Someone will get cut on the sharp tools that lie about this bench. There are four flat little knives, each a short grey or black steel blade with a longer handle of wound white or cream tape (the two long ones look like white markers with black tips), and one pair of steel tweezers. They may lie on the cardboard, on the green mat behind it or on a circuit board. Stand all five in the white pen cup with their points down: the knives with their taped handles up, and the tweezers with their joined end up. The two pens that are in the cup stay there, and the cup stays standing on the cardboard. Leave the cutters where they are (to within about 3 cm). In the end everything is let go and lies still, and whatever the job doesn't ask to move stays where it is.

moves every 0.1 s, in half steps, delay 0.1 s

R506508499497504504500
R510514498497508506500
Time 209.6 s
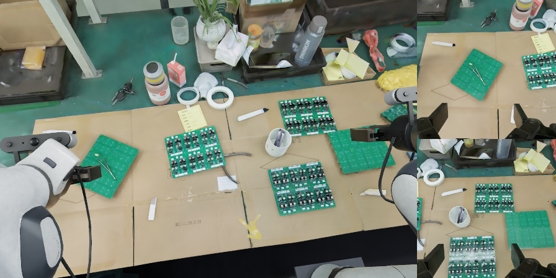C564 R600663334493587549599500514088e604619181 L421668306493589546599501514088e460619160

R525534496492518513500
R537550494489526521500
R556574493482540527495
R568592492478550535495
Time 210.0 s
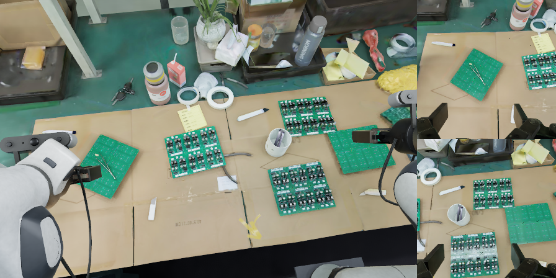C564 R603668333492588546600506507088e604618182 L421668306493589546599501514088e460619160

R580610492473560540491
R590622494469568544500
R596630493465572543493
R598632493461576542500
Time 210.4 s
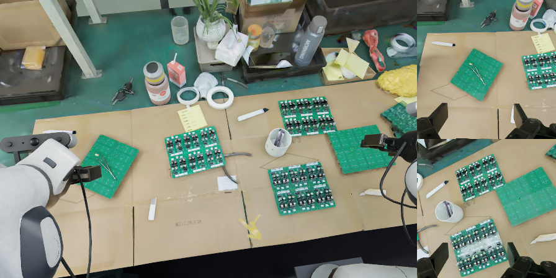C564 R615684330486592537594524477079e600612188 L421668306493589546599501514088e460619160

R600634495459578540493
R600634495458578538500
R604634498456578534493
R606632498453578531500
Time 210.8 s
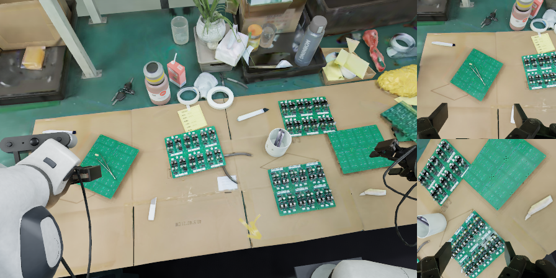C564 R628704327479594526572533439072e600600205 L421668306493589546599501514088e460619160

R607630501451576527493
R607630501452574525500
R603622502454568521494
R597616501455564517500
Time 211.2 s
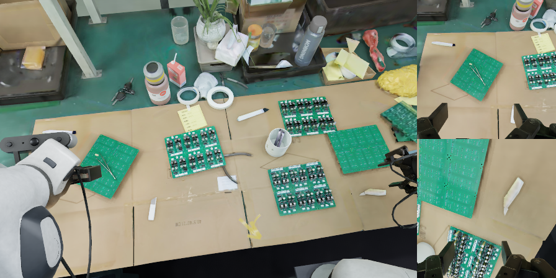C564 R644725324471595513534523409065e607592235 L421668306493589546599501514088e460619160

R585600503460556512500
R570586505466548511500
R552562506474538510500
R540544506480530509500
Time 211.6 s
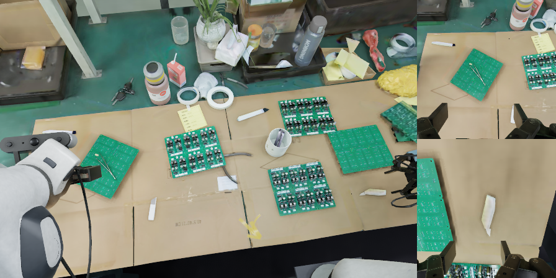C564 R655740323469595503510506401063e613593259 L421668306493589546599501514088e460619160

R527524506487522508500
R517512507491516507500
R507502507495512505500
R503496507499510506500
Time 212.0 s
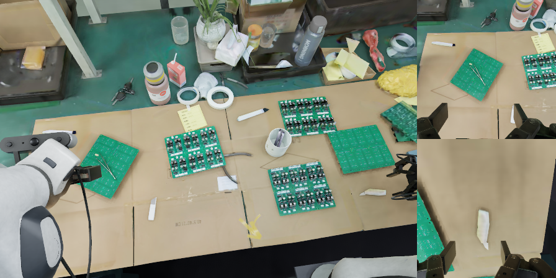C564 R658744323468595499503500400063e615596267 L421668306493589546599501514088e460619160

R499494508499508506500
R499494506501506506500
R499494506501506504500
R499494506501506504500
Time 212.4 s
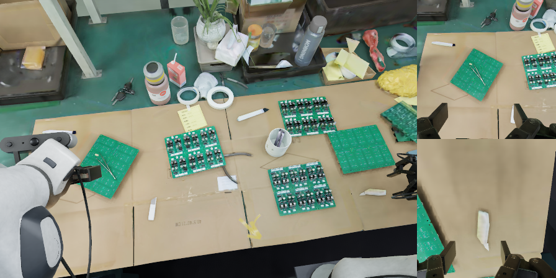C564 R659744323468595499502500400063e615596268 L421668306493589546599501514088e460619160

R499494506501506504500
R499494506501506504500
R499494506501506504500
R499494506501506504500
R499494506499504504500
R499496504
R499498504
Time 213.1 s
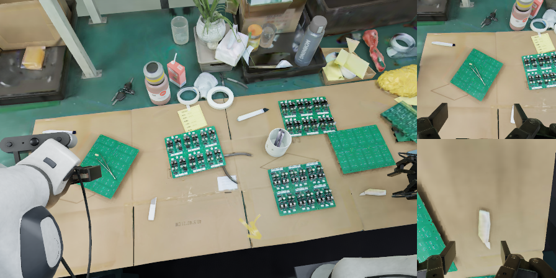C564 R659743323466594500500500400063e615596268 L421668306493589546599501514088e460619160

hold
hold
hold
R500512500500502500495
R500520498500502500495
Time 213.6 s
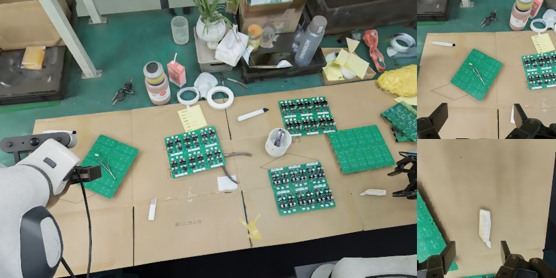C564 R658743324466594500500500400063e615596268 L421668306493589546599501514088e460619160

R503544492500502500483
R508566489500502500488
R510580489500498498483
R512588490501496496494
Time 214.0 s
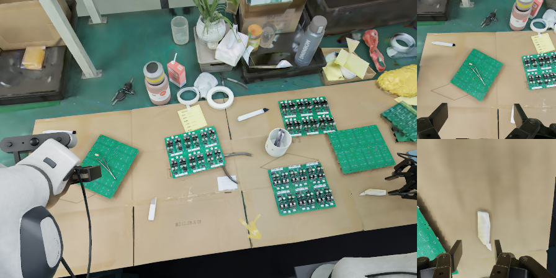C564 R658748323464593501496500400046e616598272 L421668306493589546599501514088e460619160

R511572494501494496494
R510554498501494496500
R510532502503494494500
R509518505505496495500
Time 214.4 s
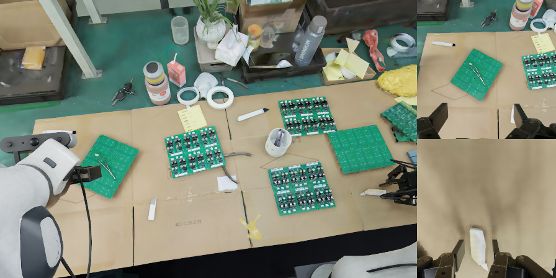C564 R658758321464593499495498400041e619602280 L421668306493589546599501514088e460619160

R507510505505496495500
R506508503505494497500
R506508503505494497500
R506510501505494497500
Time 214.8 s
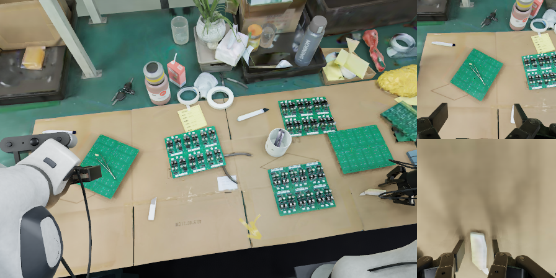C564 R658759322464593500495498400040e619603282 L421668306493589546599501514088e460619160

R506512501505494497500
R506512501505494497500
R506512501505494497500
R506510501505494495500
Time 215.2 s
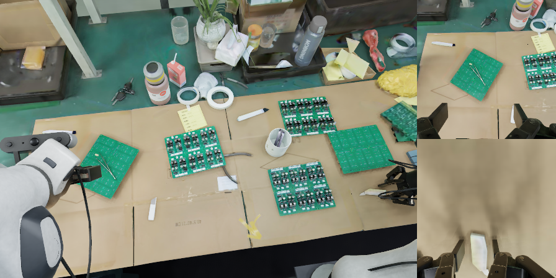C564 R658760322464593500495498400040e620604282 L421668306493589546599501514088e460619160

R506508501503494494500
R506506501503494494500
R506506501503496496500
R506506499503496496500
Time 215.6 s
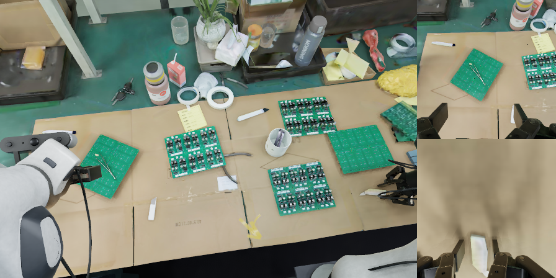C564 R658761322464593500496498400040e620604283 L421668306493589546599501514088e460619160

R506506499503496496500
R506506499503496496500
R506506499503496496500
R506506499503496496500
R506506499503496496500
R506506499503496496500
R504506501
R504506501
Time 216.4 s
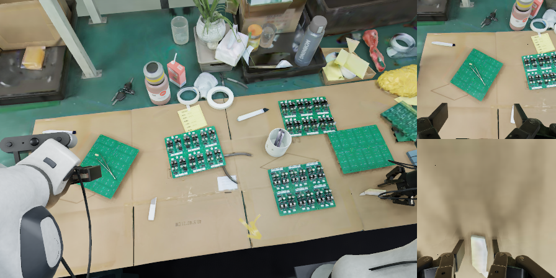C564 R659761322464593500497499400040e620604283 L421668306493589546599501514088e460619160

R504504501
R504504501
R504504501501500496460
R504504501501500496460
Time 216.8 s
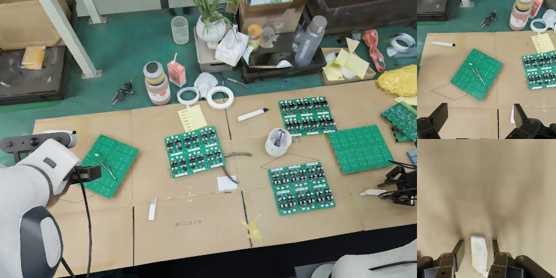C564 R659761322464593500498499400040e620604283 L421668306493589546599501514088e460619160

R504506499501500496461
R499508492498500498476
R500508490498500498481
R500508490498500498481
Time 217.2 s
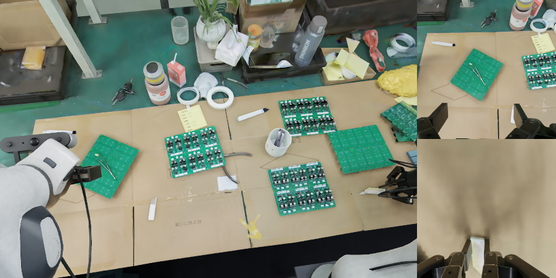C564 R659760323465594501497500400020e620604282 L421668306493589546599501514088e460619160

R498508490498500498481
R498508490
R498508490
R498508490
R498508490
R498502490
R498498490
R498484490
R498468490
R487448492499500496490
R475426494497500493490
R443406499498500488490
R414392505499502484490
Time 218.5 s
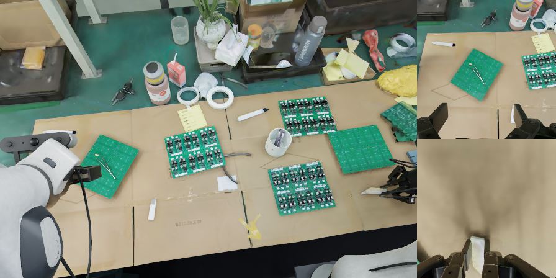C564 R659757323468595499497498400020e618601278 L421668306493589546599501514088e460619160

R375392511499502478490
R346396512498504473490
R322406515499504467490
R309414515501504466490
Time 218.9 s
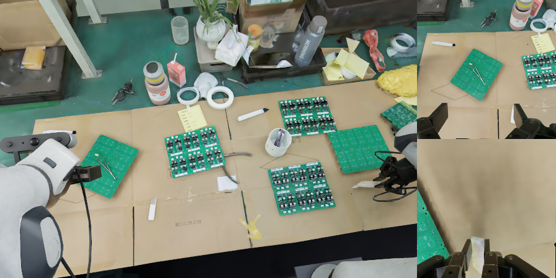C564 R646747326479598496496495400020e611595265 L421668306493589546599501514088e460619160

R307422514502504464490
R314426511502504462490
R324428513500504460490
R332430514498504459490
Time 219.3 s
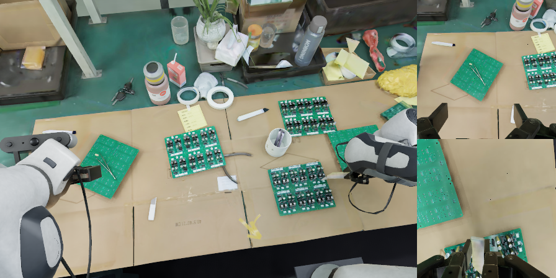C564 R612736332499600495493495400020e601591248 L421668306493589546599501514088e460619160

R338430511496504459490
R346428516495506457490
R353426524497506455490
R358428530497506455490
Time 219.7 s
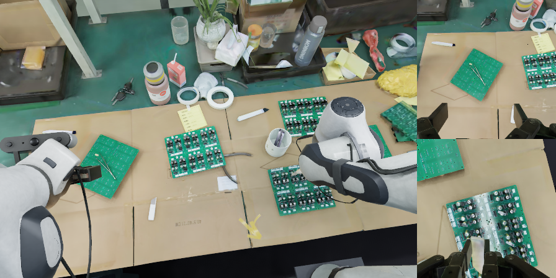C564 R587730333515599493491494401020e595591245 L421668306493589546599501514088e460619160

R367438534497506457490
R377448537496506459490
R397458541496506463490
R413464541497506465490
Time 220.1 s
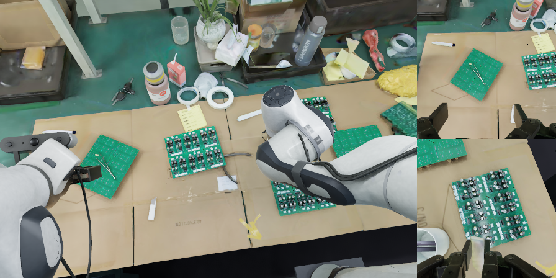C564 R562720335534594491489495401020e589592252 L421668306493589546599501514088e460619160

R438470537498506471490
R458474534500506476490
R480474527501504478490
R494474523503504480490
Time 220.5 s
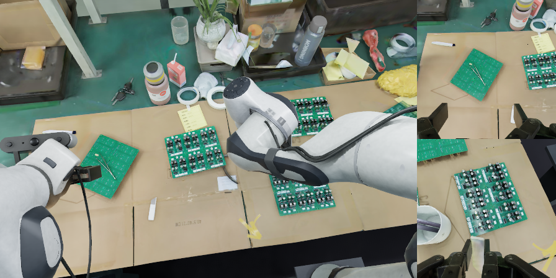C564 R551719338541591487487492401020e586594263 L421668306493589546599501514088e460619160

R505474519507504483490
R512474516506502485490
R518476513508502485490
R520476513508502485490
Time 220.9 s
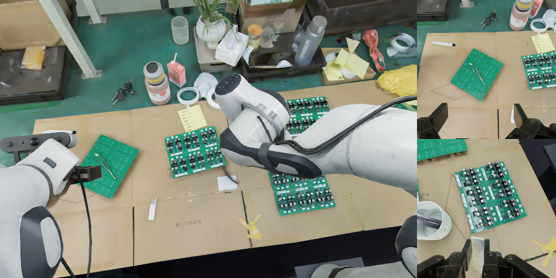C564 R549719339542590487486492401020e585595267 L421668306493589546599501514088e460619160

R520476513508502485490
R519476511506502487490
R519476511506502487490
R519476511506502487490
R519476511506502487490
R519476511506502487490
R515480510506502489490
R509486507505500493490
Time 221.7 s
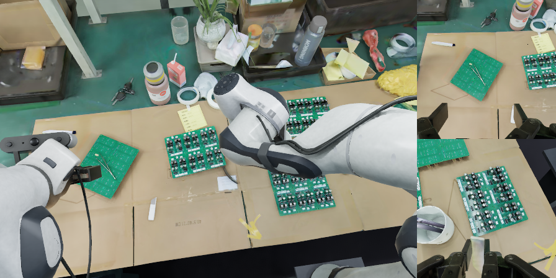C564 R551717340545588488485494401020e585595267 L421668306493589546599501514088e460619160

R505494505
R506498503
R506498501
R506498501
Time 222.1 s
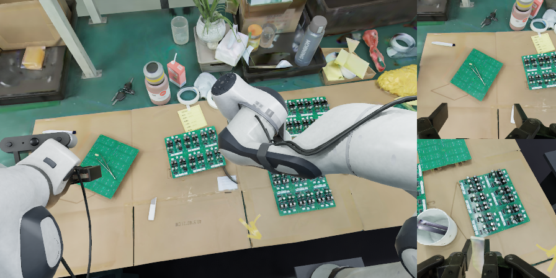C564 R551716340546588489486495401020e585595266 L421668306493589546599501514088e460619160

R506498501
R506498501
R506498501
R506498501
R504498501
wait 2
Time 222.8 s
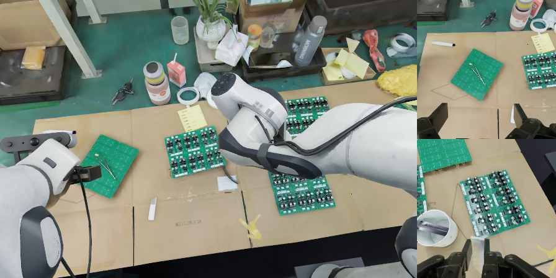C564 R551716340547588489486496401020e585595267 L421668306493589546599501514088e460619160

hold
R509496507499500496490
R514494514498500490490
R527488537495500479490
R536484554492500470490
R545484576490500462490
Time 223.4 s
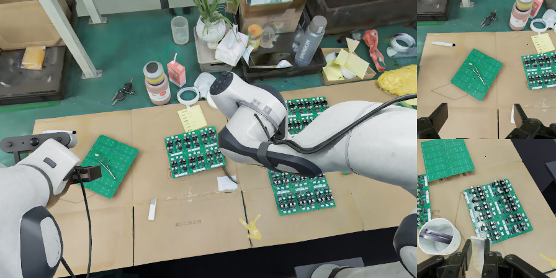C564 R557712344556582490486497401020e584597270 L421668306493589546599501514088e460619160

R549486591487500455490
R548490595485500453490
R544492592485500455490
R537496585486502459490
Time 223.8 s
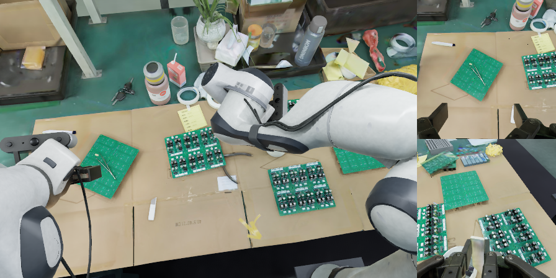C564 R566708355573568487486496401020e580602281 L421668306493589546599501514088e460619160

R535494576485500463490
R527500563487500470490
R520506552488498476490
R509518534488498486490
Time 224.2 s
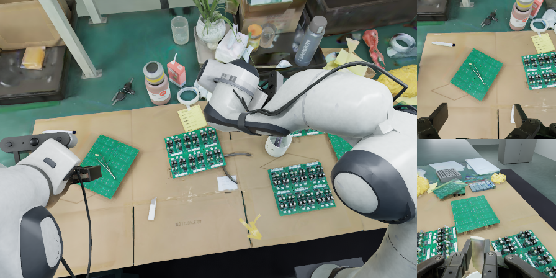C564 R573706365585551484484497401020e575612293 L421668306493589546599501514088e460619160

R501528520489498492490
R495536509488498498490
R493540505490498500490
R492544501492498501490
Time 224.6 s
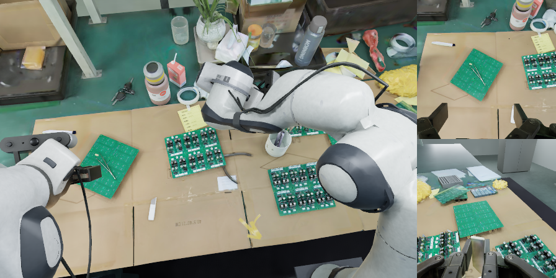C564 R573709368588545483483496401020e572618298 L421668306493589546599501514088e460619160

R492548501491498503490
R492552501493498503490
R492554501495498503490
R494560499e485518508
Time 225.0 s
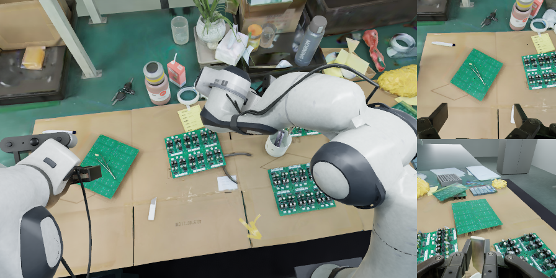C564 R573714368588544482484494402020e571620299 L421668306493589546599501514088e460619160

R499562496e485516506
R502566490
R503570482497500506490
R503572478497500508490
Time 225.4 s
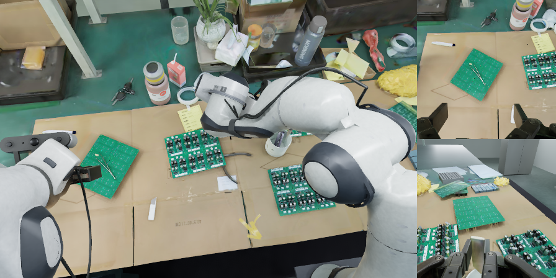C564 R573721368589543484485494401020e568623301 L421668306493589546599501514088e460619160

R504572476497502508490
R501566480495502507490
R497560481495502507490
R494550485495502507490e486510502
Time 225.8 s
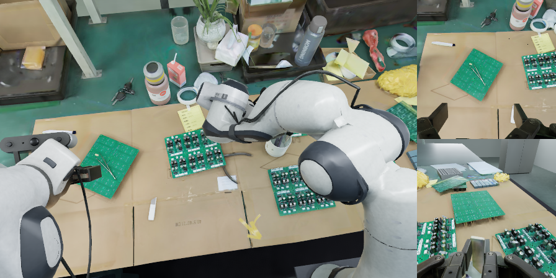C564 R574729367589543484485494401020e567626302 L421668306493589546599501514088e460619160

R494542487497502508490e486506498
R494532487497502508490
R493526483495502507490
R493524481495504509490
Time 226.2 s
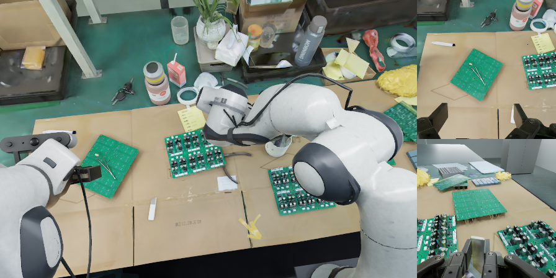C564 R574731367589542486486495401020e566627302 L421668306493589546599501514088e460619160

R495524481495504509490
R497524481495506509516
R497524481495506509516
R497524481495506509516
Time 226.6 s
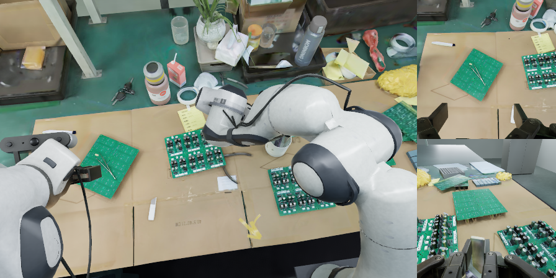C564 R574731367590542486487495401023e565627302 L421668306493589546599501514088e460619160

R495524481495504509509
R495524481495504509500
R497520483495504509500
R497518483495504507500
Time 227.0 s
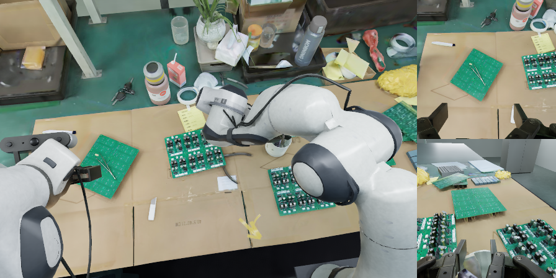C564 R573732367589543485486495401036e565627302 L421668306493589546599501514088e460619160

R498516486495504507500
R498514486495502507500
R498514486495502507500
R498514486495502507500
R498514486495502507500
R498514486495502507500
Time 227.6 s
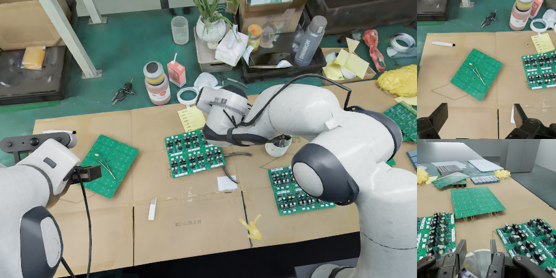C564 R573733367589544485486495401036e565627302 L421668306493589546599501514088e460619160

R500510488495502505500
R500508490495502505500
R501508492
R499508494
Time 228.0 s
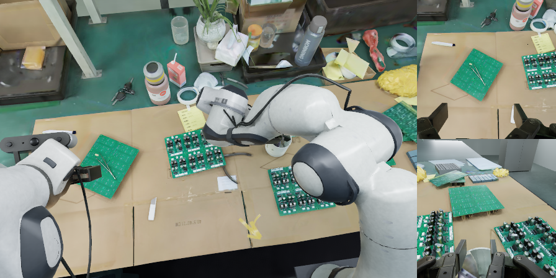C564 R573733366588544483485494401036e565627302 L421668306493589546599501514088e460619160

R499508494
R499508494
R499508494
R499508494
R499508494
R499508494
R501508494
R501506494
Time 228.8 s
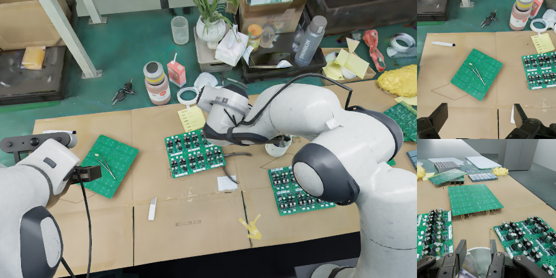C564 R573733366588545483485493401036e566627302 L421668306493589546599501514088e460619160

R501506494
R501506494
R499504496
R497502495
R490494498
R482488499
R470478511499496506500
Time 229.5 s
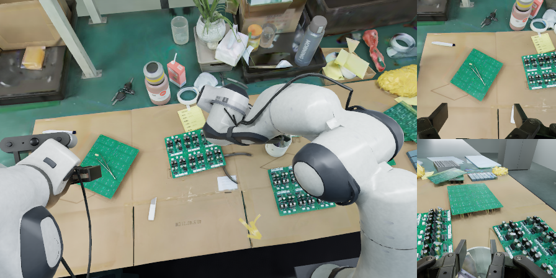C564 R573733366587546482484492402036e566627302 L421668306493589546599501514088e460619160

R458468524500494512500
R444460546501488520500
R433454564499486530500e504478485
R424466583499478542500e514476488
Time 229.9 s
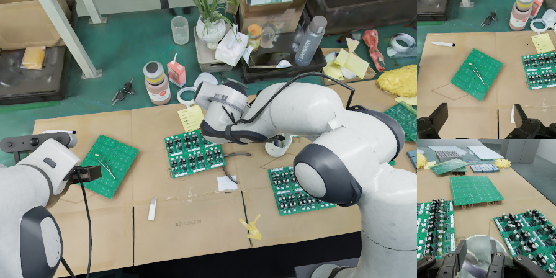C564 R567734368583553484488489401036e566625301 L421668306493589546599501514088e460619160

R422480597500474551500
R425500606502468555505
R426516608501466557505
R432530601502466553505
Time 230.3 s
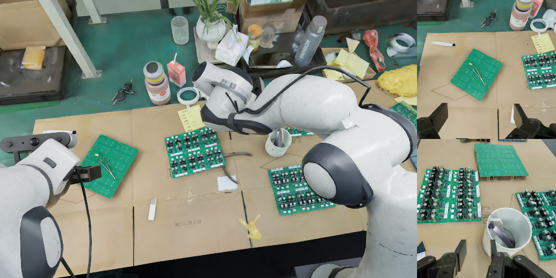C564 R554735381566575495506488401038e569622300 L421668306493589546599501514088e460619160

R437538591503466547500
R446536575504468539500
R450536561505472531500
R461530544503478523500
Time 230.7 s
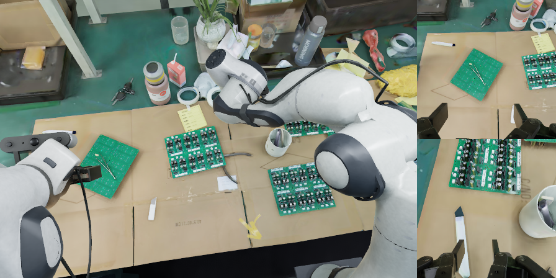C564 R544741395543590507525495403040e575622303 L421668306493589546599501514088e460619160

R468524536501482516500
R476516525500486510500
R483508520499490506500
R490504513500494502500
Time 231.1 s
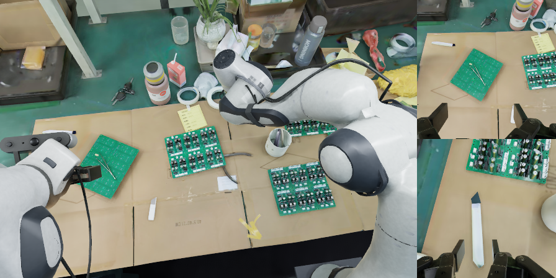C564 R540745400532594512534500406040e578623304 L421668306493589546599501514088e460619160

R493500509
R495498507
R497498506
R497498506
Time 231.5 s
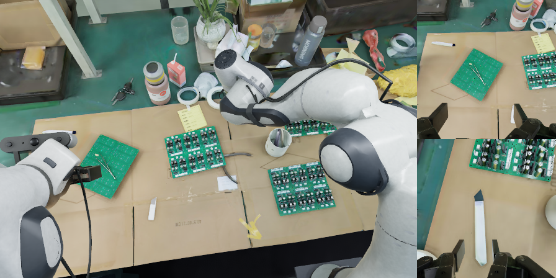C564 R539745401531594512534501406040e578623305 L421668306493589546599501514088e460619160

R497498506
R497498506
R497498506
R499498506
R499500506
R503500507
R503500507
R503498507
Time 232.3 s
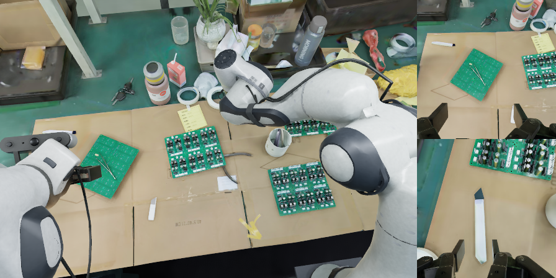C564 R538745400530595512535501406040e578623305 L421668306493589546599501514088e460619160

R503498507
R503498507
R503498507
R503498507
R503498509
R503498509
R503498509
R503498507
R503498507
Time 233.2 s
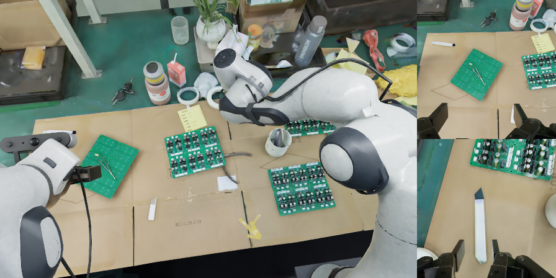C564 R538745401531595511535500406040e578624305 L421668306493589546599501514088e460619160

R503498507
R505506507
R505516505
R508538503
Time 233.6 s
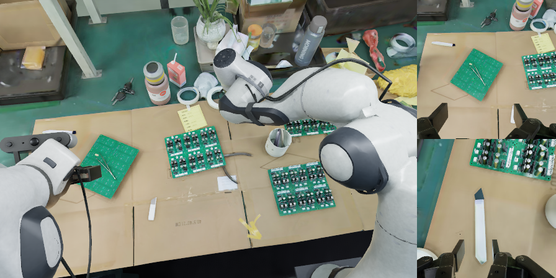C564 R539746400531594511535500406040e578624306 L421668306493589546599501514088e460619160

R509558505503496496500
R509570507
R506576511
R506564513
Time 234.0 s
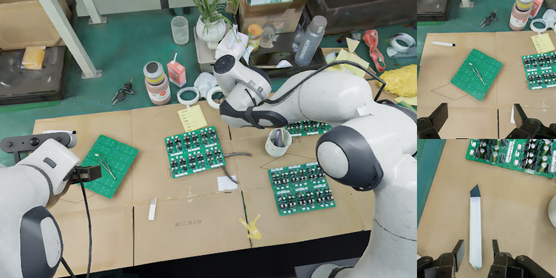C564 R539753399532594510537497407040e578627308 L421668306493589546599501514088e460619160

R504548515506502499500
R501530516508502499500
R501518516508502499500
R500500500500500500500
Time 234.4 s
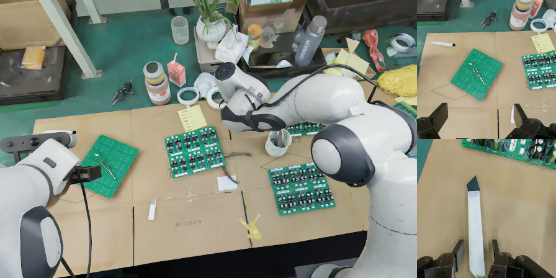C564 R540760399531595509538496407040e577631310 L421668306493589546599501514088e460619160

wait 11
R500502500
hold
R500504500
R500506500
R500508500
R500510500
R500510500
R500510500
R500510500
R500510500
R500508500
R500508500
R500508500
R500508500
R500508500
R500508500
R500508500
R500508500
R500508500
R500506500
R500504500
R500504500500500500460
R500504500500500500460
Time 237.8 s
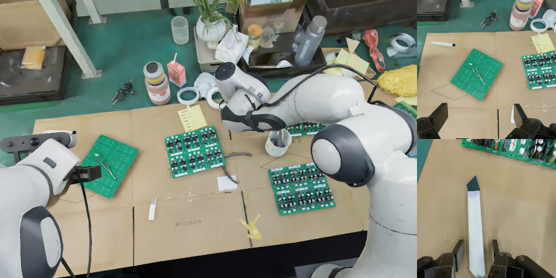C564 R540760399531595509538496407040e577631310 L421668306493589546599501514088e460619160

R500504500500500500461
R501506496498500500476
R503506494498500500481
R503506494498500500481
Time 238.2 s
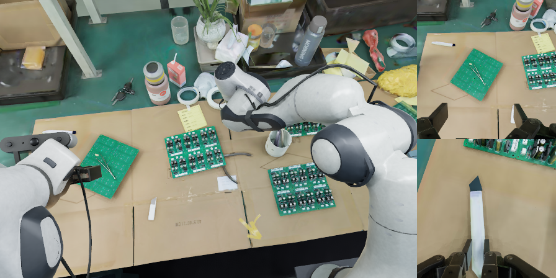C564 R540760400531595509538497407019e578631310 L421668306493589546599501514088e460619160

R503506494498500500481
R503506494
R503506494
R503506494
R503506494
R503502494
R503496494
R503482494
R503468494
R506440489501504504490
R509414483503508509490
R519378469507516521490
R528352450510522530490
R542336428512530542490
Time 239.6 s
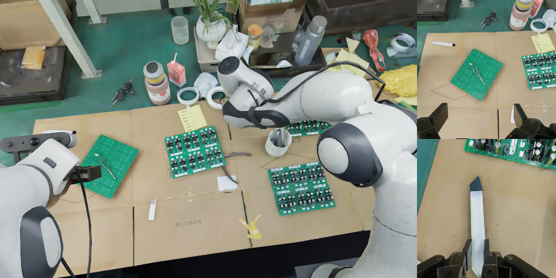C564 R539754400526596509534500406019e581626308 L421668306493589546599501514088e460619160

R555332407512536551490
R565340395511540556490
R572348388511542556490
R574364390510542552490
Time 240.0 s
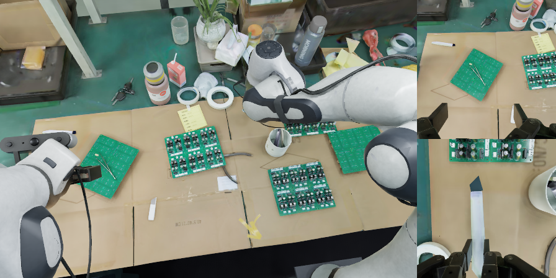C564 R542733393498599510515510402019e592609294 L421668306493589546599501514088e460619160

R571376396507540546490
R566388401505540543490
R563394409504538541490
R565402411501540545490
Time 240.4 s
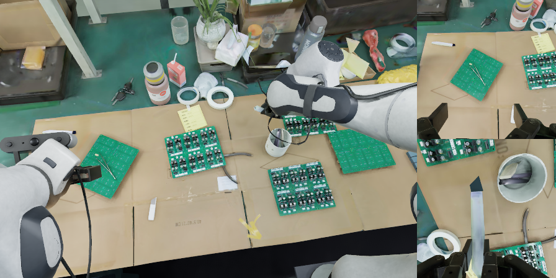C564 R549717381471595513491511401019e596596273 L421668306493589546599501514088e460619160

R565406407497540548490
R567418407494540552490
R567426409492540553490
R557448418490534549490
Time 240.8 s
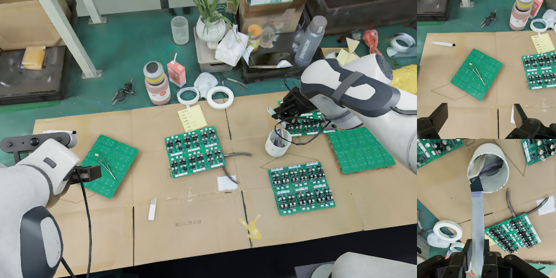C564 R557706369446583516469498405019e593592255 L421668306493589546599501514088e460619160

R548466427491530545490
R533478442494524536490
R525482455496520528490
R515480468499514520490
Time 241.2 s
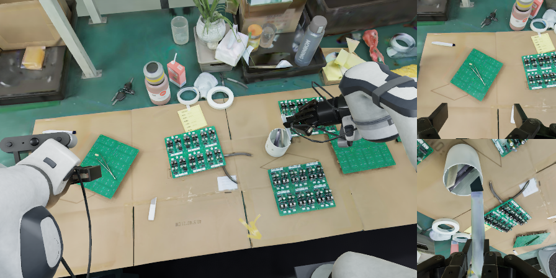C564 R563705362434573518460486409019e593591249 L421668306493589546599501514088e460619160

R510474475502512514490
R507472483504510511490
R506472487505508507490
R506472487507506505490
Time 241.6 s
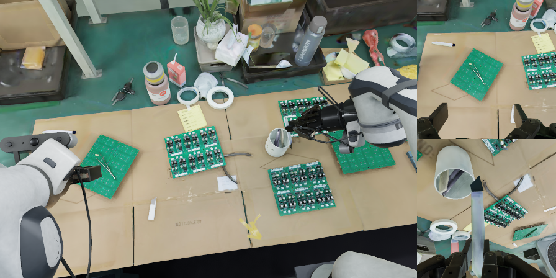C564 R564706359430569518458481411019e594591249 L421668306493589546599501514088e460619160

R506472489508506503490
R506472489508506503490
R508472489506506503490
R508472489506506503490
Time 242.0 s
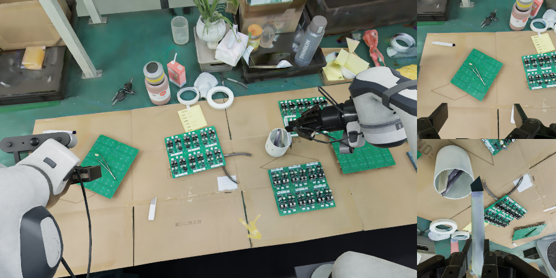C564 R564705359430569518458481411019e594591249 L421668306493589546599501514088e460619160

R508472489506506503490
R508472489506506503490
R508472489506506503490
R505472491506506503490
R504476490506504501490
R501482494506502501490
R500488498
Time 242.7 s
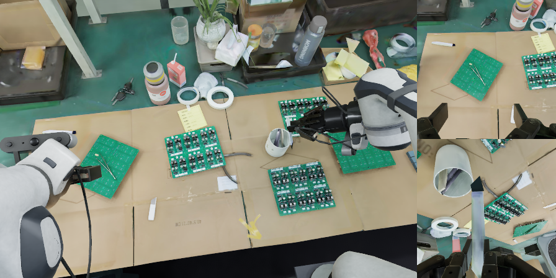C564 R565703358429567520457481412019e593591246 L421668306493589546599501514088e460619160

R500490500
R500492502
R500492502
R500492502
R499492504
R499492504
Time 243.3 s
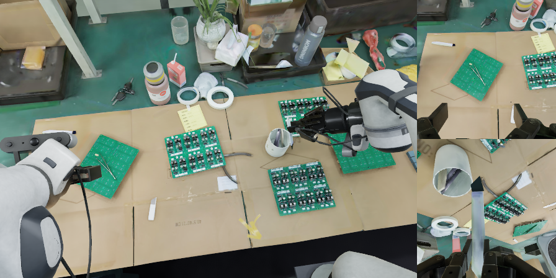C564 R565703358429567521457481412019e593591245 L421668306493589546599501514088e460619160

R500492502
R500492502
R500492502
R498492502
R503492509503500505490
R506492515504498511490
R516492529509496522490
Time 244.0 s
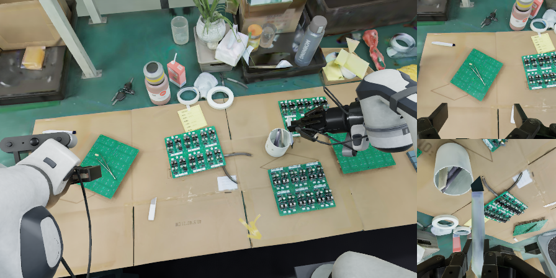C564 R565702358428566521457482412019e593591245 L421668306493589546599501514088e460619160

R525494544509496532490
R533500560512494538490
R539508573511494544490
R535518574510494542490
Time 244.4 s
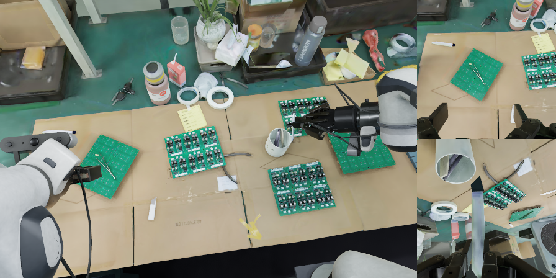C564 R568698360419554524461482410019e597591250 L421668306493589546599501514088e460619160

R531526572508494538490
R521538560506494527490
R511544546503496521490
R503550531500496512490
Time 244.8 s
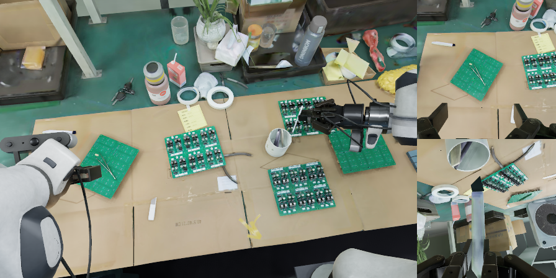C564 R572699367410537525466481408019e605593263 L421668306493589546599501514088e460619160

R499554520499498508490
R498556512
R497556508
R499560508
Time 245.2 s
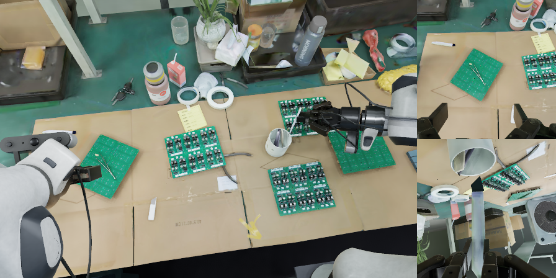C564 R572705368409533524468481407019e609596270 L421668306493589546599501514088e460619160

R499564506
R501572506
R503578507
R507582507
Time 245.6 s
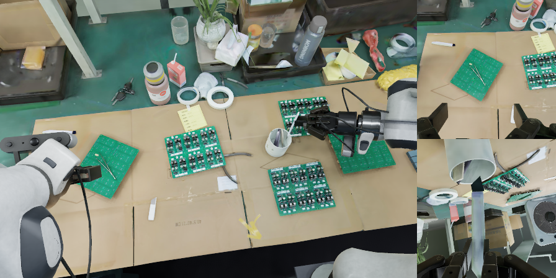C564 R572711367408532524469481407019e611598274 L421668306493589546599501514088e460619160

R507586509
R507586509
R504584511
R502584510
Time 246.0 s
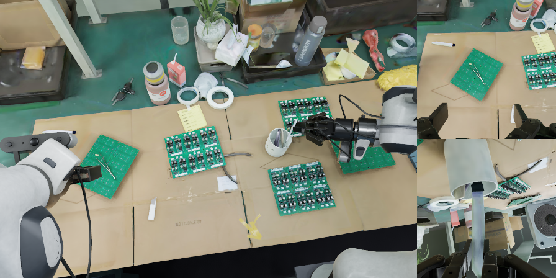C564 R573718366408532524468480407019e613600279 L421668306493589546599501514088e460619160

R500582510
R499578508
R497574508
R499564508
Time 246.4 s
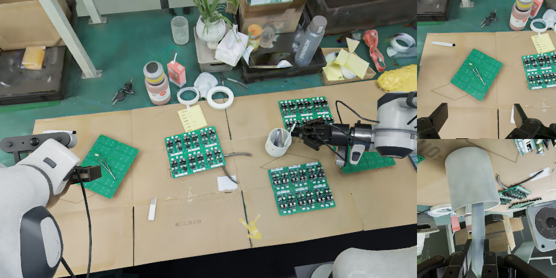C564 R573725365408531525468480407019e616603283 L421668306493589546599501514088e460619160

R499556508
R498544510497498495490
R498538510497498495490
R498534510497498495490
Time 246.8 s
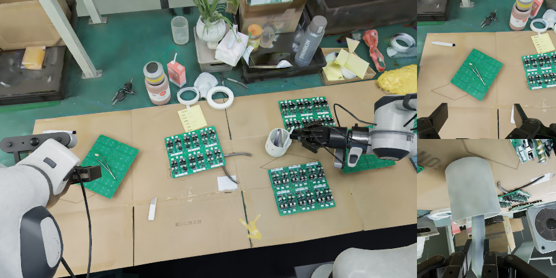C564 R573728365408531525468480407019e617605286 L421668306493589546599501514088e460619160

R498534510495498495490
R499534508495498495516
R497536508495498495516
R497536506495498495516
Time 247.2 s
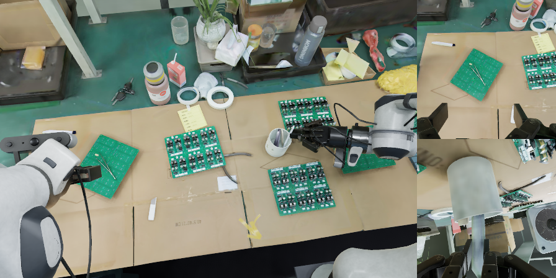C564 R573728365408531525468481407022e617605286 L421668306493589546599501514088e460619160

R497536506494498497509
R497536506494498497500
R497534506494498497500
R497534506494498497500
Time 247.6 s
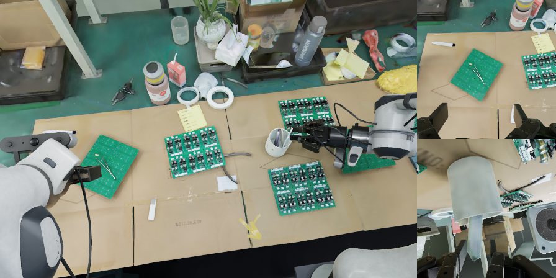C564 R573728365408531525468481407035e617605286 L421668306493589546599501514088e460619160

R497534506494498497500
R497534506494498497500
R497534506494498497500
R495532505494498497500
R495524503
R498514502
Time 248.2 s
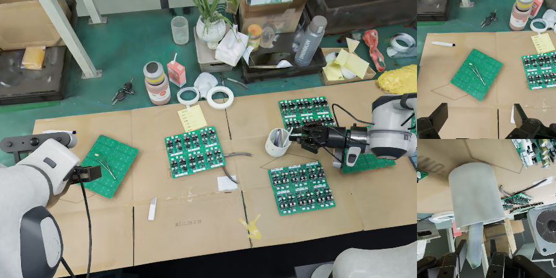C564 R573731366409532524468480407035e617606288 L421668306493589546599501514088e460619160

R500506500
hold
hold
hold
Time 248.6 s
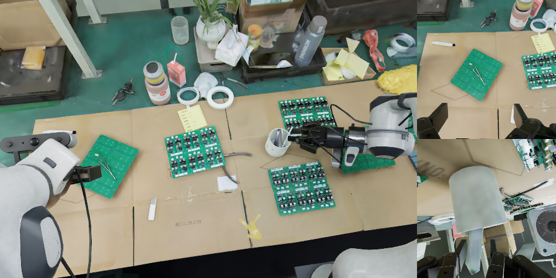C564 R572733366409533524468479407035e618608289 L421668306493589546599501514088e460619160

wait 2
R503496496
R507494495
R513486494500500498500
R522480491
R529466484507496493500 L493506505498504502500
R534452477514494488500 L488512510498506502500
R537434469525490480500 L472526526493516505500
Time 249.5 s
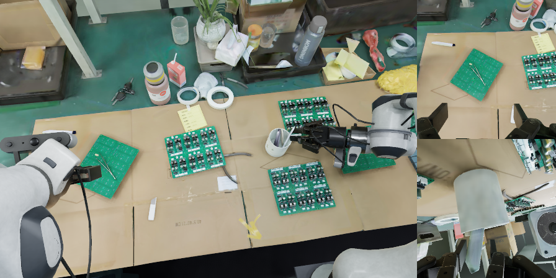C564 R576732367409535524468481407035e617606287 L421668306493589546599501514088e460618161

R536422461537488471500 L455540540491524509500
R534414449549484461500 L434562561486536512492
R530412438556482452500 L421576579482544513492
R527410431561476445500 L406592597477554515487
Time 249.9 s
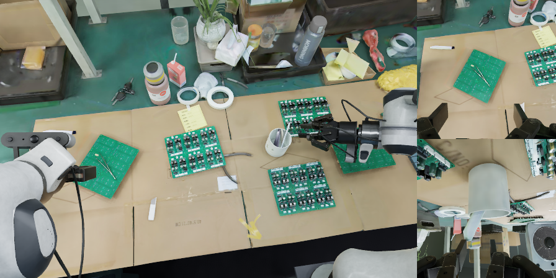C564 R581722365414543526473506404035e612599276 L414674311495590544600506500080e455611169

R523412429564472441500 L396602609475560516494
R521412428564468439500 L386608618475564516490
R519416430562466437500 L380612621475566518495
R517418432561464435500 L378610621475566518490
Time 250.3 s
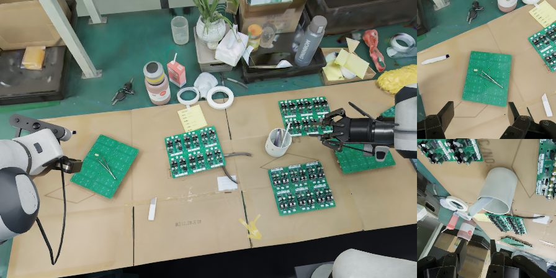C564 R585711360422555530490537408035e603592258 L401687322501593537596510472072e443598188

R518420434559462434500 L382608621477566517494
R518422434557458432500 L388602618480564513490
R520424434555456432500 L389598616482564513495
R520426436551454431500 L385598614482564513490
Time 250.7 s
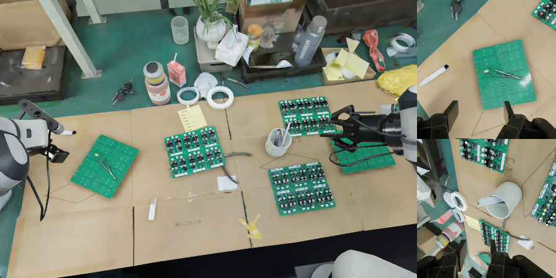C564 R589698354438570535527562426035e592592233 L384704339508596527578511438060e435593226

R522426437549454431500 L385602612482566513495
R522428439545452430500 L381608613482568509490
R524428439543452430500 L379614613481568507495
R523428441541450430500 L378616608482568501490
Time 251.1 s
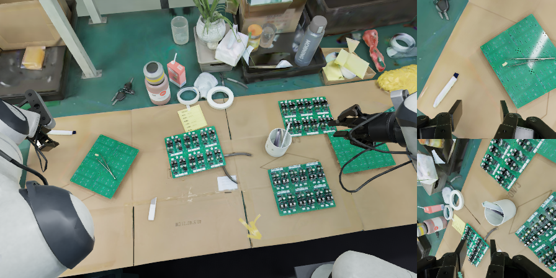C564 R592686347453579539563561451035e583598214 L368717353509598517552510415050e436603260

R525430443540448427500 L382614607484566498495
R525430443536446427500e432590388 L391604602489562494492
R525432443532446426500e437592399 L399596600493558493500
R525438443525450429500 L415580588495550493500
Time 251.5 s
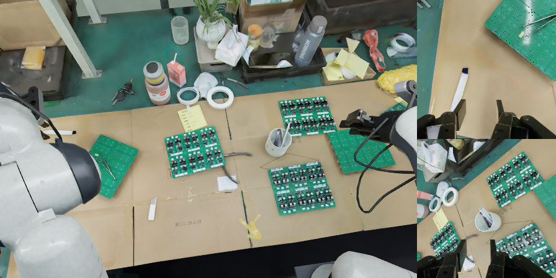C564 R595675343469584544587544478035e577606200 L354731365512599506526503403043e427621280

R525444443519452432500 L427568580497544493500
R524456449513460441500 L444552562497534493500
R521464455510464449500 L456540550497528495500
R516476464506474462500 L466528533499520496500
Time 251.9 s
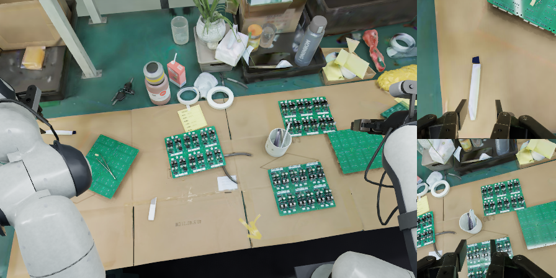C564 R598666338485586549599515503035e573615191 L345741374516599502506501400041e414640288

R511484469502480472500 L474520524498514498500
R508494475499486482500 L482512513498510498500
R505500479498490488500 L487506506498508500500
R503502480497494491500 L490504500
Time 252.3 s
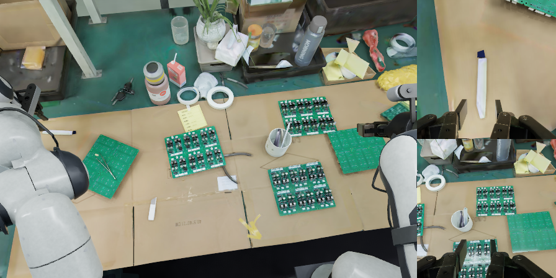C564 R600663336491586551599504512035e571619187 L342744378517598500500500400041e409650289

R503504482497496491500 L492502497
R503504482497496491500 L493502495
R503504482497496493500 L493504493
R503502482497496493500 L493504493
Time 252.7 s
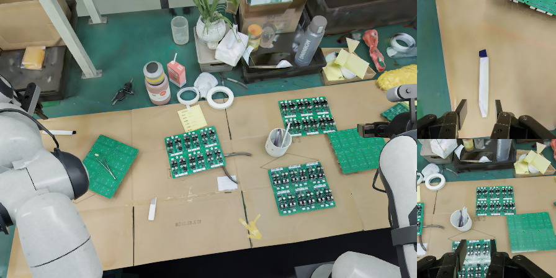C564 R600663336491586551599503512035e571619187 L342743379517599501499501400041e408652290

R503502482497496493500 L493506493
R503502482497496493500 L493506493
R503502482497496493500 L493506493
R503502482497496493500 L493506493
R502502484499498494500 L493506493
R502500488 L493506495
R503500492 L494504497
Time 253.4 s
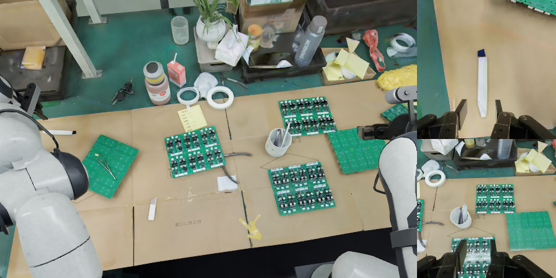C564 R600663334492586550599501514035e571620187 L342744378517599500498500400041e408652289

R505504495 L496502499
R507506497
R507508497
R507508497
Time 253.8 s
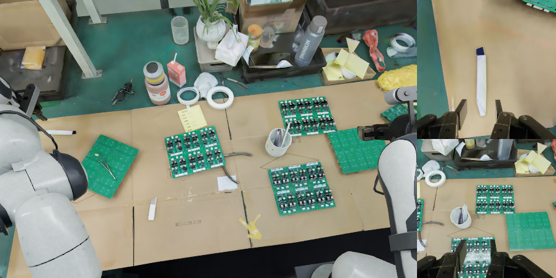C564 R599662334492586550599501514035e571621186 L341744378517598499498500400041e407653289

R507508497
R507508497
R507508497
R507506497
R507504497
R504502499
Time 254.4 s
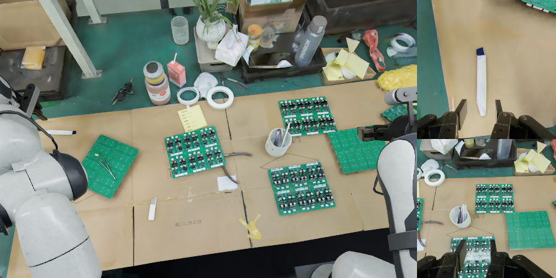C564 R600663334493587550599500514035e570621186 L341744378517598499498500400041e407654289

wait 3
L500508500
L498516502
L495540503
L491560507
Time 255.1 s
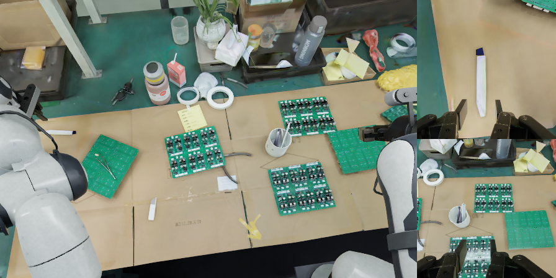C564 R600663333493587550599500514035e570621186 L341746378518598499497499400041e406655289

L489574508
L486580512
L486568514
L488554514
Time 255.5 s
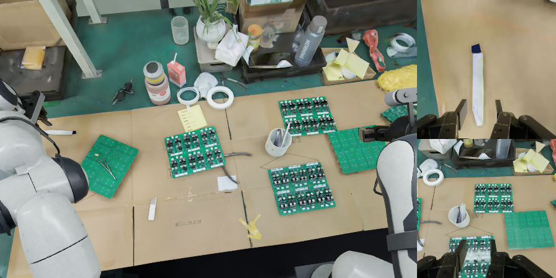C564 R600663333493586550599500514035e570621186 L341755378519598498497498400041e405661289

L490534513
L492520513
L494512511
L495510509
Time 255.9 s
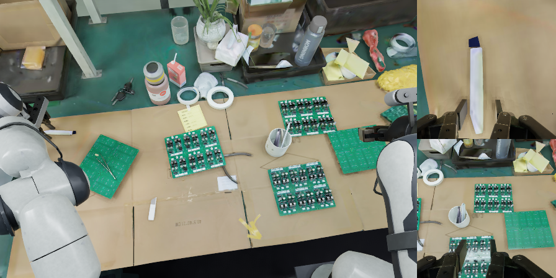C564 R600663333493586550599500514035e570621186 L341761378519598498496498400041e404666289

L495510507
L495510505
L495510505
L495510505
L495510505
L495510505
L495510505
L495510505
L495510505
L497510504
L500510500
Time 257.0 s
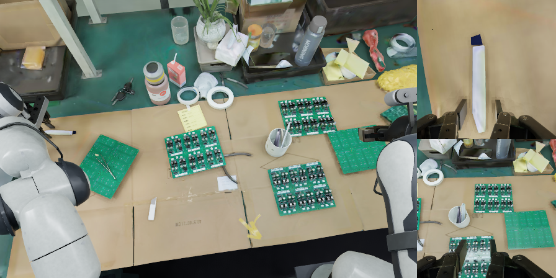C564 R600663333493586550599500514035e570621186 L340761379518598499496500400041e404666289

L500510498
L502510498
L503510496
L503510496
L503506496
L503504496
L503504496500498500460
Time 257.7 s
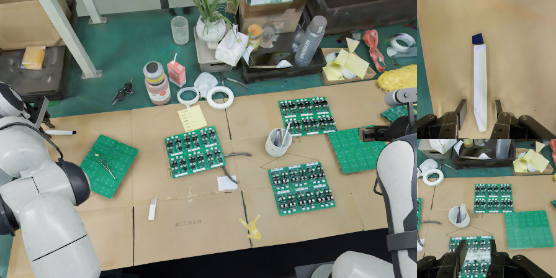C564 R600663333493586550599500514035e570621186 L340761379517598499497500400041e404666289

L503504496500498500460
L503504496500498500460
L505506495498498500475
L505508495498498498483
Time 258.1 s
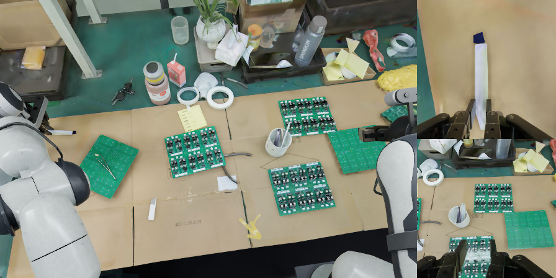C564 R600663333493586550599500514035e570621186 L339761379517599500497500400017e404666289

L505508495498498498483
L505506495498498500483e504492503
L505506495e504492503
L505506495
L505506495
L505506495
L505502495
L505498495
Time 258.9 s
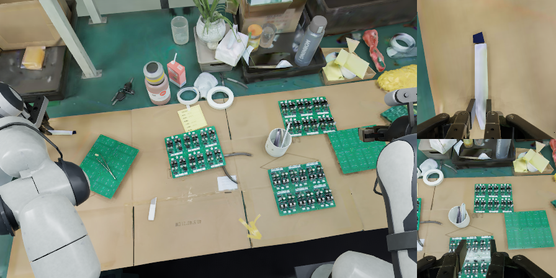C564 R600663333493586550599500514035e570621186 L339761379517599500496500400017e404666289

L505484495
L505472495
L515452492498492498490
L526432492497490495490
L552416492495480493490
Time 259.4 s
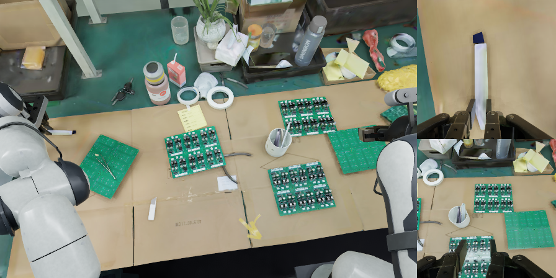C564 R600663333493586550599500514035e570621186 L339760379517599500498500400017e404664289

L577406490491472491490
L614408483486462488490
L639414477482452485490
L665422469476442482490
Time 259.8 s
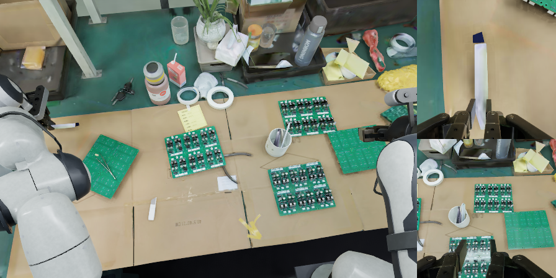C564 R600663333493586550599500514035e570621186 L350750381520598499514496401017e411652291

L680430463473436482490
L690434461473430480490
L692434461473428480490
L690434461471428479490e581390464
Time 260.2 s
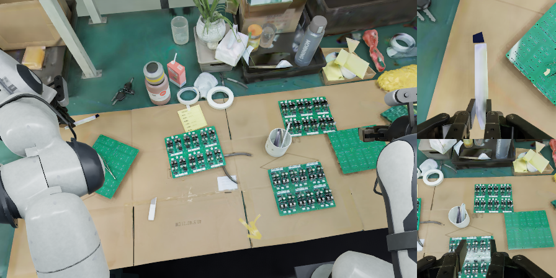C564 R600663333493586550599500514035e570621186 L376743379527596492544481412017e423638291

L688434461471428479490e571398459
L686432464471428481490
L686432464469428481490
L689432467467428481490
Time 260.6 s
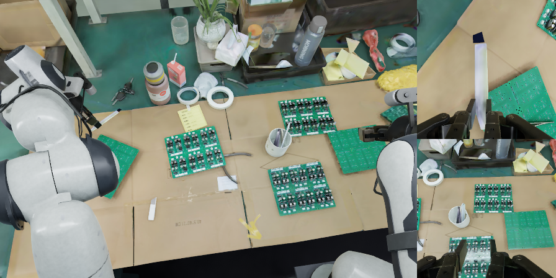C564 R600663333493586550599500514035e570621186 L402738376536593488570465438017e434627288

L689434469464430482490
L687434470464430484490
L685434470462432484490
L683434472460432484490
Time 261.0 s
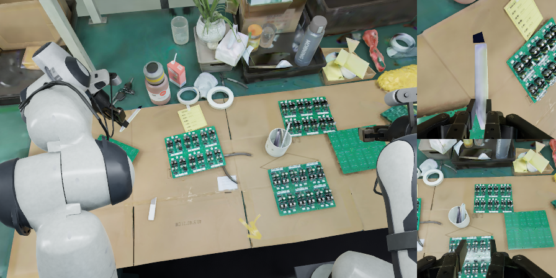C564 R600663333493586550599500514035e570621186 L430732374545588484584453473017e443620284

L681434472460434486490
L678434473458434485490e533454457
L680432474455436487490e529458458
L680430474454436487490
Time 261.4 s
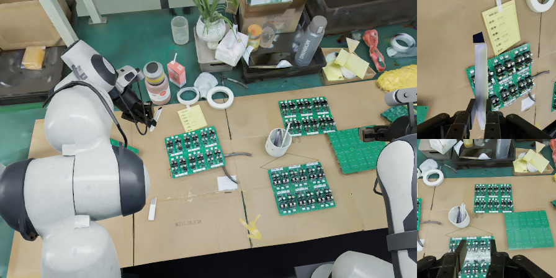C564 R600663333493586550599500514035e570621186 L453728371551584481586449507017e449616281

L678430475454438487490
L676430475452438486490
L676432475449440488490
L676432475447442490490
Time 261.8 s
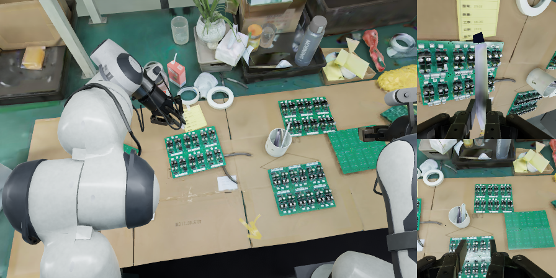C564 R600663333493586550599500514035e570621186 L480722369560577479576453545017e454614278

L676432477445444489490
L675432479443446489490
L673432480443446491490
L668432486443450491490
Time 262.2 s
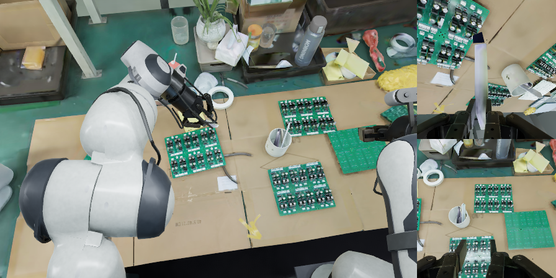C564 R600663333493586550599500514035e570621186 L507716366567570475559470575017e460613276

L663432491444452493490
L650436499448456494490
L641442504452458495490e524510502
L620452511458464495490e519512507
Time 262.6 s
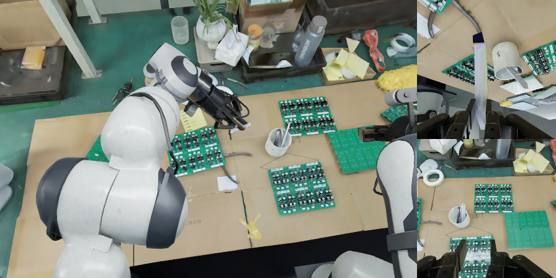C564 R600663333493586550599500514035e570621186 L534709361574561472537497593017e466614275

L605458514464470494490
L580464519471476493490
L562468520479480493490
L543474521485486494490
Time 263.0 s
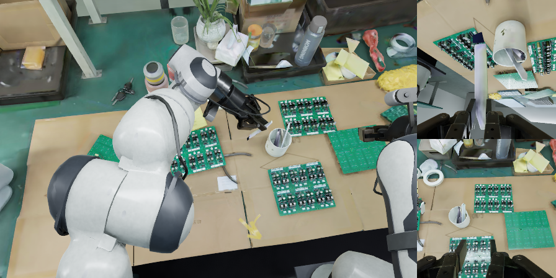C564 R600663333493586550599500514035e570621186 L546706360577558471527511596017e468614275

L533474521489488494490
L525476520493492493490
L519476519497492493490
L517476519499494494490
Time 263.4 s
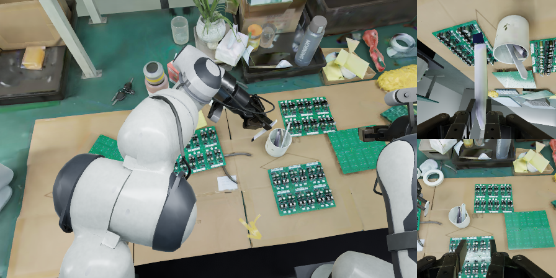C564 R600663333493586550599500514035e570621186 L549706360577556471524516596017e469615276

L515476519499494494490
L515476519499494494490
L516476517499494494490
L516476517499494494490
L512482514499496494490
L510484514
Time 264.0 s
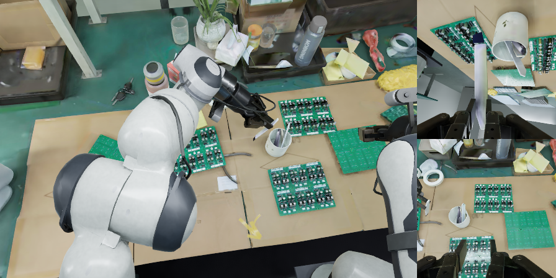C564 R600663333493586550599500514035e570621186 L550705361578555472523516596017e469616276

L508486511
L506486511
L506486511
L506486511
L506486511
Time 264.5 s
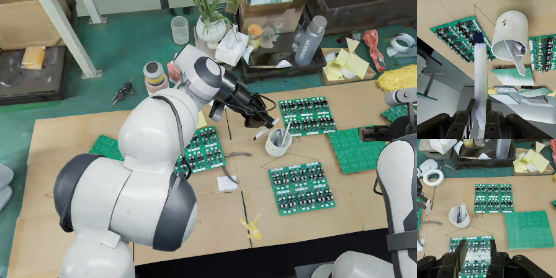C564 R600663333493586550599500514035e570621186 L551704361579555472522516596017e469616276

L505490509
L503494505
L502496500
hold
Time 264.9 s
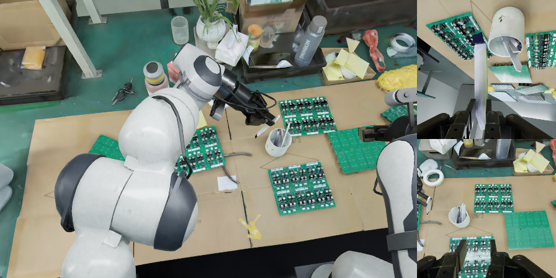C564 R600663333493586550599500514035e570621186 L551703363580554474521516596017e469616276

hold
hold
hold
hold
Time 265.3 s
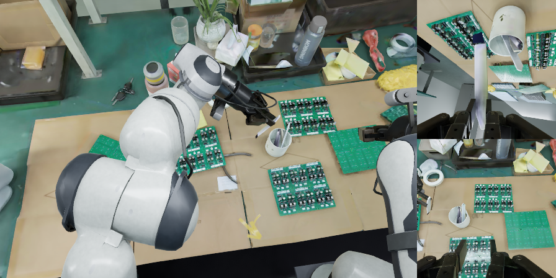C564 R600663333493586550599500514035e570621186 L551703362580554473522516596017e470616276

hold
L507500505499500496490
L513498510498500490490
L527496524493500479490
L537496536491502468490
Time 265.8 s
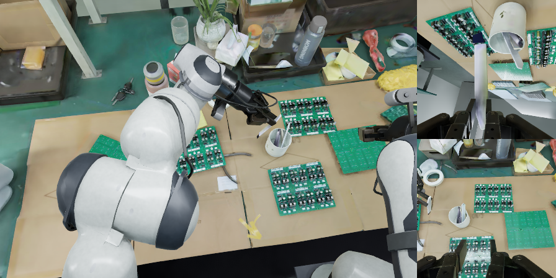C564 R600663334493586550599500514035e570621186 L553702363582550472522517596017e470618278

L543498547490502460490
L548500556491502454490
L544506553493502456490
L539506549494502461490
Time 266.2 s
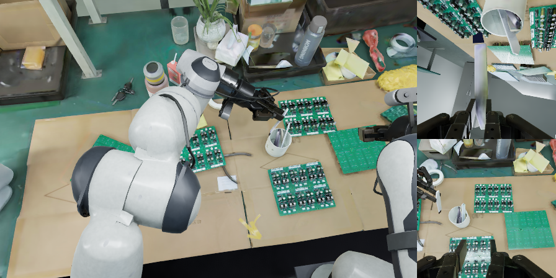C564 R600663334493586550599500514035e570621186 L560701367589534470524520595017e470626284

L529512537499502469490
L520514527502502476490
L507520517502500484490
L500524510504500488490
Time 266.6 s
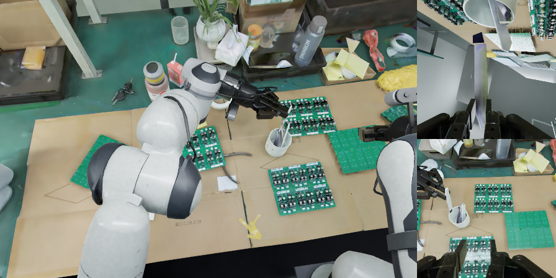C564 R600663334493586550599500514035e570621186 L564705371592521468528521594017e470637291

L495528503505500491490
L494528501505500493490
L494530501505498493490
L494532499505498493490
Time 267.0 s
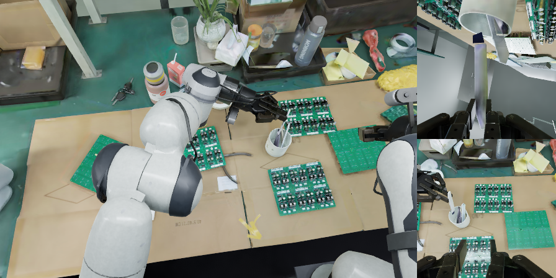C564 R600663334493586550599500514035e570621186 L564711371593519467529520594017e470642293

L494538501505498493490
L491542503503498494490
L489546504503498494490
L489548506503498494490
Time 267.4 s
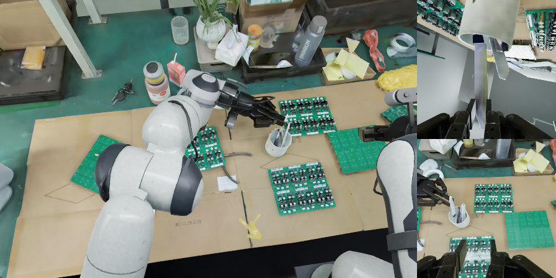C564 R600663334493586550599500514035e570621186 L564718370592519467529520593017e471645294

L491546509505498495490
L491546507505498493490
L493544505505498493490
L495542503505498493490
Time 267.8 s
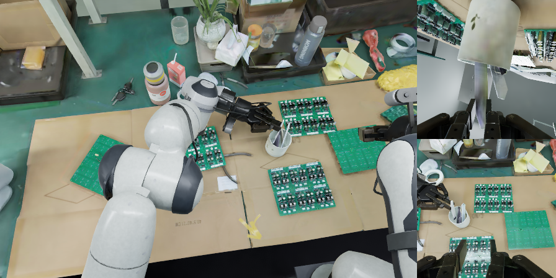C564 R600663334493586550599500514035e570621186 L563725369592519467529520593017e471648296

L495536503505498495490
L497532506505496495490
L497522508505496495490
L497514508505496495490
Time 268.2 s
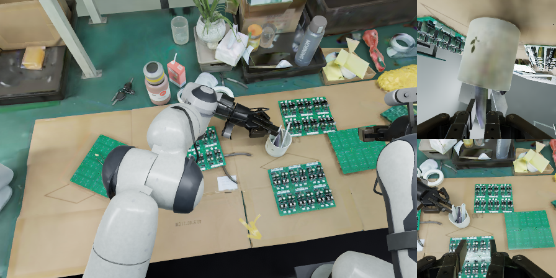C564 R600663334493586550599500514035e570621186 L562733368592519467530521593017e471652297

L498506510505496495490
L498500512507496495490
L498498512507496495490
L498496512505496495490
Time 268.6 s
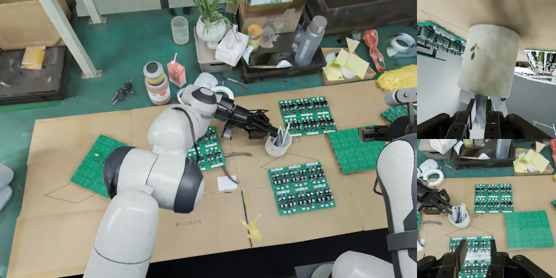C564 R600663334493586550599500514035e570621186 L562734368592518467530520593017e471653297

L498496512505496495516
L498496512505496495516
L498496512505496495516
L498498512505496495509
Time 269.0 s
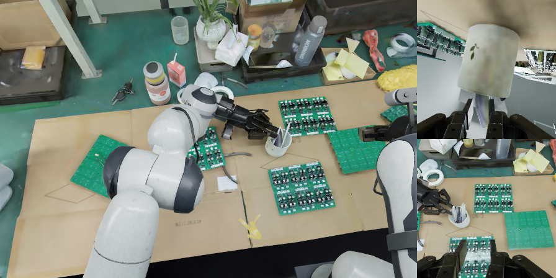C564 R600663334493586550599500514035e570621186 L562734368592518467530520593033e471653297

L498498512505496495500
L498500510505496497500
L501500508
L501500508
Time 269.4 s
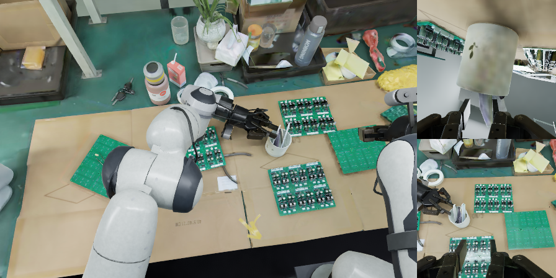C564 R600663334493586550599500514035e570621186 L562733368593517467530519594033e470653297

L501500508
L501500508
L501500508
L501500508
L499500506
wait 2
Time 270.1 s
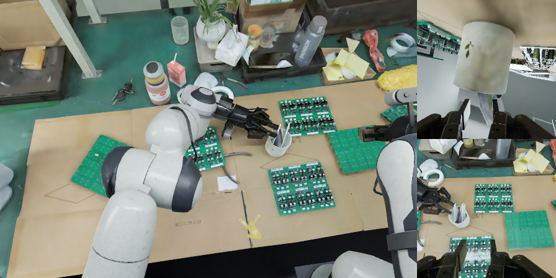C564 R600663334493586550599500514035e570621186 L562733369593517469528518594033e470653297

hold
hold
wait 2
L498502498
L498502498
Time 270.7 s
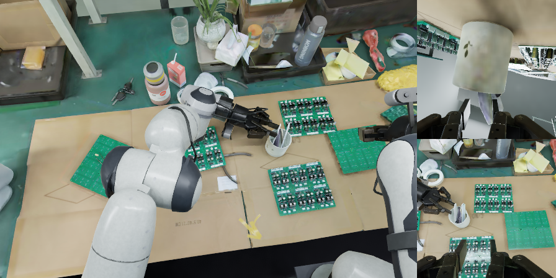C564 R600663334493586550599500514035e570621186 L562733370594517469528517594033e470653297

L498502498
hold
hold
L496500497
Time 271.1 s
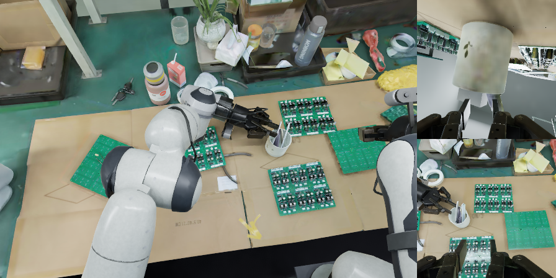C564 R600663334493586550599500514035e570621186 L562733370594517469528517594033e469653297

L492498499
L482492501
L471488502502502502500
L448484496507502507500
L427480489512504512500
L395480475519504523500
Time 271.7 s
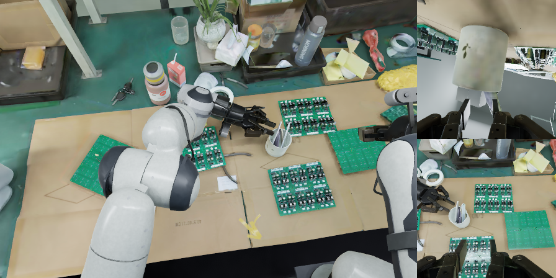C564 R600663334493586550599500514035e570621186 L558733371594518470527516595033e468652297

L370478464524506530500
L344480449532506539500
L329484439539506547500
L319488427543506551500
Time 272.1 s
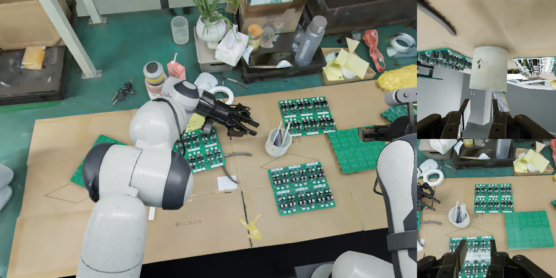C564 R600663334493586550599500514035e570621186 L537733370588537472528504596033e464638293

L316490419544508553500
L319492413544510555500
Re489500506 L322494411542512555500
Re489500506 L322494411542514555500e475376377
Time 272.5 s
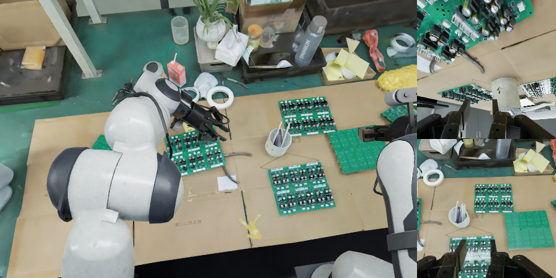C564 R600663334493586550599500514035e570621186 L513735364576562480532492594033e462621283

L321494413540514553500e469388376
L321492417540516553500
R504500499 L321490417538518553500
R504500499 L323490418536520554500
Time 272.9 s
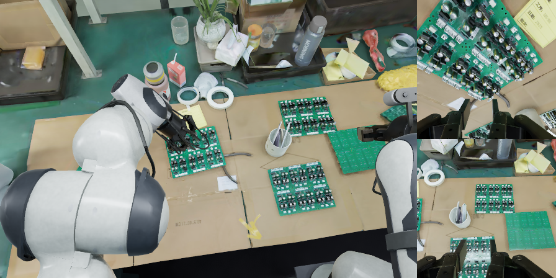C564 R599663334493586550599500514035e569621186 L481737355549587493545482588033e458606267

R504500499 L326488420534520554500
L330488421534520554500
L332488423532520552500
R498498498 L340488424528520551500
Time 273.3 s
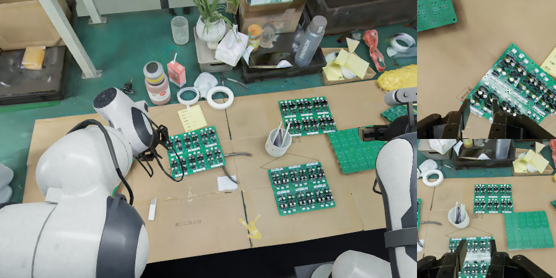C564 R600663334493586550599500514035e568621187 L456738348524597504558483580033e454599256

R498498498 L347490428527520549500
R498498498 L366490435523516544500
R499500496 L384490441522512538500
R499500496e489502504 L402490450517510531500
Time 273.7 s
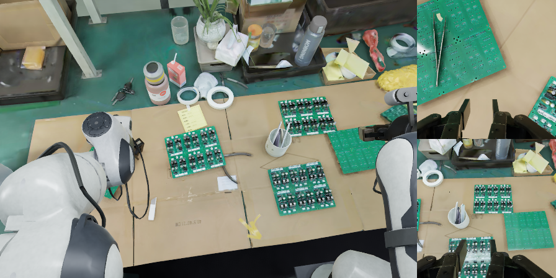C564 R600663334494586550599500514035e568621187 L428739339493598517573494568033e447595247

R499500496e489502504 L412490456516506525500
R499500496 L430488467513504518500
R501500496 L445488473510502514500
R499500496 L465486480507500509500
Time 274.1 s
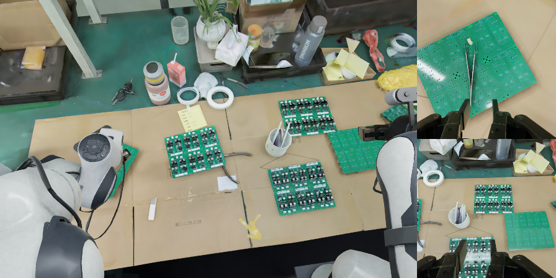C564 R600663334493586550599500514035e567621187 L416740334480595524577500564033e443594244

R499500496 L476486486505498505500
R499502496 L485486490506496501500
R499502496 L491486493506496499500
R499500496 L491486493504494499500
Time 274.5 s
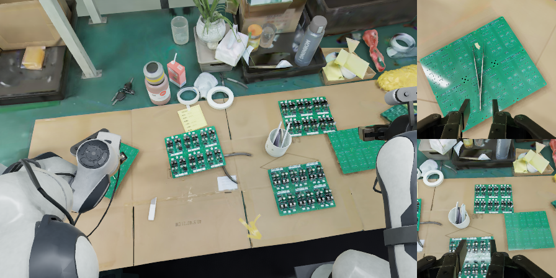C564 R600663334493586550599500514035e567621187 L414740333478594525578502563033e442594244

L493486493504494499500
L493486493504494499500
L493486493504494499500
L493486493504494499500
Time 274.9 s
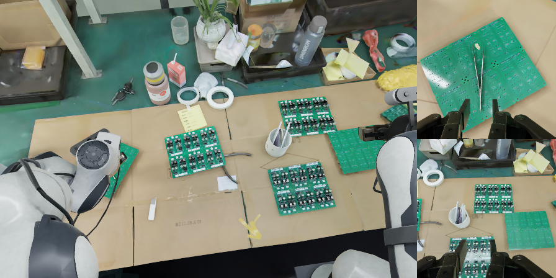C564 R600663334493586550599500514035e567621187 L414740333478594525578502563033e442594244

L493486493504494499500
L493486493504494499500
L491486493504494499500
L491486493504494499500
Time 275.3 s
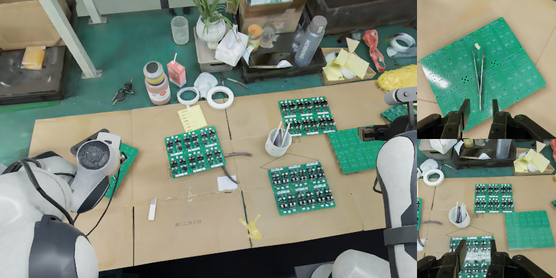C564 R600663334493587550599500514035e567621187 L414740333478594525578502563033e442594244

L491486493504494499500
L491486493504494499500
L493486493502494498500
L493486495502494498500
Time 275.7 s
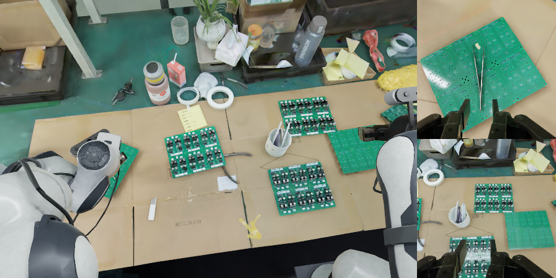C564 R600663334493587550599500514035e567621187 L414740333477594525578502563033e442594244

L493486495502494498500
L493486495502494498500
L493486495502494498500
L493486495502494498500
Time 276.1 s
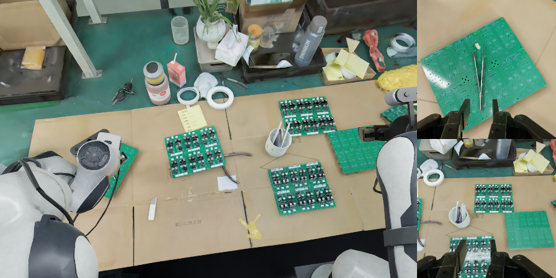C564 R600663334493586550599500514035e567622187 L414740333477594525578502563033e442594244

L493486493502496498500
L495488493
L499494492
L502498490
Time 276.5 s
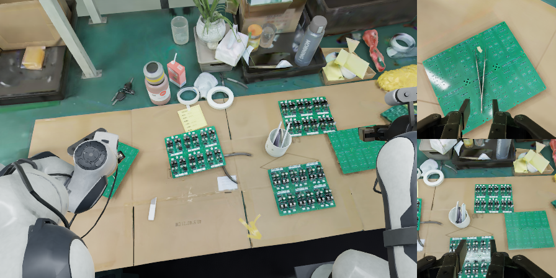C564 R600662333493586550599500514035e567622187 L412738334478594526577500564033e441594243

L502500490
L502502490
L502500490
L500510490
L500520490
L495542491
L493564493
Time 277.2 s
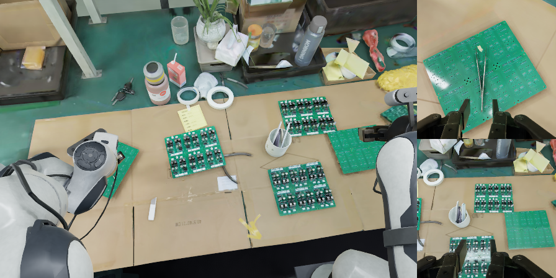C564 R600663333493587550599500514035e567622187 L413739333478594526576500565033e442594244

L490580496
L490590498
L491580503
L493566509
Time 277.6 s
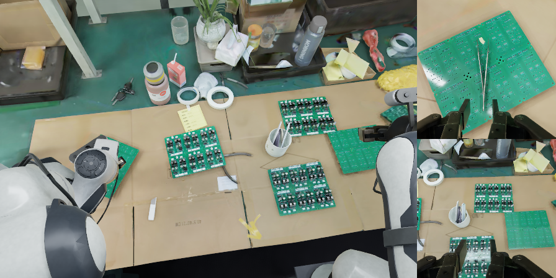C564 R600663333493587550599500514035e567622187 L412747330480594526576498565033e444597251

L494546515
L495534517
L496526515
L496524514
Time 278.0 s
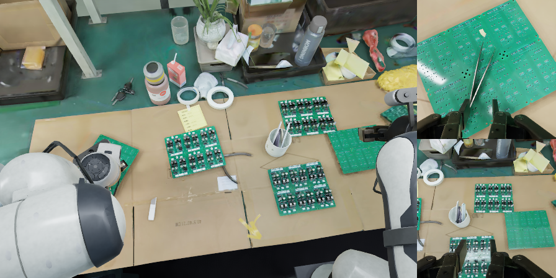C564 R600663333493587550599500514035e567622187 L412752331479594525576499565033e447600259

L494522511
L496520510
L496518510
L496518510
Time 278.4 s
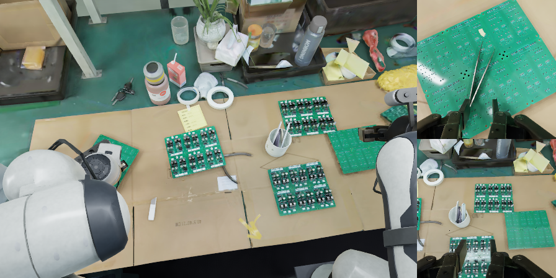C564 R600663333493587550599500514035e567622187 L412753331479594526576499565033e447601260

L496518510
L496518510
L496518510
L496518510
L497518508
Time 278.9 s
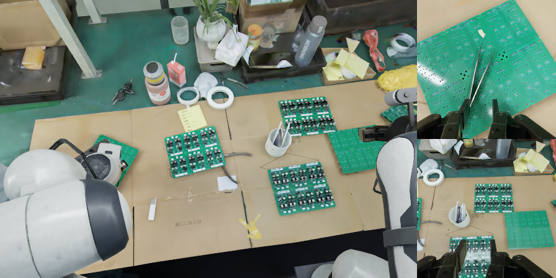C564 R600663333493586550599500514035e567622187 L412753332479594526576499565033e448601261

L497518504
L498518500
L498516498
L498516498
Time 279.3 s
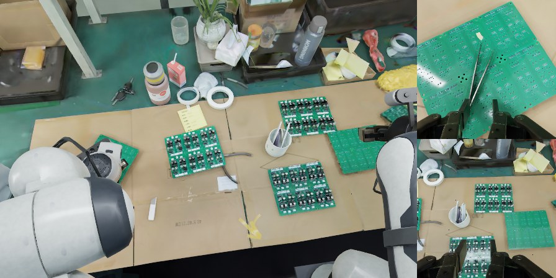C564 R600663333493586550599500514035e567622187 L412753333478594527576499565034e449601262

L498516498
L499516496
L499516496
L499516496
L499516496
L499516496
L499512496
L499506496
L499492496
L499478494
L497470483498516502500
L494464473498532500500
L490468460498546500500
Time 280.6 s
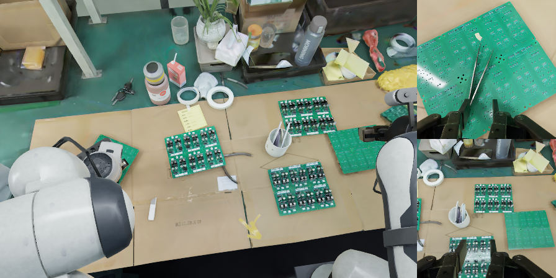C564 R600663333493586550599500514035e567622187 L412753333478594527580501560034e447601261

L488474449500554498500
L495486453503544496500
L502500462503530496500
L508506475501518496500
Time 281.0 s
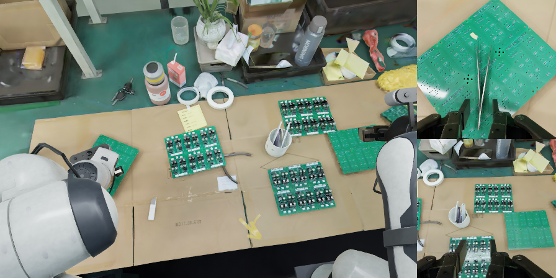C564 R600663333493586550599500514035e567622187 L409751328484594531590501543034e444600260

L511516483498512498500
L510518489498508500500
L505516493
L503514494
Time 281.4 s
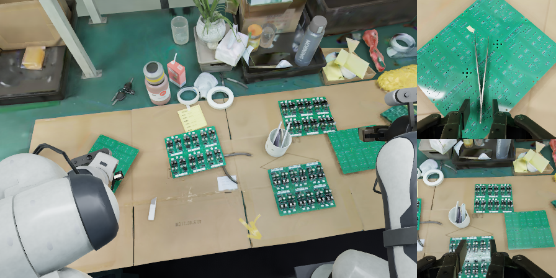C564 R600663333493586550599500514035e567622187 L410753326487594531592500539034e444601262

L500510498
L496506501
L495504503
L500500500500500500500
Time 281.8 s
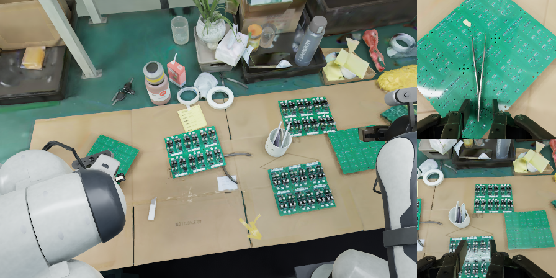C564 R600663333493586550599500514035e567622187 L411755326488594531592500538034e445603264

hold
hold
hold
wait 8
L498500498500500500467
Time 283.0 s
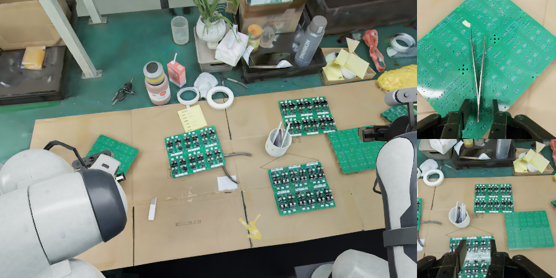C564 R600663333493586550599500514035e567622187 L411755326488594531593500538034e446603264

L498500498500500500467
L498500498500500500467
L503496494498500500484
L503496494
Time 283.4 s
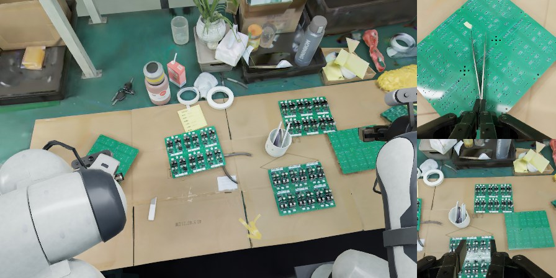C564 R600663333493586550599500514035e567622187 L410755326487594531592500538003e445603264

L503496494
L503496494
L503496494
L503496494
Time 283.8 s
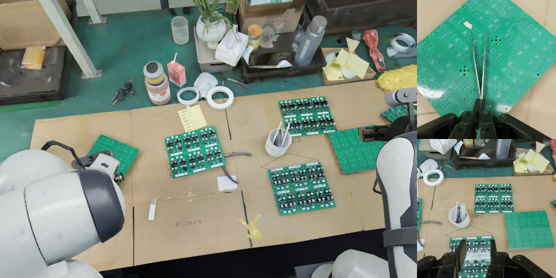C564 R600663333493586550599500514035e567622187 L410755326487594531592500538003e445603264

L503496494
L503496494
L503496494
L503496494
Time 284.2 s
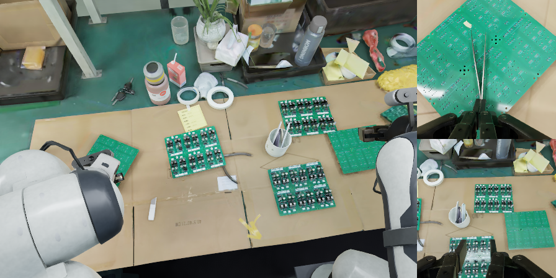C564 R600663333493586550599500514035e567622187 L410755326487594530593501538003e445602263

L503496496
L503496496
L503496496
L501496496
L501496496
L501496496
L501496496
L503496496
L503496496
L500496498
L500496498
hold
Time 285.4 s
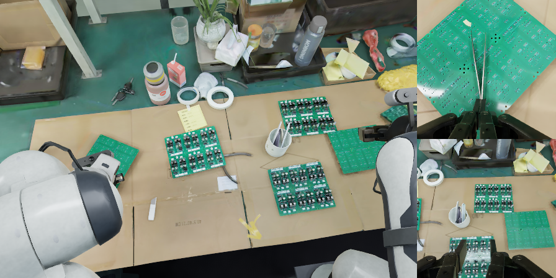C564 R600663333493586550599500514035e567622187 L411755325487595530592500538003e444602263

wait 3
L500492500
L498488502
L498476502
L498466502
L503458505
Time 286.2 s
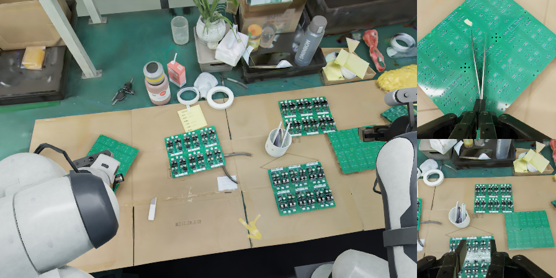C564 R600663333493586550599500514035e567622187 L411754325487595529593501538003e442600259

L509450509502498498498
L515450508503498496498
L517452505
L524458500499500494498
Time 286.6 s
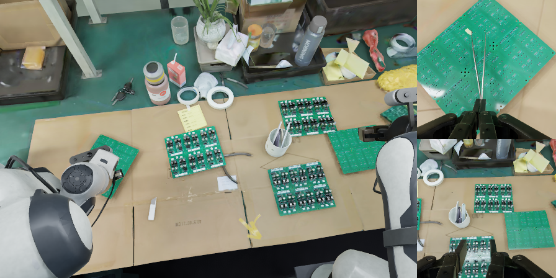C564 R600663333493586550599500514035e567622187 L412748327487594530592500540003e438597251

L529466496495500491498
L537472498495500491498
L543474499495500491498
L554472504494498487498
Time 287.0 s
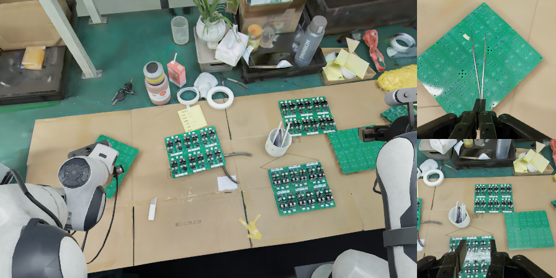C564 R600663333493586550599500514035e567622187 L415742327490595529591497542003e440593241

L565468512494496485498
L586464521493494483498
L598460532493490481498
L624456546490486474498
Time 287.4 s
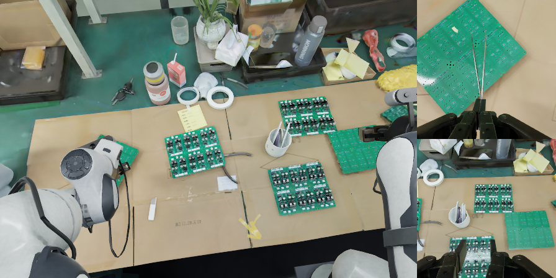C564 R600663333493586550599500514035e567622187 L423738327495597525590493544003e444592235

L649456556487480470498
L670456563483478465498
L680456567481476465498
L682460567479474464498
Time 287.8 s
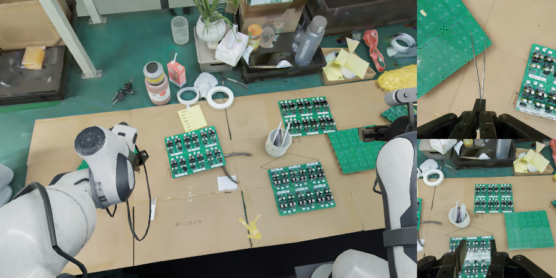C564 R600663333493586550599500514035e567622187 L443730332507598518584485552003e447591231

L680462567477474464498
L680468569475474464498
L681476573473474463498
L685482575471476463498
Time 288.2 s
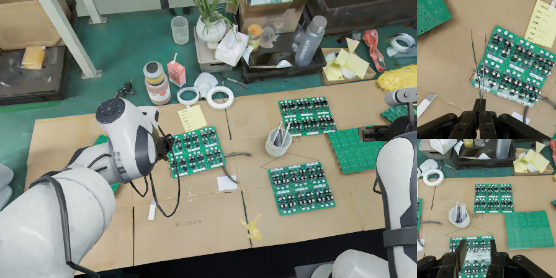C564 R600663333493586550599500514035e567622187 L471719339523597509572477565003e450592234

L688486578469476465498
L690486580469476465498
L692486581467476466498
L694484579467476466498e520548631
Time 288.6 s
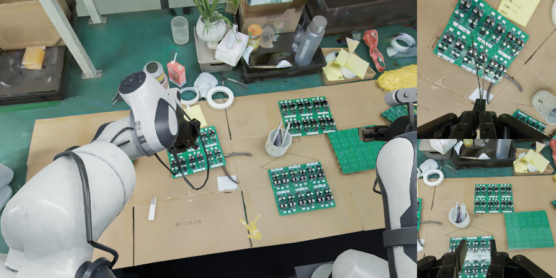C564 R600663333493586550599500514035e567622187 L495712346538593500561476576003e453594243

L696484579465476466498e520554633
L698482580463476464498
L696480579463476464498
L688482580463478464498
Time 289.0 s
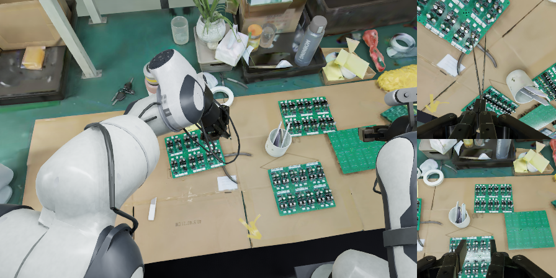C564 R600663333493586550599500514035e567622187 L517706352548587492551480584003e455598253

L686482578463480466498
L679486572463482468498
L674488568464482468498
L656494561468484473498
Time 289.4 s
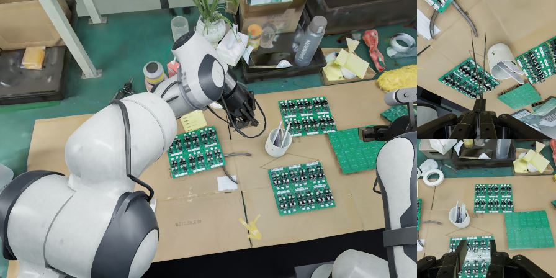C564 R600663333493586550599500514035e567622187 L541699360561578483540489591003e458606267

L639500554471486475498
L614506546475490478498
L597508539479492480498
L576512532484492483498
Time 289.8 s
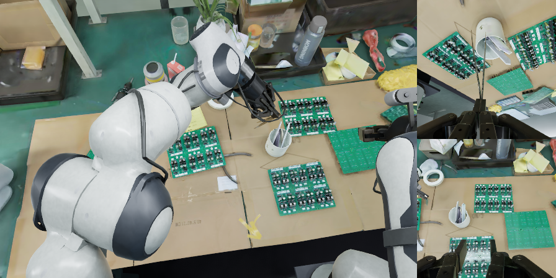C564 R600663333493586550599500514035e567622187 L554696364566572479535495593003e461612275

L564516528486494486498
L553518521488494488498
L546520515489496490498
L542520515491496491498
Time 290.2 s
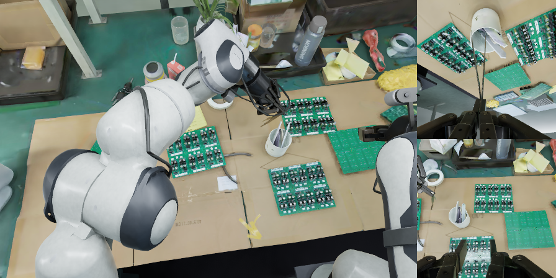C564 R600663333493586550599500514035e567622187 L558695366568570478534497594003e462615278

L541522512491496491498
L541524512491496491498
L541524512491496491498
L541524512491496491498
L541524512491496491498
L541524512491496491498
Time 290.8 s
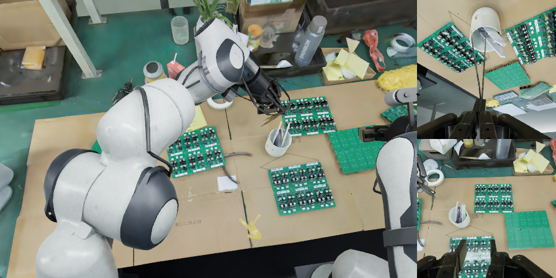C564 R600663333493586550599500514035e567622187 L558695367569569478534497594003e463616279

L535526511493496493498
L525526510495496495498
L513522510
L505514509
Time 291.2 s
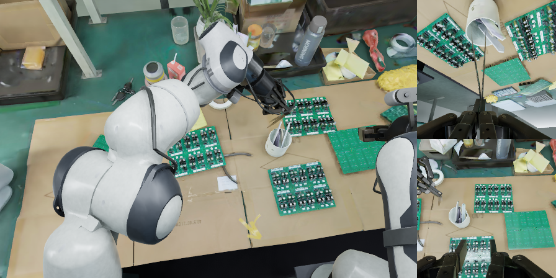C564 R600663333493586550599500514035e567622187 L563697367571566476533498594003e464618280

L501510508
L499508506
L499510504
L499512504
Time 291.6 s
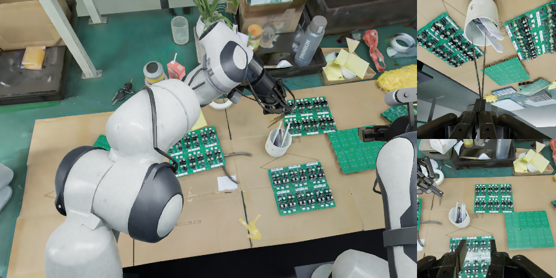C564 R600663333493586550599500514035e567622187 L563697368571566476533498594003e464619281

L499512504
L499512504
L499510504
L499510504
L499510504
L499508504
L500506502
hold
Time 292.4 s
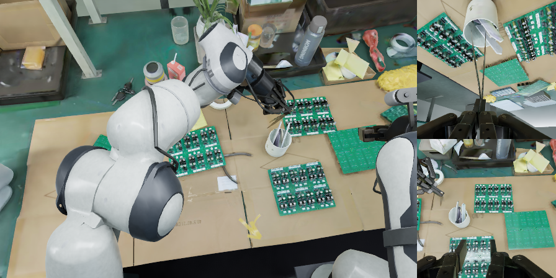C564 R600663333493586550599500514035e567622187 L563698368572566477532499595003e464619281

hold
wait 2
L500498500497500495498
L500498502493498491498
L499498508485498481498
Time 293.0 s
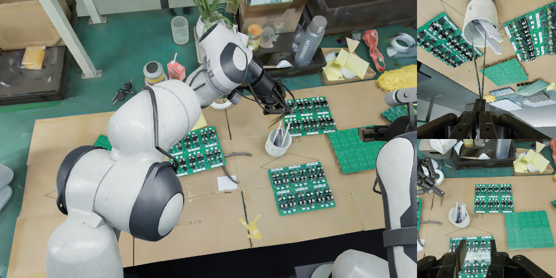C564 R600663333493586550599500514035e567622187 L563698368572565477531499595003e464620282

L496498512478496472498
L496498515473498465498
L495496519472500461498
L497496518474500461498
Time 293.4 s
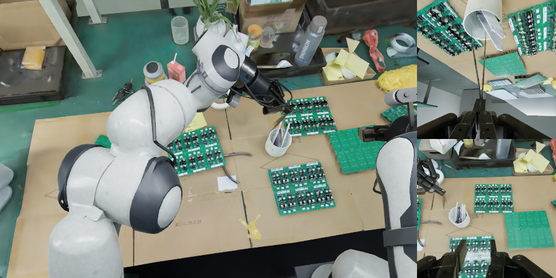C564 R600663333493586550599500514035e567622187 L563699370581552473527508596003e462624285

L500496516477502464498
L500502510484502471498
L499506504490504476498
L498512498495504483498
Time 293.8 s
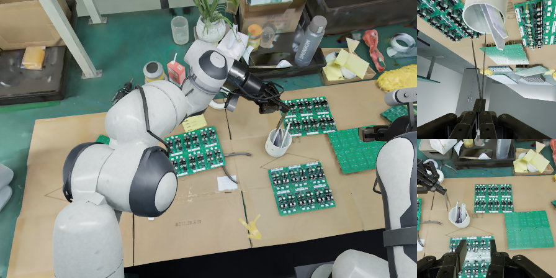C564 R600663333493586550599500514035e567622187 L563702372587539470526515595003e460631291

L497516491498504486498
L496520489502504490498
L494522489502504490498
L494526489503504492498
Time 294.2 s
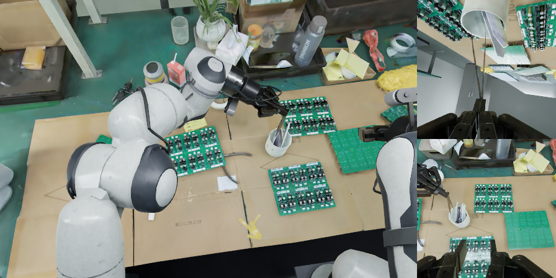C564 R600663333493586550599500514035e567622187 L564706372588536469527516595003e459635293

L492530489503504492498
L491534493503502492498
L490540496503502494498
L488544502503502494498
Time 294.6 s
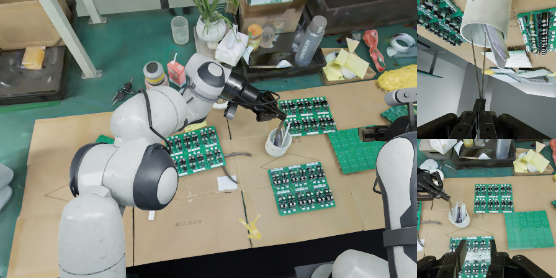C564 R600663333493586550599500514035e567622187 L563712371588536468528516595003e459637294

L487546506503502494498
L487546508503502494498
L488546510503502494498
L491546507505502495498
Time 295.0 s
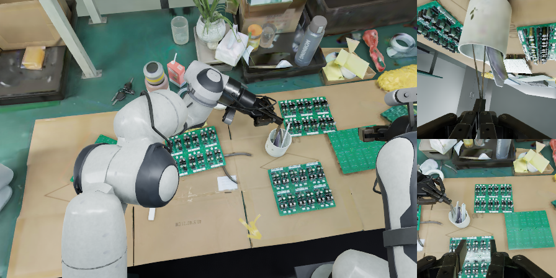C564 R600663333493586550599500514035e567622187 L562720371588535468528517595003e459642296

L492544501505502495498
L492540499505502497498
L492536497505502497498
L492524499505502497498
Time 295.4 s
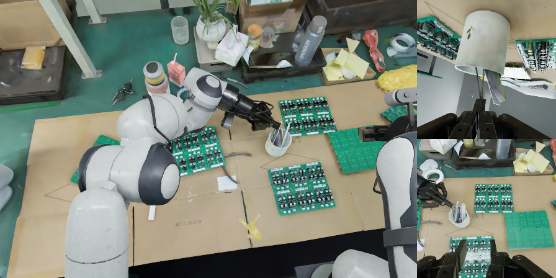C564 R600663333493586550599500514035e567622187 L562728370588534468527517595003e459645297

L494516499507502497498
L494506501507502497498
L494500501507504497498
L496496499505504497498
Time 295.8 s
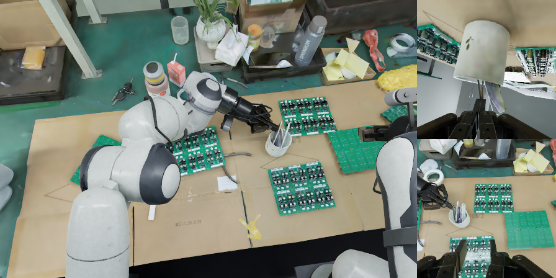C564 R600663333493586550599500514035e567622187 L562730370589534469527516595003e459647298

L494496499505504497498
L494496499505504497516
L494496499505504497516
L494496499505504497516
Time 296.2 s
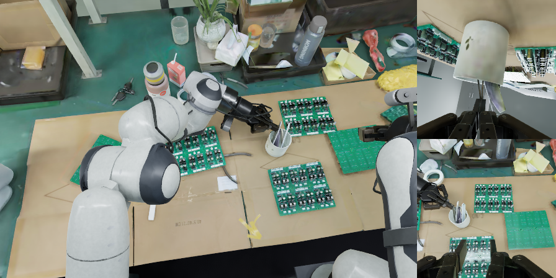C564 R600663333493586550599500514035e567622187 L562730370589534469527516595009e459647298

L494496499505504497500
L494498499
L494498497
L496498497
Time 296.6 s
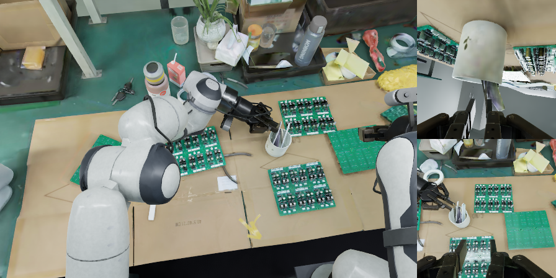C564 R600663333493586550599500514035e567622187 L561730371589534469528514595019e459647298

L497498495
L499498494
L499496494
L499496494
L497496493
L497498493
L497498495
L497498495
L497498495
L497498493
L497498493
L497498493
L497498495
L497498495
L497498495
L497498493
L499498494
L499498496
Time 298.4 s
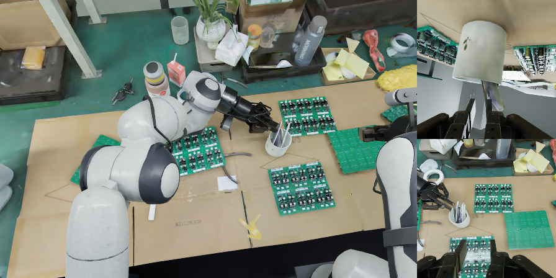C564 R600663333493586550599500514035e567622187 L561730371589534469528514595019e459647298

L499498496
L499498496
L499498496
L499498496
L499500496
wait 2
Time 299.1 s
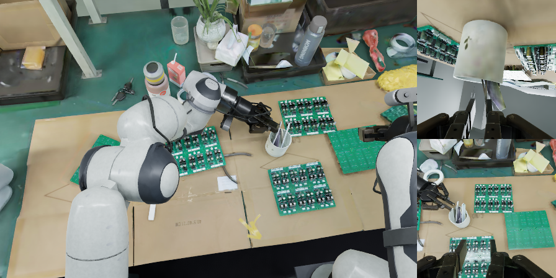C564 R600663333493586550599500514035e567622187 L561730371589534468529514595019e458647298

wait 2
R492506499498496498500 L496496499
R485510496497492495500 L493494503
R463522490496480489500 L483488503
R444532485493470483500 L475480506
R419548477490456474500 L453470501505500505500
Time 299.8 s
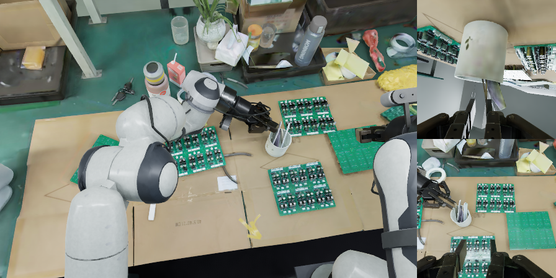C564 R597664333492587549598499518035e568622186 L560729371589533468529514595019e457647298

R401558470489448468500 L436462496511500508500
R385570462488436462505 L405450483518502515500
R373576456488428460505 L382442465523502520500
R368580453486422459508 L355438445530504529500
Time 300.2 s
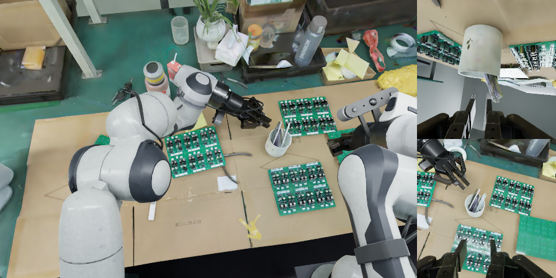C564 R578674329492591541587486547039e576622183 L550724373588537470530508595019e453640295

R365582457486420459500 L335440432537504534500
R362584460485416463505 L320442421541504539500
R359586468483414465500 L313444416544504541500
R355588469481414469500 L311446414544504543500
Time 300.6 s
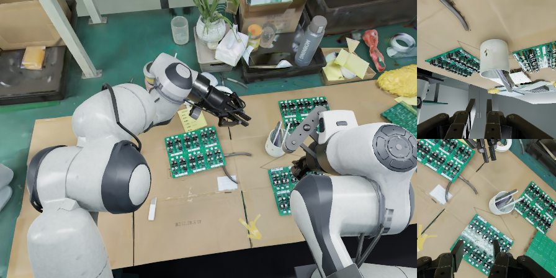C564 R560684322495594534562476574044e583621181 L530716369581551473534496594019e448623286

R348588472478414472500 L311446414544504541500
R342586473475412476500 L313446416544506541500
R338586473475410478500 L314446418544506541500
R336586472473410480506 L316446421544508541500
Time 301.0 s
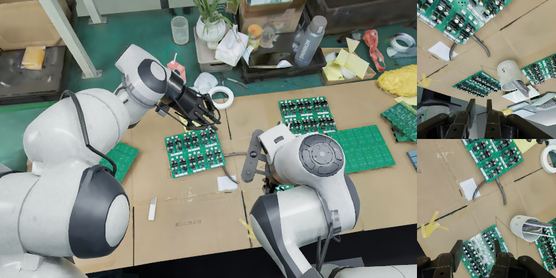C564 R540696316498596526522475594045e588610191 L503708360569570482541483589019e445605267

R337586470475410480506 L318444423544508541500
R335586470476410484508 L318442423542510539500
R333586470478410486500e466428715 L319440425542510539500
R338582473479414489500e465446723 L321440426541512539500
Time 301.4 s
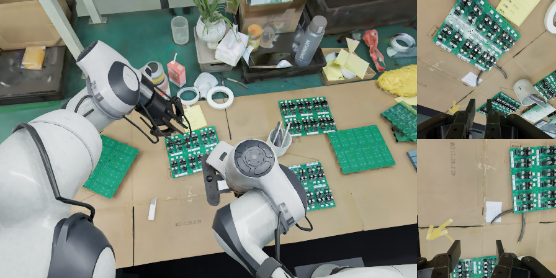C564 R515710310501599517472484595052e584598215 L473699350550587494554474580019e447594244

R340580473481416491500 L323438426540512541500
R344576474485422496500 L325438426540514541500
R348572474486426498500 L327438428540514541500
R349568470486432500500 L327438428538514540500
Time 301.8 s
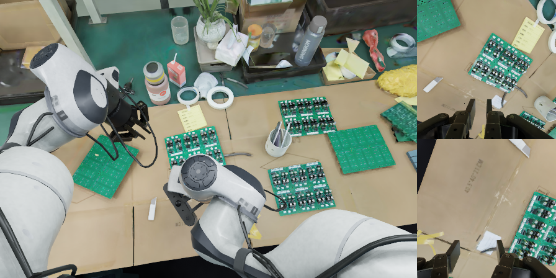C564 R497721306505598517434490574053e580594244 L446691342530595506567474570019e450591226

R347566466486434502500 L329438427538516540500
R346572462486434498500 L331438427536516540500
R354578463489434492500 L333438427534516542500
R362576466496436489500 L335438428534516542500
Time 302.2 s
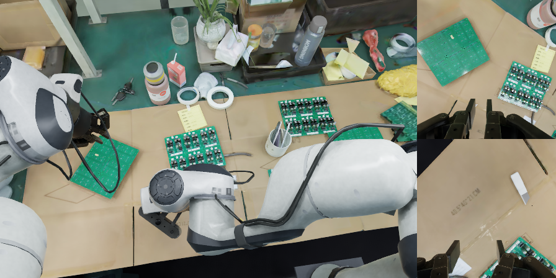C564 R479729302499599516414491550053e577599272 L423683335513598518577479560019e453591213

R367570469500436488500 L337438430534518544500
R384560478502442486500 L348442434530518541500
R399552486502448488500 L358446435528516539500
R422540496502460490500 L383454443523512534500
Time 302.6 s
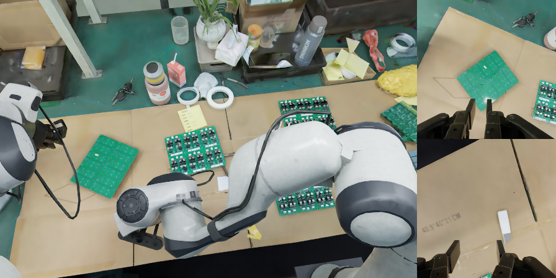C564 R459740296499599517402496519053e563613286 L394674326491595531587492548019e457593202

R441532503501468492500 L404460453522510530500
R461522506501476492500 L435470464517508521500
R472516508501482494500 L456478471514506514500
R483510507501488494500 L479486479511504508500
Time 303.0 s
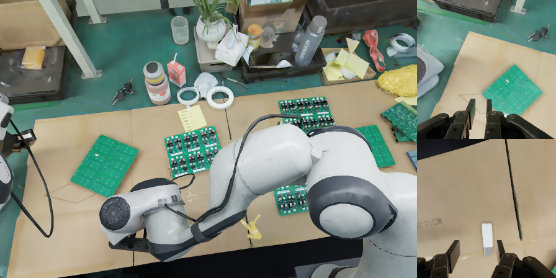C564 R453743295499599517400498507053e557619289 L381669322482591537590500544019e459595198

R489506506501492496500 L491490482510502504500
R493506507501494496500 L498492486510500502500
R495504507501494496500 L500494486510500502500
R497506508501494496500 L502494486510500502500
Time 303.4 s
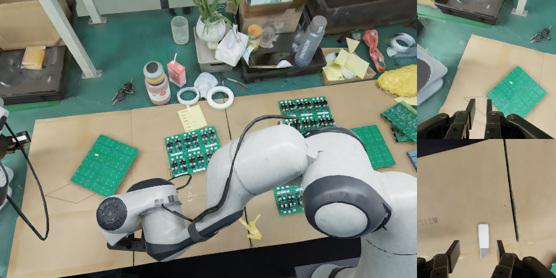C564 R451744295499598517400499505053e556620289 L379669321480590538590502543019e459595197

R497506506501494496500 L502494486508500501500
R497506506501496496500 L502494484508498501500
R497506506 L502492486508498501500
R497506506 L502492486508498501500
R497506506 L502492486508498499500
R497506506 L502492486508498499500
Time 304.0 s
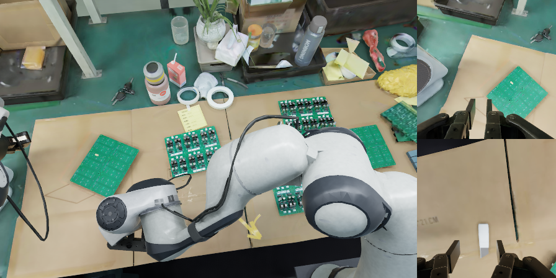C564 R451744295500598518400499505053e555620289 L379669321480590538591502542019e459595197

R495506503 L502492486508498499500
R496504501 L502492486508498499500
R496502499 L502492486508498499500
L504494486508498499500
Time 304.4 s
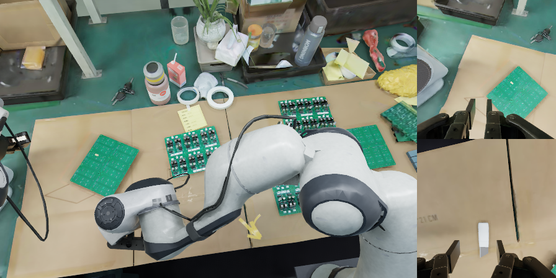C564 R451745296501598518400500504053e555622290 L379669321480590538590502543019e459595197

L506496489508500499500
R500496498 L509498495
R500496498 L508500501
R503496496 L507500505
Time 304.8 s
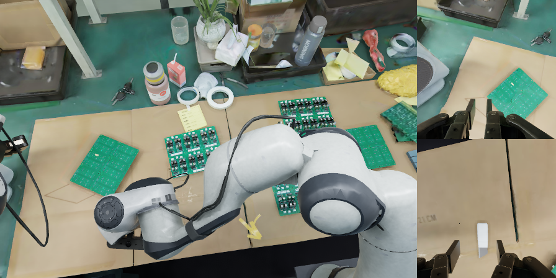C564 R451745296501598518400500503053e554622290 L378668319479589540590501544019e461596194

R503496496 L505500505
R503496496 L505500507
R502496498 L505500507
R502496498 L505500507
R502496498 L505500507
L505500507
L505500505
L507500505
L507500505
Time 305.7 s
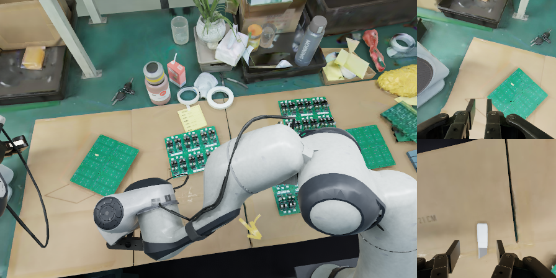C564 R451745296501598518400500503053e554622290 L378668319479589541590501543019e461596194

L507500505
L505500505
R502508502 L505500505
R502516502 L505500505
R500538502500502500485 L504500503
R500560500498504500485 L504500503
R498578500498506502480 L504500503
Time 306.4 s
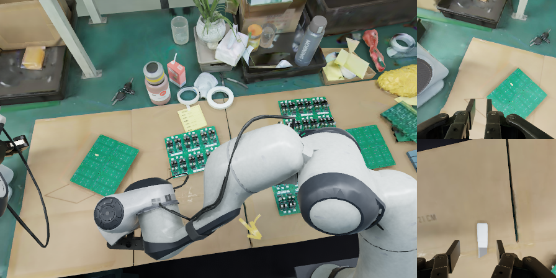C564 R451746296501598518400501503045e554623290 L379668319479589541590501543019e460596193

R492586499498506502493 L504500503
R485576496499506504494 L504500503
R483560495499506504500 L504500503
R481542495499506504500
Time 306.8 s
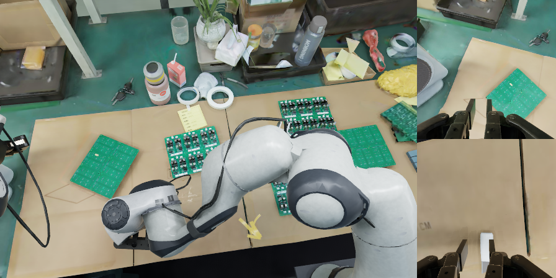C564 R453756296503598517400502503032e552627293 L379668319480589542590501543019e460596193

R482528497501506506500
R486522498501506506500
R488522498501506506500
R492522497501504504500
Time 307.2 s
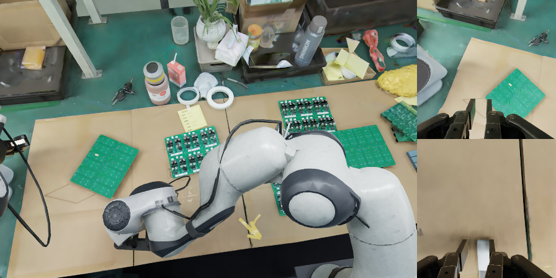C564 R452759296502599517400502503032e550630293 L379668319480589542590500543019e460596193

R493520495501504504500
R493520495
R493520495501504504500
R493520495501506504500
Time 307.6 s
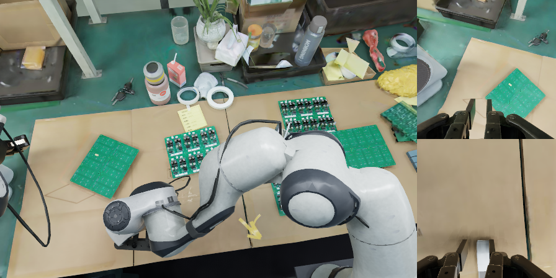C564 R452759296502598517400502503032e550630293 L379668319480589542590500543019e460596193

R493520495499506504500
R495520495499504504500
R495520495
R495520495
R495520495
R495520495
R495520495
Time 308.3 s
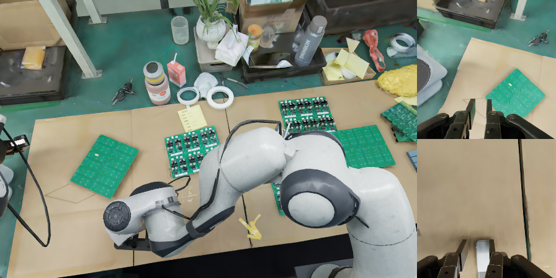C564 R452759296502598517400501503032e550630293 L379668319480589542590500543019e460596193

R497520495
R497518495
R497518495
R497518495
R497518495
R497518495
R497518495
R497518495
R497518495
R497514495
R497510495
R497504495
R494496497
R492494499
R492494499
R492498501
R492502501
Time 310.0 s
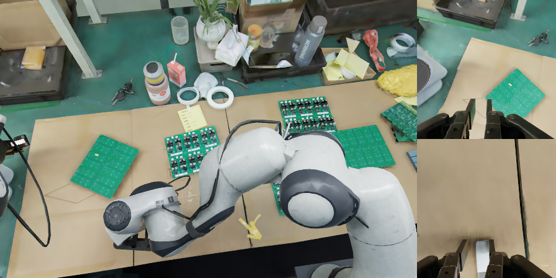C564 R451759296501599517400500504032e550630293 L379668319480589542590500543019e460596193

R492506501
R492508499
R494512499
R494516499
R494516499
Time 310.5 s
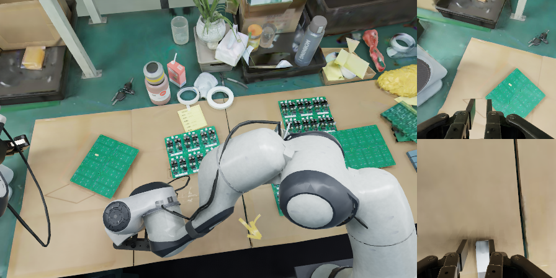C564 R451760297501598517400500504032e550630293 L379668319480589542590500543019e460596193

R494512499
R492510499
R494510499
R494510499
R494510499
R494510499
R494510499
R494510499
R494510497
R496510497
R496510497
R496510497
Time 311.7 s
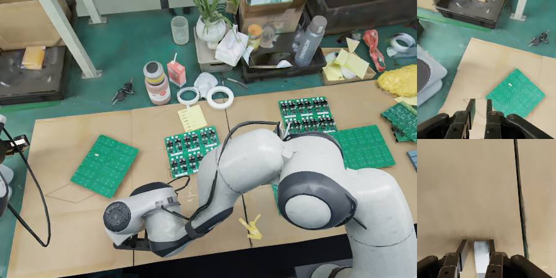C564 R450760297501598518400500504032e549630293 L379668319480589542590500543019e460596193

R496510497
R496510497
R496506497
R496504497
R498504498500502500469
R498504498500502500469
R498504498500502500469
R502504498498502498481
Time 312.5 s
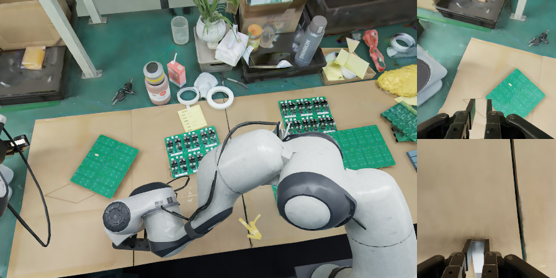C564 R450760297500598518400499504019e549630292 L379668319480589542590500543019e460596193

R502504498498502498481
R502504498498502498481
R502504498
R502504498
R502504498
R502504498
R502500498
R502496498
R502482498
R502468498
R512448502498508500490
R522430503498512502490
R549410512497524504490
R574396518497532506490
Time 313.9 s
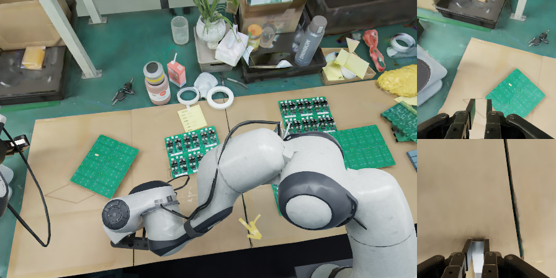C564 R449757298499599516400498509019e552628292 L379668319480589542590500543019e460596193

R615396528495546507490
R643400532494556511490
R670410541494568513490
R688420543494576513490
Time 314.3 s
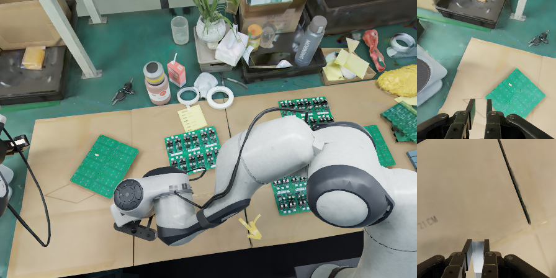C564 R458747303497599512405493531019e561619292 L379668319480589542590500543019e460596193

R692428542494578511490
R688436540495576509490
R675444535497570506490
R663450534499566504490
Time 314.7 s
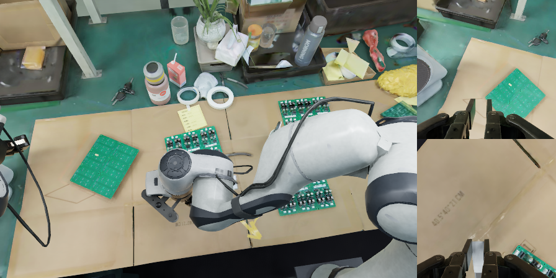C564 R483737311492600505428491569019e579603281 L379668319480589542590500543019e460596193

R647458531501558504490
R637462531504550503490
R640468538506546503490
R647470545510546504490
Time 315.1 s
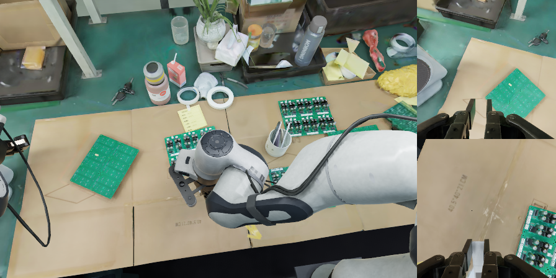C564 R498732315485599499453494588019e584595264 L379668319480589542590500543019e460596193

R658468553511548506490
R665464558513550510490e490492328
R673458561511552520490e513496354
R673456557508552530490
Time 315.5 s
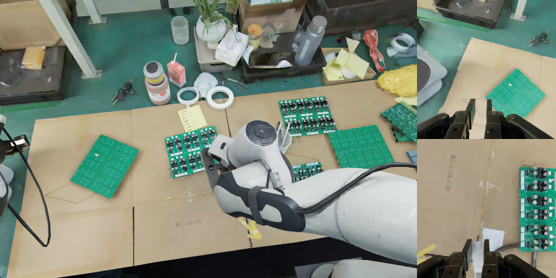C564 R518729322478598502478493597019e583592246 L379668319480589542590500543019e460596193

R678454554506550539490
R678456550505548545490
R671454543500544549490
R660452537498540552490
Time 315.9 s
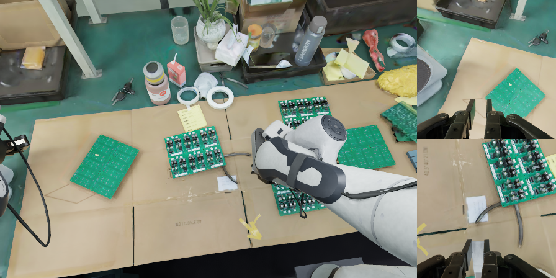C564 R545726332460591509506492600019e588591239 L379668319480589542590500543019e460596193

R640452534498536552490
R626452536498534550490
R605456531499528544490
R584460529498524540490
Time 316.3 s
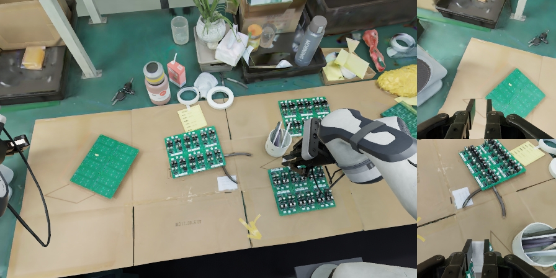C564 R565722337444582514524500597019e594591240 L379668319480589542590500543019e460596193

R558466529501516533490
R542474529502512527490
R527482524503506519490
R515484521504504515490
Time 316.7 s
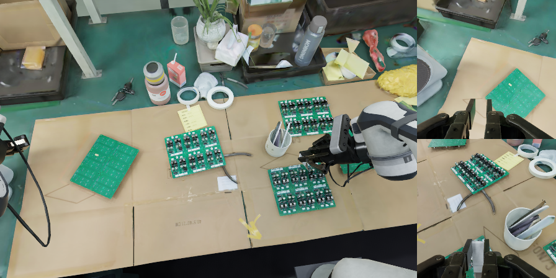C564 R576719340434573518534508594019e597590243 L379668319480589542590500543019e460596193

R506484515504500511490
R500484512505500507490
R499482508507498507490
R499482506507498505490
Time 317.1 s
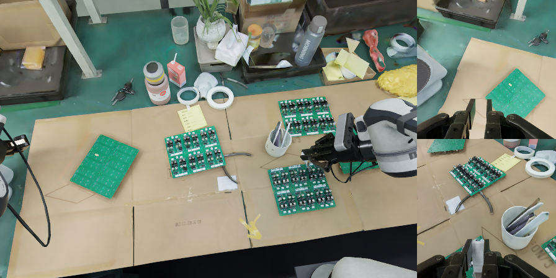C564 R577719341433572518535510593019e598590245 L379668319480589542590500543019e460596193

R499482506507498505490
R499484506507500505490
R499484506507500505490
R499484506507500505490
R499484506507500505490
R499484506507500505490
R499484506507500505490
R499486506505500505490
R497488504
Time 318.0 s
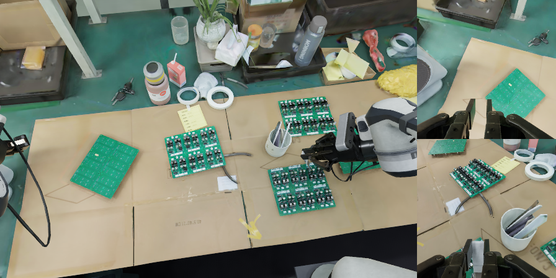C564 R578718341431570519534509594019e598590246 L379668319480589542590500543019e460596193

R498492502
R496492501
R498494502
R498494502
R498494502
R498494502
R498494502
R498494500
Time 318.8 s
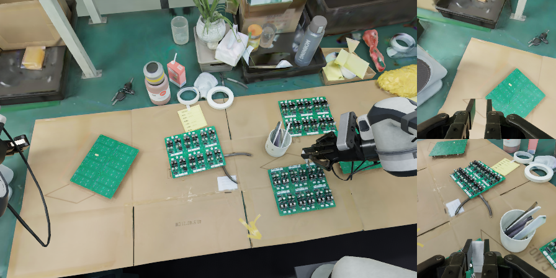C564 R577718342431570519534509594019e598590246 L379668319480589542590500543019e460596193

R498496500
R498496500
R498496500
R498496498
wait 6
R497496506503500505490
R496494514505498509490
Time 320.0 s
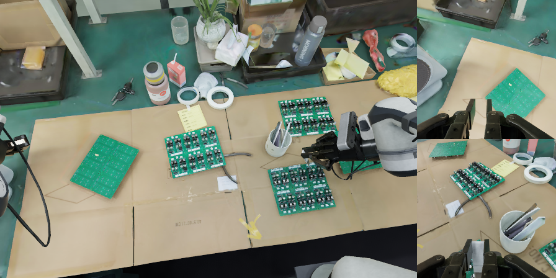C564 R577717342430569519534508594019e598590246 L379668319480589542590500543019e460596193

R494490536506496523490
R495488556509494536490
R498492577509494546490
R502504591510492552490
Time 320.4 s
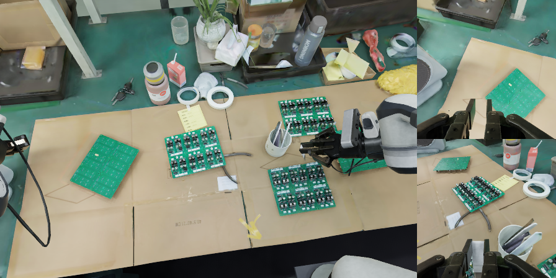C564 R574711346420556522531507595019e601591251 L379668319480589542590500543019e460596193

R502516591508492550490
R503524587507492546490
R500528577504492541490
R497526568504494537490
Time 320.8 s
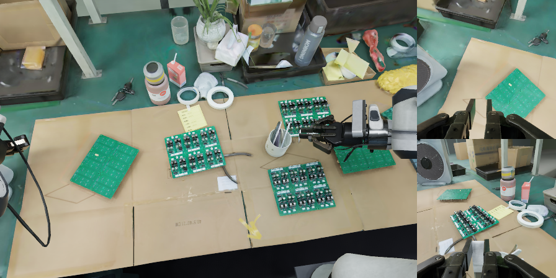C564 R574708357409535523527507596019e607595267 L379668319480589542590500543019e460596193

R497530556503494531490
R499534544502496525490
R500542528500496516490
R500550516496498510490
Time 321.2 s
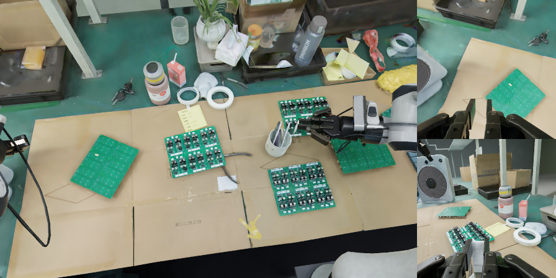C564 R574708365404519522524506597019e613601281 L379668319480589542590500543019e460596193

R497554508495498505490
R496556501495498503490
R494556499494498501490
R494558497494498501490
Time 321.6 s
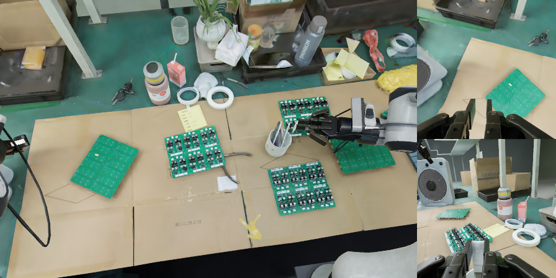C564 R574712366404516522523506597019e615605286 L379668319480589542590500543019e460596193

R494560497494498501490
R496564497
R496566497
R498570498494498499490
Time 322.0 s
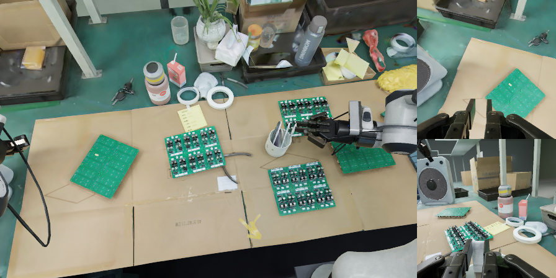C564 R574716366404516522523507597019e617607288 L379668319480589542590500543019e460596193

R499570496494498499490
R499572496494498499490
R497572495494498499490
R497574495494498497490
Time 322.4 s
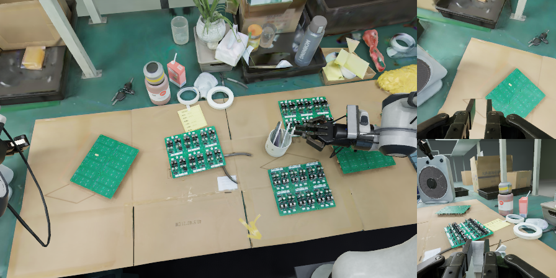C564 R574721365404515521523506597019e618610292 L379668319480589542590500543019e460596193

R495574495494498497490
R495574495494500497490
R494570497492500497490
R495568495492500497490
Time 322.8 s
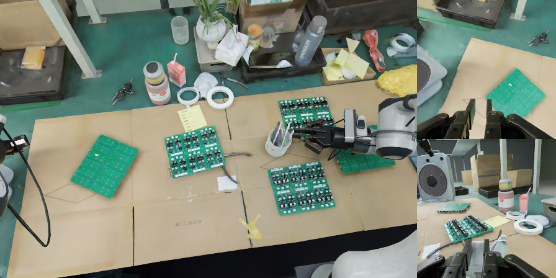C564 R574726365403515521523506597019e619613295 L379668319480589542590500543019e460596193

R494560497492498497490
R494554497494498497490
R494548497494498497490
R495542495494498497490
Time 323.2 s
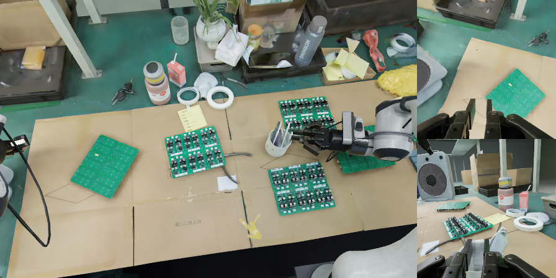C564 R574730365403515521523506597019e620615297 L379668319480589542590500543019e460596193

R495540495492498497490
R495538493492498497490
R495538493492498497490
R495538493492498497490
R495538493492498497490
R495538493492498497490
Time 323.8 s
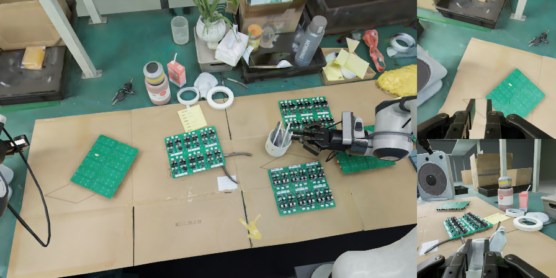C564 R574730365403515521523506597019e621616298 L379668319480589542590500543019e460596193

R495534493494498497490
R497526493
R499514496
R500506498
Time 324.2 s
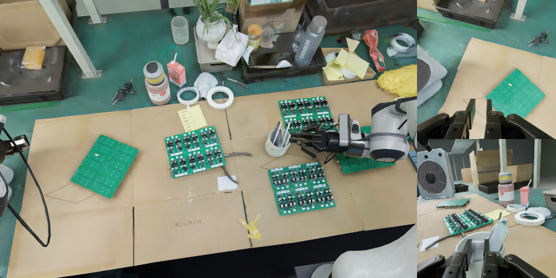C564 R573734365403516521522509597019e621617299 L379668319480589542590500543019e460596193

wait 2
R501500496
R501502494
R501500494
R501500494
R501500494
R501500494
R501500494
R501500494498500498514
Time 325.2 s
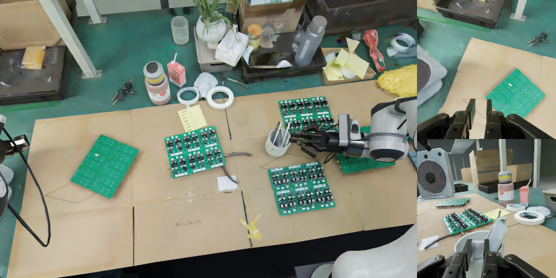C564 R573735365404516521523509597019e621618300 L379668319480589542590500543019e460596193

R499500494498498498511
R499498494498498498511
R499498494498498500505
R499498494
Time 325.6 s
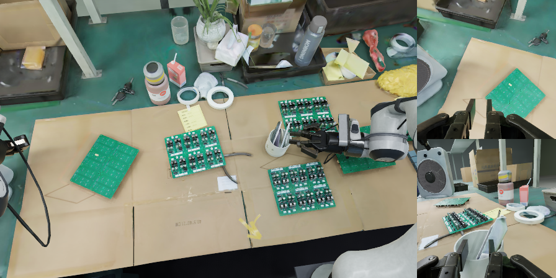C564 R574735365404516521523508597030e621618300 L379668319480589542590500543019e460596193

R499498494
R499498494
R501498494
R501498494
R501498494
R501498494
R501498494
R499498494
R501498496
R501496496
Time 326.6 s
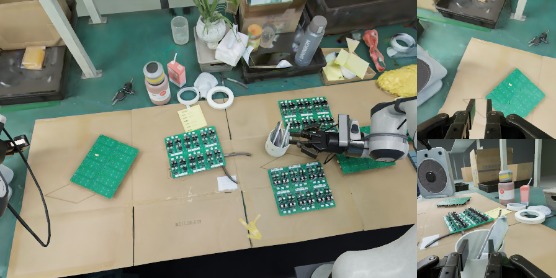C564 R574735365404516520522509597030e621618300 L379668319480589542590500543019e460596193

R500496498
R500496498
R498496498
R498496498
R498496498
R498496498
R500496498
R500496498
hold
R502494498
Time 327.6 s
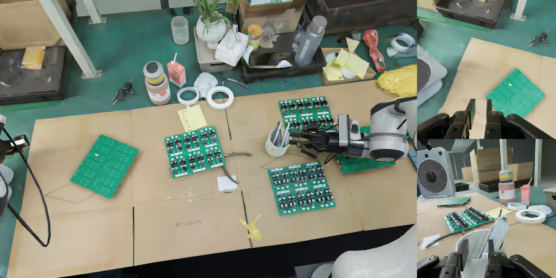C564 R574735364403517520522509597030e621618299 L379668319480589542590500543019e460596193

R507492497
R513488496
R519482495500500498500
R523466497499500492500
R525452498499500484500
R522432499494502471509
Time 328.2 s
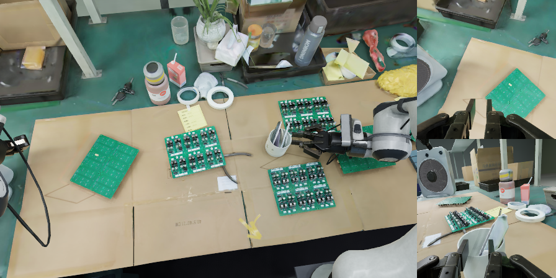C564 R576734364404518520522509597030e621616298 L379668319480589542590500543019e460596193

R519418497492502458509
R507400495491502444517
R495388493488500433509
R485384494488500431515
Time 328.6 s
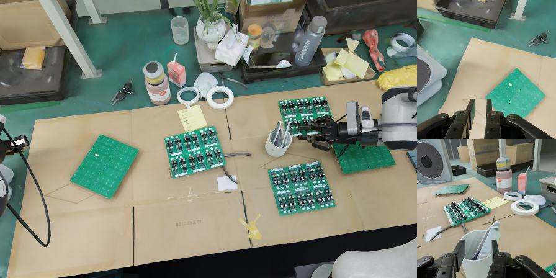C564 R580723366411542517523510597046e614604283 L379668319480589542590500543019e460596193

R479386495490502434508
R479404493493502444511
R483426491495502453505
R489454492495502467506
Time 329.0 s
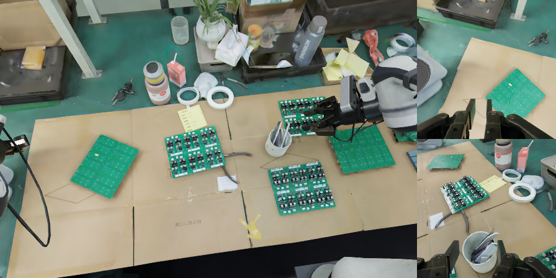C564 R578707367430570514526507596058e603593264 L379668319480589542590500543019e460596193

R493472493497502477500
R497488495498502488500
R497498495
R495500495
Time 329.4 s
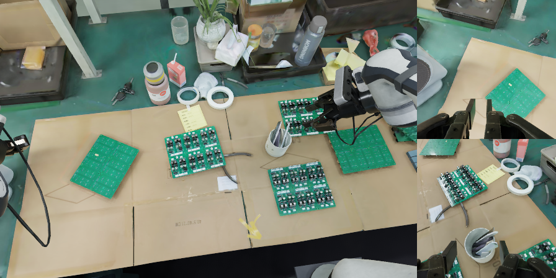C564 R578704367437576514527505596060e600592257 L379668319480589542590500543019e460596193

R493500495
R493498495
R492496497
R492496497
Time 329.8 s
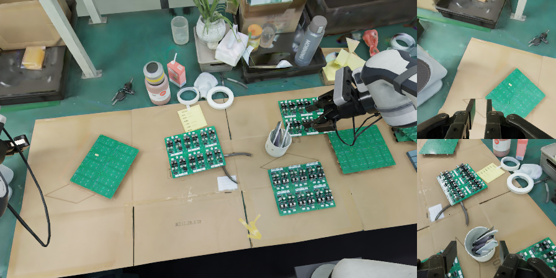C564 R578704367437577514528506596060e600592257 L379668319480589542590500543019e460596193

R494496497
R496496497
R499496496
R499496496
R498496498
R498496498
R498496498
R500496498
R500496498
R500496498
R500496498
R500496498
hold
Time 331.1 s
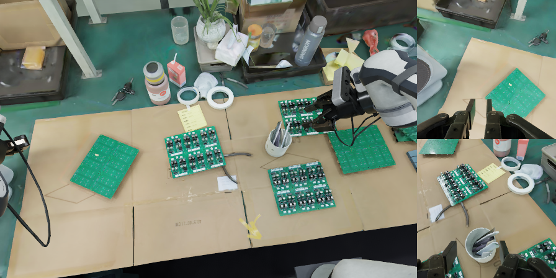C564 R577704367437577514528506596060e600592257 L379668319480589542590500543019e460596193

hold
hold
hold
hold
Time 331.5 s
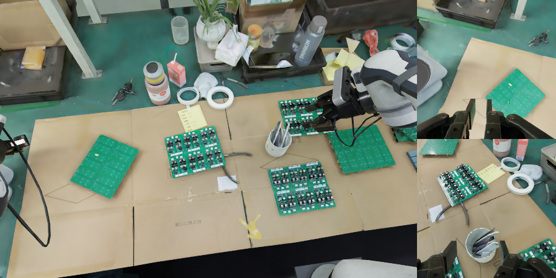C564 R577703366437577514528505596060e600592256 L379668319480589542590500543019e460596193

hold
hold
hold
hold
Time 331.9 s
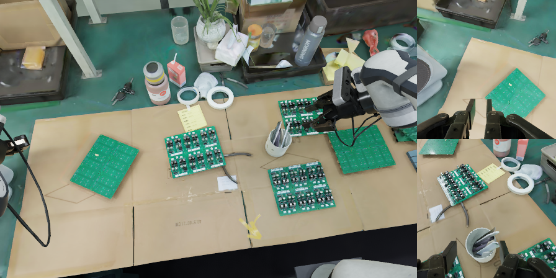C564 R577703366437577514528505596060e600592256 L379668319480589542590500543019e460596193

hold
hold
hold
hold
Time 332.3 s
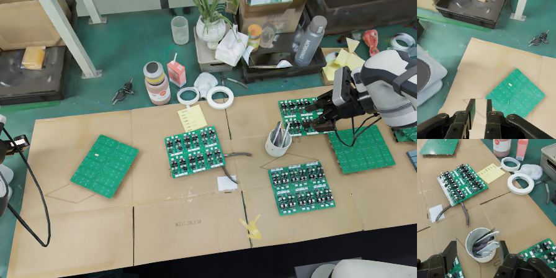C564 R577703366437577514528505596060e600592256 L379668319480589542590500543019e460596193

hold
hold
hold
hold
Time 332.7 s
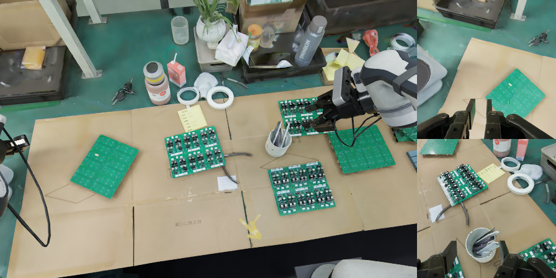C564 R577703366437577514528505596060e600592256 L379668319480589542590500543019e460596193

done
